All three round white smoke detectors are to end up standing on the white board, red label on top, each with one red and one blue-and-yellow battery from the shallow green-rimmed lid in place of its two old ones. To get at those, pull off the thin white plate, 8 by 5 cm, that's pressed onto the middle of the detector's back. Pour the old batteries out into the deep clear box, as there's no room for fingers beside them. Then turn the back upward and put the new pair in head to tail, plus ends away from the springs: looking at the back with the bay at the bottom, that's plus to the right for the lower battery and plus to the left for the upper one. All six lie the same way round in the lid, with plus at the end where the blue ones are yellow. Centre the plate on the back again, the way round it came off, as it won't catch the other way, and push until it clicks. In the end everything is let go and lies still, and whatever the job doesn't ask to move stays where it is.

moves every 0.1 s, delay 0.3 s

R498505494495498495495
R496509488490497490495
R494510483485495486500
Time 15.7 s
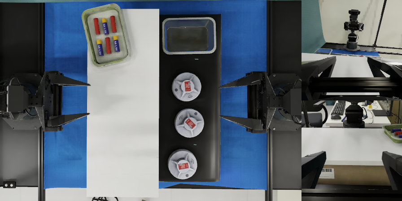C590 R543660250400499500500500600067 L461664251600504501499504600068

R492507479484495485500
R491506479484496485500
R491507479484496485500
R491507479485498484500
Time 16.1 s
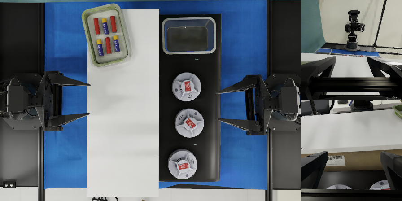C590 R541666246401515495497516599063 L461664251600504501499504600068

R491506479486498483500
R491506478488499483500
R491506478489500483500
R491506479490501483500
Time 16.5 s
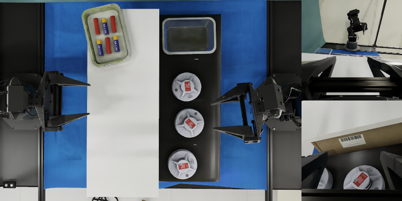C590 R539671239407535487501536593063 L461664251600504501499504600068

R491506479490502483500
R491506479490504483500
R491506477491504483500
R491506477493505483500
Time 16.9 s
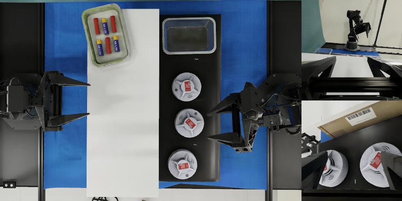C590 R537677232418555483514548587063 L461664251600504501499504600068

R491506478493506483500
R491506477494508482500
R490506477495509483500
R490507476497509483500
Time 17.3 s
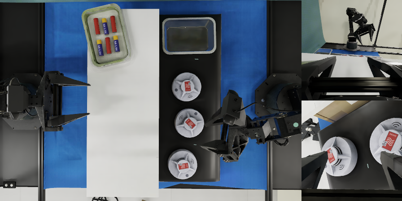C590 R535683225432572483534551579063 L461664251600504501499504600068

R490506477497509483500
R490506477498510483500
R491507477499511483500
R491506476500512484500
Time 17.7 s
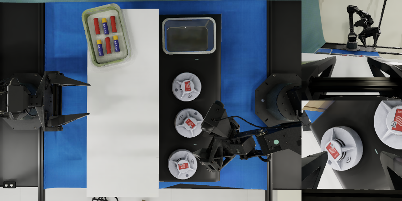C590 R533689218450586487556544570063 L461664251600504501499504600068

R491506476501512484500
R491506477502512484500
R491505478503512486500
R494500484502508491500
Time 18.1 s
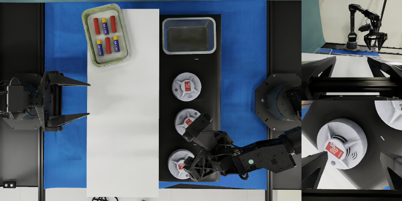C590 R530695210470595494576528559063 L461664251600504501499504600068

R495497485502507494500
R495496487502507495500
R495496487503506495500
R496495488502505496500
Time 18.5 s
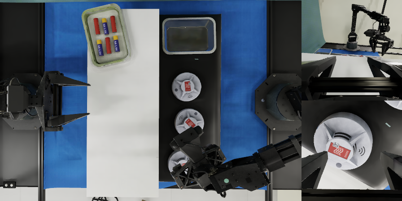C590 R528700204487599502587511547063 L461664251600504501499504600068

R496493492501503498500
R497492493501503499500
R496492492501503499500
R497492491501504498500
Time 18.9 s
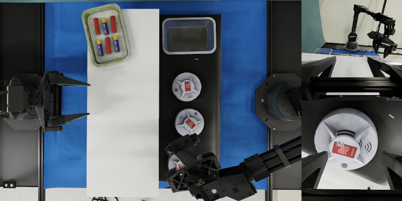C590 R527702202494600506591503542063 L461664251600504501499504600068

R497492490502504498500
R498491492
R498490495
R498488497
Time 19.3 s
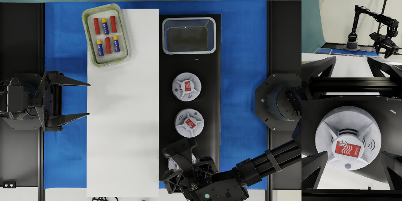C590 R527703200499600509593497537063 L461664251600504501499504600068

R498487498
R498488498
R498488498
R499489498
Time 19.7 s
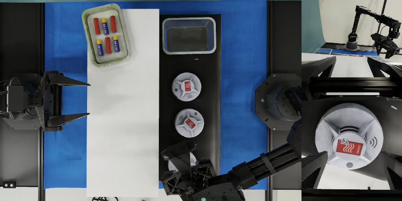C590 R527704199501599510593496536063 L461664251600504501499504600068

R499490498
R500492499
R499494500
R500497500
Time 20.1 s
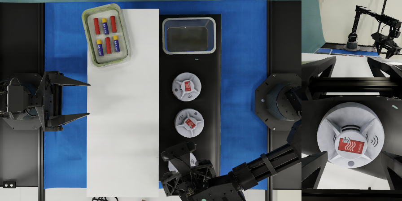C590 R526702199499600510593497536063 L461664251600504501499504600068

hold
hold
hold
hold
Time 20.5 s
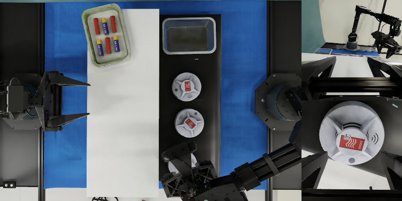C590 R526701199498600509593498537063 L461664251600504501499504600068

hold
R499507501
R498513502499500499500
R497516502
R499517505
R501518505
R501521507501500497500
R501521506501500497500
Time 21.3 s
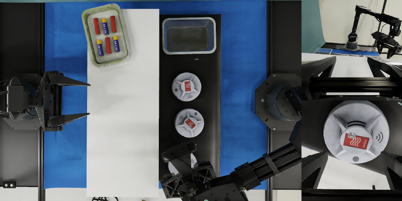C590 R525701197496600507593501536063 L461664251600504501499504600068

R501521506501500497500
R502521506501500497500
R503521506501500497500
R503518506502500497500
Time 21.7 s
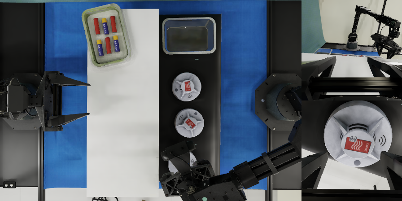C590 R524704198496600506593502536063 L461664251600504501499504600068

R503516506502500496500
R502514506502500496500
R502513506502500497500
R502512506502500497500
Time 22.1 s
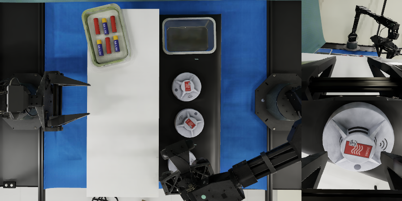C590 R524706198496600506593502536063 L461664251600504501499504600068

R502511506502500497500
R502509505
R501506503
R501503502
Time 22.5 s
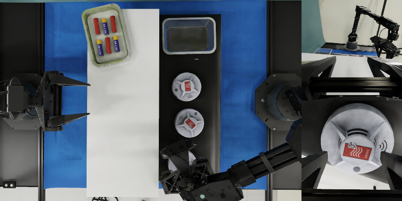C590 R525708198497600507593500536063 L461664251600504501499504600068

R501502500500500499460
R501501500500500500460
R500500500500500500460
R500500500500500500460
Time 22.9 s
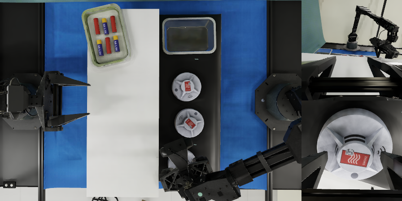C590 R525709199499600508593498536049 L461664251600504501499504600068

R500500500500500500460
R500500500500500500460
hold
hold
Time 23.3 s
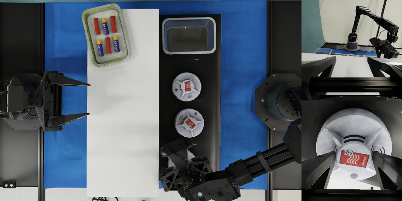C590 R525709199499600508593498536044 L461664251600504501499504600068

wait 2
R500493500
R501487499
R500478503497497506490
R497469507493493512490
R496467512491490518490
R496470516491490520490
R496474517492490521490
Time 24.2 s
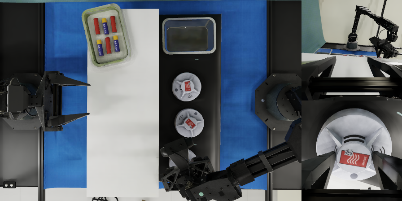C590 R526706200495600506591502541044 L461664251600504501499504600068

R496474517493490522490
R496475516495490523490
R496475516496490523490
R496475516496490523490
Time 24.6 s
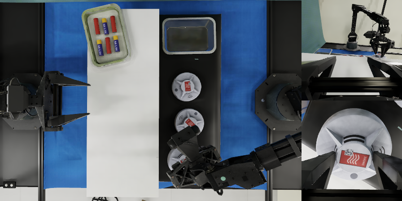C590 R525698206473596494582526551044 L461664251600504501499504600068

R496476516497490523490
R496476516498491524490
R496476515499491524490
R496476515500492524490
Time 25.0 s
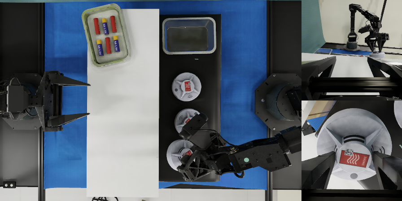C590 R524692212451586486566547559044 L461664251600504501499504600068

R496477515501493524490
R496477515502493524490
R496477515503494524490
R496477516504496524490
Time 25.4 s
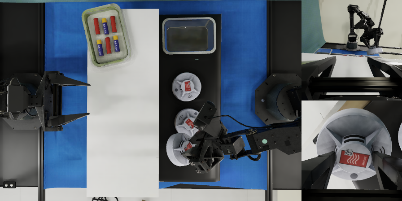C590 R524685219429568479541563566044 L461664251600504501499504600068

R497477515504497524490
R497478515506498524490
R496477515507499524490
R494477515508500524490
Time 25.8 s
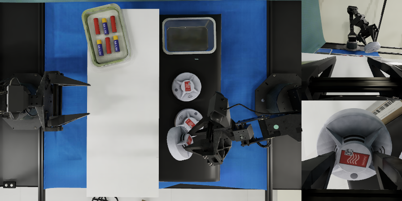C590 R523678224415548478519567572044 L461664251600504501499504600068

R492477514509500523490
R490478513508502523490
R489478513509503523490
R489479512509503522490
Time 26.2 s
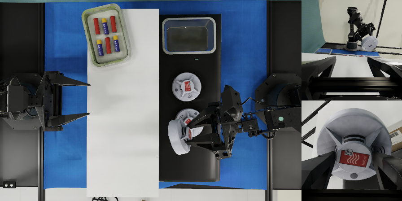C590 R522673229406528480502563578044 L461664251600504501499504600068

R489481512509504521490
R489481513510505521490
R489481513511505521490
R490482512510505520490 L511490500501500507500
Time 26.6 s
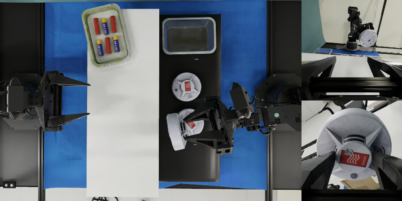C590 R519665233401504485489551585044 L461664251600504501499504600068

R491484511510505519490 L521480499502500513500
R493488508507504514490 L522475499502501512500
R493488508507504514490 L524473499503501512500
R493486509508505515490 L527469499503501514500
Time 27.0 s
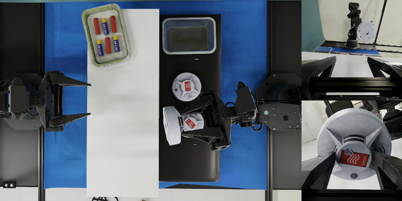C590 R516659237402482490484536592044 L463663251599512501499503600068

R493486508506505514490 L523472500503501512500
R492483509506505515490 L523471500503501512500
R491481508508506516490 L526468500503501514500
R492482508507505514490 L522472501502500511500
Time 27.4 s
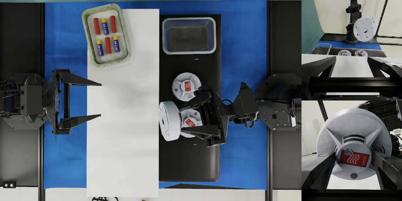C590 R515656240406467492484524596044 L472655250595531500500500600068

R493482508506506515490 L522470501503501512500
R492481509507507516490 L525467500503501514500
R493483508506506515490 L521469500502501511500
R493482509506507515490 L521469500503502510500
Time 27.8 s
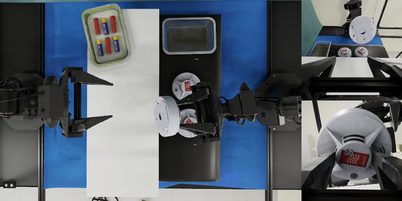C590 R513653243410456494487514598044 L479649250589546500501498600068

R493483509506507514490 L520469500503502510500
R494483509506507514490 L519471500502501510500
R496488506503504509490 L510478501501501505500
R496489505503504509490 L508480501501501504500
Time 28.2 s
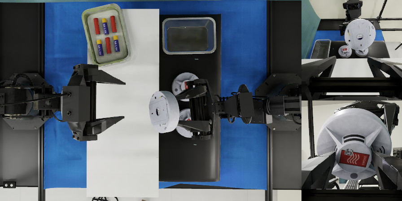C590 R511648245418443497493504600044 L487641250580561499504496600068

R495488505504505510490 L508479501501501504500
R495487506504506511490 L509479501501501504500
R496489506503505510490 L507480502501500502500
R497490506502504508490 L504483502501500501500
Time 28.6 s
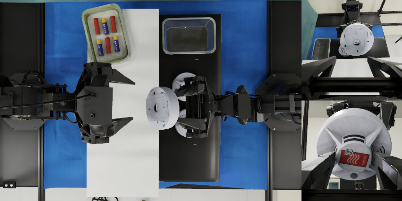C590 R510646247424435497498498600044 L492637249573568499505496600068

R496487507504506511490 L505481502501500502500
R494484509506508514490 L507479501501501503500
R496487507504506511490 L504482501
R498492505501503506490 L500486502
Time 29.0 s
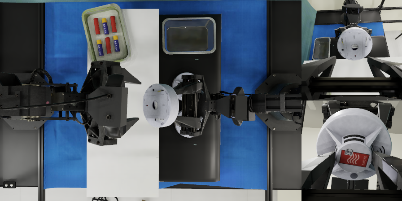C590 R508643248430428499505493600044 L494634249569573499506495600068

R499494502500501503490 L497488502
R499494500 L497489502
R499495500 L497488502501500497500
R499495500 L497488502501500497500
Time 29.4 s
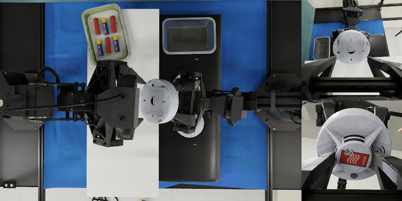C590 R508641250436423499510490599044 L496633249566575499508495600068

R500496500 L497490502
L497493502
L498494501
L498495501
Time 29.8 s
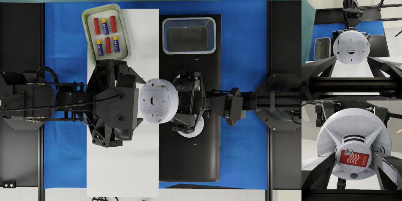C590 R507640250437422499511490599044 L496631250567575499508495600068

L499497500
hold
hold
hold
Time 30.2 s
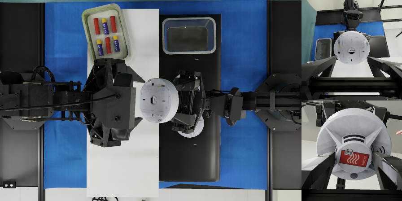C590 R507640250437422500511491599044 L496630250567574499507494600068

hold
L506505499500499500500
L511509499500498500500
L515513499
L512513498
L511513498
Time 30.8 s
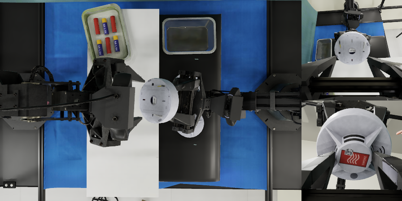C590 R507640250437422500511491599044 L496629250569573501506493600068

L510514498
L511515497
L510517497499499502500
L507515497
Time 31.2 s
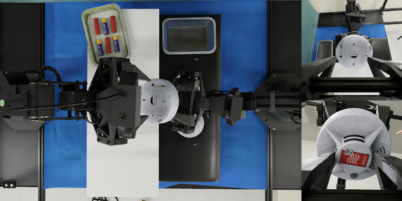C590 R507640250437422500511491599044 L499631251569572501506493600068

L507516497
L508518497499500503500
L508517497
L506515496
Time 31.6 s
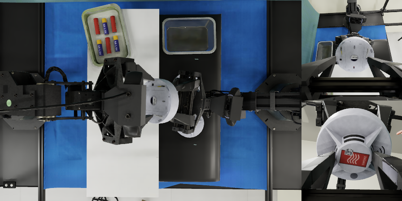C590 R507640250437422500511491599044 L501632251570572502505493600068

L504513497
L503513497499500503500
L503513497499500503500
L503510497
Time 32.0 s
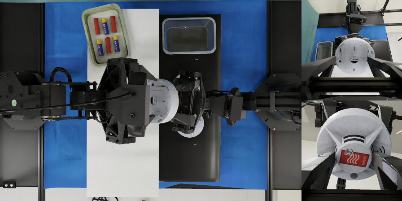C590 R507640250437422500511491599044 L502633251570572501505493600068

L502505498
L501505498
L501505499
L501504499500500501460
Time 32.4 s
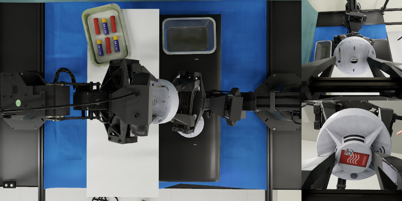C590 R507640250437422499511490599044 L503635251569573501505494600068

L501504499500500501460
L501504500501500501460
L501504501501500501460
L502504502500499501460
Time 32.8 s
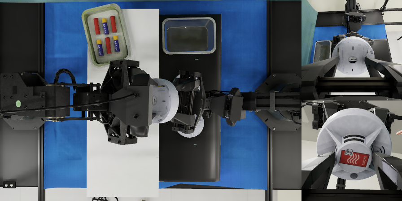C590 R507640250437422500511491599044 L503635250569573501505494600051

L502504502500499501460
L501503502
L501503502
L501503501
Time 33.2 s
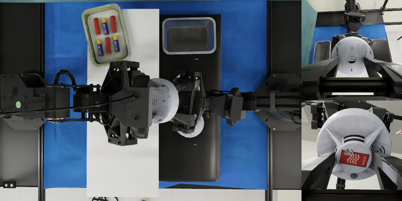C590 R507640250437422500511491599044 L503635250569573501505494600051

L501504501
L501503502
L501503502
L501503502
L501503502
L501503502
L501503502
L501503502
L501503502
L501504502
L499497502
L497491502
L488485501
L480480500500500502490
L472491496500501505490
L466503491500502508490
L469508489499503508490
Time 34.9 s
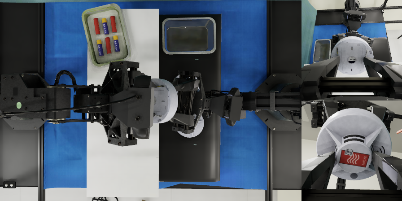C590 R507640250436423500511490599044 L501635250566575501505494600051

R507510510500503496490 L471514488500503508490
R512521519499505492490 L469517489500503509490
R518527527499507489490 L468520488500503510490
R514521522499506491490 L476511491500503507490
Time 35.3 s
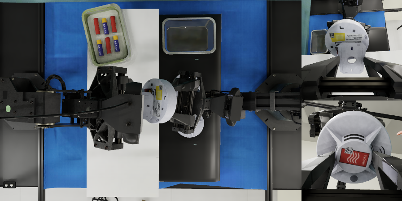C590 R508640250437422499511490599044 L492640247556583499508496600051

R515521522499506491490 L476512491500503507490
R517525522499507489490 L473516490500503508490
R519530527498508487490 L469521487500504510490
R515523521498507491490 L477513490500503507490
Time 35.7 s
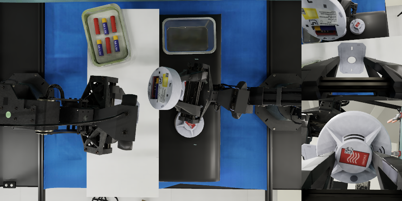C590 R512647258430429505517490598044 L484649243545589498512496599051

R515524521498507491490 L481515490500503507490
R517527522498507489490 L481521488500504509490
R520531527497509487490 L479527486501505511490
R516523521498507490490 L485517489500504507490
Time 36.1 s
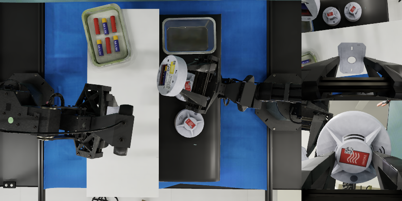C590 R518656266422438513525489596044 L475658239533594496517498599051

R515524520498507490490 L488520489501503508490
R517527521497507489490 L489526488501503509490
R520532526496509488490 L488533485502505511490
R516525520497507491490 L492522488501504508490
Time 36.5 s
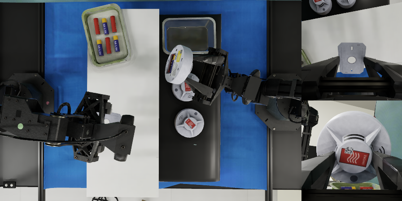C590 R522662273418446520531488594044 L471666235523597496521499598051

R516526520497507490490 L493520489501503508490
R518530521496508488490 L493523489502503508490
R521535526495510487490 L491528487502504510490
R522536528494511487490 L492527489502504508490
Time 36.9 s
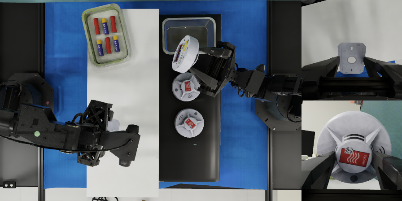C590 R527669281416454528538487592044 L468676231511599497525500597051

R522537528493511487490 L494525493501503505490
R519534523494509488490 L496519495500501503490
R518532520494508488490 L498515498
R517530518494508489490 L499511498
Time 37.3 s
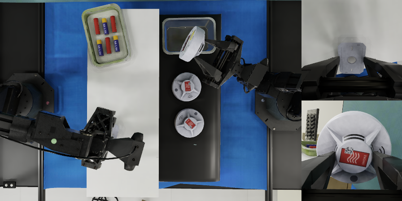C590 R533678290415466541547487587044 L465687227501600499530500596051

R514527514494506491490 L500508499
R508520508492503487490 L500503499
R503514504490502483490 L499503499
R501508502488501480490 L499502499
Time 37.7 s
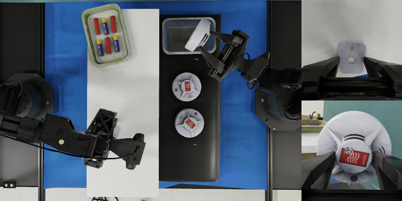C590 R538685298417478550554486583044 L465692227500600499530501596051

R499507501488500480490 L499502499
R497505501488500481490 L499503499
R496503502488500481490 L499503499
R496502503488500481490 L499503500
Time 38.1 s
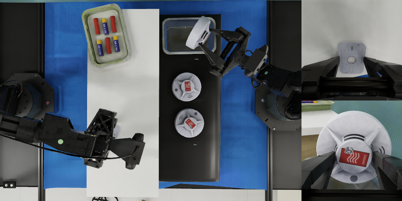C590 R538687299415503553552486584044 L465692227500600499529501596051

R495502503488500481490 L499503499
R495502503489500481490 L499502499
R495501503489500482490 L499502499
R495501503488500482490 L499502499
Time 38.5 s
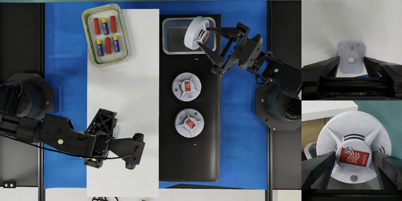C590 R536687299418526551549486586044 L465692227500600499529501596051

R495500503488500482490 L499502499
R496500504489500482490 L500502500
R497501505489501481490 L500502500
R497502505492501487490 L499502499
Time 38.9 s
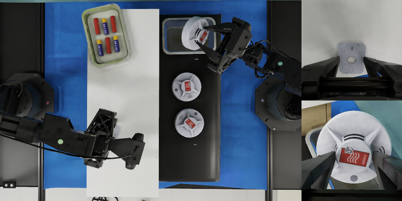C590 R535687300426549545545487588044 L465692227500600499529501596051

R498503503496501494490 L499502499
R499503503 L500502500
R499503503 L499502499
R499503503 L499502499
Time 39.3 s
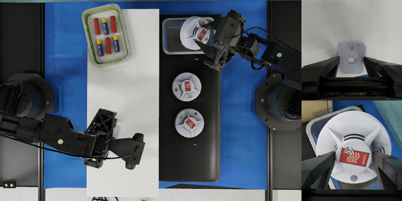C590 R534686300435564541543488589044 L465692227500600499529501596051

R499503503 L499502499
R499502502 L499502499
R500502501 L500502500
L499502499
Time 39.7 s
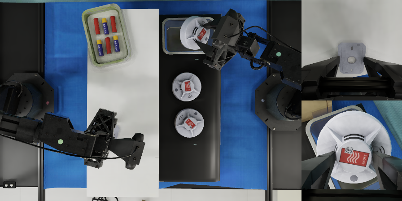C590 R534687301435564541544488589044 L465692227500600499529501596051

L499502499
L499502499
L500502500
L500502500
R494492491504497507490 L499502499500501501518
R489484483508494514490 L499502499500501501518
R487479474510491518490 L500501500500501501515
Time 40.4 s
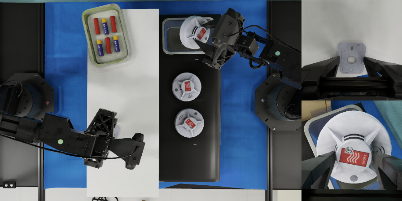C590 R534687301435565541544488589044 L465692227500600499529501596051

R488479470510491519490 L501500503
R489481470510491520490 L501493506
R489481471510491520490 L500484506501499500500
R489481471510491520490 L499479519501494500500
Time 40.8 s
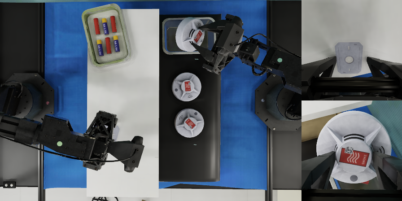C590 R529680295421546541540487591044 L465692225500600499531501595066

R489482471509491520490 L499475531500490499500
R491484474507491518490 L498476541499486497500
R493489476506492515490 L497479544499484496500
R494493480504493513490 L495483542500485497500
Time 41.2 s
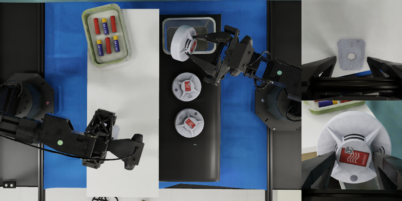C590 R524670286408516535533486593044 L463689232496600500525501597067

R493493479504493513490 L492487542500485499500
R494493479504493512490 L491489543500484499500
R494494479504493512490 L491489544500483499500
R497499485502495508490 L494491529500489499500
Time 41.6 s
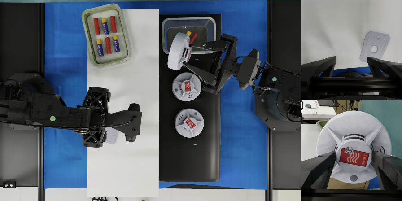C590 R521665280404499530529485594044 L462685244498600499509501600067

R497498485502495508490 L494490529500489498460
R496497483502494510490 L493490533500487498460
R494494479502493512490 L491489541500484499466
R494492477503493513490 L491489543500483499485
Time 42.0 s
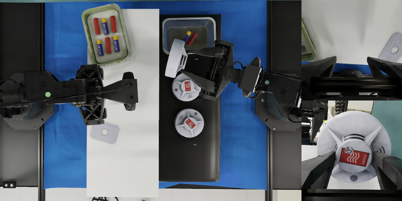C590 R519660276404484524526485595044 L461684255498600499494501600054

R493489477503493515490 L492488542501484498495
R494489480503494514490 L494487538501485498500
R492484478503493517490 L495487537501486498500
R490480475504493520490 L496488537501486498500
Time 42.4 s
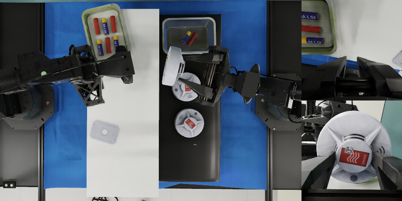C590 R516657269407468516521486597044 L458683269497600499475501597021

R490477472504492522490 L497489533501488498500
R491479473503492521490 L498490525501491498500
R494486480502494514490 L499490515501495498500
R496488483502495512490 L500491509501482498500
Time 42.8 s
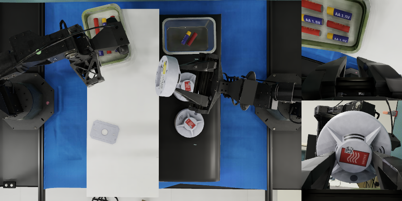C590 R512650262415447507516487598044 L456682281498600499460500592021

R496489484502496511490 L501492505501472499500
R497490484501496511490 L502492504501470499500
R497492485501497509490 L501492504501475498500
R499493489501498507490 L501492504501481498500
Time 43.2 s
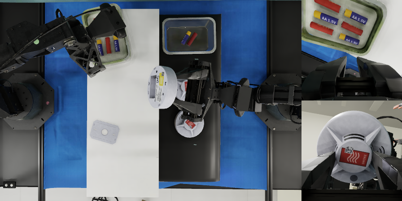C590 R510645257426433502513488598044 L456681284498600499442500582021

R499495491501498505490 L501492504501479498500
R499494491501498505490 L501491504501474498500
R499494490501498505490 L501491504501470498500
R499494489501497505490 L501492504501470498500
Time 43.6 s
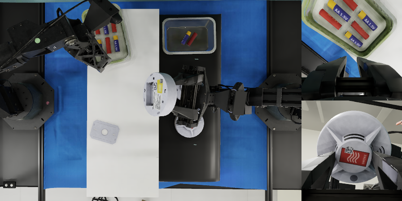C590 R508642253433426499511489599044 L456681284498600498419499558021

R500495491501498504490 L501492503501478499500
R501498494 L501492504501465499500
R502499495 L501492504501448499500
R502500496 L501493504501462499500
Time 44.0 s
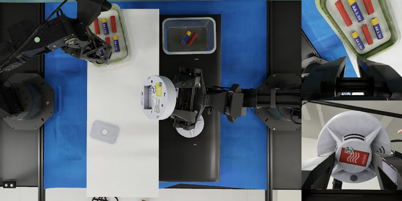C590 R507641252437422497510489599044 L456681284498600498405499531021

R502499496 L501493504501485498500
R502500496 L501492504501497498500
R502500496 L500492504
R502500498 L500492504
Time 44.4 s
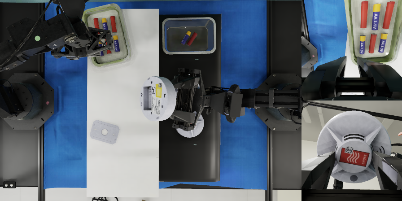C590 R507641251437422497510489599044 L457681284499600498401498488021

R502500499 L500492504
L500493503
L500495502
L500497500
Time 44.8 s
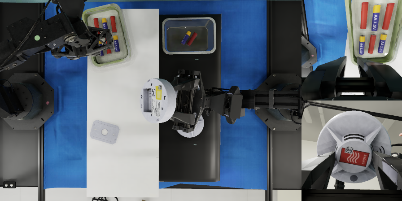C590 R507641250437422497509488599044 L457680285499600498401499487021

L500498500
R501498500 L499498500
hold
hold
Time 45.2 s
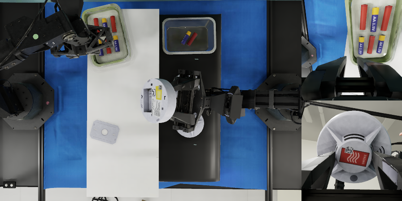C590 R508641250437422497509488599044 L457680285500600498401500487021

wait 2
L508509509
L518518517500499501500
L516517516
L510520511
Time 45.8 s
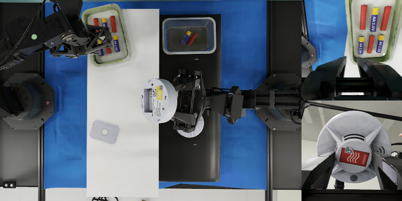C590 R508640250437422497509488599044 L458680286501600499401500486021

L507524507
L504524504
L500524501
L498517500
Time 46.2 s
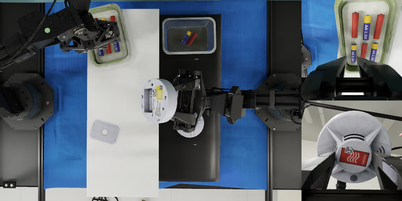C590 R508640250437422497509488599044 L463685290501600500401501484021

L497512499
L497509499
L497508499
L497507500
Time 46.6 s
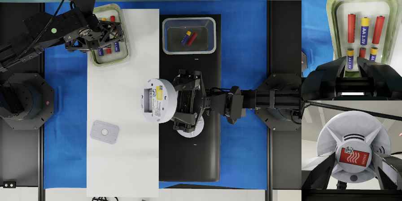C590 R508640250437422497509488599044 L463689291501600500401501484021

L497507499
L498506499499500502479
L499503500500500501479
L499502500500500500489
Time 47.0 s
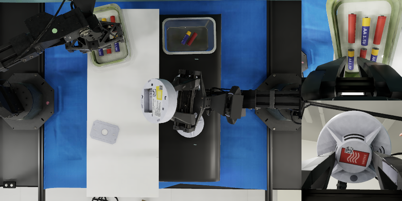C590 R508640250437422497509488599044 L463690291500600499401500485021

L500502500500500500489
L499502500500500500489
L500492500
L500484500
L504470494501503497490
L510460490502507493490
L516453481503512487490
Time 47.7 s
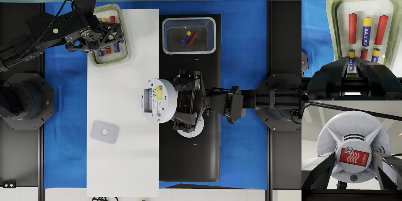C590 R508640250437422497509488599044 L462690290499600498401498485012

L521452472504516484490
L523452467504517482490
L523453466504518481490
L522454467504518481490
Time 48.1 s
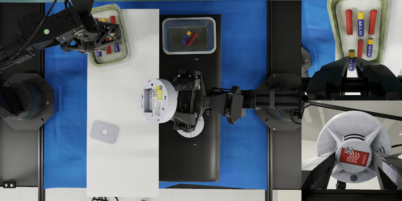C590 R508640250437422497509488599044 L465679286507600500400507496012

L522454467503518481490
L522452467503517481490
L522452466503517480490
L522452466502518480490
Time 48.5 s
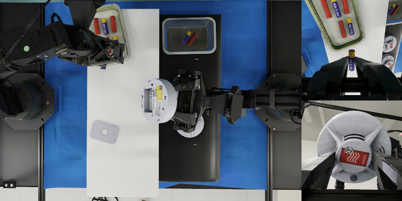C590 R508640250437422497509488599044 L472666275526597500405525517012

L522451465502518480490
L521451465502518480490
L521451464501517480490
L520450464501517479490
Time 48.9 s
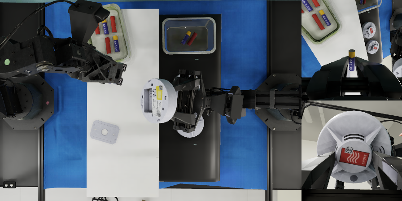C590 R508640250437422497509488599044 L478653265544590496417542536012

L520450464501517479490
L521461469501515480490
L520475476500512483490
L518484483500508485490
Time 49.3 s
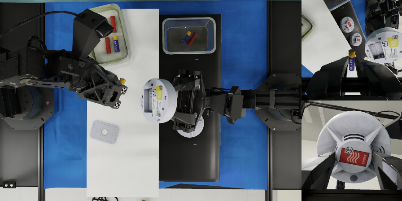C590 R508640250437422497509488599044 L485640254559579487436556552012

L513490487500506489490
L509495489500505492490
L507498492500504494490
L506499494500503495490
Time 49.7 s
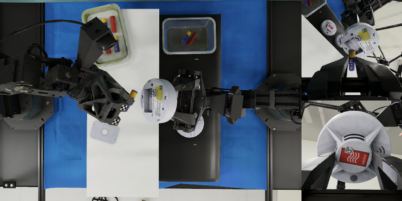C590 R508640250437422497509488599044 L492635250570569482451565558012

L506499494500502495490
L506500494500502495490
L506500494500503495490
L504498494499503495490
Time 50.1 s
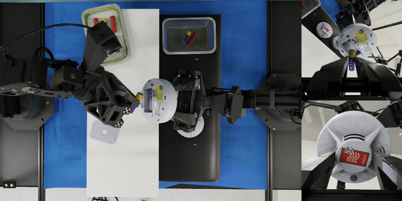C590 R508640250437422497509488599044 L494637249572566481455567560012

L502496494517517492490
L501494495535531487490
L500493495544539485490
L499492494546541484490
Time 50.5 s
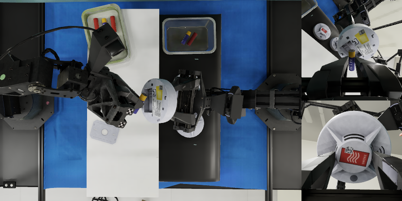C590 R508640250437422497509488599044 L496639249574565479463564568012

L498491494546541484490
L498490493546541484490
L499491494546541484490
L499492493546541484490
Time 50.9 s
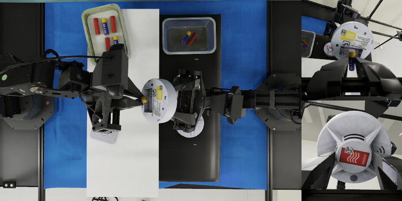C590 R508640250437422497509488599044 L495640250574565480515513598012

L498491494545541484490
L498491494545540484490
L498490494545540484490
L499492494545540485490
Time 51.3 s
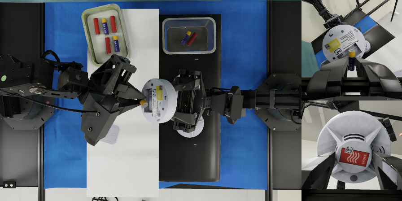C590 R508640250437422497509488599044 L495640250574565480559452565012

L499491495527525490490
L499492496509509495490
L499492496500502497490
L499492496
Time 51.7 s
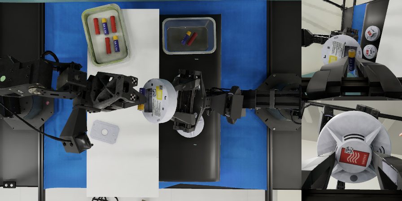C590 R508640250437422497509488599044 L496640250574564480565424498012

L499492496498500498490
L498491496498500498490
L499493497
L499494497
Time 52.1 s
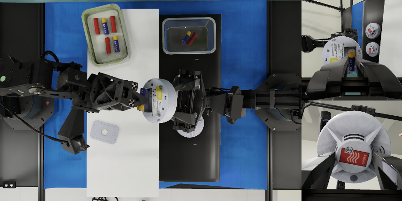C590 R508640250437422497509488599044 L496640250574564480565424496012

L500496498
L500496499
L500497499
L500498499
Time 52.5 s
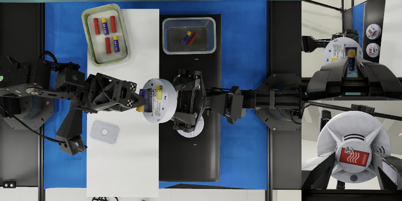C590 R508640250437422497509488599044 L495639250575563480564423497012

L500498500
hold
hold
hold
hold
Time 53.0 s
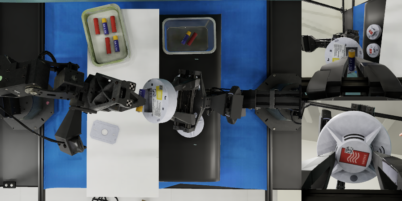C590 R508640250437422497509488599044 L495638250575563480564423498012

hold
L500501498500499499490
L501503496
L503507496
L505512498
L507514500
L508517500
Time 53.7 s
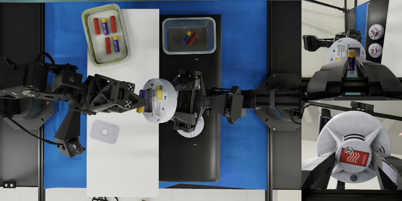C590 R508640250437422497509488599044 L496637249577560480561421498011

L506516500
L504515499
L503514500
L502513503
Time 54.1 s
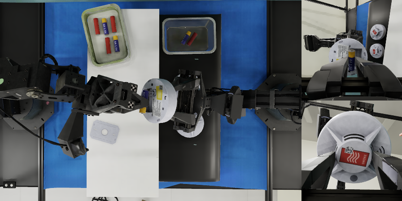C590 R508640250437422497509488599044 L498637249578560481561420499012

L502512505
L502513508
L501512508
L501512506
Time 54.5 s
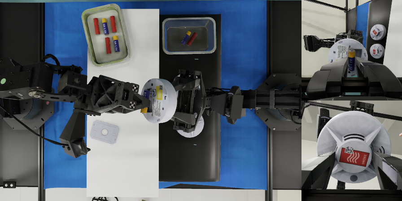C590 R508640250437422497509488599044 L498638249578560480560420498012

L501512503
L502512503
L502512503
L502512503
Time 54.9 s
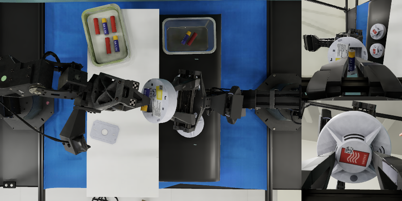C590 R508640250437422497509488599044 L498638250578560480561420498012

L501509503
L500505502
L500503501
L500502500
hold
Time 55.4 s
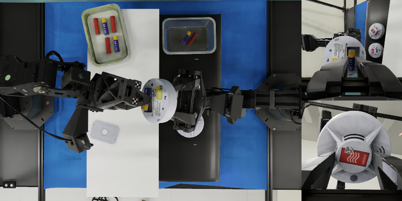C590 R508640250437422497509488599044 L498640251576561480562422498012

hold
hold
L500500500500499500514
L500500499500499500505
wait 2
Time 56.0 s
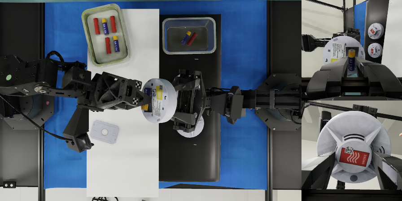C590 R508640250437422497510488599044 L498641251576562480563422498013

L494493499
L488487499
L478484505501499500500
L471483511503499501500
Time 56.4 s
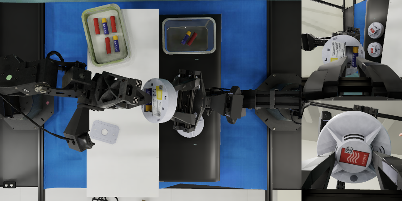C590 R508640250437422497510488599044 L498641251576562481563423499017

L473496522505497504500
L477511528506496506500
L482521530507496507500
L483525530507496508500
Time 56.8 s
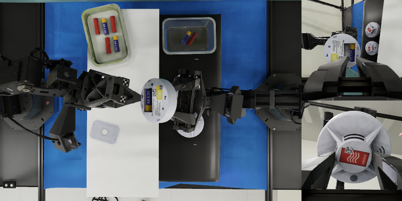C590 R508640250437422497510488599044 L490638254575564483565424498017

L484526529506496508500
L484527530506496509500
L488518522504497506500
L488519522504497506500
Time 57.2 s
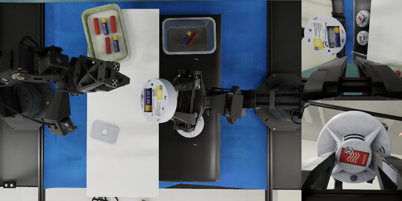C590 R508640250437422497510488599044 L484646264569572492572431496017

L487523524504497507500
L484527529505497509500
L488520522504497507500
L488520522503498507500
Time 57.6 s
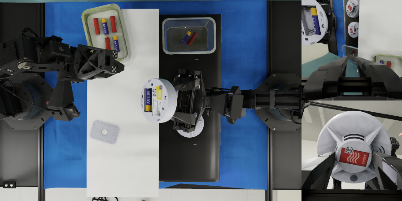C590 R508640250437422497510488599044 L480654272563578498578437496017

L488525524503498508500
L485530530503496510500
L489522522502497508500
L489523521502498508500
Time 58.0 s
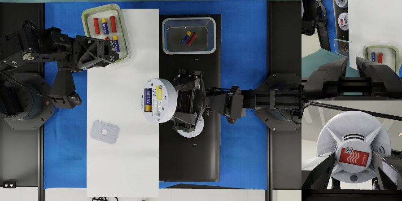C590 R508640250437422497510488599044 L475662282555583504583445497017

L489524522501498508500
L488524524501498508500
L491517517501499506500
L492515513501499506500
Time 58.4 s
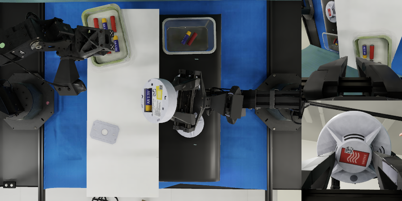C590 R508640250437422497510488599044 L472669288548587507587452498017

L493514511500499505500
L493513512500499505500
L493512511500500505500
L495510509500500504500
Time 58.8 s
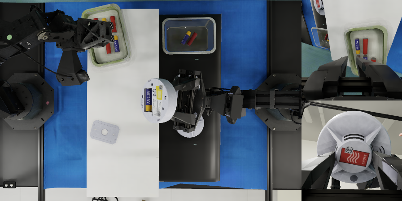C590 R508640250437422497510488599044 L470674294543590509590457500017

L495509507500500503500
L495508507501500503500
L495508507501500503500
L496508508501500503500
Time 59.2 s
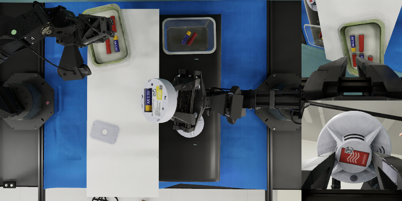C590 R508640250437422497510488599044 L468677297540591509592460501017

L496507506
L498504504
L498503502
L499502501
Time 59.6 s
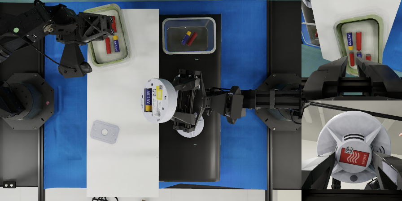C590 R508640250437422497510488599044 L467679299538592510593462502017

L498501501
L499502501
L499501501
hold
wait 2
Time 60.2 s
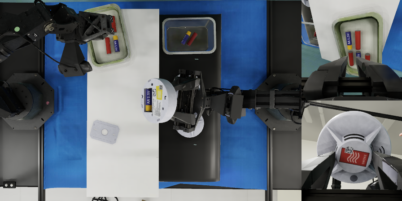C590 R508640250437422497510488599044 L467679299537592510593463501017

hold
L503503506496499507500
L506507512492498513500
L508506517489497517500
L509504518489496517500
L509504518489496517500
L510504517490497517500
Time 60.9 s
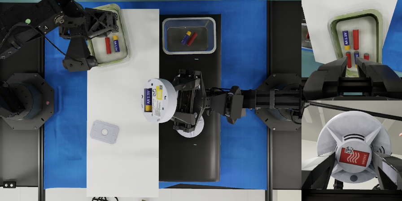C590 R508640250437422497510488599044 L468683302523597502597477505017

L507509511493497511500
L504514505497498506500
L503512501
L503511500
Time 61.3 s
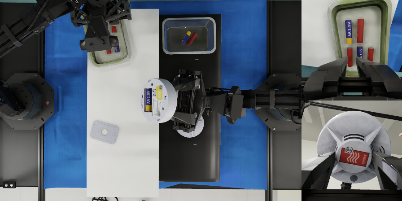C590 R508640250437422497510488599044 L470687307503599489600498510017

L501506498
L500502497
L500501497
L500501497
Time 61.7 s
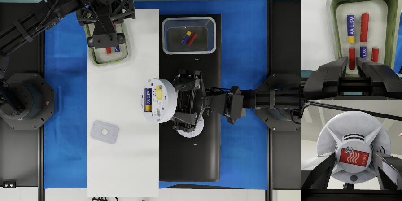C590 R508640250437422497510488599044 L471691308502599489599500511016

L500501497
L500501497
L500501497500500500483
L500500497500500500483
L499500497500500500489
L499501497500500500489
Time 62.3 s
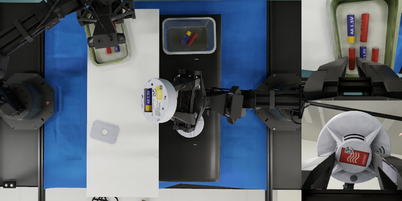C590 R508640250437422497510488599044 L471691308502599489599499511012

L499500497500500500489
L499494497
L499488497
L501477494500500499490
L504467492502500496490
L508459480504501491490
L511452470506503487490
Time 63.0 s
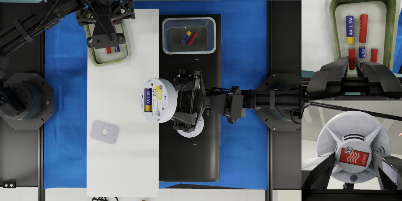C590 R508640250437422497510488599044 L470689308501599488599501511012

L515447457507505483490
L515448450507505482490
L515448448506505480490
L514449447504506480490
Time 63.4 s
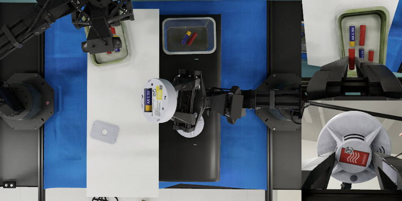C590 R508640250437422497510488599044 L473677301511599492599490509012

L513450447502506480490
L513451448501506480490
L513451447499506479490
L513451448498506479490
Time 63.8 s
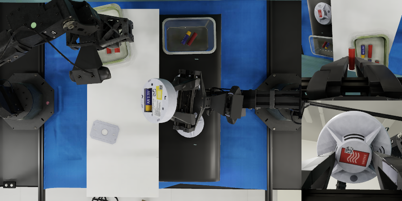C590 R508640250437422497510488599044 L479661284532595497595468502012

L513449447496507479490
L513448448496507479490
L514450450494507479490
L514453453493506479490
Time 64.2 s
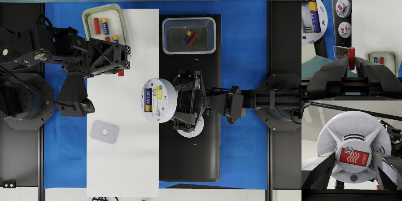C590 R508640250437422497510488599044 L484647267551585492585448496012

L515470467494503483490
L514483479495501486490
L512494489496500490490
L509500491496500493490
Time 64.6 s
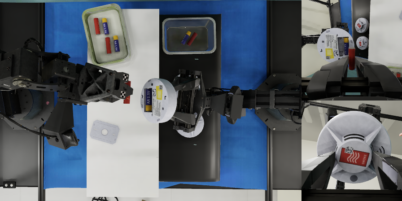C590 R508640250437422497510488599044 L490635253567572483572431493012

L506498492497500494490
L504498492498500495490
L503498493498500496490
L504500493498500496490
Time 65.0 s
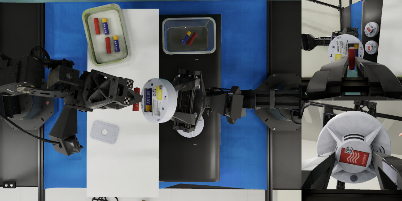C590 R508640250437422497510488599044 L494636251573566482566425497012

L504500494498500496490
L502499494499501496490
L500496494499501497490
L499495494
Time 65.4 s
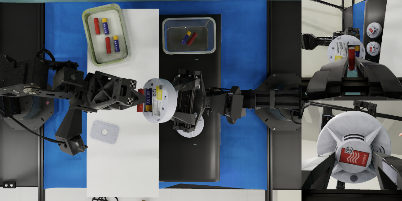C590 R508640250437422497510488599044 L496637251575563482564423499011

L498494494
L498494494
L498493494
L499494496
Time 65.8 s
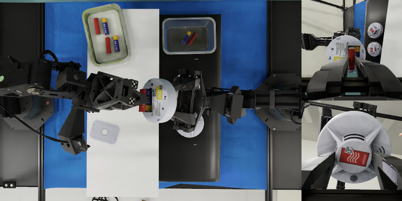C590 R508640250437422497510488599044 L497638251576563481564423499011

L499496497
L500498499
hold
hold
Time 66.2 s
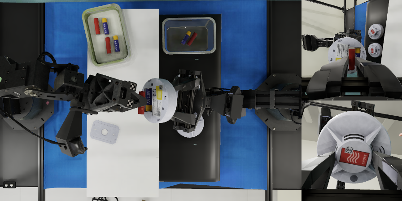C590 R508640250437422497510488599044 L496637250576561481562422498011

hold
L504503502
L507506503499500501490
L507507502
L508509503
L508508503
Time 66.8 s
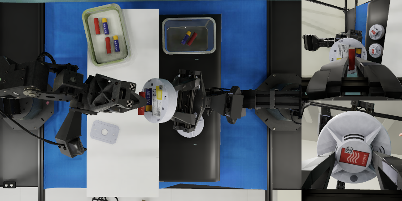C590 R508640250437422497510488599044 L497637249577561480562422500011

L507507503
L506506503
L504505504
L503503506
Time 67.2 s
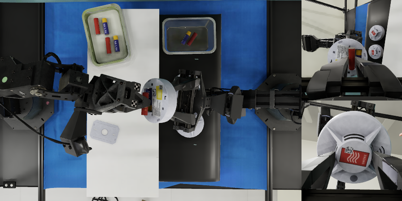C590 R508640250437422497510488599044 L498638249576561479562422500011

L503502510
L503502510
L503501509
L503501505
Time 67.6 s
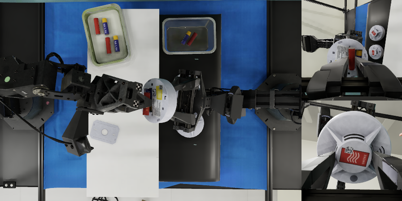C590 R508640250437422497510488599044 L499639249576561479562422499011

L503501504
L503500505
L503500504
L502500503
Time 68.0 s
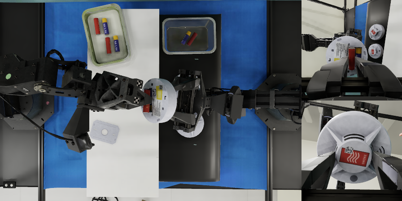C590 R508640250437422497510488599044 L499639251576562479563422500011

L501500502
hold
hold
hold
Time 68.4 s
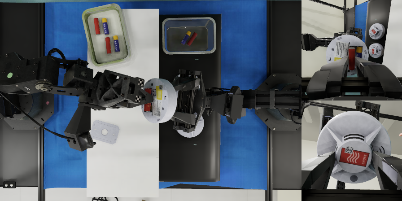C590 R508640250437422497510488599044 L499639251576562479563422499011

hold
L500500500500500500514
L500500500500500500505
hold
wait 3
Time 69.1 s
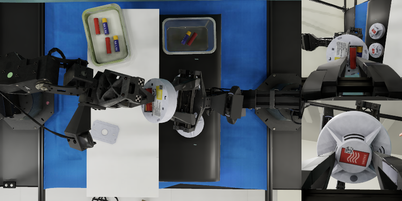C590 R508640250438422497510488599044 L499639251576562479563422499017

L494494499
L489487499
L477485498498498502500
L467482498496495505500
L468499495494490509500
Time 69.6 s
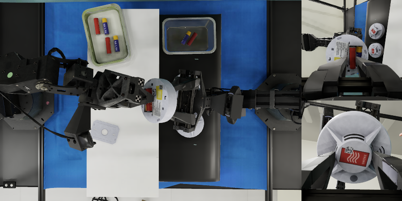C590 R508641250437422497510488599044 L498638251575563479564423499017

L473516493492487513500
L476530490492487515540
L477539488492487517540
L477540489493486517538
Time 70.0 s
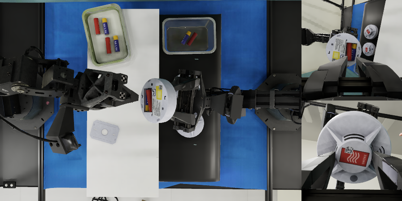C590 R508641250437422497510488599044 L488638251570569484571431516023

L477540489494485516520
L477539489495485516508
L478536489496487514500
L482528492498491511500
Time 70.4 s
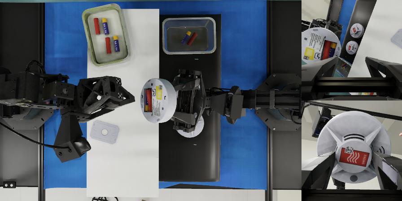C590 R508641250437422497510488599044 L482649248560579488577447535066

L484523494499492509500
L486520495499493508500
L487519495499494507500
L488517495500495506500
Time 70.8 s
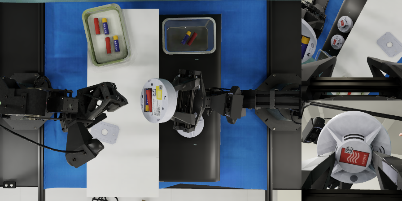C590 R508641250437422497510488599044 L477659245550586492577459549067

L489515496500496505500
L490513496500497505500
L491511497500497504500
L491511497500497504500
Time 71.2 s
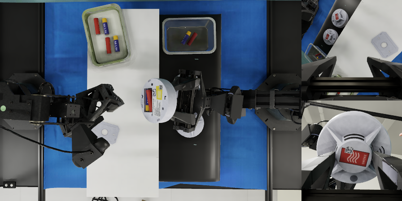C590 R508641250437422497510488599044 L474664244545589494576465556067

L491512497501498504500
L492510497501499503500
L494507497491478504500
L495505498481457504500
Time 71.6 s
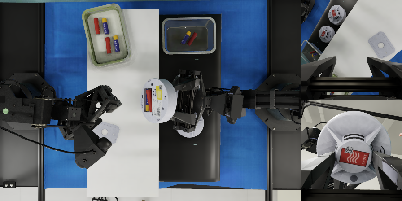C590 R508641250437422497510488599044 L473666243542590495574468559067

L496504498476446504500
L497503499475444504500
L498503498485466503500
L499502499495488502500
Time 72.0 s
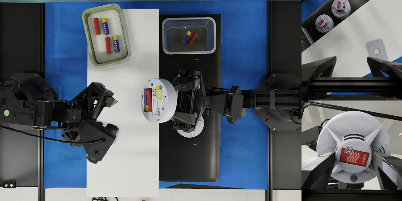C590 R508641250437422497510488599044 L472667242541591495540487591067

hold
hold
hold
hold
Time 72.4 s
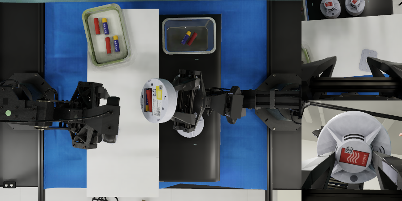C590 R508641250437422497510488599044 L472668242540592495511500599067

hold
R500492500500500503490
R500483500500500507490
R501470500500500511490
R501461500500500514490
R501452500500500517490
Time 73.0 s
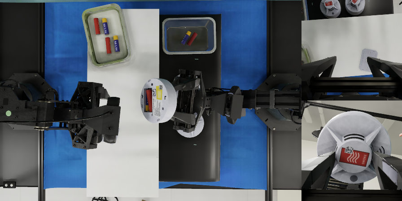C590 R508639250439421497510488599044 L471668242539592496511500599067

R502444499500500520490
R503440498500500522490
R502438498500500523490
R501439498500500522490
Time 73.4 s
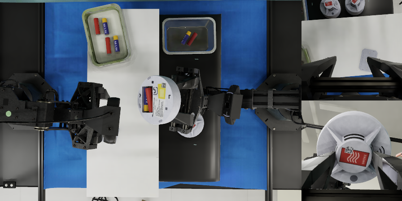C590 R508625251454411497512490599044 L471668242539592496511500599067

R500440499500500522490
R498463499500500514490
R497483499500500506490
R497496498
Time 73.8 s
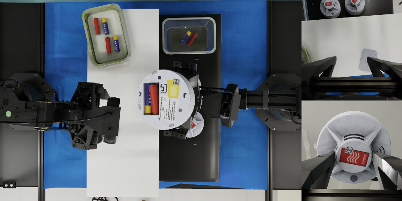C590 R509603251481402497514494599044 L471668242540592496512500599067

R497498498
R498513499500500494490
R497528499500500488490
R498535499500500486490
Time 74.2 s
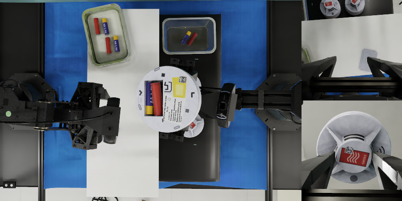C590 R509599251486401497514495599044 L471668242540592496512500599067

R502535499500500486490
R504536499500500485490
R504534499500500486490
R504534500500500486490
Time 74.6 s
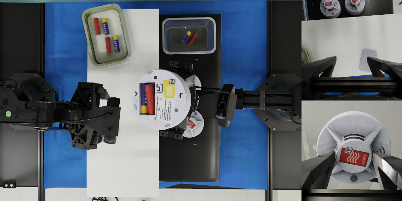C590 R507611250471404497513493599044 L471668242540592496512500599067

R503532500500500487490
R503529500500500488490
R503518500500500493490
R503515501500500494490
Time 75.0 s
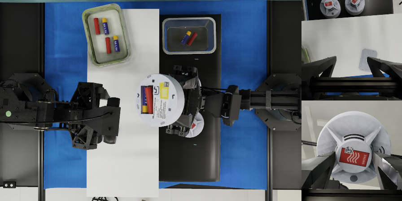C590 R507625250454411497512491599044 L471668242540592496512500599067

R503514501500500494490
R503514501500500494490
R503512501500500495490
R503510500500500496490
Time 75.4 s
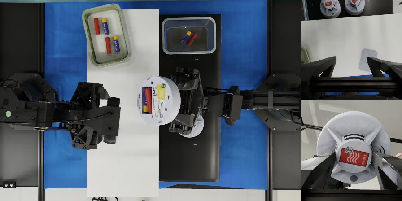C590 R507630250447415497511490599044 L471668242540592496511500599067

R503509500500500496490
R503509501500500496490
R503508500500500497490
R503507501500500497490
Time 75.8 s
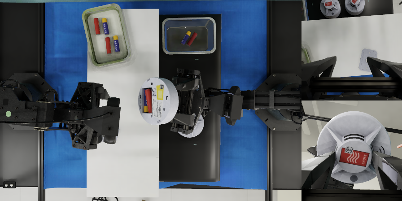C590 R507635250443418497510489599044 L471668242540592496511500599067

R503504501
R503502501
R503500500
R503500500
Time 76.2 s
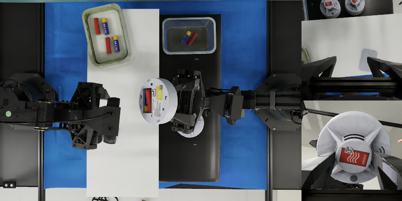C590 R507637250440420497510489599044 L471668242540592496511500599067

R503500501
R502499501
hold
hold
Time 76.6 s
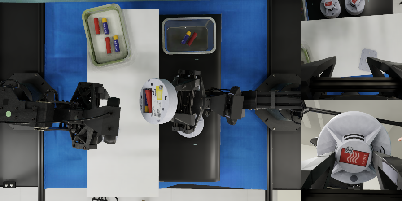C590 R508637250440420497510489599044 L471668242540592496511500599067

hold
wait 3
L509481505500498494460
L518462510499496487460
L524450515499495483460
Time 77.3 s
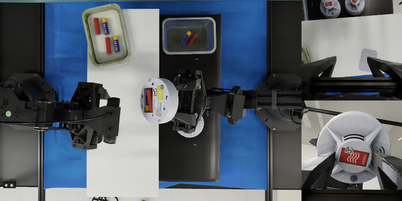C590 R508637250440420497510489599044 L471668242540592496511500599067

L525446519499494482465
L525444519499494482477
L525445519500495483494
L524449517500496484500
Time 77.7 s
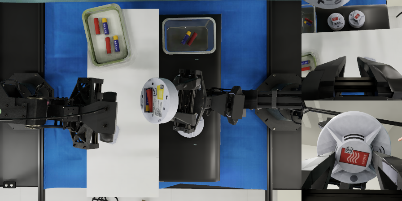C590 R508637250440420497510489599044 L479653245555584497507499600006

L523453516501496485500
L524469513501497488500
L525482510501498491500
L518493507500499495500
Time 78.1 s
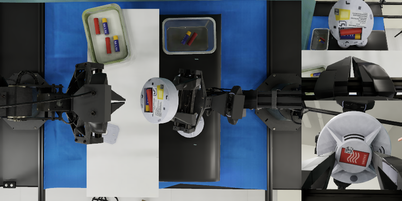C590 R508637250440420497510489599044 L487636250570572500501499600000

L514500505500499497500
L512504503
L510505503
L507504503
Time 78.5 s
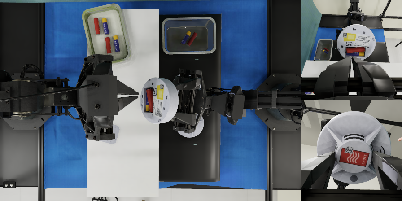C590 R508637250440420497510489599044 L494632252575566501499499600000

L507504502
L505503502
L505503502
L505503502
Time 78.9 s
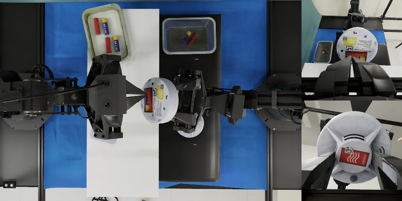C590 R508637250440420497510489599044 L497634253575566501499499600000

L504502502
L504503502
L506505502
L506504502
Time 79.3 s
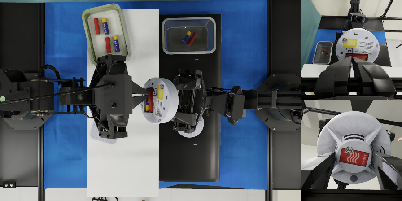C590 R508637250440420497510489599044 L499635253575566502499498600000

L505504502
L501501502
L501501502
L501501502
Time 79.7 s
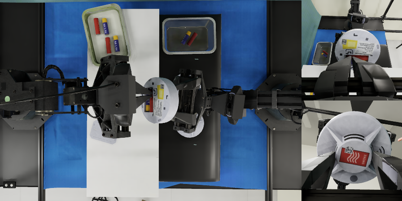C590 R508637251440420497510489599044 L500636253575566502499498600000

L500502502
L500501502
L500502502
hold
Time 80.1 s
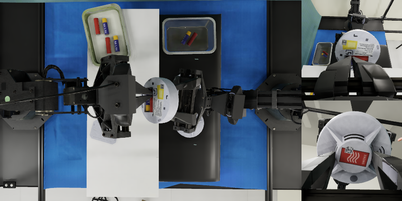C590 R508637251440420497510489599044 L500635253576565502499498600000

L500502501
L500502501
L500502501
L500502501
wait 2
L494495501
L489489501
L477489499500501503500
L467485494500502503500
L466497489500503505500
L469514486500504508500
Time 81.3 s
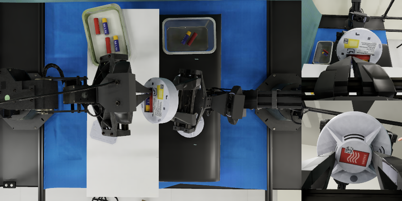C590 R508637250440420497510489599044 L498636254573568502498499600000

L474523484500504510500
L475527483500505510540
L476528482500505510540
L476530483500504510540
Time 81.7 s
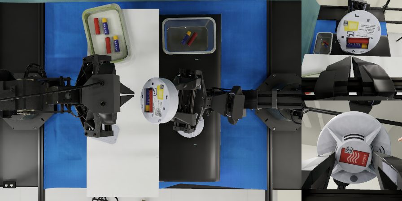C590 R508637250440420497510489599044 L488641252566575501500499600000

L482519486499504507538
L482519486500504507525
L481522486500504508512
L481523485500504508500
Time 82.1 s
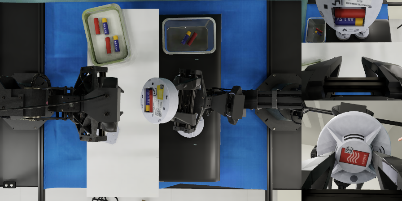C590 R508637250440420497510489599044 L482652248556583499504499600056

L486513488500503505500
L488509490500503503500
L489508491500502503500
L489508491500503503500
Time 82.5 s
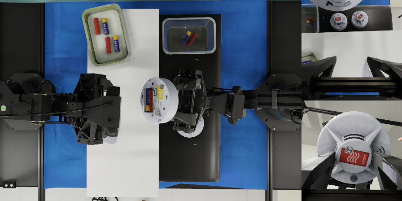C590 R508637250440420497510489599044 L477661245548588497507499600067

L490507491499503503500
L491505491499502502500
L492502492500502502500
L493502492500503501500
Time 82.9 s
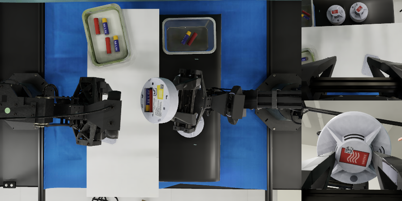C590 R508637251440420497510489599044 L475665244543590497508499600067

L493503492500502501500
L493503492500502501500
L494499492
L496497493
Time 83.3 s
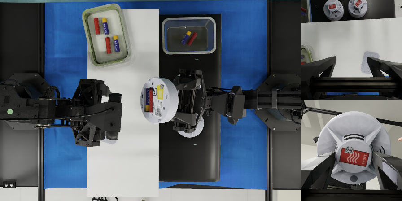C590 R508637251440420497510489599044 L473668243540591497509499600067

L497495495
L497494495
L497494495
L497494495
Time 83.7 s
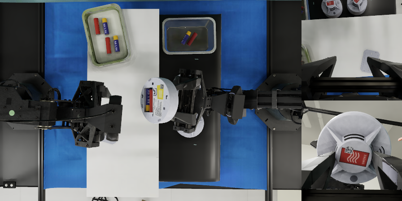C590 R508637251440420497510489599044 L472669243539592497510499600067

L498496496
L499498497
L500498499
L500499499
hold
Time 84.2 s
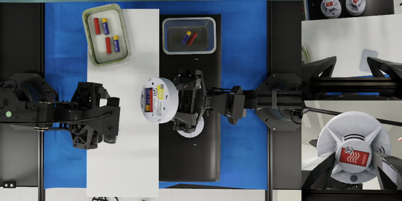C590 R508637251440420497510489599044 L472668242540591496511499599067

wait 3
L496511492501503508500
L493523482502507515500
L495521484501506513500
L495522482502507513500
L494526481503508516500
L496520484503507512500
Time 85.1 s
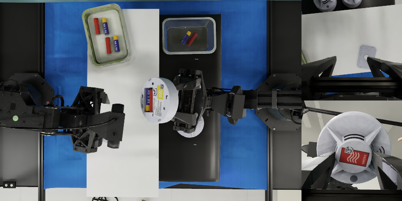C590 R508637251440420497510489599044 L469673237529596495516500599067

L495521483503507513500
L494525481504508515500
L494528483503508514500
L496527487503506510500
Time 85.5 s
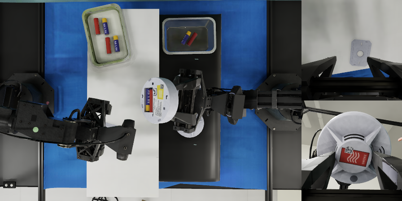C590 R508637251440420497510489599044 L467681232513599497523500597067

L499521494501503505500
L499519498501502503500
L498513500
L498509501
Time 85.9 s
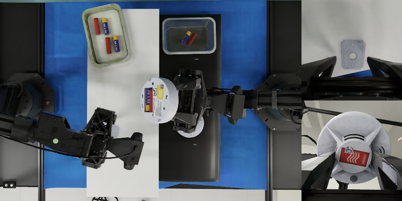C590 R508637251440420497510489599044 L465689227501600499529501596067

L498506501
L498506501
L498505501
L498505501
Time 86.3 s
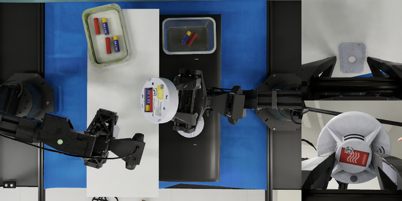C590 R508637250440420497510489599044 L465691227500600499529501596067

L498504501500501501460
L499502500500500501460
L499502499500500501460
L498502499500500501460
L498502499500500501460
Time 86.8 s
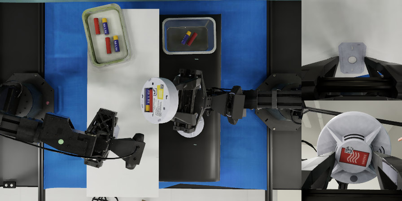C590 R508637250440420497510489599044 L465692227500600500530500595051

L498502499500499501460
L498496499
L499490500500500500490
L501478503498499495490
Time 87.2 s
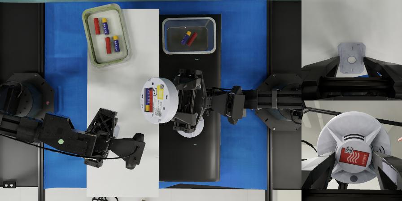C590 R508637250440420497510489599044 L465692227499600500530500595051

L504468508497497489490
L508455514496495481490
L510450519495494476490
L510448522495493475490
L509451523496493475490
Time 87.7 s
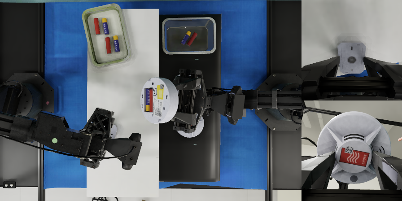C590 R508637250440420497510489599044 L464685228506600497529501596051

L508452523497493476490
L508452523498493476490
L511449524498493476490
L516446525499493476490
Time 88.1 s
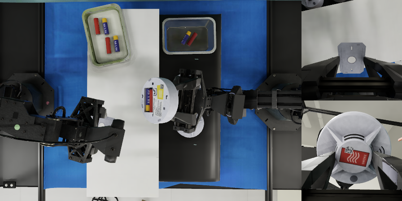C590 R508637250440420497510489599044 L467670234534594493522500598051

L526441523500493479490
L534436521501494481490
L539435520501495483490
L540436520501495484490
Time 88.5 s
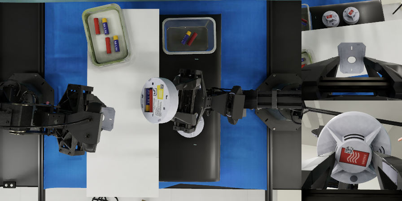C590 R508637250440420497510489599044 L472655241556583494514498599051

L539441519502495485490
L537445517502495486490
L530463514502497490490
L523479511501497493490
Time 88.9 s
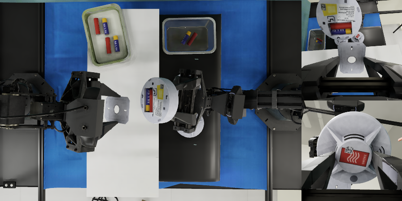C590 R508637250440420497510489599044 L485636246569572497508496600051

L518489509501498495490
L514490507501498495490
L511489507501498495490
L508490507501499496490
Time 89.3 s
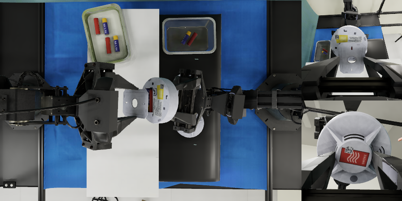C590 R508637250440420497510489599044 L495631248573568500506494600051

L507491507501499496490
L507492507501498496490
L508493506501498496490
L506492506501499497490
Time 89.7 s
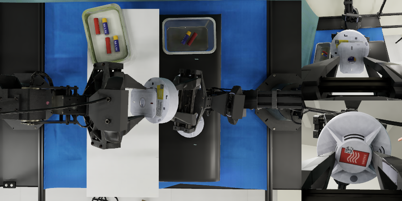C590 R508637250440420497510489599044 L497631249574568500506494600051

L504491505501499497490
L502490505501499497490
L501488506501498496490
L501488506501498496490
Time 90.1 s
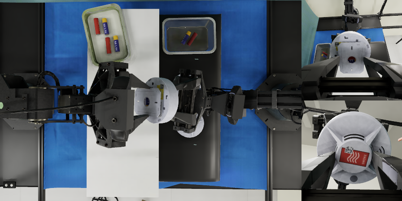C590 R508637250440420497510489599044 L499633249574568500506494600051

L501488505501499496490
L500490504500499497490
L499492504
L499495502
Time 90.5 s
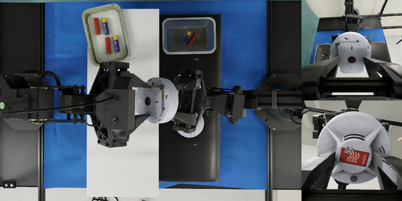C590 R508637250440420497510489599044 L500631250575566501505493600051

L499497501
L499497500
L498497500
L499498500
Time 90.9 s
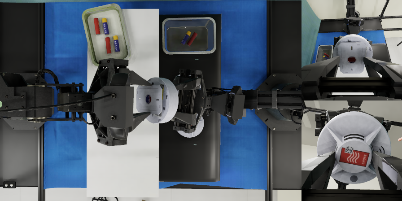C590 R508637250440420497510489599044 L500630250576565501504493600051

hold
hold
hold
L500503499
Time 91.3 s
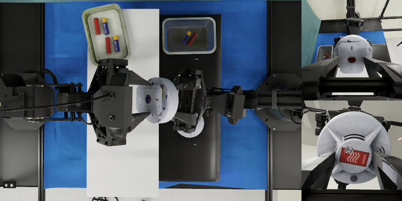C590 R508637250440420497510489599044 L500630250576565501504493600051

L501505498501501500490
L501506498
L502508498
L501508498
L501508498
L501508498
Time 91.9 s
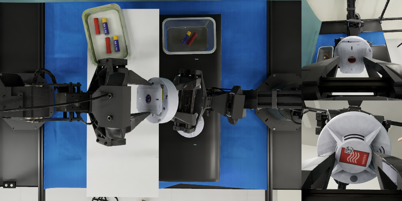C590 R508637250440420497510489599044 L500629250577564501504493600051

L501508498
L501508498
L501507498
L501505498
L501503498
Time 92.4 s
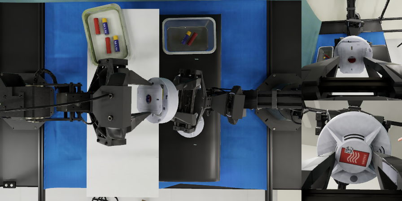C590 R508637250440420497510489599044 L500630250577564501504493600051

L500502499
hold
hold
hold
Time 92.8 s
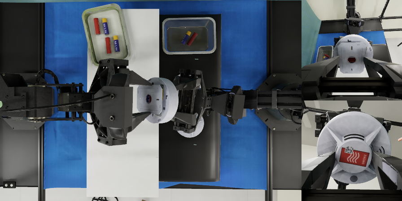C590 R508637250440420497510489599044 L500631250576565501505493600051

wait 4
L502502500
L504504500
L506505501
L507506501
L507506500
L508508500
L508510501
L506509501
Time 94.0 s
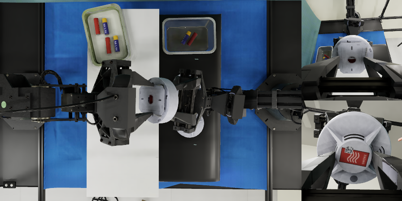C590 R508637251440420497510489599044 L502632250577564501505493600051

L504508501
L502505501
L500501501
hold
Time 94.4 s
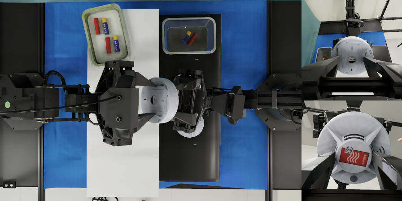C590 R508637250440420497510489599044 L502632250577564501505493600051

hold
L501501501
L501501501
L501502501
L501501501
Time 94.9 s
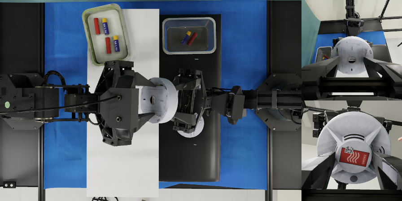C590 R508637250439420497510489599044 L502632250576565501505493600051

hold
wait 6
L500501501500500500518
L501500501500500500518
L500501500500500500515
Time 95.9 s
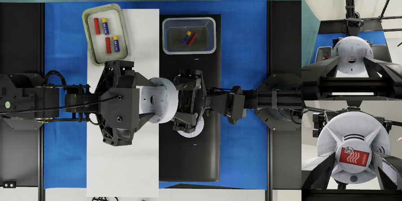C590 R508637250440420497510489599044 L502632250576565501505493600051

hold
R500501502
hold
hold
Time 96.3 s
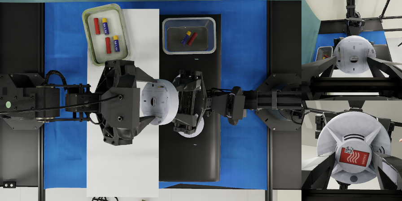C590 R508637250440420497509489599044 L502632250576565501505492600067

hold
L499500499
L494495500
L489491500
L481484499
L474474500
R497505493500498492490 L471469499
R494509488500497484490 L471466499
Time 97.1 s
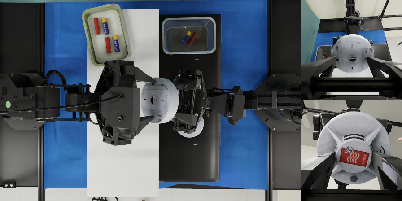C590 R508637251440420498510490599044 L500633250574567501505493600067

R494512484500496478490 L475467499500500496500
R495512480500495477490 L479471499500500497500
R494514480500495477490 L486477499500500497500
R494515481500495477490 L491482499500500496500
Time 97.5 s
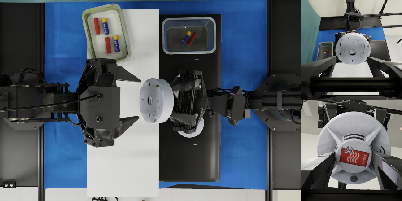C590 R506640248426433497507488599044 L492626250574567501505493600067

R494515481500495476490 L494485499500500496500
R495514482501495476490 L495486499500500496500
R495515481501495477490 L495487499500500497500
R494515481501495477490 L495487499500500497500
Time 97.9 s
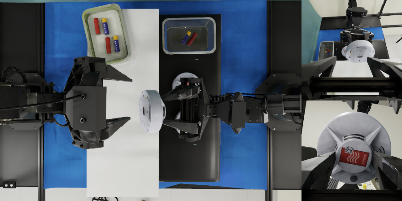C590 R503644243410457493499486599044 L490624250574567501505493600067

R493513480501496477490 L496489500
R493508481502497478490 L498493500
R493506481502497479490 L499497500
R493505481502497479490
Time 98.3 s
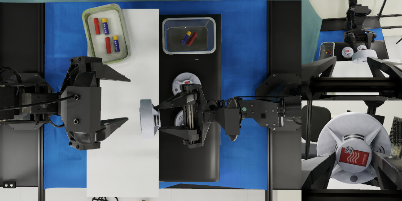C590 R501652238402486489491486599044 L489622250576566501505492600067

R493505481503497480490
R493504481503496480490
R493503481503496480490
R492505481503496479490
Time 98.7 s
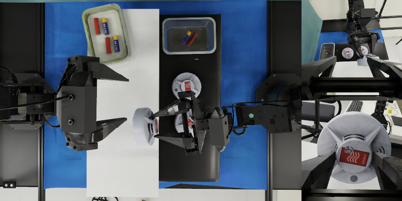C590 R500657234402512487485486598044 L489621250576565501505492600067

R491509481504496478490
R491510480503495478490
R491509480504495478490
R491509481504495479490
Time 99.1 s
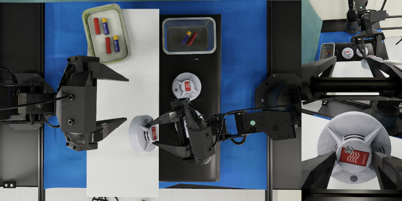C590 R498660229409538485478487597044 L489621250576565501505492600067

R491509481504496479490
R491508481505496479490
R491508481505496479490
R492508481505496479490
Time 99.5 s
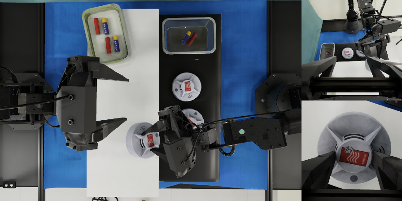C590 R497665224424563483470489595044 L489621250576565501505492600067

R492509481505497479490
R493508482505497479490
R493507481506497479490
R493507482506497480490
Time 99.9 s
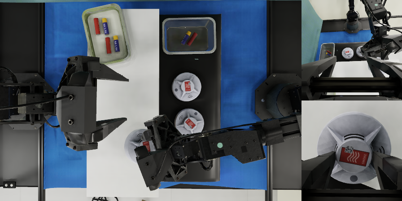C590 R494669219446583486464492593044 L489621250576565501505492600067

R494507481506497480490
R494507482507497479490
R496508485506498483490
R498508488504499488490
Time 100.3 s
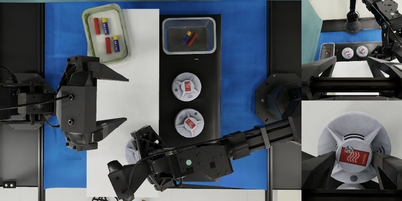C590 R492674214471595491459496591044 L489621250576565501505492600067

R499506490503499493490
R498504493502499495490
R499499494
R500499495
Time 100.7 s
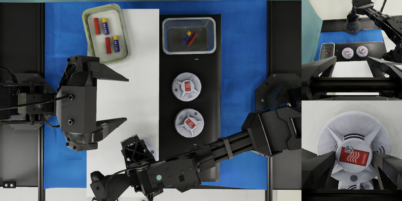C590 R491679210489599497457498590044 L489621250576565501505492600067

R500500495
R501502495
R502504496
R503502496
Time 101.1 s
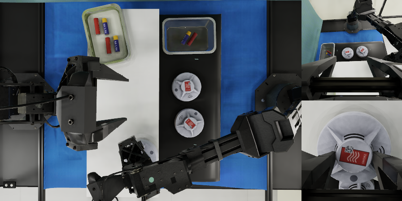C590 R490681210492600498457498590044 L489621250576565501505492600067

R503501496
R502499496
R502497496
R502496496
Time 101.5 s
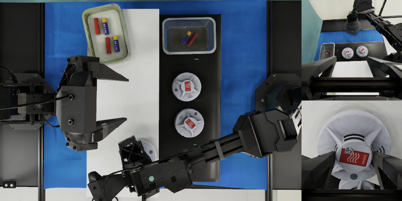C590 R490682210492600498457498590044 L489621250576565501505492600067

R502497496
R502497496
R502497497
R502497498
R501498499
R501497499
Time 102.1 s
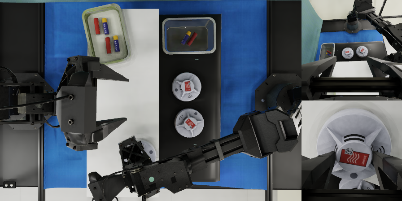C590 R491683209492600498456498590044 L489621250576565501505492600067

R500498501
R500498501
R500498501
R499497501
R499498501
R499498501
R500498500
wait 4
R499499500500500500525
R499499500500500499525
R499500501500500499521
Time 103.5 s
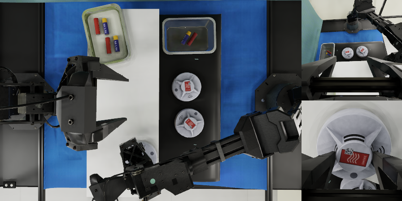C590 R491682208492600498456498590044 L489621250576565501505492600067

R499504501
R499507501
R499507501
R499506501
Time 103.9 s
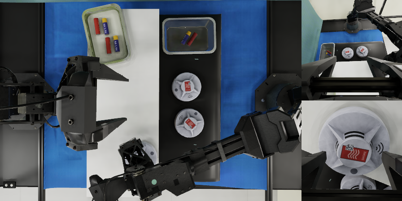C590 R491680208491600498456498590067 L489621250576565501505492600067

R499505501
R499503501
R500493501500500500495
R501484501500500501495
R504475503499499504500
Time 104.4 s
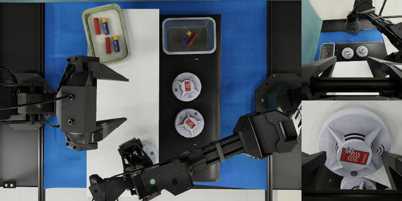C590 R491682208492600498456498590067 L489621250576565501505492600067

R508471505499498505500
R518482512500494504500
R528496518501490502500
R530507519502489501500
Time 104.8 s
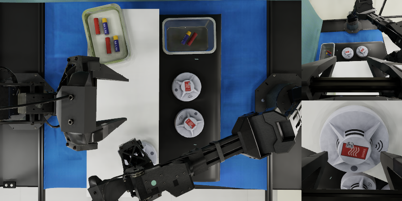C590 R492677209491600498455498589063 L489621250576565501505492600067

R531514519502489500500
R533517519502489499500
R533520520502489498500
R524513514501492498500
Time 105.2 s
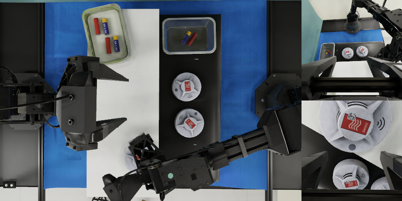C590 R501679214490600498444496583063 L489621250576565501505492600067

R524514514501492498500
R528518516502491498500
R532521518502489498500
R524515514501492498500
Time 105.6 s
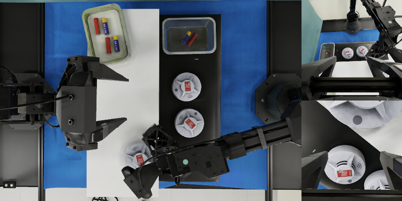C590 R510685220493600499434496575063 L489621250576565501505492600067

R524516514501493498500
R526518515501492497500
R527518515501492497500
R519513510501495498500
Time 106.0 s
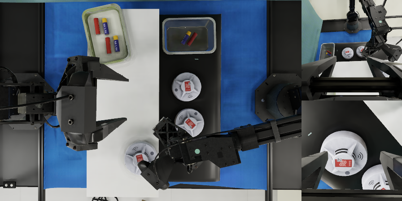C590 R518691225495600500426497568063 L489621250576565501505493600067

R516511508500496498500
R515511508500495498500
R515511508500495498500
R514510508501497498500
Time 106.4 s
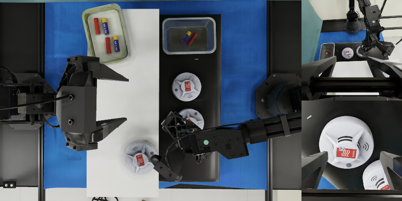C590 R525695228497600500421498562063 L489621250576565501505493600067

R512508506500497499500
R511508505500497499500
R510508505500497498500
R511508505501498498500
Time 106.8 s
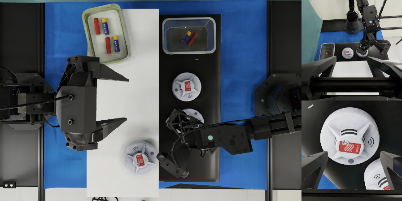C590 R528698230498600500418498558063 L489621250576565501505493600067

R510508505501498498500
R509506503
R506505503
R505504502
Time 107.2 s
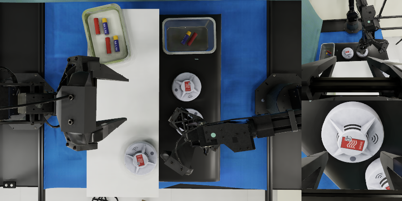C590 R530699232499600501417499556063 L489621250576565501505492600067

R505504502
R504503502
R504503502
R503503502
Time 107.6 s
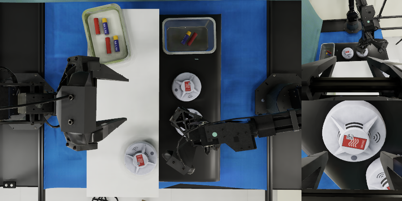C590 R531700232499600501417499555063 L489621250576565501505493600067

R503502501
hold
hold
hold
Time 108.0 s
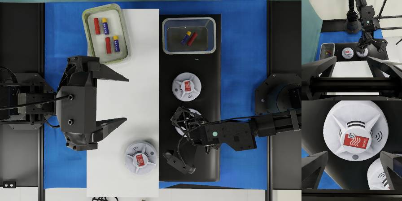C590 R532701232500600501417499555063 L489621250576565501505493600067

hold
R498507499
R497513499
R496517499
R498515499
R499514499
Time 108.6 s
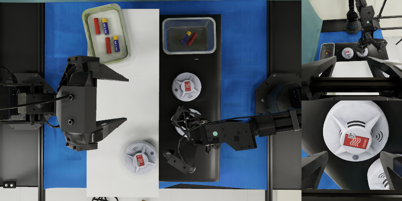C590 R531701232499600501417498555063 L489621250576565501505493600067

R500513499
R500514499
R500514499
R500514499
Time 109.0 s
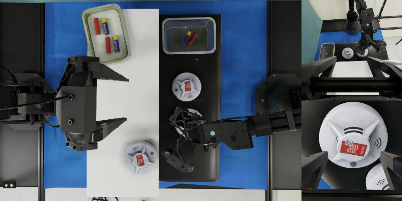C590 R531705232498600501417498555063 L489621250576565501505493600067

R500514499
R501511499
R501508499
R501507499
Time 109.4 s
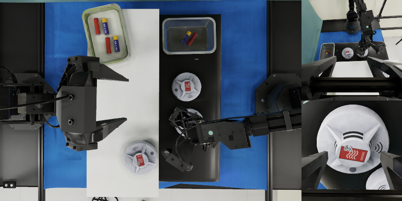C590 R530708232498600501417498555063 L489621250576565501505493600067

R501506499
R501506499
R501506499
R501504499
R500502500
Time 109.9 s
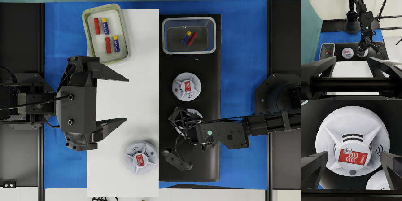C590 R530709232499600501417498555063 L489621250576565501505493600067

hold
R501501500500500500460
R501501499500500500460
R500500499500500500460
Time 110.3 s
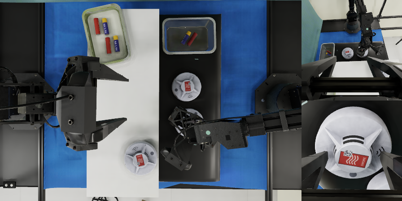C590 R531710232500600501417499555063 L489621250576565501505493600067

R500500500500500500460
R500500500500500500460
R500500500500500500460
hold
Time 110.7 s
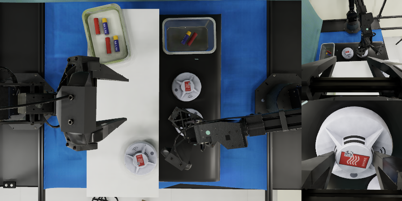C590 R531710232500600501416499555044 L489621250576565501505493600067

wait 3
R500494500
R500487500
R497477501499502507490
R492469502497504514490
R489466504496507521490
R490471506495508522490
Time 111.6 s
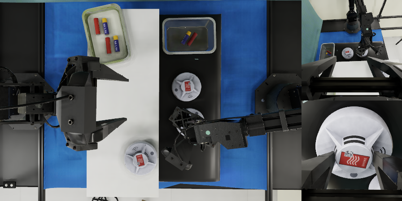C590 R532709232501600501417500555044 L489621250576565501505493600067

R490474508495509522490
R490475509494509523490
R489476509494509523490
R489475508494508523490
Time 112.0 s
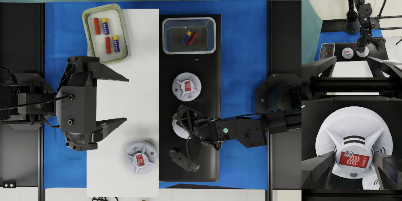C590 R528700233477597497423484561044 L489621250576565501505493600067

R490475507493508523490
R489475508493508523490
R489475508493508523490
R489475508493508523490
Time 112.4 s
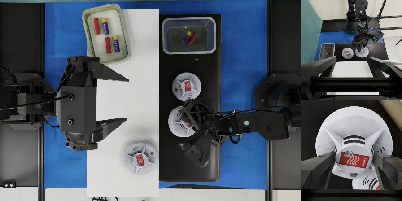C590 R525693235453588493434470569044 L489621250576565501505493600067

R490474508493508523490
R490474509492508523490
R489473509492507524490
R489474509492507524490
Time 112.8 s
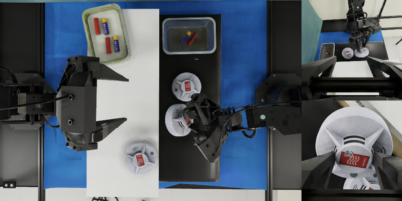C590 R522686237431572491450461577044 L489621250576565501505493600067

R490474509492506524490
R490473509493505523490
R491473509492505523490
R491473509492505524490
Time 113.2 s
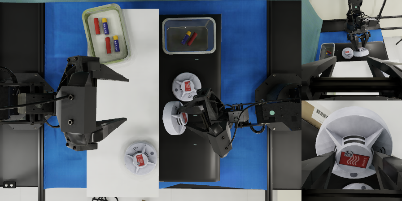C590 R519679239414551491466458584044 L489621250576565501505493600067

R491473509492505524490
R491473510492504524490
R491475510492504523490
R491477510492503523490
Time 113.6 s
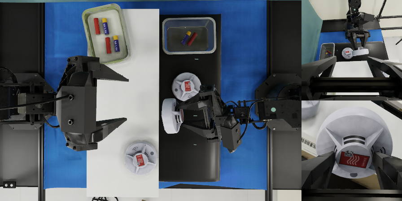C590 R516671241404525492482458589044 L489621250576565501505493600067

R491477509492502523490
R492478508493502523490
R493477509493501523490
R493476509493501523490
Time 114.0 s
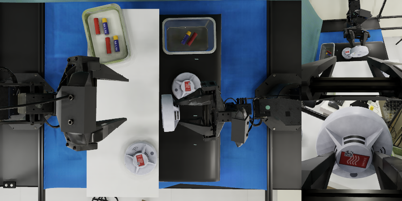C590 R513663243400498494495464593044 L489621250576565501505493600067

R493478510493501523490
R493476509493500524490
R492474509494500524490 L506507500500500503500
R493473509495500522490 L512515500500500506500
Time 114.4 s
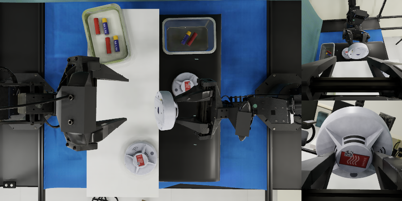C590 R511657246404472496504472596044 L489621250576565501505493600067

R495477508496500518490 L514517500500501507500
R495479507496499517490 L512514500500501506500
R495481507496499516490 L511511501500500504500
R496481506497499515490 L510510501500500504500
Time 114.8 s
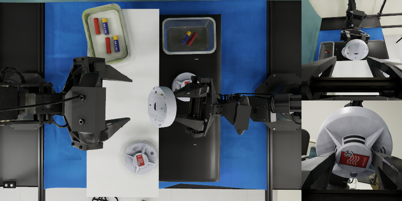C590 R509651247413451498509480598044 L491625250572569501506493600067

R497483505498499512490 L508508502500500503500
R497485505498500511490 L506507502500500503500
R497485506498500511490 L505505502
R498485506498499512490 L505505502501500502500
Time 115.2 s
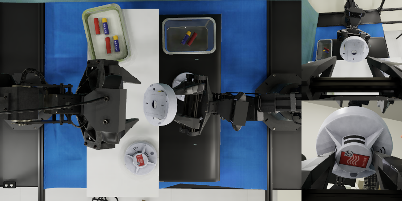C590 R508647248421439499510485598044 L494629249569573500507494600067

R498485506498499511490 L504504502
R498488504499500508490 L503502503
R499491503499500505490 L502500503
R500492503499500503490 L502500503
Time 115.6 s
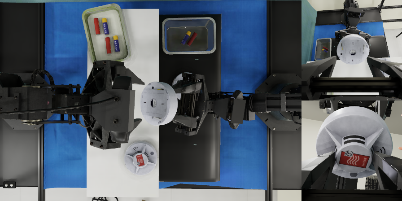C590 R507644249428431499511488599044 L496631249567574500507494600067

R500493503 L501500503
R500493502 L501500503
R500493503
R500494502
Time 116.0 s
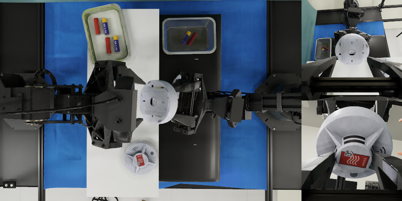C590 R507643250429429500511489599044 L496631249567574500507494600067

R501496502
R501498501
R501498500
hold
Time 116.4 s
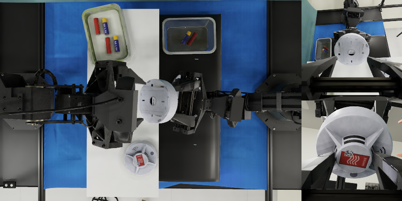C590 R506642250430428500511490599044 L496631249567574500507493600067

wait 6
L505506500499499501500
L509510500
L511513499499499501500
L507510499
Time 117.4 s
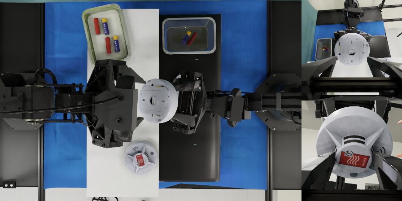C590 R507642250431428500511490599044 L497631250567574500507493600067

L506510499
L506512499
L506513499
L505513499
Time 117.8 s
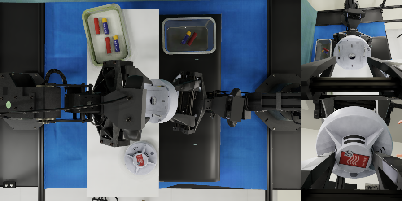C590 R507642250431428500511490599044 L500633250567574501506493600067

L503511499
L503511499
L504511499
L503511499
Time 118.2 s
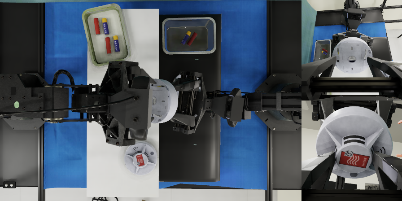C590 R507642250431428500511490599044 L502635250567574501506493600067

L501509499
L500508499
L500508499
L500508499
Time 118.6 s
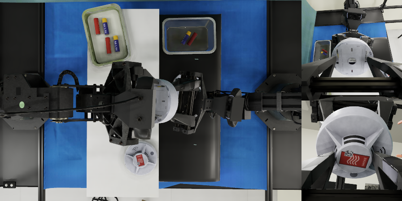C590 R507641250431428500511490599044 L503636250567574501506493600067

L500508499
L500508499
L500507499
L500507499
L500507499499499502460
L500506499499499502460
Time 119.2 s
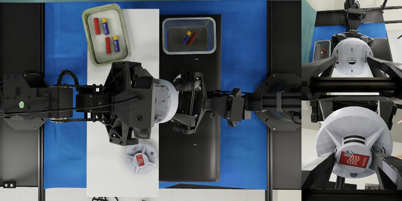C590 R507641250431428500511490599044 L503636250568574501506494600067

L500506501500500502460
L501506499500500502460
L501506499500500502460
L500505500500500502460
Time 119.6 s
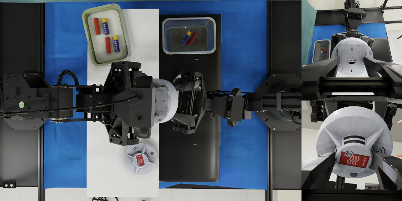C590 R507642250431428500511490599044 L503636250568574501505494600051

L500505500
L500505499
L500505499
L501505500
L500505500
L500505499
L500505499
L500505500
L500505500
L500505499
L500505499
L500505500
L500505499
L499500499
L497494499
L489486499
L481481498500500502490
L473491491500502505490
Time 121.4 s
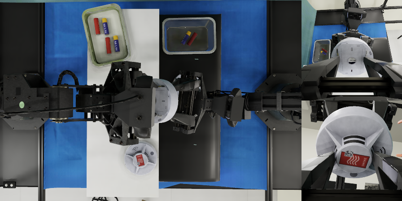C590 R506642250430428500511490599044 L503636250566575501505494600051

L467503485499504508490
L472508483499504508490
R506511510500502496490 L473513481500505508490
R512521519500505492490 L472517481500505509490
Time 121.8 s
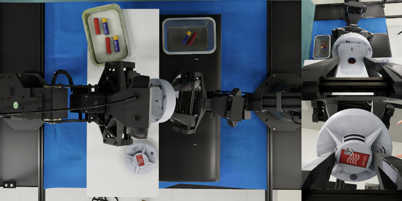C590 R507641250431427500511490599044 L496637248560580500507495600051

R517529527500507489490 L470519480500506510490
R513524523499506491490 L478511485500504507490
R513525522499506491490 L480512486500504507490
R515530523499507490490 L478518486500504508490
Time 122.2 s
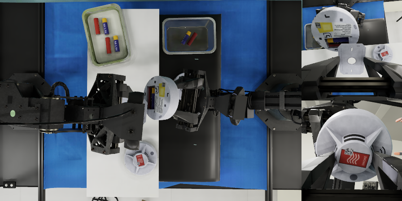C590 R510645254428431503514489598044 L488646243549587497512496599051

R518534528498508488490 L475524484500505510490
R514526522499506491490 L482514487500504507490
R515526521498507490490 L483515488500503507490
R517530523498507489490 L482522488501503509490
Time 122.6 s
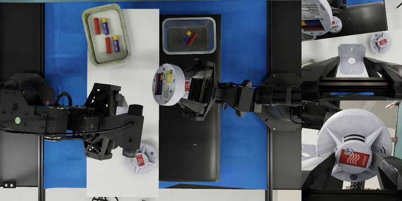C590 R515652262422438509521488597044 L482655238537593496517498598051

R519535528497509488490 L480529486501504511490
R514527522498507490490 L485519489501504507490
R514528521498507490490 L485521489501504508490
R517531522497508489490 L484526489501504509490
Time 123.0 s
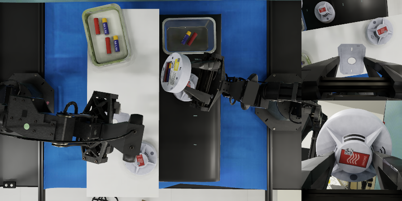C590 R520660271418446518529488595044 L476664234525597496521499598051

R520536528496510488490 L482532487502505511490
R515529521497507490490 L487522489501504508490
R515531521496507489490 L489519490501503507490
R517535523495508488490 L488522490502503508490
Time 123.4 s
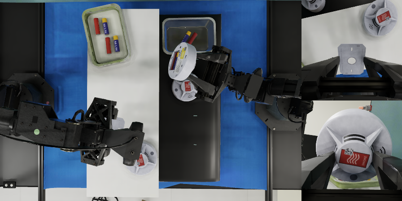C590 R525667278416453527536487592044 L471674231513599497525500597051

R520540527495510487490 L486526488502504509490
R515533521496507489490 L489517491501503506490
R516533520495507489490 L492516494501502504490
R518536522494509488490 L494519495501502503490
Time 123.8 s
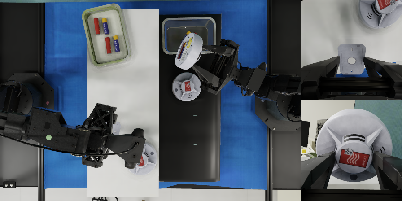C590 R530673285415461535542487590044 L467682229504600498528500596051

R518535522494509489490 L495518494501502503490
R517534521494508489490 L497515495
R516532518495507490490 L498510497
R515529515495506491490 L499508498
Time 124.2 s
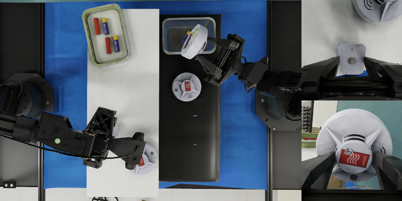C590 R534680292416469544550486586044 L465689228499600500530501595051

R509522509492504487490 L499503498
R504517504489502482490 L499503498
R502512502487500479490 L499502498
R501511501487500479490 L498502498
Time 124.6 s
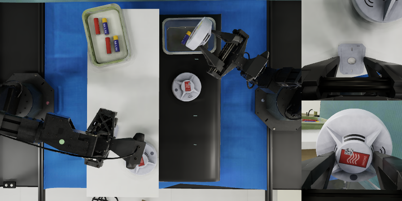C590 R537686298417478551554486583044 L465692227499600500530500595051

R500510502487501479490 L499502498
R498507504488501480490 L499502498
R497506503488500480490 L499502498
R496506503488500480490 L499502498
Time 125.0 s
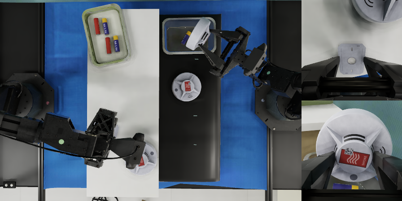C590 R537687299415505552551485585044 L465692227499600500530500595051

R497506504488500480490 L499502498
R497505504488500481490 L499502498
R497504504488500481490 L499502498
R497504505488501481490 L499502498
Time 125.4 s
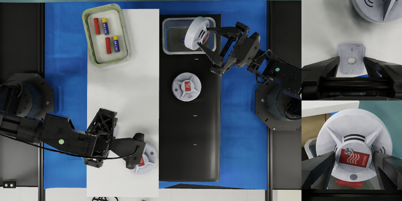C590 R536688299419531550548485587044 L465692227499600500530500595051

R497503505488501481490 L499502498
R497503505488501481490 L499502498
R498506504491501486490 L499502498
R499507504495501492490 L499502498
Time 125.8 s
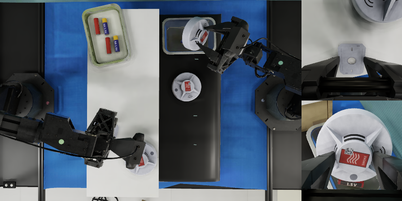C590 R535687300429556543544487589044 L465692227499600500530500595051

R500507504498501496490 L499502498
R500506504 L499502498
R500507504 L499502498
R499507504 L499502498
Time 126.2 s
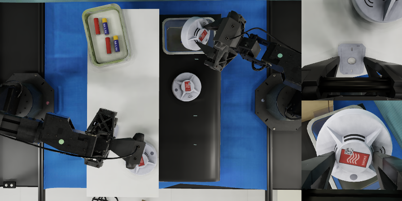C590 R535687300434564540543488589044 L465692227499600500530500595051

R500505503 L499502498
R500502502 L499502498
L499502498
L499502498
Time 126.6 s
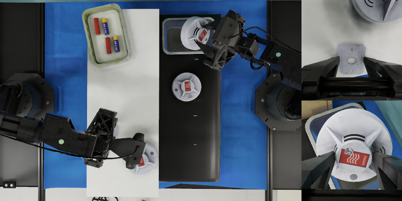C590 R535688300436565540543488589044 L465692227499600500530500595051

L499502498
L499502498
L499502498
R495492492504497507490 L499502498499501501518
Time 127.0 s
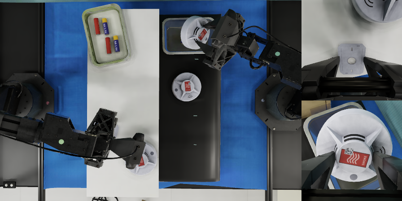C590 R535688301436565540544488589044 L465692227499600500530500595051

R490484484508494513490 L499502498499501501518
R488480476510492517490 L499501498500501501515
R487480472511491518490 L499500501
R488480473511491519490 L500492503
R489480473510491519490 L500485504501499500500
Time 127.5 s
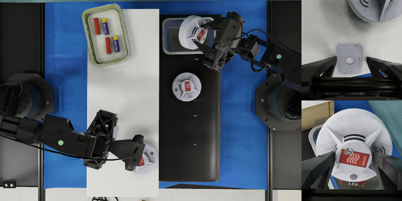C590 R531683298426553542542487590044 L465691226499600499531501595066

R490481473509492519490 L501480516500493500500
R489481473509491519490 L502476526500487498500
R490482474508491519490 L501477537500481498500
R490484475507491518490 L501479540499479497500
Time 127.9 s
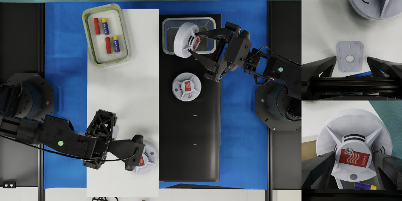C590 R526673289411525538535485592044 L464690229496600500527501596067

R494493482504494511490 L501484528499486496500
R494494481504494511490 L500486528500486497500
R492491478505493514490 L499487531500483497500
R494495482504494511490 L499488525500486498500
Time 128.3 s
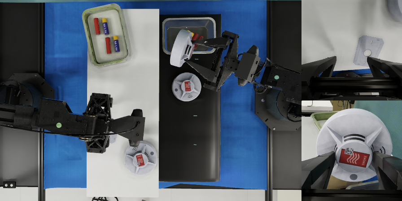C590 R522665282405503531531485594044 L464686241497600500505501600067

R494494481504494511490 L498489529500485498460
R493491479504493514490 L498489532500483498460
R491486474505492518490 L498488540500479497466
R490484473505492519490 L498487544500477497485
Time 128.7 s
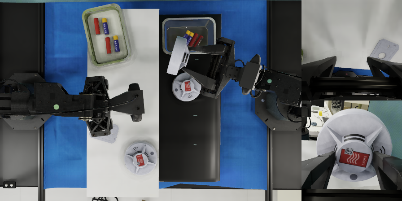C590 R519661277404488526527485595044 L464685249497600499490500599054

R489482473505492520490 L498486543500477497495
R489479475505492521490 L499485542501478497500
R493486482503495514490 L500488527501486498500
R494486482503495513490 L500489527501486498500
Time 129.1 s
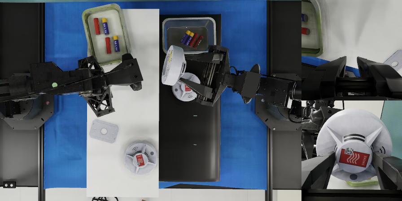C590 R515654268409462514521486597044 L463684265497600499460500592021

R492483480503495516490 L501489532501483498500
R494486483503496513490 L501490528501486498500
R494486481502495514490 L500490528501487498500
R494485481502495515490 L501491525500488499500
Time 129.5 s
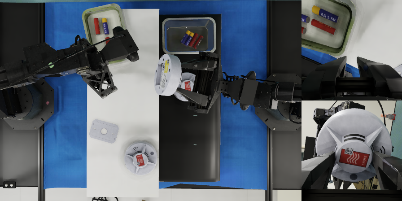C590 R512649264416447509519486597044 L462682273498600499445500584021

R495487483502495513490 L501491521500490499500
R496488484502496511490 L501491517501492498500
R496489486502497510490 L502491511501495498500
R496491486501497509490 L502492509501496498500
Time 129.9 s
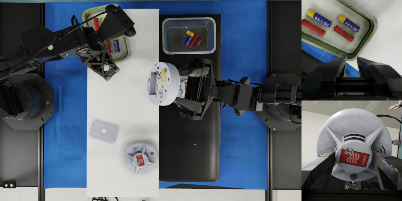C590 R509643258427432503515488598044 L462682283498600498433500574021

R497492487501497508490 L501492509501496498500
R498494490501498506490 L501492507501497499500
R499494491501498506490 L502492505501487499500
R499495491501499505490 L502492503501476498500
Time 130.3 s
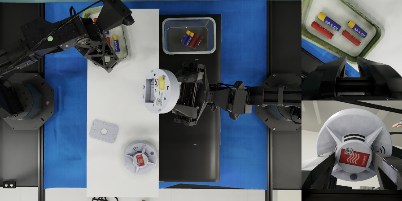C590 R508640254434425500513488598044 L462682285498600498429500571021

R499494490501498505490 L502492503501469498500
R499494490501498505490 L502492503501468498500
R500496493501499503490 L502492502501480498500
R501498494 L502492502501469498500
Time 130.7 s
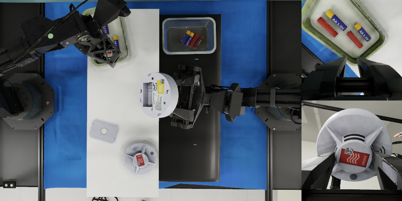C590 R507638253439421499512489599044 L462681286498600498414499551021

R502499496 L502492502501451499500
R502500496 L502492502501463499500
R502500496 L502492503501485498500
R501500496 L502493502501497498500
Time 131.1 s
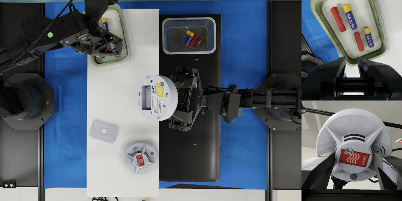C590 R506637252441419498512489599044 L463681286498600498400499507021

R501499496 L502493502
R501499498 L501493502
L501493502
L500494501
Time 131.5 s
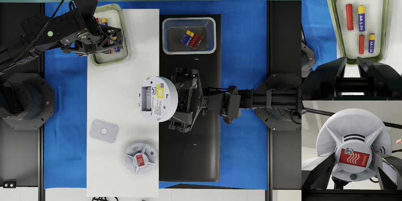C590 R506637251441419498512489599044 L463681286499600498400499494021

L500495501
L500496500
L500497500
L500498500
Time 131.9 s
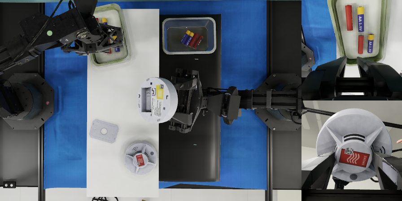C590 R506637251441419497512488599044 L464680287499600498400499494021

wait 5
L508508509
L517516519501498500500
L515516516
L510521510
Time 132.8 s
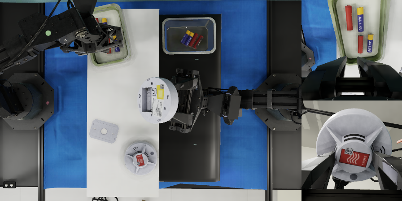C590 R506637251441419497512488599044 L464679287501600499400501494021

L506525506
L503526503
L499525501
L498519499499501503500
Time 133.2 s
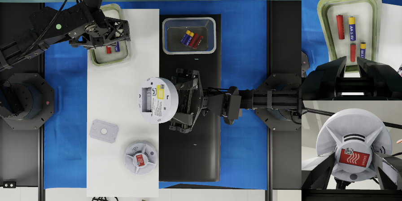C590 R506637251441419497512488599044 L469684292502600500400502492021

L497514499498500503500
L497510498498500503500
L497509498499501503500
L497509498499501503500
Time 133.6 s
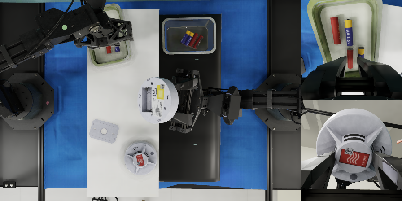C590 R507637251441419497512488599044 L470688293503600500400503491021

L497509498499501503500
L498507498499501502479
L499504498499501501479
L500502499500501501488
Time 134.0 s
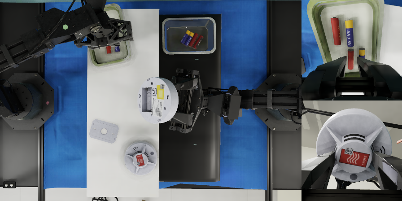C590 R507637251441419497512488599044 L469690293501600500400501491017

L500502499500501501488
L500502499499500500488
L499496499
L499490500
L501479496500502499490
L505467494501503497490
L511457486502507491490
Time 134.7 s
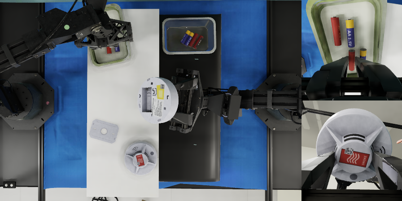C590 R507637251441419497512488599044 L468690292499600499400499492012

L514449477503512487490
L517444468504515483490
L518443465504517482490
L519443463503517481490
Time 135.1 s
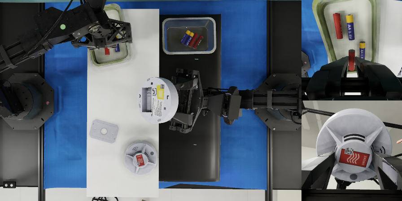C590 R507637251441419497512488599044 L470681289503600499400503499012

L518444463503517481490
L517444463502517481490
L517444463502518481490
L517443463501517481490
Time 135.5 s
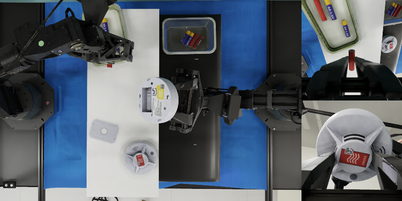C590 R507637251441419497512488599044 L475665276521598499404521519012

L517442462501517481490
L516442462501517481490
L515442461500518480490
L515445462500517480490
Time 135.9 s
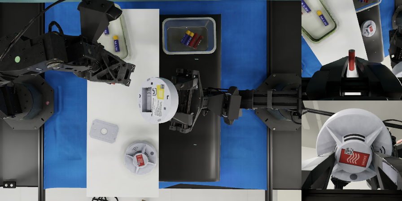C590 R507637251441419497512488599044 L481649264538592494416537538012

L516447463500517480490
L517465473500512483490
L516484484499508487490
L515495492499505490490
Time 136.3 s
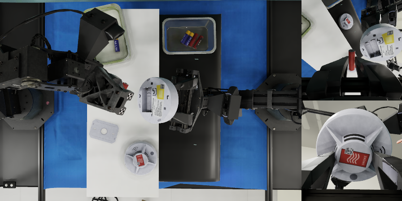C590 R507637251441419497512488599044 L486633251554583485434552554012

L512499494499504492490
L509498495500503494490
L506497497500502495490
L506499498500501495490
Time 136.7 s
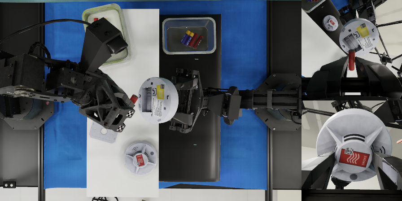C590 R507637251441419497512488599044 L492631247561577480445559559012

L506500497499501495490
L505499497500502495490
L502496498500502496490
L500493498515518492490
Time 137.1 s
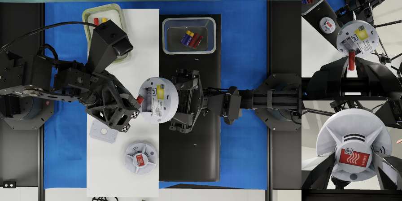C590 R507637251441419497512488599044 L494633247563575480447561560012

L499492498531535487490
L499492498539544484490
L499491497540546484490
L498490497540546484490
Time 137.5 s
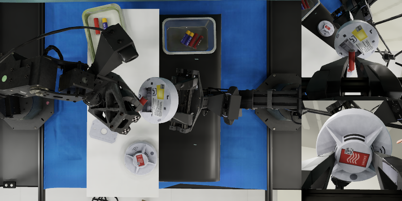C590 R507637251441419497512488599044 L495635247564574480467551580012

L497490497540546484490
L497490496540546484490
L497489496540546484490
L497489496540546484490
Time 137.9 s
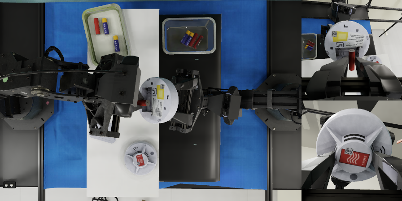C590 R507637251441419497512488599044 L495636248564574480536494593012

L497490496540546484490
L497490496540546484490
L498491497539546484490
L498490498523528489490
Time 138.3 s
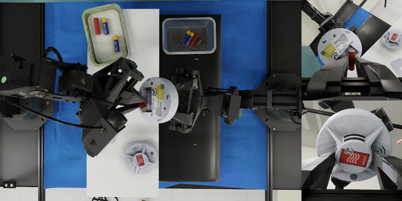C590 R507637251441419497512488599044 L495636249564574481574446540012

L498491498508511494490
L498490499500501497490
L498491499499499497490
L498491499498499497490
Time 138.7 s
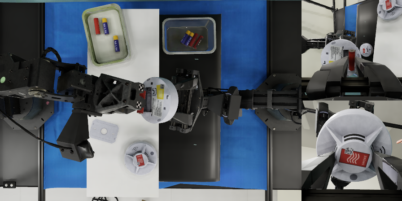C590 R507637251441419497512488599044 L495635249564574480575434497012

L498491498498500497490
L498493499
L499495501
L500497501
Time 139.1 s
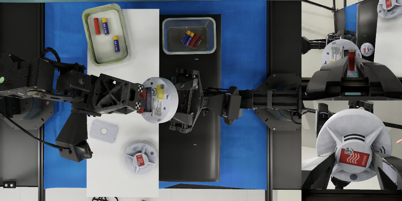C590 R507637251441419497512488599044 L495634248565573479574433497012

L500498500
L500498500
hold
hold
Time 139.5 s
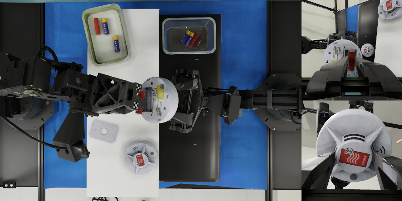C590 R507637251441419497512488599044 L495634249566572479573432498012

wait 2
L503501500
L506504501501500498490
L507506500
L507510500
L505510500
L503509500
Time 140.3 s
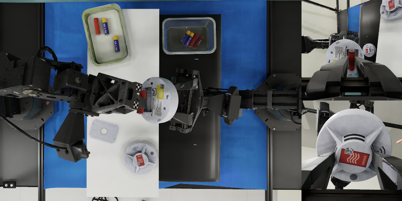C590 R507637251441419497512488599044 L496633249568570480571430499012

L503509500
L502510503
L502509506
L503509508
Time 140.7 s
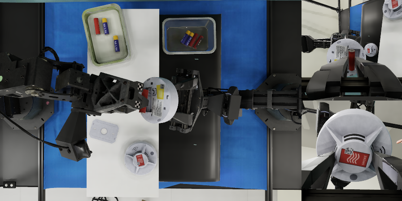C590 R507637251441419497512488599044 L497633249569569480571429498012

L503509505
L502509501
L502509499
L502508499
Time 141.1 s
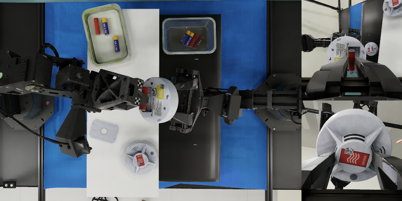C590 R507637251441419497512488599044 L497633251569569480571429498012

L502508499
L502508499
L502507499
L502507499
L501507500
L501506499
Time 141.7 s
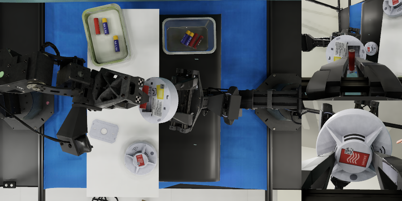C590 R507637251441419497512488599044 L497634251569570480571429498012

L501505500
L501504500
L501504500
L501503500
L500503500
L500502500
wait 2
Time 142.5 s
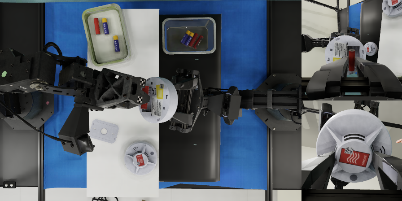C590 R506637251441419498512489599044 L497635251568571480572430498012

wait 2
L499499499500500500514
L499499499500500500505
L499498499
L499496500
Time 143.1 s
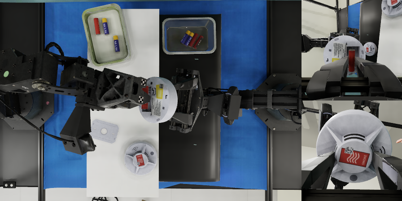C590 R506637251441419497512488599044 L497636251567571480572431498013

L494490499
L489484499
L480479504501499499500
L472474508502499498500
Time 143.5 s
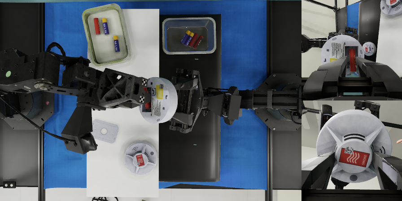C590 R507637251441419497512488599044 L497637251566572480573432497017

L471484517503497498500
L473498524505496499500
L478508524505496501500
L481514524505496502500
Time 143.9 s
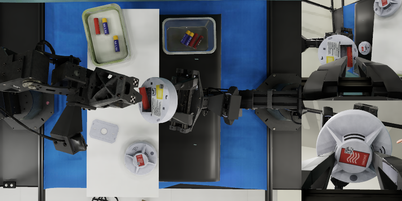C590 R507637251441419497512488599044 L490634253564574481575434497017

L482517525505496503500
L482521527505495503500
L482521528505495503500
L482521528505495503500
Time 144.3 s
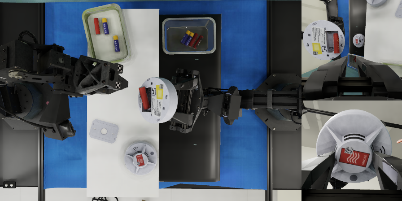C590 R507637251441419497512488599044 L483643263560579489579439496017

L483522528505495504500
L483522527504495504500
L483522527504496504500
L482522528504495504500
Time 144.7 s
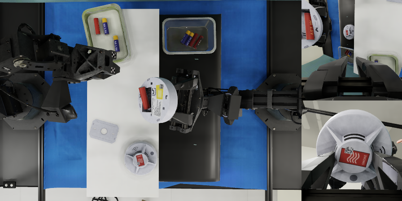C590 R507637251441419497512488599044 L478652271556583495583444497017

L482522528504495504500
L483523527504495504500
L483522527504495504500
L484521526503495504500
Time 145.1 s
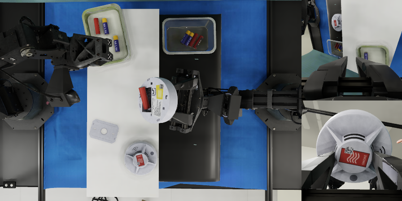C590 R507637251441419497512488599044 L472662280549587501587451500017

L485520524503496504500
L488517521502497503500
L493510514501498502500
L494508512501498502500
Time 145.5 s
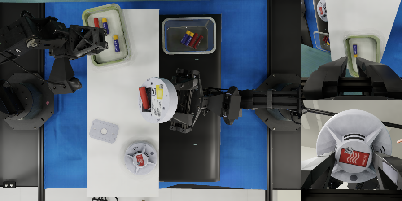C590 R507637251441419497512488599044 L465672290543590507590457503017

L495507511501498502500
L495507511
L495506510501498501500
L496504509
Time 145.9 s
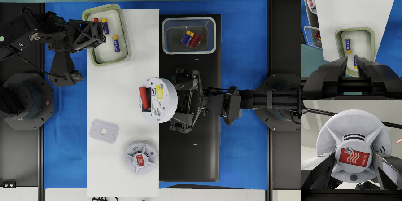C590 R507637251441419497512488599044 L463675293540591508591460505017

L496504508501499501500
L496503508
L496504507501499501500
L497503507
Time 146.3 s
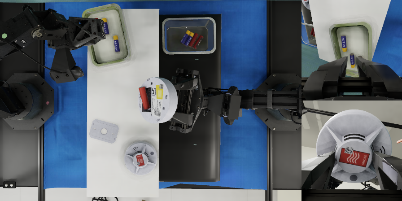C590 R507637251441419497512488599044 L462678295538592509592462506017

L498501505
L500499504
L500498503
L500497503
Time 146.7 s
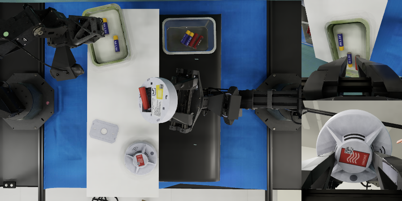C590 R507637251441419497512488599044 L461680297537593509593463507017

L500497503
L500497502
L500497501
L500497502
L500498501
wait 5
L501498500
hold
hold
hold
R501500500513519501490
R500500500527538502490
R500500500534548502490
R499501500535550501490
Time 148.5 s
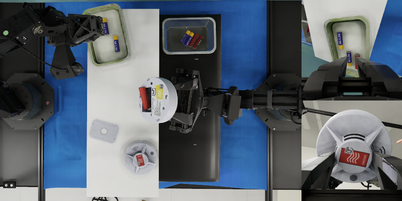C590 R507637251442419498527478594044 L461680298537592510592462507017

R499502500522531500490
R498503500509512500490
R498503500488483499490
R498503500473462499490
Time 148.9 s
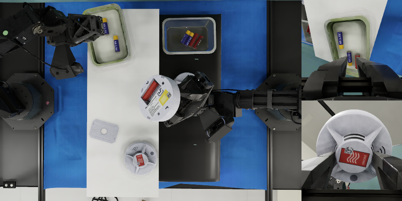C590 R507636251442418497566451557044 L461680298537592510592462507017

R498503500465451498490
R499502500464449498490
R499502500478468499490
R499502500491487499490
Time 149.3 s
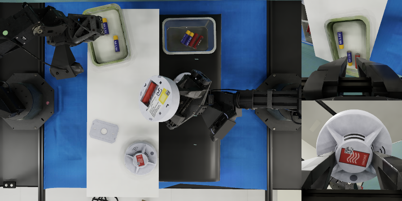C590 R507636251442419497530475592044 L461679298537592510592462507017

R500502500498497499490
hold
R499502500
R500502500
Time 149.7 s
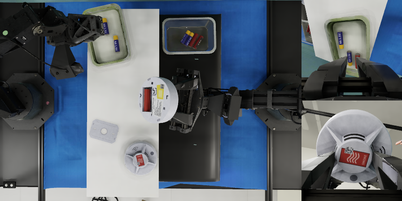C590 R507636251442419497512488599044 L461679298537592510592462507017

hold
hold
hold
hold
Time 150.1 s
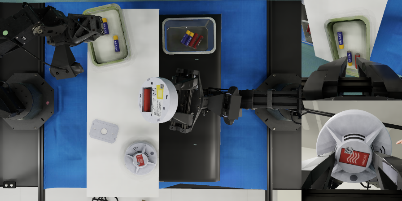C590 R507636251442419497512489599044 L461679298537592510592462507017

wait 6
L502504507496499507500
L505507514493498514500
L507510518490497518500
L507511520489497519500
L506511520488497519500
L505511521488497519500
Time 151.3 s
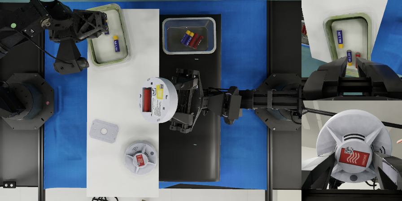C590 R507637251441419497511489599044 L462681301525597504596475510017

L503516514492497513500
L501521507495498507500
L500519502498499503500
L499516500
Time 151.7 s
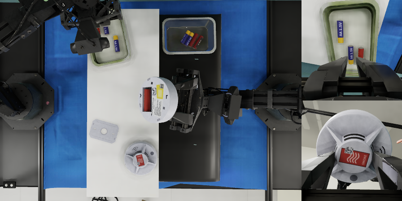C590 R507637251441419497511489599044 L465685307505599491599497514017

L497511499
L497508498
L496506498
L496506498
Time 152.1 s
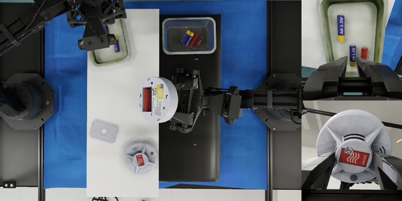C590 R507637251441419497511489599044 L465689308504599490599498515017

L496505498
L496505498
L497504499499499501483
L498503500499500501483
L499501500500500501488
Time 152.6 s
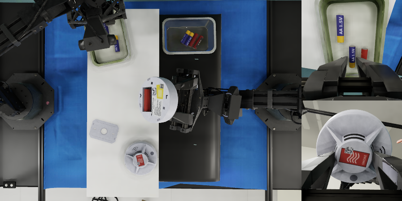C590 R507637251441419497511489599044 L465690307503599490599499515014

L499501500500500501489
L499501500500500500489
L499495500
L499488500
L501477496
L505466494502500497490
L511457483505502492490
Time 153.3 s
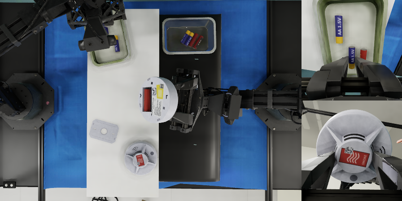C590 R507637251441419497511489599044 L464689306501599488599501515012

L516451472507504487490
L521446460507507484490
L523443454506508482490
L523442452505508480490
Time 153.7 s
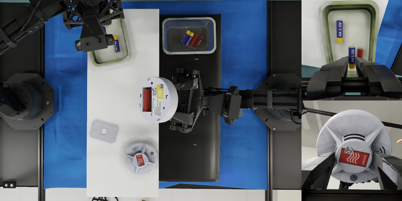C590 R507637251441419497511489599044 L466679301507599492599494514012

L522442452505507479490
L522441452503507479490
L522442452502508479490
L522441452501508479490
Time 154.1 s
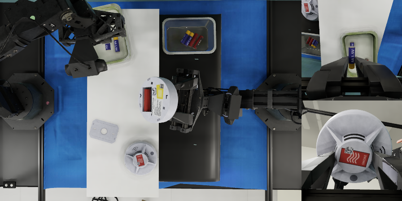C590 R507637251441419497511489599044 L472665287523597495597477507012

L521441450499508479490
L521441449498508479490
L520441450496508480490
L519445453495508480490
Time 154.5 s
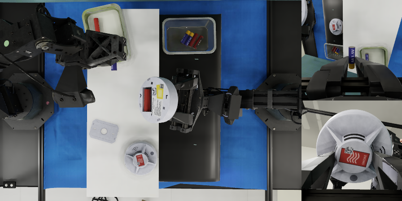C590 R507637251441419497511489599044 L480648272542590493591458499012

L519449455495507481490
L519467468495504484490
L517482479496503487490
L515493488497501490490
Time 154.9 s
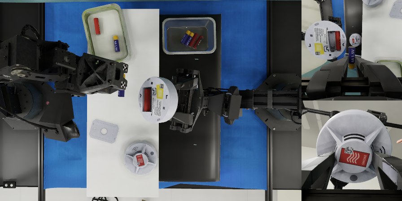C590 R507637251441419497511489599044 L487633256558580484580440494012

L512498491497500493490
L508497492498501494490
L506497492498501495490
L506498494499501495490
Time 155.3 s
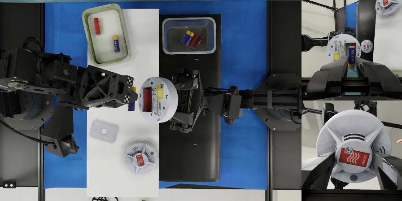C590 R507637251441419497511489599044 L492631252566572481573432496012

L506498494499501495490
L506499494499501495490
L503497494499501496490
L501495494499501497490
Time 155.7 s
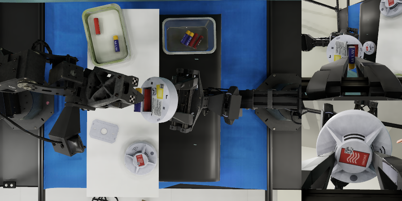C590 R507637251441419497511489599044 L495633252569570480571430498012

L500493494500501497490
L500492494500501497490
L499492494500501497490
L499493495
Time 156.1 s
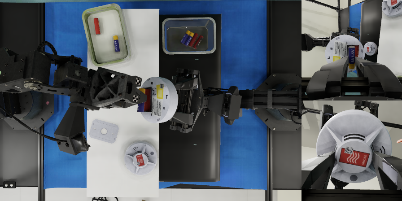C590 R507637251441419497511489599044 L496634252569569480571429498012

L499494496
L500496497
L499498499
L500498499
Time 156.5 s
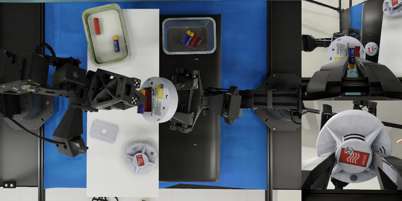C590 R507637251441419497511489599044 L496632250570568479569428498012

hold
hold
hold
hold
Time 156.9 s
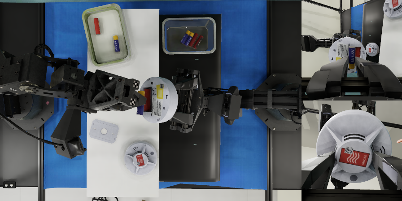C590 R507637251441419497511489599044 L496632250571567479569427498012

L501501502
L503505504499501501490
L505507504
L507510504
L509512505
L509512505
L507510505
L505509505
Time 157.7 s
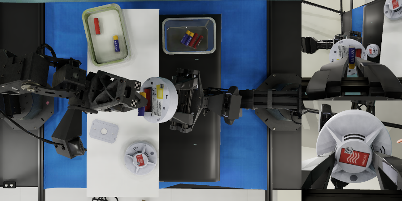C590 R507637251441419497511489599044 L497633250571567477568427497012

L504507505
L503507507
L504506511
L503505510
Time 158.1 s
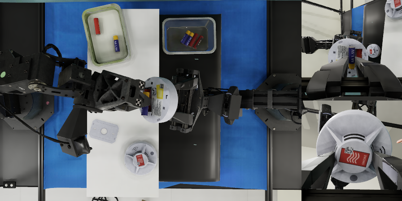C590 R507637251441419497511489599044 L498633250571567477568427497012

L503504508
L502502506
L502502505
L502501504
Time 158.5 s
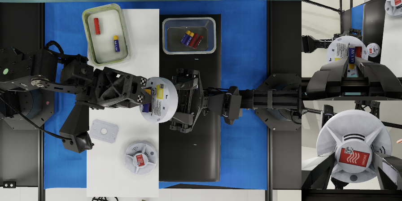C590 R507637251441419497511489599044 L498634251570567477569427497012

L503502505
L502501504
L501499502
hold
hold
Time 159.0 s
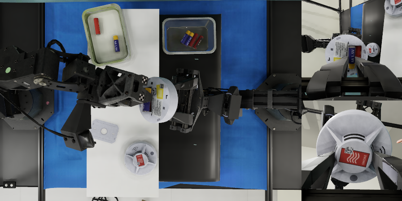C590 R507637251441419497511489599044 L499635252570568478569428498012

L500499501500499500514
L500500500500499500505
hold
R498502500
R498502500
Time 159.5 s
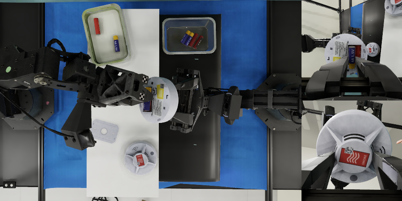C590 R507636251442419497512489599044 L499635252570568478570428497018

R498502499
R498502499 L494493499
L488487499
L476484497498498502500
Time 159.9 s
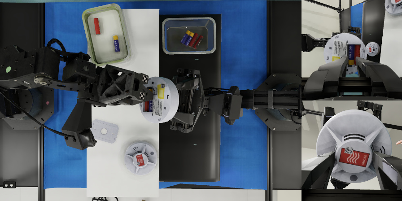C590 R507636251442419497512489599044 L499635253570568478569428498016

L466484497497495504500
L464500495495490509500
L466519493494487513500
L478522493496493511500
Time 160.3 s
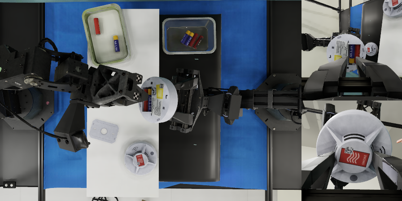C590 R507637251441419497511489599044 L493631252569569479571430502016

L480527491496493512540
L477533492495489514540
L481528492496491511538
L482529491497491510520
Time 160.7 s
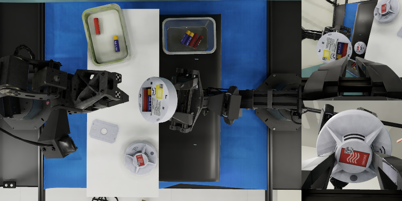C590 R507637251441419497511489599044 L484637251562577484578441520038

L480535492496488512508
L483530492498491510500
L486533491498491510500
L488535492498489509500
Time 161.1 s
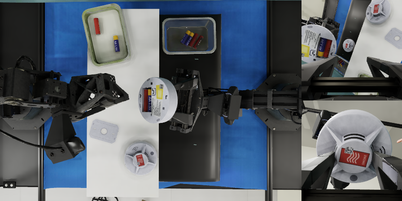C590 R507637251441419497511489599044 L479645249556582487580451534067

L489535492498490509500
L490531493499492508500
L491526494499493507500
L492522495500494505500
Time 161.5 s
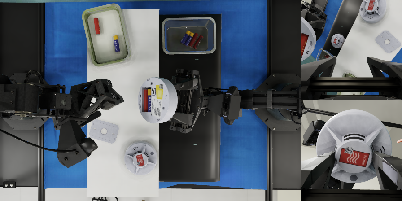C590 R507637251441419497511489599044 L475655246549587491579460547067

L493519496500496505500
L493516496500497504500
L494512498501499503500
L495511498501499503500
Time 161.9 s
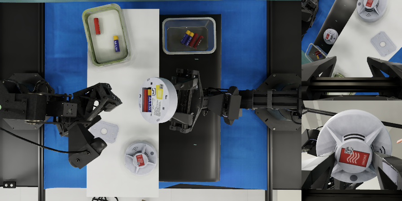C590 R507637251441419497511489599044 L474662244545589494576465555067

L495512498500498503500
L494514497500498503500
L494514497501498503500
L495512497501499503500
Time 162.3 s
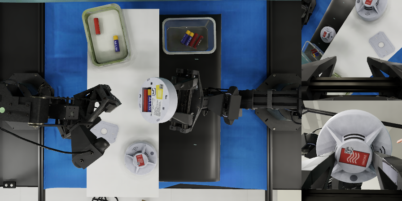C590 R507637251441419497511489599044 L473664244543590495575467558067

L495508498491478504500
L496506499481457504500
L496506499476447505500
L497506498475446505500
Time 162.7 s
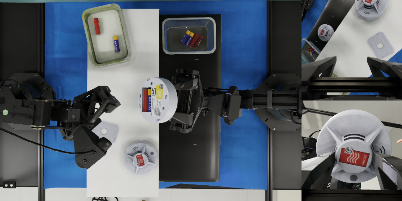C590 R507637251441419497511489599044 L472667243542591496562475575067

L498505499485467504500
L499504499495488503500
L499503500
L499502500
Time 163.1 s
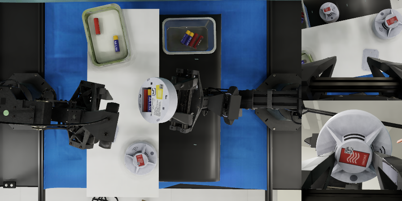C590 R507637251441419497511489599044 L472667242541591495513499599067

hold
hold
hold
hold
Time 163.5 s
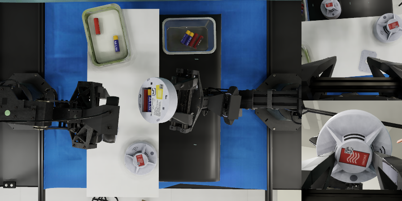C590 R507637251441419497511489599044 L472668242540591495511500599067

hold
hold
L496512491501503506500
L492524482502506513500
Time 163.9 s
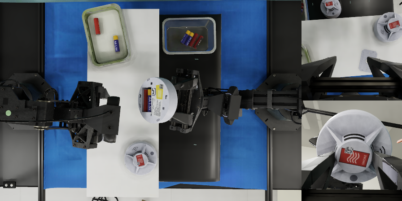C590 R507637251441419497511489599044 L471668242540592496511500599067

L492521483502506512500
L491523482503506514500
L490526481503507516500
L492521484502505512500
L491521483503506513500
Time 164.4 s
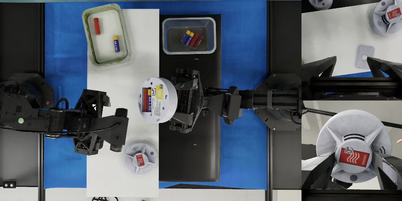C590 R507637251441419497511489599044 L469676236523597496519499598067

L490525481504507515500
L491527482503506513500
L493526487502504509500
L495521495501502505500
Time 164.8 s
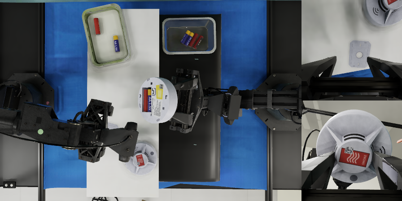C590 R507637251441419497511489599044 L466684231508600498526500597067

L495519499
L495512500
L495508501
L495505501
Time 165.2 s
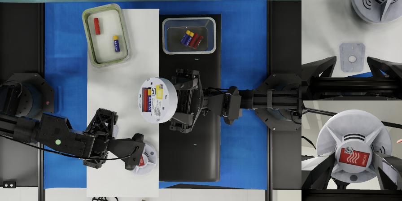C590 R507637251441419497511489599044 L466690227501600500530500595067

L495504501
L495504501
L495504501
L496503500500500501460
L496503500500500501460
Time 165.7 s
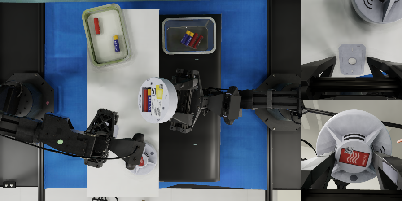C590 R507637251441419497511489599044 L465692227501600500530500595067

L497503499500500501460
L497502500500500501460
L497502500500500501460
L497502500500500501460
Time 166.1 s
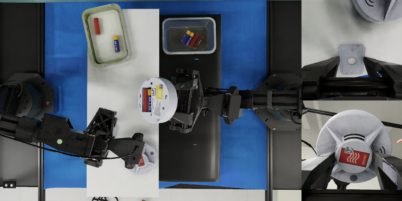C590 R507637251441419497511489599044 L465692228501600500530499595051

L498496500
L497490500
L499479503499498496490
L504468507497497489490
L508456513495496482490
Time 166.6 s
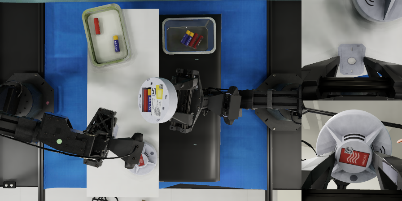C590 R507637251441419497511489599044 L464692228499600500530500595051

L510451518495494478490
L511450521495493476490
L510450521496494475490
L509452522496494475490
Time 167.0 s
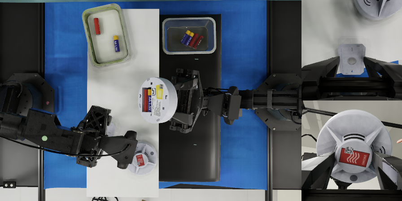C590 R507637251441419497511489599044 L465681230514599496527500596051

L508453522497494476490
L513451523498493477490
L517448523499493479490
L528442521500494482490
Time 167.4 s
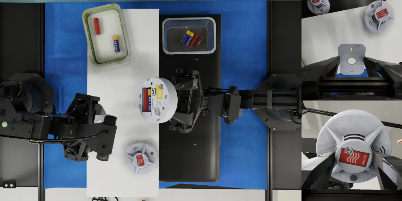C590 R507637251441419497511489599044 L468665236542591493520498598051

L535437520500495485490
L539438518501495487490
L540440519501495488490
L538445517502496490490
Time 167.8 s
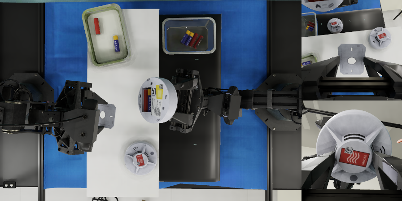C590 R507637251441419497511489599044 L475648243559580496513496599051

L536449517502496491490
L530467513501497493490
L523483510501498494490
L518493507501499496490
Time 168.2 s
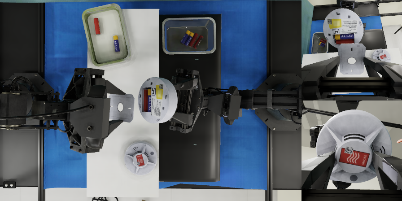C590 R507637251441419497511489599044 L488631247568574499508494599051

L515494506501499496490
L512493506501499496490
L509494506500499497490
L508495506
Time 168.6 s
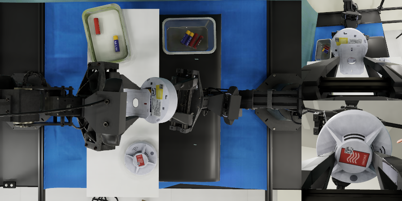C590 R507637251441419497511489599044 L495630248570572500507493600051

L508497506
L508496506501499497490
L506495505501499497490
L504495505
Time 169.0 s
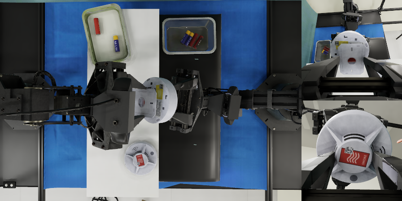C590 R507637251441419497511489599044 L497631249570572500507494600051

L503494504
L502495504
L502494505
L502494504
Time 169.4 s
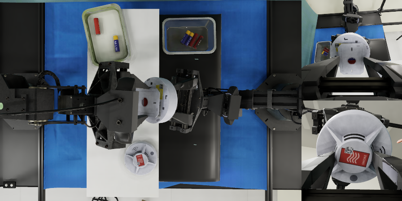C590 R507637251441419497511489599044 L498631249570571500507493600051

L501495504
L501495504
L501496502
L500497500
hold
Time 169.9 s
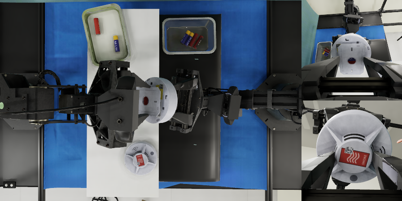C590 R507637251441419497511489599044 L499630250571570501506493600051

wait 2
L502501500
L503502501
L504503500
L503503500
L501502499
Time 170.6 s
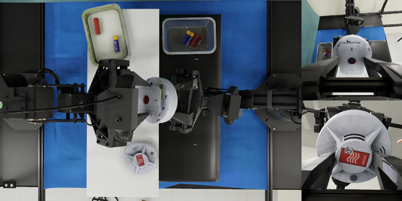C590 R507637251441419497511489599044 L499630250572570501506492600051

hold
hold
hold
L500502499
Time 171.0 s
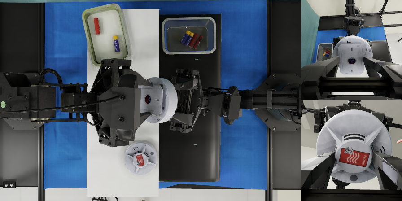C590 R507637251441419497511489599044 L500630250572570501506492600051

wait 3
L502503500
L504504500
L505506499
L505506499
L506508499
L506511499
L506511499
L505510499
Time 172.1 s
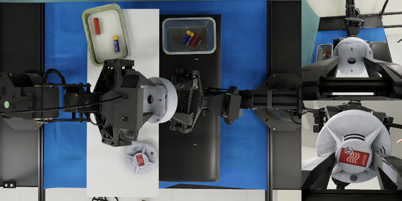C590 R507637251442419498511489599044 L502631250572569501506492600051

L503509500
L501506500
L499502500
L499502501
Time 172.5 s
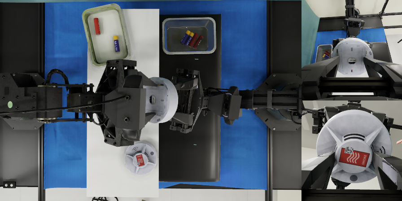C590 R507637251442419497511489599044 L502631250573569501506493600051

L500503500
hold
L500502500
hold
L500502500
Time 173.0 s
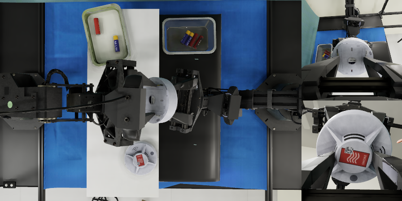C590 R506637251441419497511489599044 L502632250572569501506493600051

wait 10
L501501500501501500518
L501501500501501500518
L500501500500500500515
R500500503
R501499504
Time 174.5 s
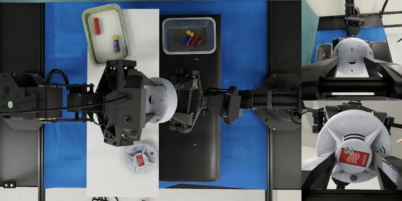C590 R506637250441419497510488599044 L502632250572570501506492599064

R500500504
R500500503
R500500503 L500500499
R500500503
R500500502 L494495500
R500500502 L489490499
R500500502 L481481499
L474471499
R497505495501499493490 L468460500500500497500
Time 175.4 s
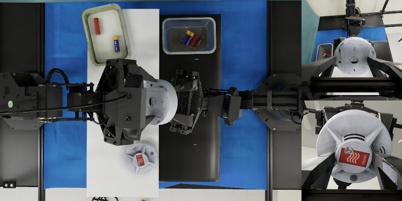C590 R507637251441419498512489599044 L501632250570571501506492599067

R495509492500498485490 L465454499500500496500
R497509493500498486490 L472463499500500496500
R497511491500497483490 L474466499500500496500
R495515490500497479490 L474466498500500496500
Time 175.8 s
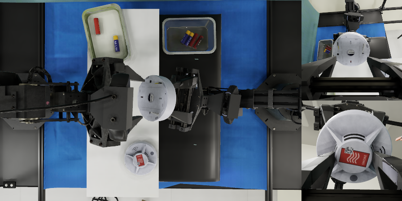C590 R505638252436424498512488599044 L493626250569572501506492600067

R495517490500497476490 L475467499500500496500
R495518489499497476490 L477470499500500496500
R494519489499497475490 L484478499500500497500
R494519488500496475490 L490485499500500497500
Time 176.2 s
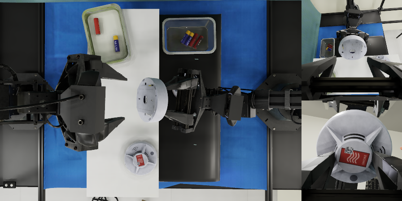C590 R503641250420440497508485599044 L486618250569572501506492599067

R494520489500497475490 L493488499500500497500
R495520490500497475490 L494489499500500497500
R494519489500498475490 L494488499500500497500
R493515490500499476490 L494488499500500497500
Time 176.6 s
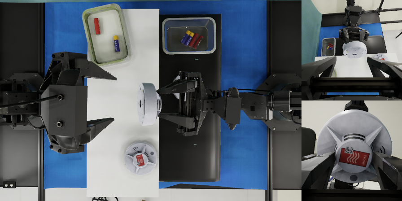C590 R501647248406466496502484599044 L484616250569572501506492599067

R493511489500499478490 L496491500
R493510490500500478490 L498495500
R493510490500500477490 L499498500
R493510489500499477490
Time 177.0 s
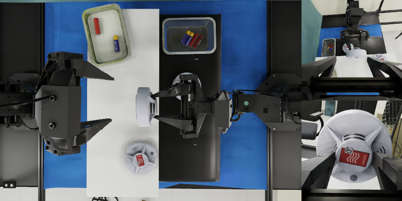C590 R499655246400497496496483599044 L482614250571571501506492599067

R493509489500498478490
R493509490501498478490
R492512490501497477490
R491515490501496477490
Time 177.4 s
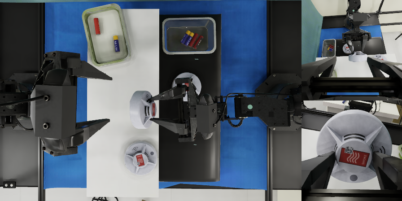C590 R498660244404529496492486599044 L482613250571570501506492599067

R491515490501496477490
R491514490500496476490
R492513490500496476490
R492514490500496477490
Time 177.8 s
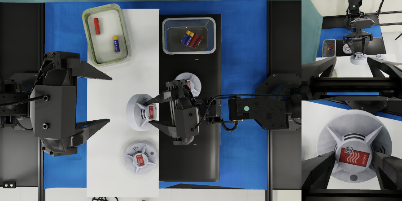C590 R496664243415552494486487598044 L482613250571570501506492599067

R492514491501497477490
R492514492502497477490
R492513492502498477490
R493512490502498477490
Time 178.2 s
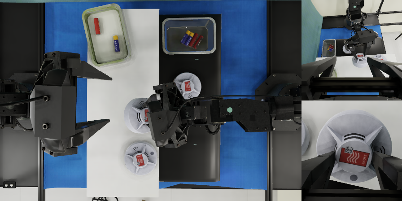C590 R494670241437577492478492597044 L482613250571570501506492599067

R493513490502498476490
R494512489502498477490
R495514491502499481490
R496513493501499486490
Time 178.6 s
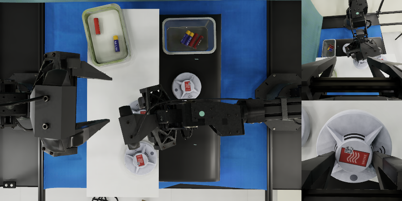C590 R492675239463593493475497597044 L482613250571570501506492599067

R497511493501499491490
R497508494501499493490
R498507494501500496490
R498507494
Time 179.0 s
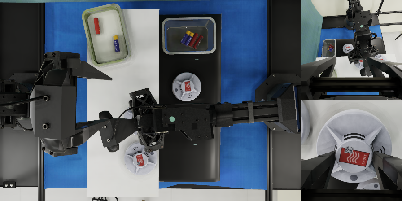C590 R492679238479598495474500597044 L482613250571570501506492599067

R499506495
R499508496
R500509496
R501506496
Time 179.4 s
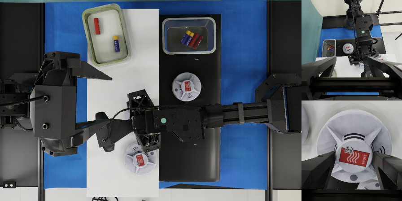C590 R491682238481598495474500597044 L482613250571570501506492599067

R501504496
R502503496
R502503496
R501503496
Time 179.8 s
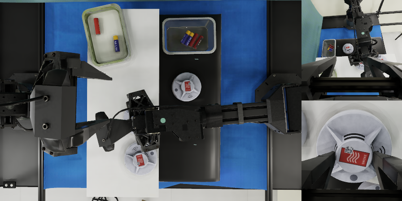C590 R491683237481598495475500597044 L482613250571570501506492599067

R501502497
R501502496
R501502497
R501502496
R501502497
R501502497
R501502497
R501502497
R501501497
R501502497
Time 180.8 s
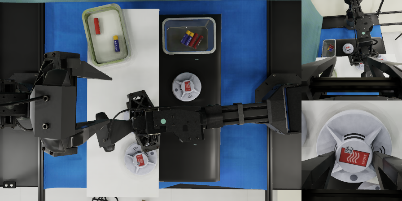C590 R491683237481598496475499597044 L482613250571570501506492599067

R501501497
R501502497
R501502497
R501502497
R501501497499499500525
R501502497499499499525
R501501497499499499521
R499500503
R499500505
R499499505
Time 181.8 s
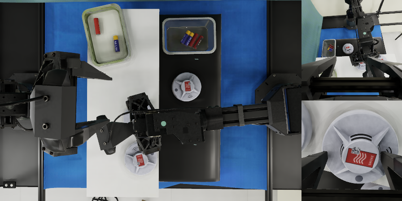C590 R491684235482598495473500596067 L482613250571570501506492599067

R498500505
R499499504
R499498504
R501490504501501501495
R502483504501501501495
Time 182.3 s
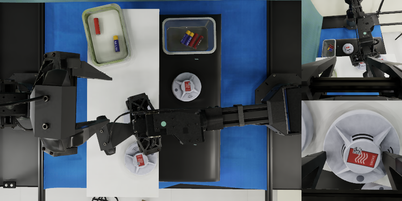C590 R491684235482598494473501596067 L482613250571570501506492599067

R505473505
R508465505
R517478511501499501500
R525491517502498500500
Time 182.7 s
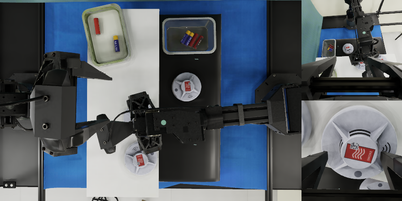C590 R493681237484599495474501597063 L482613250571570501506492599067

R527500519
R528507521502499499500
R529511520503499499500
R531514520503499498500
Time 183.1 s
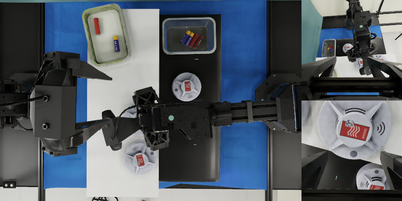C590 R499680241487599496473500596063 L482613250571570501506492599067

R521507513
R521509514502499499500
R525512517502499499500
R530516519502499498500
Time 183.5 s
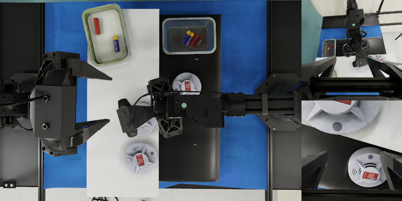C590 R508686248491600498472499596063 L482613250571570501506492599067

R520509514
R520509515501500499500
R522511514501499499500
R522512515501500499500
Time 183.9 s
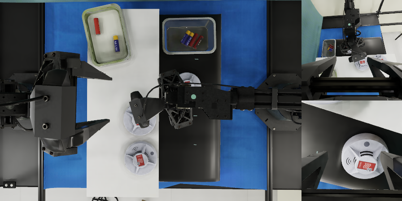C590 R516692254495600500472499596063 L482613250571570501506492599067

R515507511
R513505508501500499500
R513505507
R513505507
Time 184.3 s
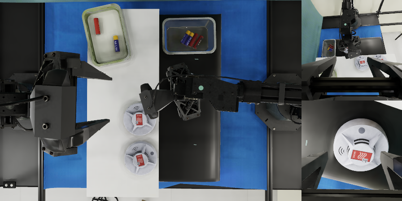C590 R522696259498600500472499596063 L482613250571570501506492599067

R511504507501500500500
R508503506
R507503505
R507502504501500500500
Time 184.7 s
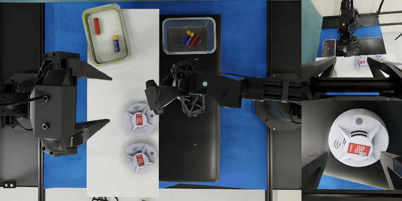C590 R526699261499600500472500596063 L482613250571570501506492599067

R508502504
R508502504
R506501503
R503499502
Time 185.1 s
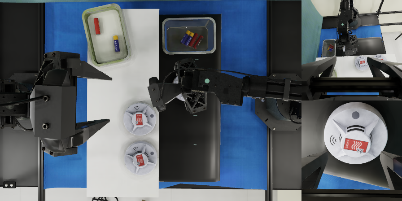C590 R528701262500600500472500596063 L482613250571570501506492599067

R502498500
R502498500
R502498500
R502498500
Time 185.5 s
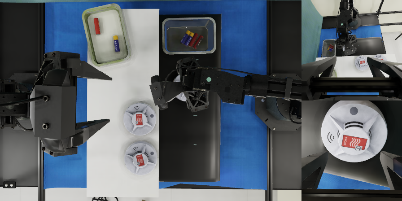C590 R529701263500600501473500596063 L482613250571570501506492599067

R502499500
hold
hold
hold
hold
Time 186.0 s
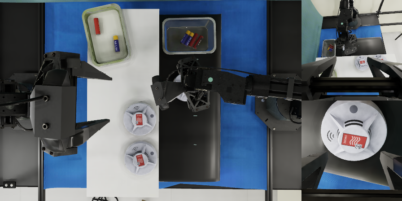C590 R530701263500600501472499596063 L482613250571570501506492599067

R498507499500499499500
R497513499499498499500
R496516499
R497515499
R499514499
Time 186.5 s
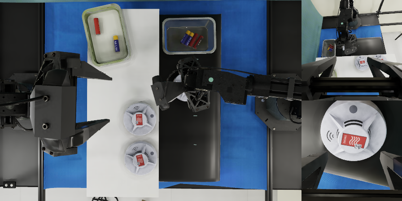C590 R529701263499600501471498596063 L482613250571570501506492599067

R500514499
R500515499
R500514499
R500513499
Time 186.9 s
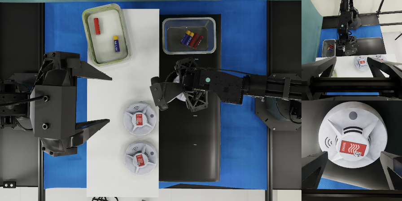C590 R528705263499600501470499596063 L482613250571570501506492599067

R500514499
R500512499
R500508499
R501507499
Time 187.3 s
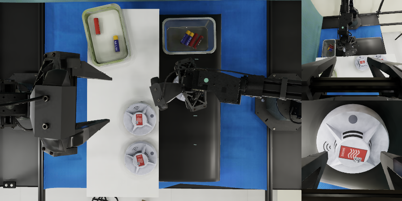C590 R528707263499600501470499596063 L482613250571570501506492599067

R501506499
R501506499
R500505499
R500504499
R500503499
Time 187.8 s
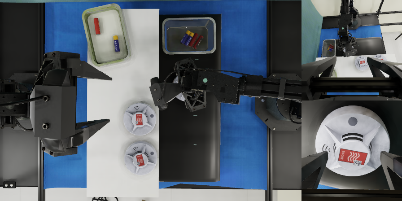C590 R528709263499600501470499596063 L482613250571570501506492599067

hold
R500500500500500500460
R500500500500500501460
R500500500500500501460
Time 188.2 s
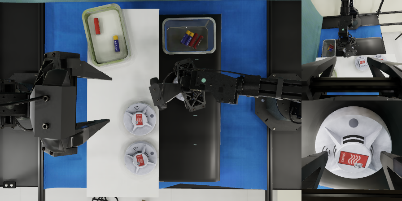C590 R528710263500600500470500596063 L482613250571570501506492599067

R500500500500500500460
R500500500500500500460
R500500500500500500460
hold
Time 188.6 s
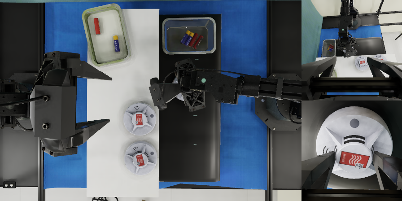C590 R528710263500600500470500596044 L482613250571570501506492599067

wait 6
R500494500
R500487500
R497477499501500507490
R494468499502501515490
R490465498503501522490
R491469496503501524490
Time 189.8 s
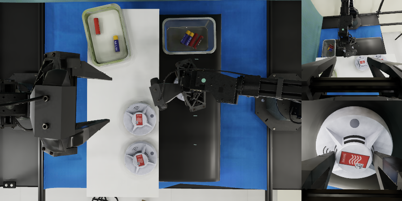C590 R529708263501600500470500596044 L482613250571570501506492599067

R491472496503502525490
R491473496502503525490
R491472496502502525490
R491472497502502525490
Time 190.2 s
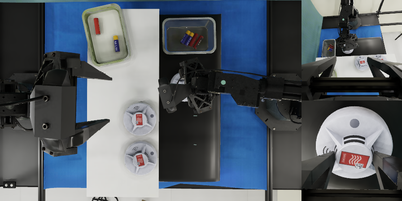C590 R526699262475597503472489595044 L482613250571570501506492599067

R491473496501502525490
R491473496501502525490
R491472497501502525490
R491472497501502525490
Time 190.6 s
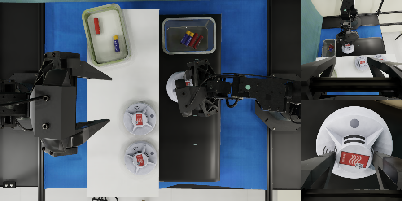C590 R524691261449586506478480596044 L482613250571570501506492599067

R491473497500502525490
R491473496500501525490
R491472496500501525490
R491472496499501525490
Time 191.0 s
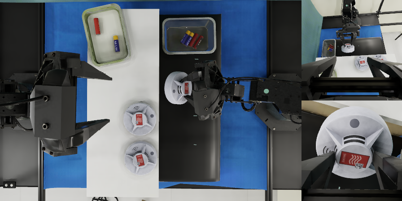C590 R521683260427568508487474596044 L482613250571570501506492599067

R491473496499500525490
R491472496499500526490
R492472496499500525490
R493472496499500525490
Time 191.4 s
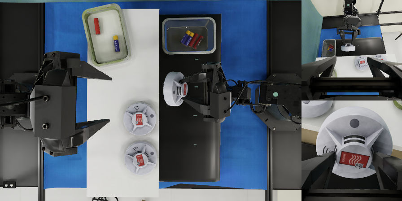C590 R519676258411544508495472596044 L482613250571570501506492599067

R492471495498499525490
R492473495498498525490
R490476494498498525490
R490477493498498524490
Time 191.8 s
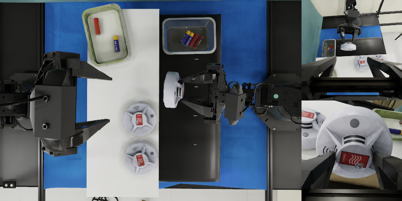C590 R517667257402516508503473596044 L482613250571570501506492599067

R489478492498497524490
R490479493498497524490
R491480494498497522490 L509511500501500501500
R491481493498497521490 L518523500500500502500
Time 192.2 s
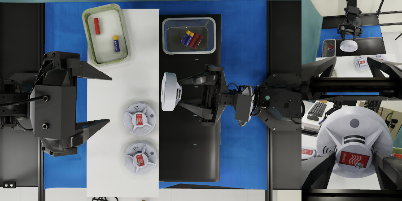C590 R514659255401488505508476597044 L482613250571570501506492599067

R493484494498497517490 L520527500500501503500
R492480494498497518490 L521529499500501504500
R492478495498497518490 L519527500500500504500
R492479494498497517490 L517525500500500504500
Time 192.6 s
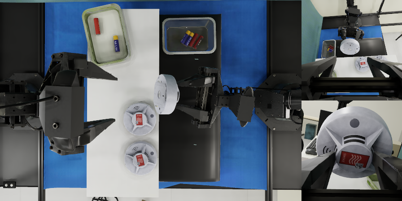C590 R511654254407463503511480597044 L487618249571571501507492599067

R493480494498497516490 L514522500500500503500
R493481495498497516490 L512519501
R494483496498497515490 L511516501500500503500
R494485497498497512490 L509514501
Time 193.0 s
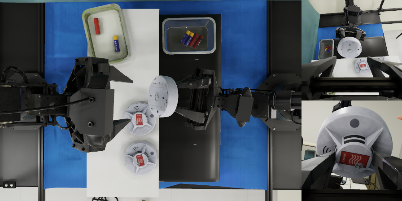C590 R510649252415448502512484598044 L492624249569572501507493599067

R496488497499498508490 L505511501
R496488496499498508490 L504509501
R496487496499497510490 L504508501
R495486496499497511490 L505510501
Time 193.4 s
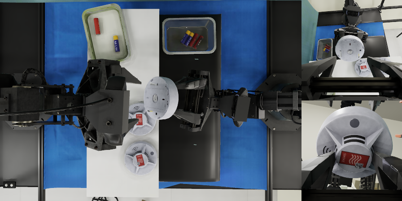C590 R508646252421439502512486598044 L494627249568574501507493599067

R496486496499497511490 L506511501
R497489497499498508490 L504509501
R498492497499498505490 L502507501
R498493498499498503490 L501505501
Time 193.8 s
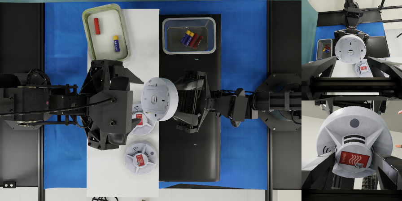C590 R507643251427431501512488599044 L496629249568573501507493599067

R498494498499499503490 L501505501
R498495498 L501505501
R499494498 L501504501
R499496498 L501504501
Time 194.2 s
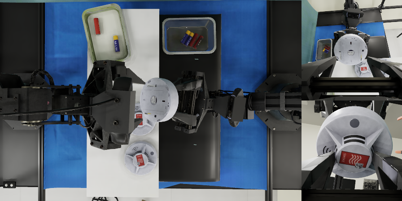C590 R507642251429430501512489599044 L496629249568574501507493599067

R499498500 L500502501
L500502501
hold
hold
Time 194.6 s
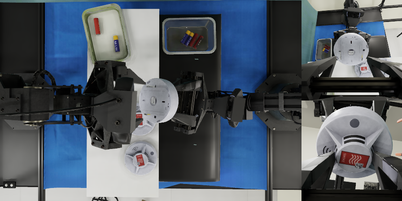C590 R507641250430429501512490599044 L496630249567574501507493599067

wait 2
L506505501499500501500
L510510501
L512510501498499500500
L507506500
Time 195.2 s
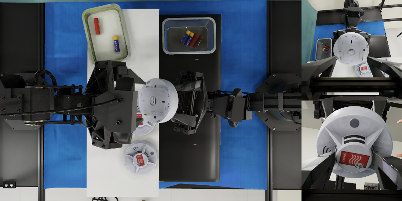C590 R507641250430428501512490599044 L497631249567575500507493600067

L506506500
L506506500
L506507500
L506507500
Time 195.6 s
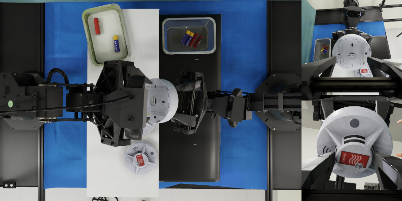C590 R507641250430428501512490599044 L500634250567575500507494600067

L506506500
L506506500
L504504499
L503504499
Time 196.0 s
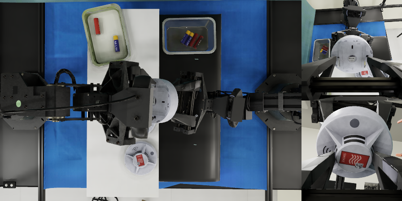C590 R507641250430428501512490599044 L502636250567575500507494600067

L503505499
L503505499
L503504499
L502505499
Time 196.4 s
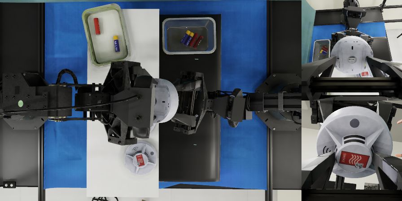C590 R507641250430428501512490599044 L502636250567574500507494600067

L503504499
L503505499
L503505499
L503505499499500501460
L503505499499500501460
L502505499499500501460
L502505500500499501460
L503505500500499501460
L502504500500500501460
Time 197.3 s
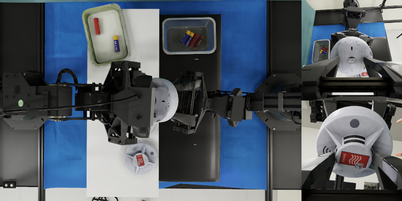C590 R507641251430429501512490599044 L502636250567574499507495600051

L502505500
L502505500
L502505500
L502505500
L502505500
L502505500
L502504500
L502505500
L502505500
L502505500
L502505500
L502505500
L502504500
L500499500
L498493500
L489486499
L480480498500500501490
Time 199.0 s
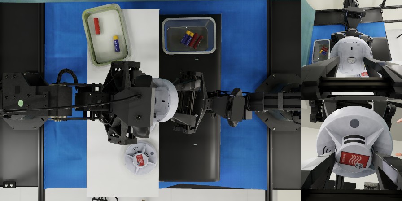C590 R507641251430429501512490599044 L502636250567574499507495600051

L470489493500501505490
L462498488500502508490
R502498500 L465504486500503508490
R506510509500502496490 L466512483500504509490
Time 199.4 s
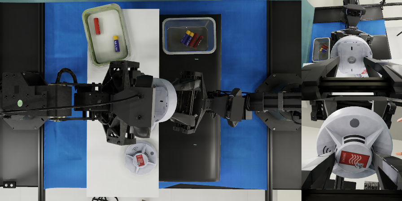C590 R506641250430429501511490599044 L498635250563578500507495600051

R512519519500505493490 L465516483500504510490
R518526528500507490490 L464518483500504510490
R515520525499507492490 L473511487500503507490
R515521524499507492490 L474513487500504508490
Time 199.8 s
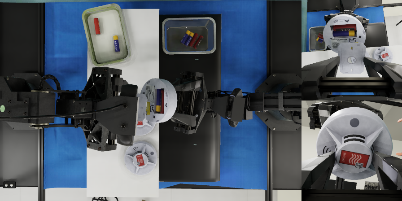C590 R508644251428431501512489599044 L487641245553585498511496599051

R516525524499507491490 L472519486500504510490
R519529529499508490490 L468523482501505511490
R515522524499507492490 L476515485501504508490
R515522522498507492490 L483520487501504508490
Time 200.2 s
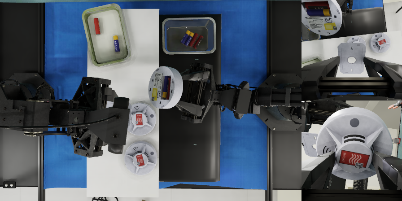C590 R513652261422438508519488597044 L477649241540591496516498599051

R517526523498507491490 L486527488501504509490
R520530529498509489490 L487534486501504511490
R516523524498508492490 L490525488501503509490
R516523523498508492490 L492526488501503509490
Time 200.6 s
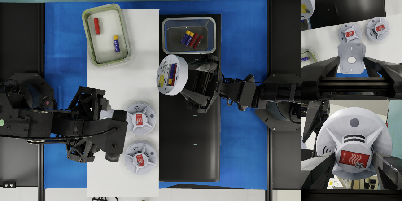C590 R518659268417446515526487596044 L472658237530595495521498598051

R517527523497508491490 L491532488502503510490
R520531529497510489490 L490539485502504512490
R516526523497508491490 L492528488502503509490
R516528522496508491490 L492525489502503508490
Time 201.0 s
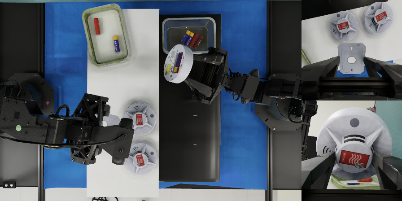C590 R523666276415453524533487593044 L469669233518598496525499597051

R517532524496508489490 L492527489502503509490
R521536530495510488490 L491532487503504510490
R517529523496508491490 L493522490502503507490
R516529521496508491490 L495520493501502505490
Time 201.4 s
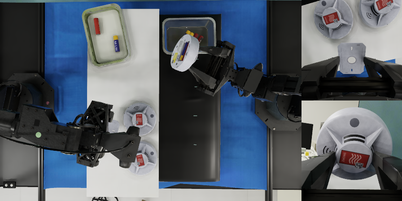C590 R526671283414459531540486591044 L467677231509600498528500596051

R516530520495508490490 L496520495501501504490
R519531523495509490490 L495521494501501504490
R515523516496506493490 L496512495
R513521513496505494490 L497508495
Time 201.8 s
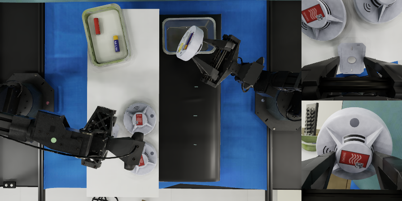C590 R531679291414468541547486587044 L466686229501600499530500595051

R512520511496505494490 L498508497
R512521512496505494490 L497508497
R512520511496505494490 L497506497
R510517508497504495490 L497504497
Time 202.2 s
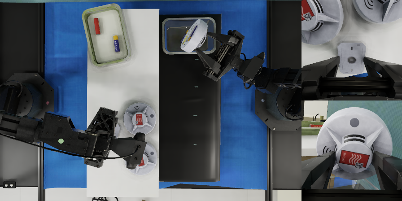C590 R534684296416473547552485584044 L466690228499600500530500595051

R508513503493502489490 L498502497
R507510501490501484490 L497502497
R508506500488501481490 L497502497
R508506500488501481490 L498502497
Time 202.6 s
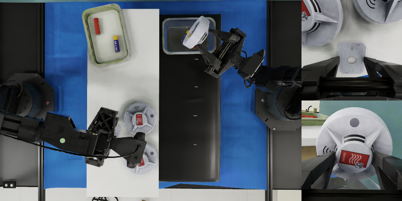C590 R536687299416480551554485583044 L466692228499600500530500595051

R508507500488501480490 L497502497
R507507501488501480490 L497502497
R504503501488501481490 L497502497
R503502502488501481490 L497502497
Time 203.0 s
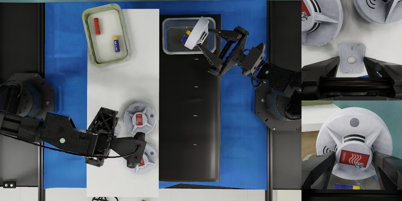C590 R537688298415506552550485585044 L466692228499600500530500595051

R503500502488501482490 L497502497
R503500502488501482490 L497502497
R503500502489502482490 L497502497
R503500503489502482490 L497502497
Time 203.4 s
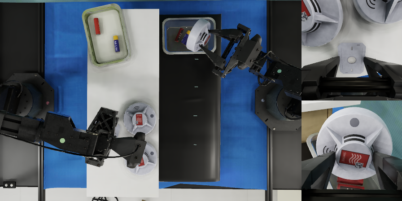C590 R538689297419532549547485587044 L466692228499600500530500595051

R503500502489502482490 L497502497
R503499502488501482490 L497502497
R502500501492501488490 L497502497
R501502502496501494490 L497502497
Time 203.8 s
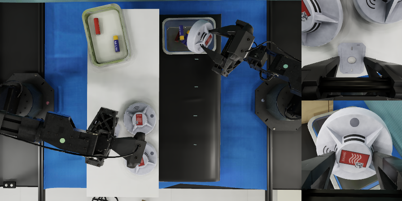C590 R539689297429555544544486589044 L466692228499600500530500595051

R500503503 L497502497
R499502503 L497502497
R498502503 L497502497
R498502503 L497502497
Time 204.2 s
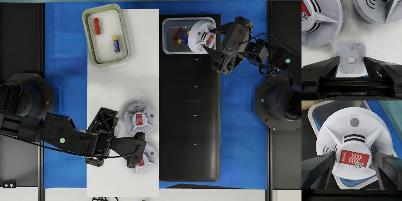C590 R540688297435564541543487589044 L466692228500600500530500595051

R499501502 L497502497
L497502497
L497502497
L497502497
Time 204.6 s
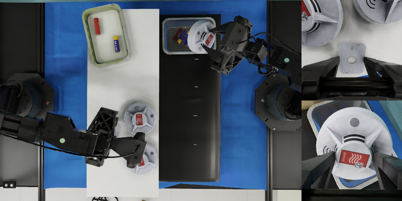C590 R540688297435565541543487589044 L466692228500600500530500595051

L497502497
L497502497
L497502497
R494491493504497507490 L497502497500501501518
R488483484507494514490 L497502497500501501518
R484480476510491518490 L497501497500501501515
R484481472510490518490
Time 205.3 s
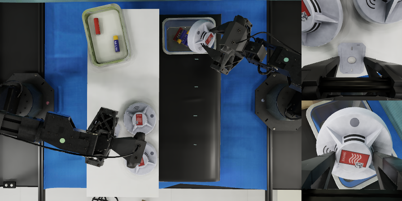C590 R538686297432561542543487589044 L466692227500600499531501595058

R485482472510490518490 L498493502
R486482473510490519490 L498485503501499501500
R486482473509491519490 L500479516501494500500
R486482473509491520490 L503475528500490498500
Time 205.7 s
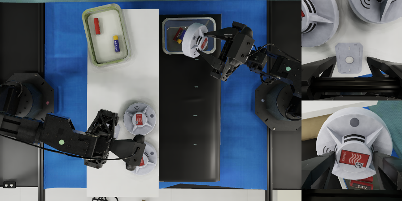C590 R532678290416538539537486592044 L465691227498600499531501595066

R488485475507492517490 L504478539500486498500
R490490478506492514490 L503481543500484498500
R491493481505493512490 L503485541500485498500
R491494481505493512490 L503486540500485497500
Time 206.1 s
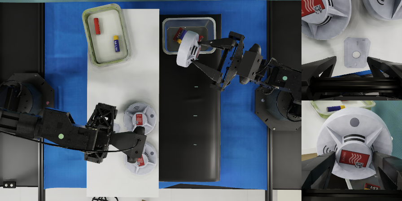C590 R527670282407514534532486594044 L465687235497600500522501597067

R491493481504494512490 L503486540500485497500
R492493481503494512490 L502486541500484497500
R495499486502495507490 L502487529500489497500
R496499486502495507490 L501487529500489498460
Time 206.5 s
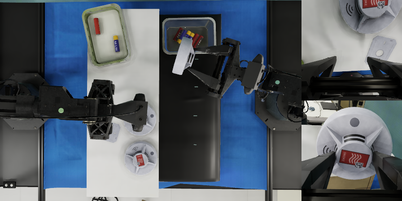C590 R523664277404496527528485595044 L466686249497600499504501600067

R494496485503495509490 L502487532501488498460
R492493481503494512490 L503487539501486498466
R495496484502496509490 L502490531501489498485
R494492485502496510490 L502491531500489499495
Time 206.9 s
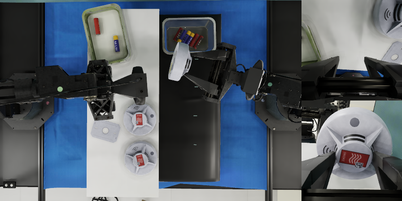C590 R520661273404484522525485596044 L466684260498600499490501600035

R492488483503495512490 L503491534500488499500
R491487482504495513490 L503491536500488499500
R489483479504494517490 L503491537501488499500
R487480476504493520490 L503491536501488499500
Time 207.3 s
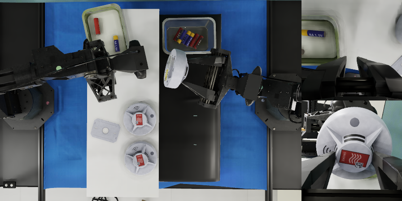C590 R517658268406471517522486597044 L467682272498600499476501597021

R487478473504492522490 L503491530500490499500
R488479474503493520490 L501491523500493499500
R492485481502495514490 L502491513501496498500
R494487484502496512490 L502492505501484498500
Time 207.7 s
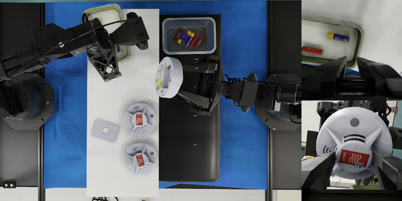C590 R513651262414450508517487598044 L468682285498600499463500593021

R495488486502497511490 L502493501501473499500
R496489486501497510490 L502494501501471499500
R496492487501497508490 L501494501501476499500
R498494489501498506490 L501493501501481499500
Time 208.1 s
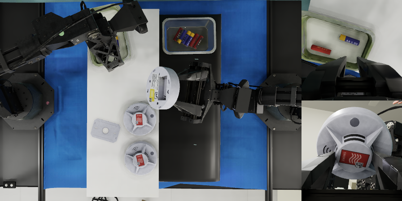C590 R509646257423436503514488598044 L468681288499600499446500584021

R499494491501499506490 L501493501501478499500
R498494491501499506490 L501493501501473499500
R498494491501499505490 L501494501501470499500
R498494491501498505490 L500494501501470499500
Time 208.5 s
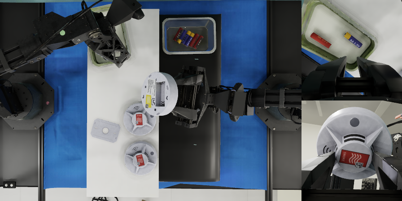C590 R508643254429429501512489599044 L469681287499600499424500565021

R500496493501499504490 L501493501501479499500
R501497494 L501493502501466499500
R502499495 L501494501501449499500
R502499496 L500493502501462499500
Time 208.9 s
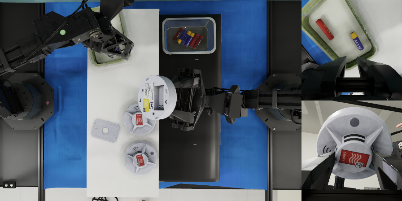C590 R506641252434425500511490599044 L469681287499600498406499535021

R502499497 L500493501501485499500
R502499497 L501494501501497499500
R502499497 L500494501
R502499498 L500493501
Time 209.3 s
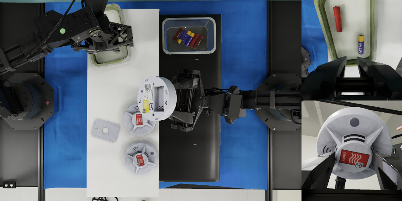C590 R506641251435424499511490599044 L469681288499600498400499492021

R502499499 L500494501
R502499500 L500494501
R502499500 L500496500
L500497500
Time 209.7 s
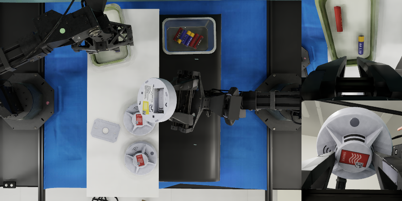C590 R506641251435424499511489599044 L470681288500600498400499491021

L500497500
L499498500
hold
hold
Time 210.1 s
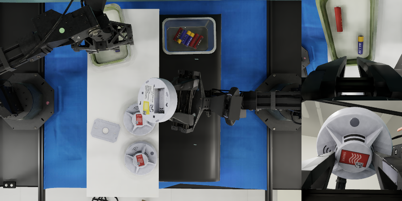C590 R507641251435424499511489599044 L470680288500600499400500491021

hold
hold
hold
L509508509499499500500
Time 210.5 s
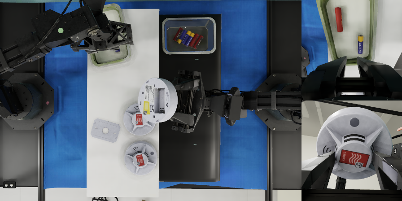C590 R507641251435424499511489599044 L470680288500600499400500491021

L517517518499498501500
L515516516
L510521511
L507524506
L505525503
L500525501
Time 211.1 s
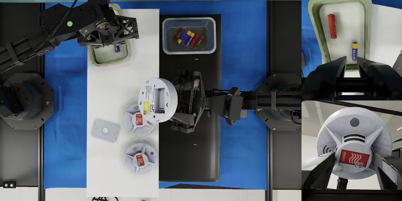C590 R507641251435424499511489599044 L474683293500600499401500488021

L499519500
L498513499
L498510499
L498510499
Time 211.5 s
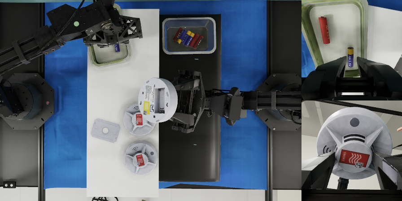C590 R507641251435424499511489599044 L476688294502600500401502488021

L498510499
L497510499
L498506499499500502479
L499503500499499501479
L499502500500499500489
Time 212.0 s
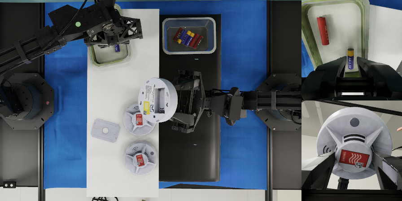C590 R507641251435424499511489599044 L475690294500600499401500489021

L500502499500500500489
L500502500500500500489
L500492499
L500481499
L502468493501503496490
L506458487503506490490
L508453479505510484490
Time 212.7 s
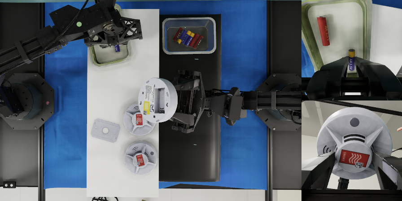C590 R507641251435424499511489599044 L474689293499600498401498489012

L511452472506513481490
L511455469506514480490
L509460468505514480490
L508460468505514480490
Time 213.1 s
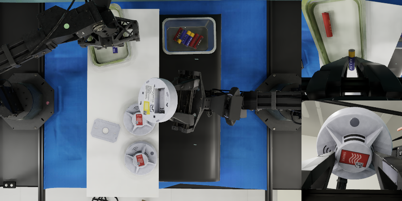C590 R507641251435424499511489599044 L476675287514599502401514499012

L508461469505514481490
L508461468504515481490
L508462468504515481490
L511458466503516482490
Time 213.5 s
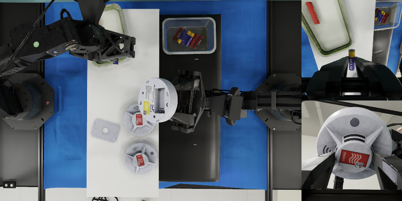C590 R507641251435424499511489599044 L479665279533594503406532514012

L514455464503517484490
L519449462502518486490
L523442461501519487490
L525441460501519488490
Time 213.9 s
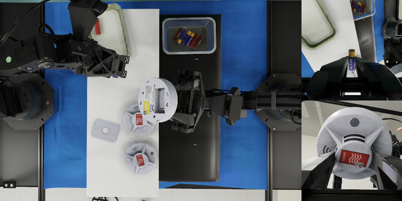C590 R507641251435424499511489599044 L482654268550587499418548531012

L525445461501519489490
L528452462501519489490
L530458464501518488490
L525476475501513491490
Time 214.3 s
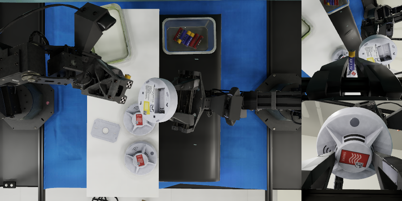C590 R507641251435424499511489599044 L489636256559580488433557548012

L517490485500508493490
L512497493500504495490
L509498495500503496490
L508501495500503497490
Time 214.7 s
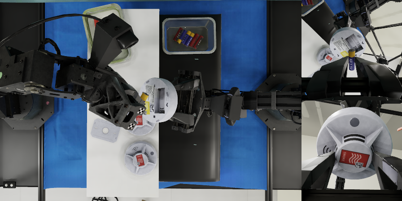C590 R507641251435424499511489599044 L497628248563575480446561558012

L508503495500503497490
L508503496501503497490
L507502496501502497490
L504500496516519492490
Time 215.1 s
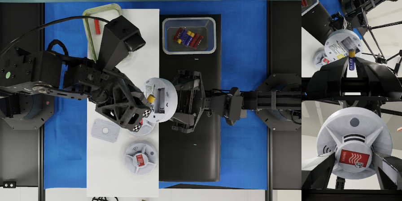C590 R507641251435424499511489599044 L500629247565573478449563559012

L502499496532536488490
L501496495540544485490
L500496495541546485490
L499495494541546484490
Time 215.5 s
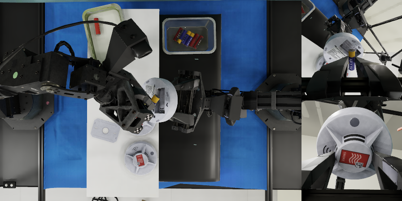C590 R507641251435424499511489599044 L501631248566572478468552579012

L499494494541546484490
L498491494541546483490
L497490494541546483490
L497489493541546483490
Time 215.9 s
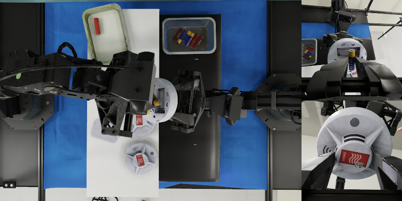C590 R507641251435424499511489599044 L502633249565573479529502596012

L497490494541546483490
L497490494541546483490
L497490494540546483490
L497490494524529489490
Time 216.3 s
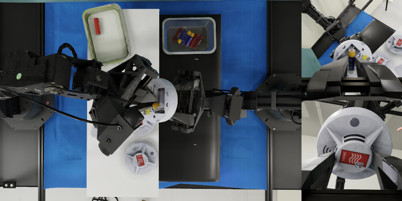C590 R507641251435424499511489599044 L502633249565573479571450550012

L497491495509511494490
L496490496500502497490
L497490496
L497491496
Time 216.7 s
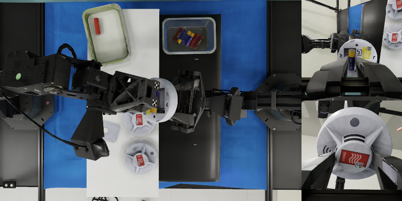C590 R507641251435424499511489599044 L502633249566572479574433499012

L497491496
L498492497
L499494498
L500496499
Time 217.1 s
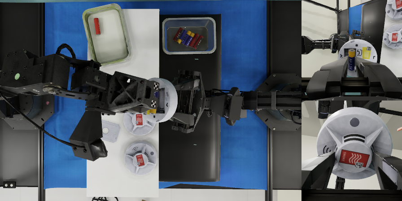C590 R507641251435424499511489599044 L502632249566572478573432498012

L500497499
L500497499
L500497500
L500498500
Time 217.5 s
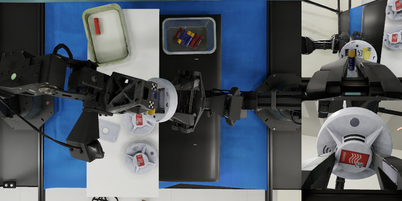C590 R507641251435424499511489599044 L501631248567571478573431499012

hold
hold
hold
hold
hold
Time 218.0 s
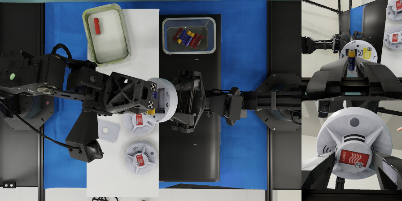C590 R507641251435424499511489599044 L501631248567571478572431499012

hold
L504504500
L507507501
L507508500
L507511501
L508514500
L508515500
L506514501500500503490
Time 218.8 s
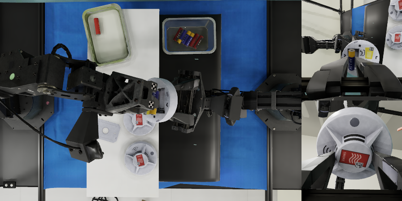C590 R507641251435424499511489599044 L502630249569569478571429499012

L504513501500500503490
L503513504500500503490
L503512507500500503490
L503513508500500504490
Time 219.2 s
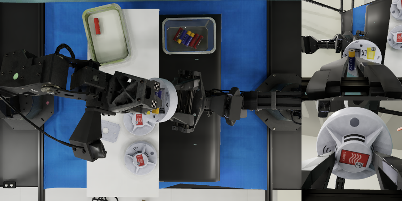C590 R507641251435424499511489599044 L504631249569569478570429499012

L503513508499499504490
L503511505499499503490
L503509503
L503510503
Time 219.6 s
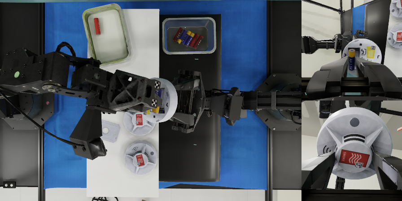C590 R507641251435424499511489599044 L504631250568570478571430498012

L503510503
L503510503
L503509502
L501506501
L501504501
L500503501
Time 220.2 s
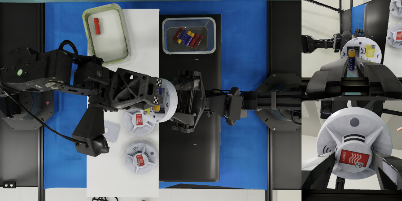C590 R507641251435424499511489599044 L504633251568570478572430498012

hold
hold
hold
hold
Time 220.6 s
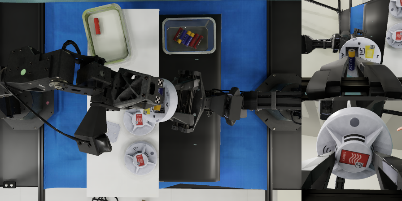C590 R507641251435424499511489599044 L504634250567571477572431499012

L500500500501500500514
L500500500500500500505
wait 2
L495494498
L490488498
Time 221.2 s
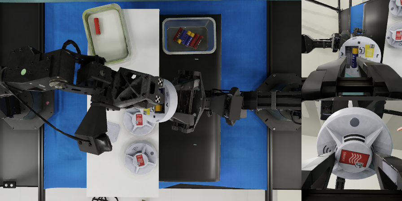C590 R507641251435424499511489599044 L504634251567571478572431499017

L480484502501500500500
L472478506502499499500
L470488516504498500500
L472504523505497502500
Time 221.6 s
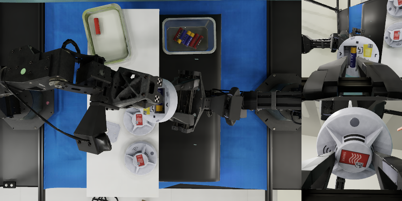C590 R507641251435424499511489599044 L502634251565572478574433498017

L477512523505497503500
L479517523505497504500
L480520524505497504500
L480523526505496504500
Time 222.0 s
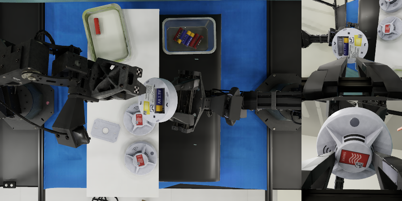C590 R507641251435424499511489599044 L493633258565574484575434497017

L481525527505496504500
L481524527505496504500
L481524527505496504500
L480524527504496505500
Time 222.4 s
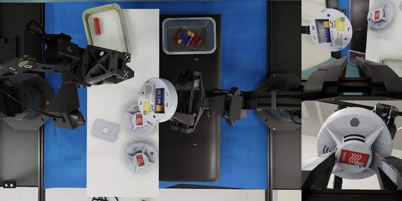C590 R507641251435424499511489599044 L487642267561579491579439497017

L480525528504496505500
L481525527504496506500
L481525527504495506500
L481526527503495506500
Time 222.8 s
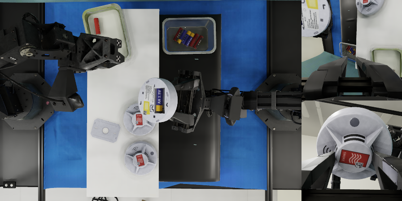C590 R507641251435424499511489599044 L479652278556583499583444498017

L481525527503496506500
L481525527503496506500
L481525527503496506500
L482525526503496506500
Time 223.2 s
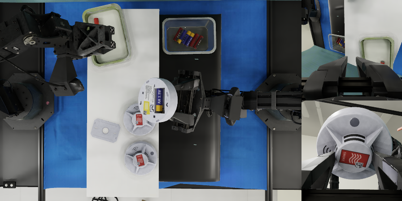C590 R507641251435424499511489599044 L473661288549587505587451501017

L482525526502496506500
L484524523501496506500
L487522520501497505500
L492515512501498504500
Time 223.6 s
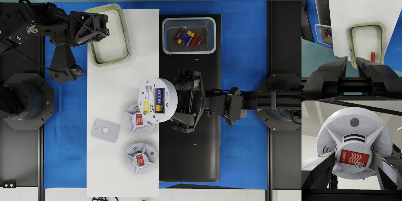C590 R507641251435424499511489599044 L467668297544589510590456503017

L493513510500499503500
L494512509500499503500
L493512509499499503500
L495511508500499503500
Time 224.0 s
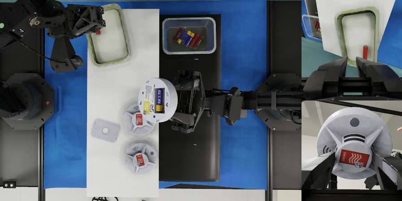C590 R507641251435424499511489599044 L463674303540591513591459506017

L496509507500499503500
L496508506
L496509505
L496508505500499502500
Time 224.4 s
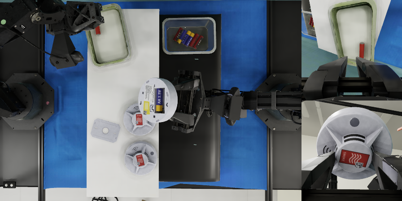C590 R507641251435424499511489599044 L461677306537592514592461507017

L496508505
L498506503
L499505502
L499504500
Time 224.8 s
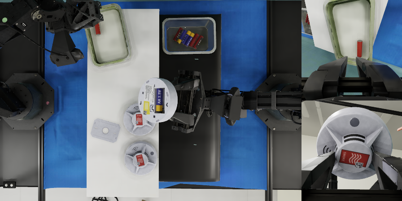C590 R507641251435424499511489599044 L460678307537592514592462508017

L499503499
L500503499
L500503499
hold
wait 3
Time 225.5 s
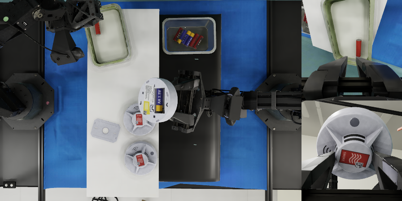C590 R507641251435424499511489599044 L460679308536592514592463509017

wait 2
L500503500495500507500
L499506500491500514500
L500505500488500516500
L502503500488501516500
L502502501488501516500
L502503501488500517500
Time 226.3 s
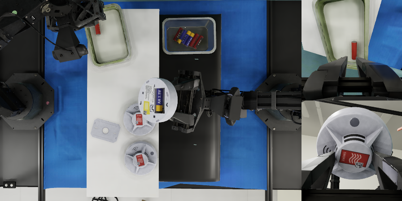C590 R507641251435424499511489599044 L458683307522597504597478511017

L502509500492500511500
L503514498496500506500
L503512498
L502511497
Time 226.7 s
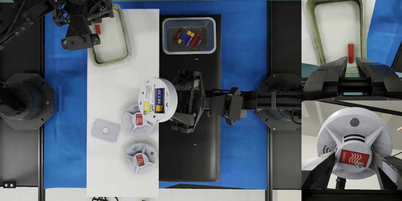C590 R507641251435424499511489599044 L458687307502599489599499512017

L501506497
L501503498
L501501498
L500501498
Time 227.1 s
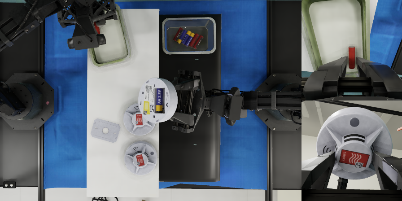C590 R507641251435424499511489599044 L459691307501599488599501512017

L500501498
L500501498
L500500498500500500483
L500500498500500500483
L500501498500500500489
L499501498500500500489
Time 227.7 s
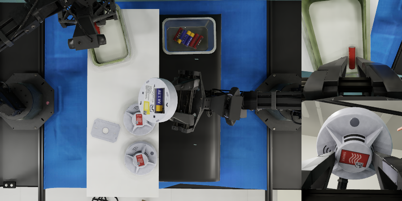C590 R507641251435424499511489599044 L459691307501599489599500512011

L499500498500500500489
L499494498
L499488498
L502478495
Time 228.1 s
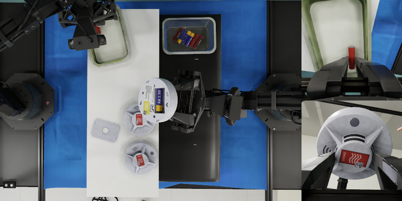C590 R507641251435424499511489599044 L459691307502599489599500512011

L506468494502501497490
L513459486504503493490
L518453477506503490490
L523448468506504486490
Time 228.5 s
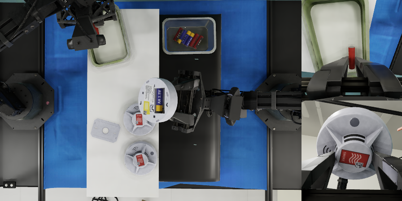C590 R507641251435424499511489599044 L458688306499599487599502512011

L527446462506506484490
L528445460505506483490
L528444459504506483490
L527444459503506482490
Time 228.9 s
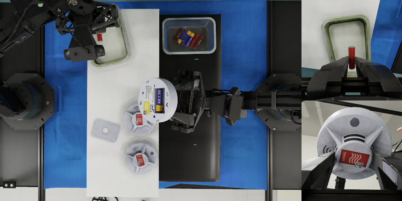C590 R507641251435424499511489599044 L465674296510599492599491507011

L526443458502505482490
L527443458501505482490
L527443458500505481490
L526443458498506481490
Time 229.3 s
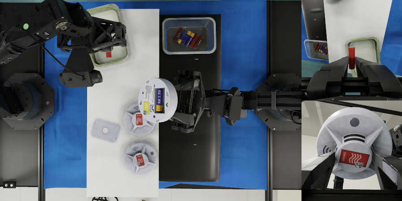C590 R507641251435424499511489599044 L475659282526596493597474500011

L525442457497506481490
L525443458496505482490
L526446457495505483490
L527453460494504484490
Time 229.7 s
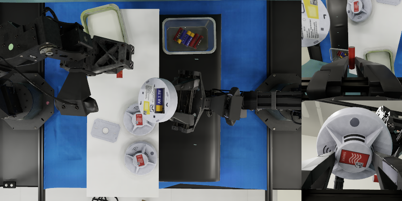C590 R507641251435424499511489599044 L484643267543590489590457494011

L527457463493503485490
L524474475494501487490
L519487487496500490490
L515495494497499492490
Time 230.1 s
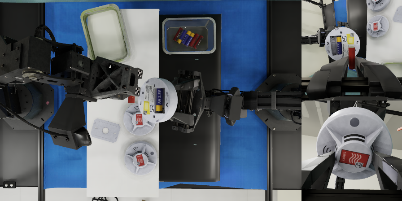C590 R507641251435424499511489599044 L493629253556581481581442493011

L512500497497499495490
L509500496497499496490
L507500497498499496490
L506501497498499496490
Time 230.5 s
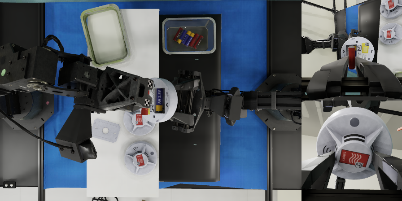C590 R507641251435424499511489599044 L499627250563575479576435495011

L506500498498499496490
L505499498498499496490
L502496498498500497490
L500493498499500497490
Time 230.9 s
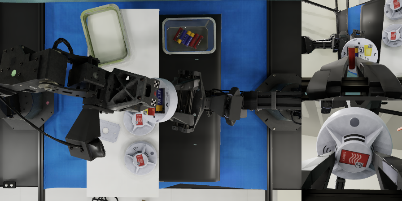C590 R507641251435424499511489599044 L502630250564573478575434498011

L499492498
L499492499
L498492499
L498492499
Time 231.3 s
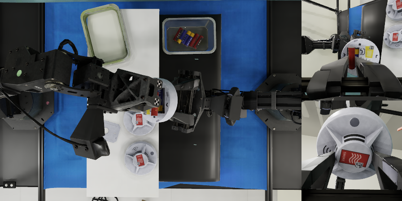C590 R507641251435424499511489599044 L503631250565573477574433499011

L498492499
L498493499
L499495499
L500497499
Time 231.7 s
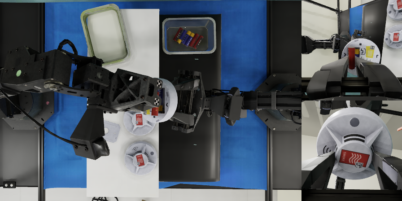C590 R507641251435424499511489599044 L503630250566572477573432499011

L500498499
L499498499
hold
hold
hold
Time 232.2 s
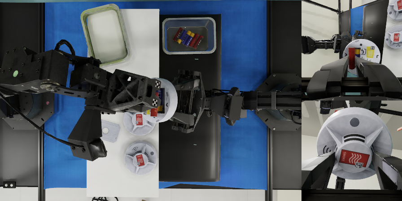C590 R507641251435424499511489599044 L503629249566571477573432499011

hold
L502501502
L503503504
L505506504
L507509504
L506510504
L507513504
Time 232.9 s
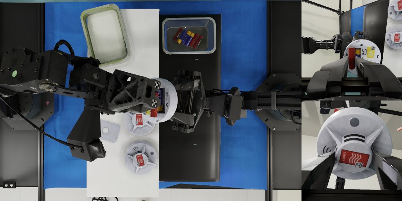C590 R507641251435424499511489599044 L503629249567570477572431498011

L508515503
L508515504
L506513504
L505512504
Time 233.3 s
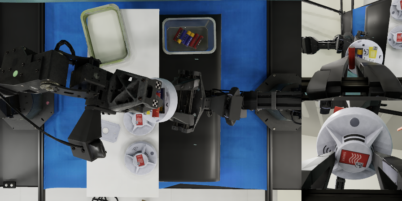C590 R507641251435424499511489599044 L504629249568569477571430498011

L504511506
L505511509
L504511509
L504510508
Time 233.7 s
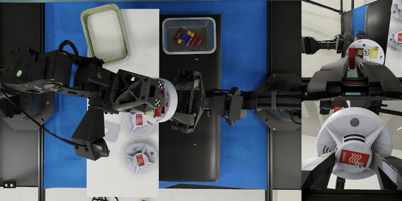C590 R507641251435424499511489599044 L505630249568570477571430498011

L503509506
L503509505
L503509505
L503509505
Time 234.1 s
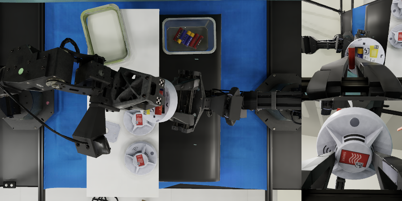C590 R507641251435424499511489599044 L505630250568570477571430498011

L502507505
L501505503
L501503501
hold
hold
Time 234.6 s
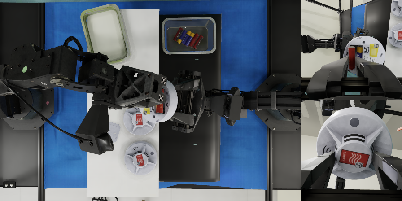C590 R507641251435424499511489599044 L506632251567571477572431499011

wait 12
L500502500
L500504500
L500503500
L500503499
L500504499499500500514
L499503500499500500505
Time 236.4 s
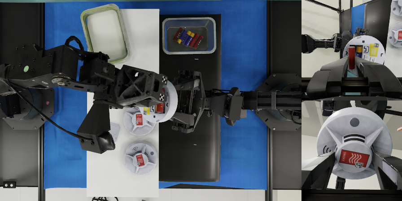C590 R507641251435424499511489599044 L506632251567571477572431498011

L499503500
hold
hold
hold
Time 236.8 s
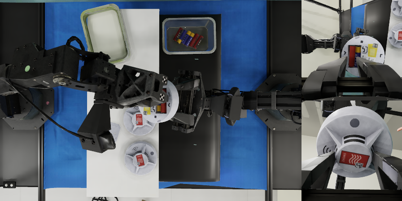C590 R507641251435424499511489599044 L506633251567570476572431499017

hold
hold
hold
hold
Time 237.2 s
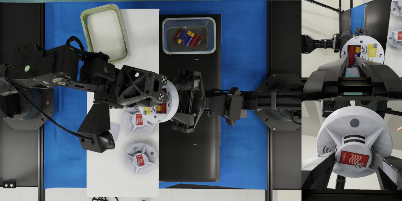C590 R507641251435424499511489599044 L506633251567571476573431499016

hold
L494492500
L489486500
L476483500499497501500
L466478498498494501500
L461489495497491503500
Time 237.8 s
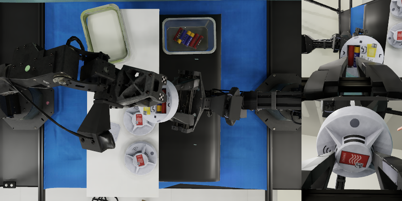C590 R507641251434425499511489599044 L505634251565572476574433499016

L462506494495489505500
L468514492495489505500
L470518491495489506540
L470520490495488506540
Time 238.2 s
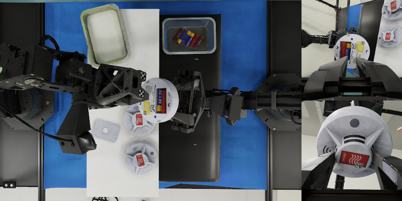C590 R507641251435424499511489599044 L493632252564575480577437510016

L472521491496489505539
L475524490496489506520
L477528490496488507508
L481525491497489507500
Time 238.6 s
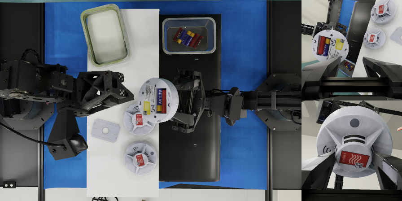C590 R507641251435424499511489599044 L483641250559579485580445526059

R501500500500500497490 L486528491498489507500
R502500500500500495490 L490529491498489508500
R502500500499500494490 L494528492498490507500
R502501500500500493490 L496524492499492506500
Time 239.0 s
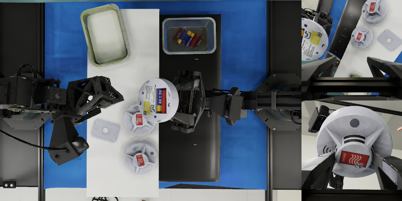C590 R507641251434425499511489599044 L475651248553584490579455542066

R502501500500500494490 L498519494499494505500
R502502500500500494490 L499517493500496504500
R501503500499500495490 L501514495500496503500
R501503500499500496490 L501511494500497503500
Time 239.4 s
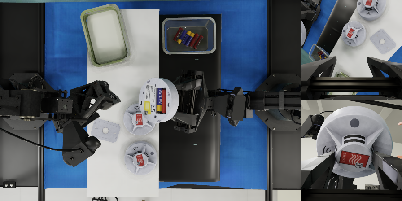C590 R507640251430429499511488599044 L473661246546588494577464552066

R501503500 L501506495
R501502499 L501506496500499501500
R500503499 L501507496500498502500
R500503499 L501508495
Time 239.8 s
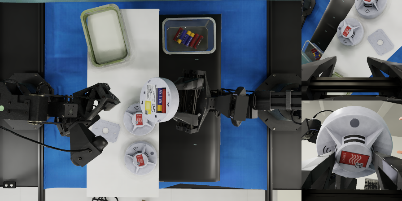C590 R508640251427432500511488599044 L472665245543590495576467556066

R500503499 L501508495500498502500
R500502499 L501505495
L502502496491478501500
L502501496481457502500
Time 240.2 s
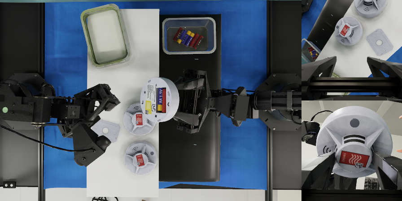C590 R508640251426432500511488599044 L472668244541591496575469559066

L503500497476446502500
L503499497475444502500
L503497497485465500500
L504495497494487499500
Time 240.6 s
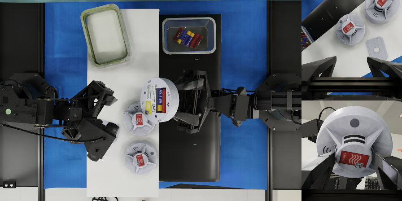C590 R508641251426432500510488599044 L472669244539592496541486590066

L504495498
L504494498
L504494498
L504494498
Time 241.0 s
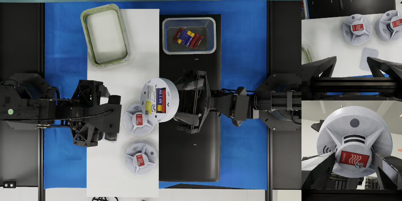C590 R508641251426432500510488599044 L471669243539592496511500599066

L504496498
L502497498
L501498499
L501498499
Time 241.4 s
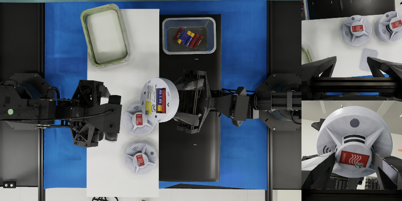C590 R508641251426432500510488599044 L472669243539592496511500599066

hold
hold
hold
hold
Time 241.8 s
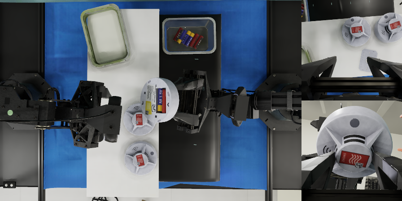C590 R508641251426432500510488599044 L472668242540592496512499599066

L496512491501503507500
L492525483502507514500
L492521484502506512500
L491522483503507514500
L490525481503507516500
L492520485503506513500
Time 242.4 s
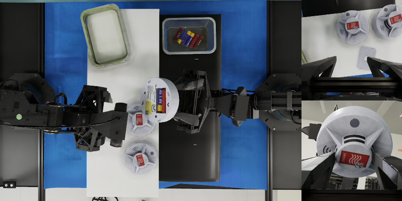C590 R508641251426432500510488599044 L471674238529595495517499599066

L492521484503506513500
L490524482504507515500
L491527484503507513500
L492525488503505510500
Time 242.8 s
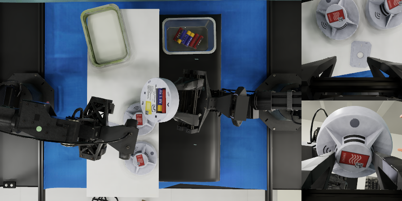C590 R508641251426432500510488599044 L468681233513599497524500597066

L495521495501502505500
L496518499501501503500
L495512501
L495507501
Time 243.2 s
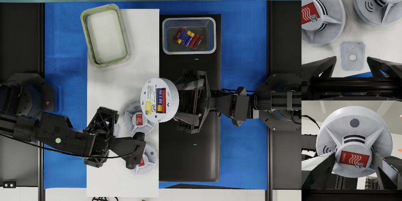C590 R508641251426432500510488599044 L467690228501600500530500595066

L494504501
L495504502
L495504502
L495504502
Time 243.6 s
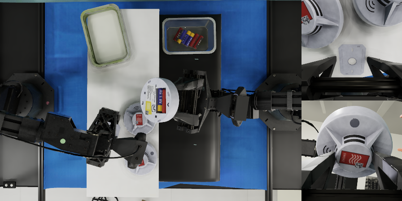C590 R508641251426432500510488599044 L467692228501600500530500595066

L495503501500500502460
L496503502500500502460
L496503501500500501460
L496502502500500501460
L496502502500500502460
L496502501500500502460
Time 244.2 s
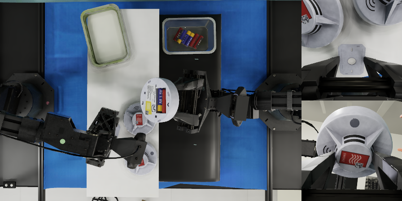C590 R508641251426432500510488599044 L467692228501600500530499595051

L494497502
L491493503
L480490506
L471488509
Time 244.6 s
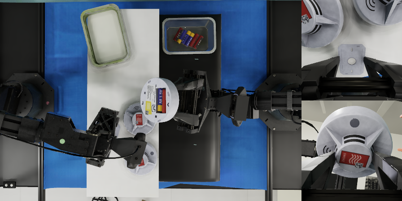C590 R508641251426432500510488599044 L466692228500600500530500595051

L478476514497498492490
L489466517496496485490
L504458519495494479490
L514455519495493478490
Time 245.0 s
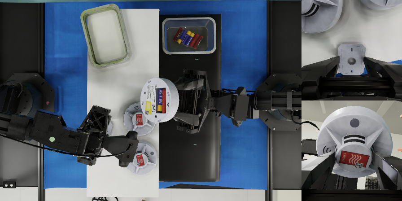C590 R508641251426432500510488599044 L459686231504600499530500595051

L519455519496493477490
L522452518496493476490
L525448518497494475490
L528445518497494475490
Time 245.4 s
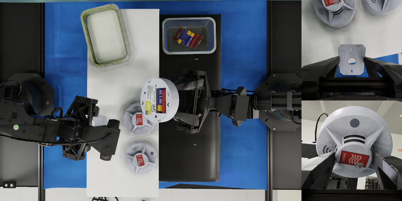C590 R508641251426432500510488599044 L462675236525597496523498597051

L534441518498494478490
L539439519499494481490
L542439518500495484490
L543442518501495486490
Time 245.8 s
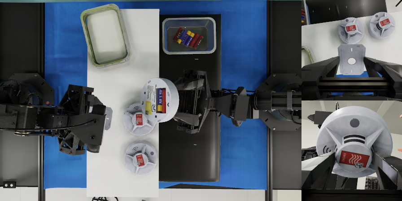C590 R508641251426432500510488599044 L471658241551586495515497599051

L541445517501496488490
L539449516501496489490
L533468513501497492490
L525485509501498494490
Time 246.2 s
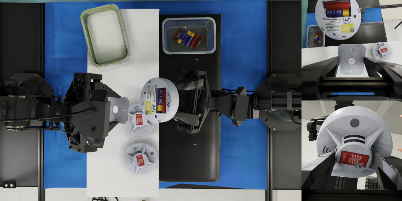C590 R508641251426432500510488599044 L487637246565576499508495600051

L519494507501499496490
L515495505501500496490
L511495506501499497490
L509495505500499497490
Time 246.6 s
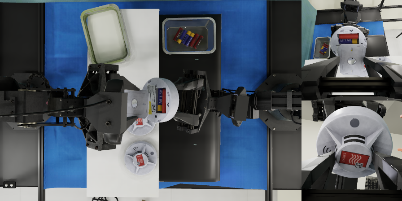C590 R508641251426432500510488599044 L495633248569573500506494600051

L508497505
L508498505
L507499505
L505499504
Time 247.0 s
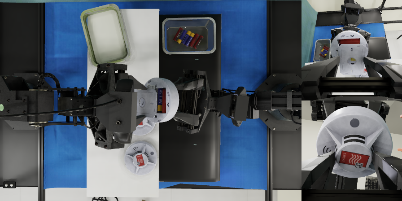C590 R508641251426432500510488599044 L498634249569572501506494600051

L503497504
L502497504
L502498504
L501497504
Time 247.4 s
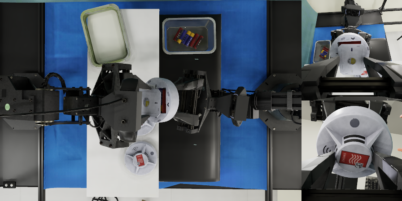C590 R508641251426432500510488599044 L499634249570571501506494600051

L501497504
L501498503
L501498502
L500498501
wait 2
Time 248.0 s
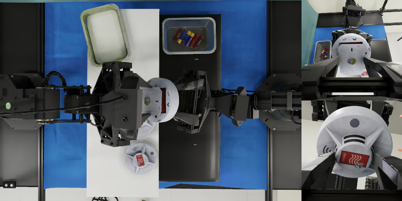C590 R508641251426432500510488599044 L500634250570571501505494600051

L503499500500501498490
L506499500501501496490
L505500500500501497490
L503503499
L500505499
L500505500
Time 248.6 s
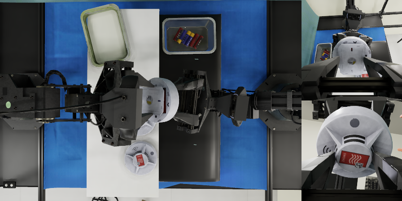C590 R508641251426432500510488599044 L502633250573568500506493600051

L500505500
L500505500
L500505500
L499503500
hold
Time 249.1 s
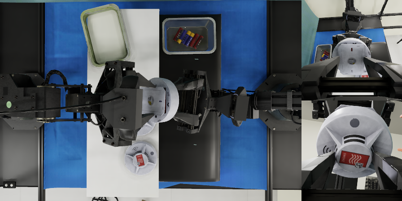C590 R508641251426432500510488599044 L502633250573568500506493600051

hold
hold
hold
hold
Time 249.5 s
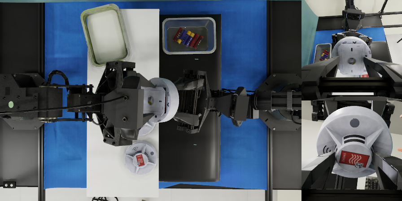C590 R508641251426432500510488599044 L502634250573568500506493600051

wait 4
L501500500
L502501500
L504503500
L505504500
L506508500
L507510500
L508509500
L507509500
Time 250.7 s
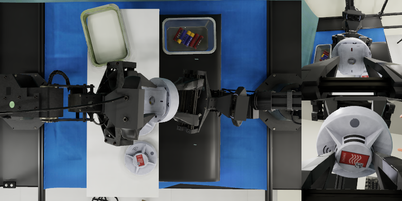C590 R508641251426432500510488599044 L502634250574568500506493600051

L505508500
L502503500
L499500500
hold
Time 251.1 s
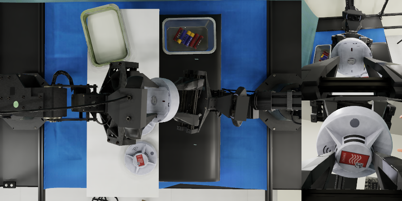C590 R508641251426432500510488599044 L503635250574568500506493600051

hold
hold
hold
L501499500501500500518
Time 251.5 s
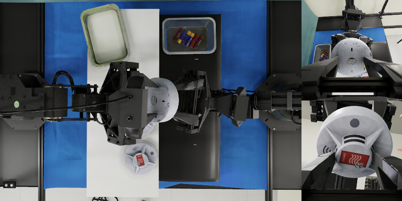C590 R508641251426433500510488599044 L503635250573568500506494600051

L501499500501500500518
L501499500501500500515
L501498499
L501498498
hold
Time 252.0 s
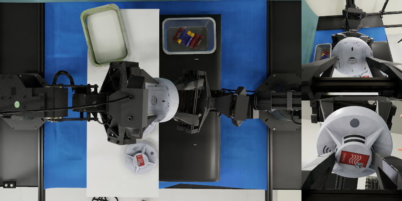C590 R508641251426433500510489599044 L503636250573569501506493600067

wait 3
L495494499
L489490499
L480482499
L473473499
R498504501500501493490 L467468498
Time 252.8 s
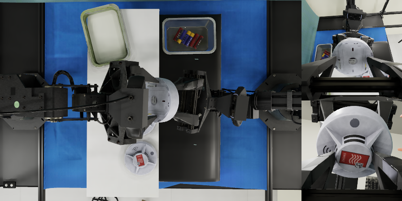C590 R508641251426432500510489599044 L503635250572569501506492600067

R495507503500501486490 L466467499
R496508503500501485490 L471473499
R496509504500501484490 L470473499
R495512506500501482490 L469472499
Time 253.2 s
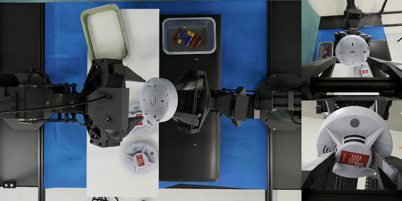C590 R507642251422438500509488599044 L494626250572569501506492600067

R496510507500502484490 L473476499
R496511507499502482490 L475478499
R495513508499502479490 L475479499
R494515508499502477490 L477480499
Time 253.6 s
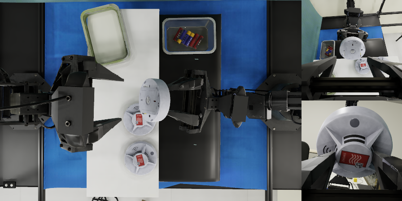C590 R505645251411454500507485599044 L484617250573568501506492600067

R493513509498502477490 L480483499
R492509509498503477490 L488491500
R492507509498503477490 L494496499
R492506509498503478490 L497500500
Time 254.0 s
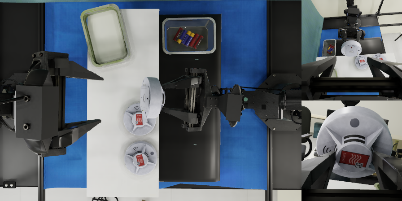C590 R503651253402481502505484599044 L477611250573568501506492599067

R492506509499503478490 L498501499
R492505509499503478490 L499501500
R493505509498502478490 L499501499
R492505509498502478490 L498501500
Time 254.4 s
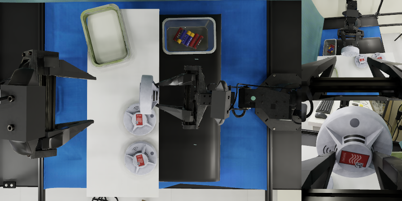C590 R500658255401514505503484599044 L476610250573568501506492599067

R492507509498502478490
R491509509498502477490
R491509509498502477490 L500502500
R491510509497502477490 L500502500
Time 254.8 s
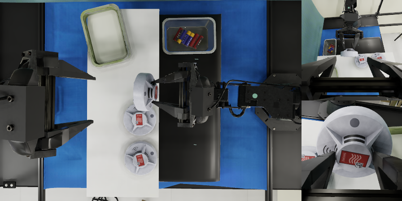C590 R499660256408538506500485599044 L476609250573568501506492599067

R491509509497502477490 L501503499
R491509509498502477490 L500502500
R492508509498502477490
R492508509498502477490
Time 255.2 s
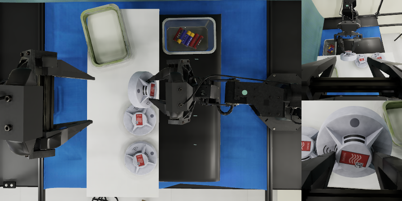C590 R497666258426567506497488599044 L475609250573568501506492600067

R493508509497502477490
R493507509497502478490
R494508509497502478490
R494507509498502477490
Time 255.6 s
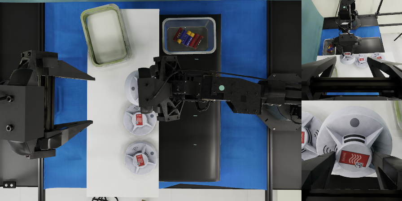C590 R495670260446584505495491599044 L475610249573568501506492600067

R494507508498503477490
R494506509498503477490
R495506509497502477490
R497507509498502482490
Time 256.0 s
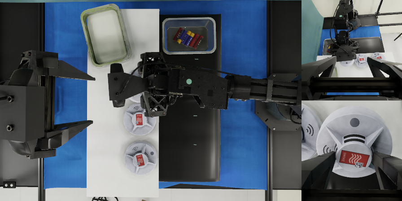C590 R493674262472596503494495600044 L476610249573568501506492600067

R499508507498502487490
R499506506499502491490
R499503505499502494490
R500501504500502497490
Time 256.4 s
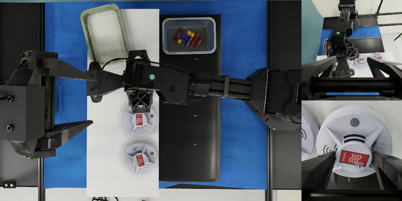C590 R491679263497600501494499600044 L476610249573568501506492600067

R501501504
R501501504
R501503503
R503501503
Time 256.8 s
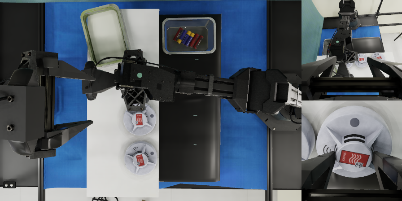C590 R490682264503600501495500600044 L476610249573568501506492600067

R503501503
R503500503
R503500503
R503500503
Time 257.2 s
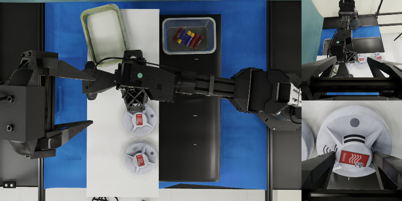C590 R490683264502600501495499600044 L476610249573568501506492600067

R503500503
R503500503
R502500503
R503500502
R503500502
R502500502
R502500502
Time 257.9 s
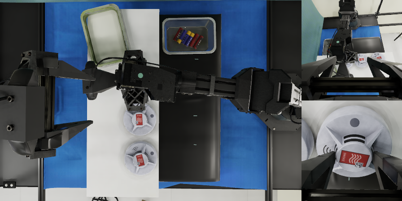C590 R490683264501600501495499600044 L476610249573568501506492600067

R502500502
R502500502
R502500501
R502500502
R502500502
R502500501
R502500501
R501501502
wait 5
R501500501500500499525
R501501501500500499525
R500500501500500500521
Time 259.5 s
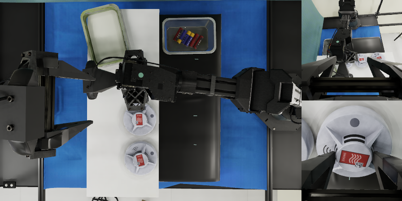C590 R490683264502600501496500600044 L476610249573568501506492600067

R498498498
R497498496
R498498496
R498499497
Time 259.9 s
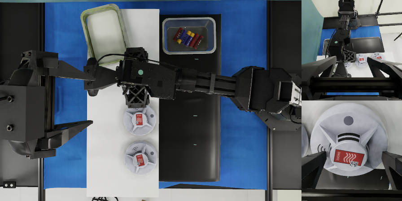C590 R491684265504600501497499600067 L476610249573568501506492600067

R498497497
R498497497
R499490498
R499485499
R500476500500500503500
R500470500501500506500
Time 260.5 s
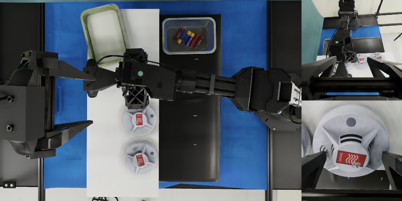C590 R491682265503600501497499600067 L476610249573568501506492600067

R511473500501500510500
R515481499501500509500
R525479497502500513500
R524485498502500511500
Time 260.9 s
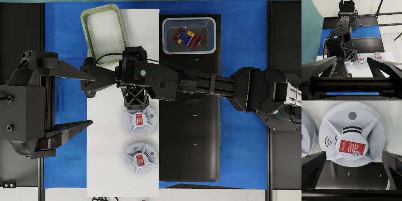C590 R491676264498600501497499600067 L476610249573568501506492600067

R531487497502500512500
R537490496502500513500
R538490496502500513500
R536492496502500513500
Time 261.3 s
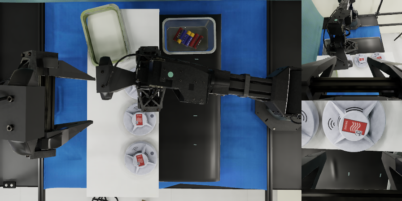C590 R499671263484599503497497600067 L476610249573568501506492600067

R533495497502500511500
R529497497501500510500
R519500498501500506500
R515501499501500505500
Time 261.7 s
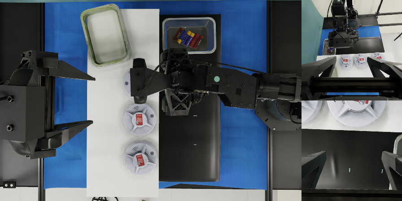C590 R511667262468595505498494600067 L476610249573568501506492600067

R514502499501500504500
R514502499501500504500
R513503500
R510503499500500502500
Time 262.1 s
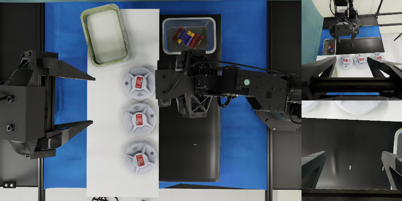C590 R517665261460591506498493600067 L476610249573568501506492600067

R509504500500500502500
R509504500
R509504499501500502500
R508505500
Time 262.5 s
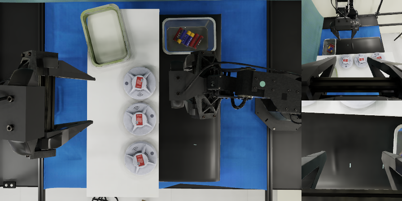C590 R520664261456590506498493600067 L476610249573568501506492600067

R505505500
R503507501
R501507501
R500507501
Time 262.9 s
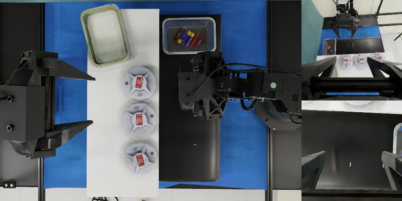C590 R523664261453588506498492600067 L476610249573568501506492600067

R500506501
R500506501
R501506501
R500505500
R500503500
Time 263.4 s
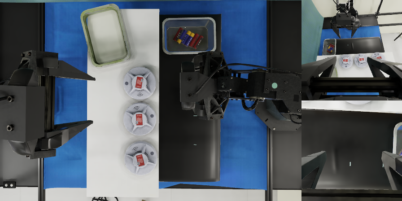C590 R523664261454588506498492600067 L476610249573568501506492600067

R499502501
R500502500
hold
hold
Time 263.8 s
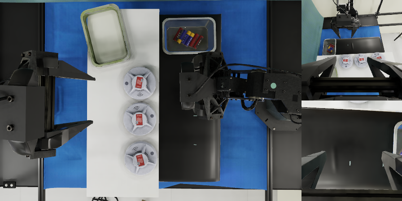C590 R523665261454589507498492600067 L476610249573568501506492600067

hold
hold
hold
hold
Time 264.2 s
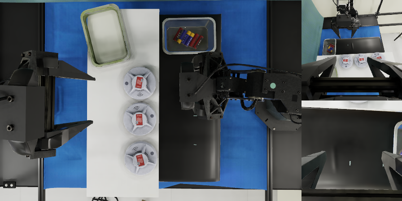C590 R523665261454589507498492600067 L476610249573568501506492600067

hold
hold
hold
hold
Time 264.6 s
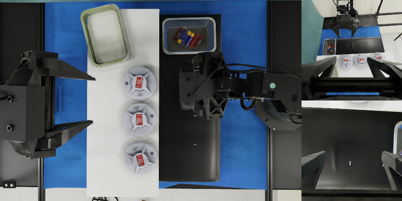C590 R523665261454589507498492600067 L476610249573568501506492600067

hold
hold
hold
hold
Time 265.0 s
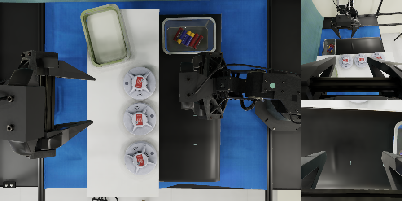C590 R523665261454589507498492600067 L476610249573568501506492600067

done
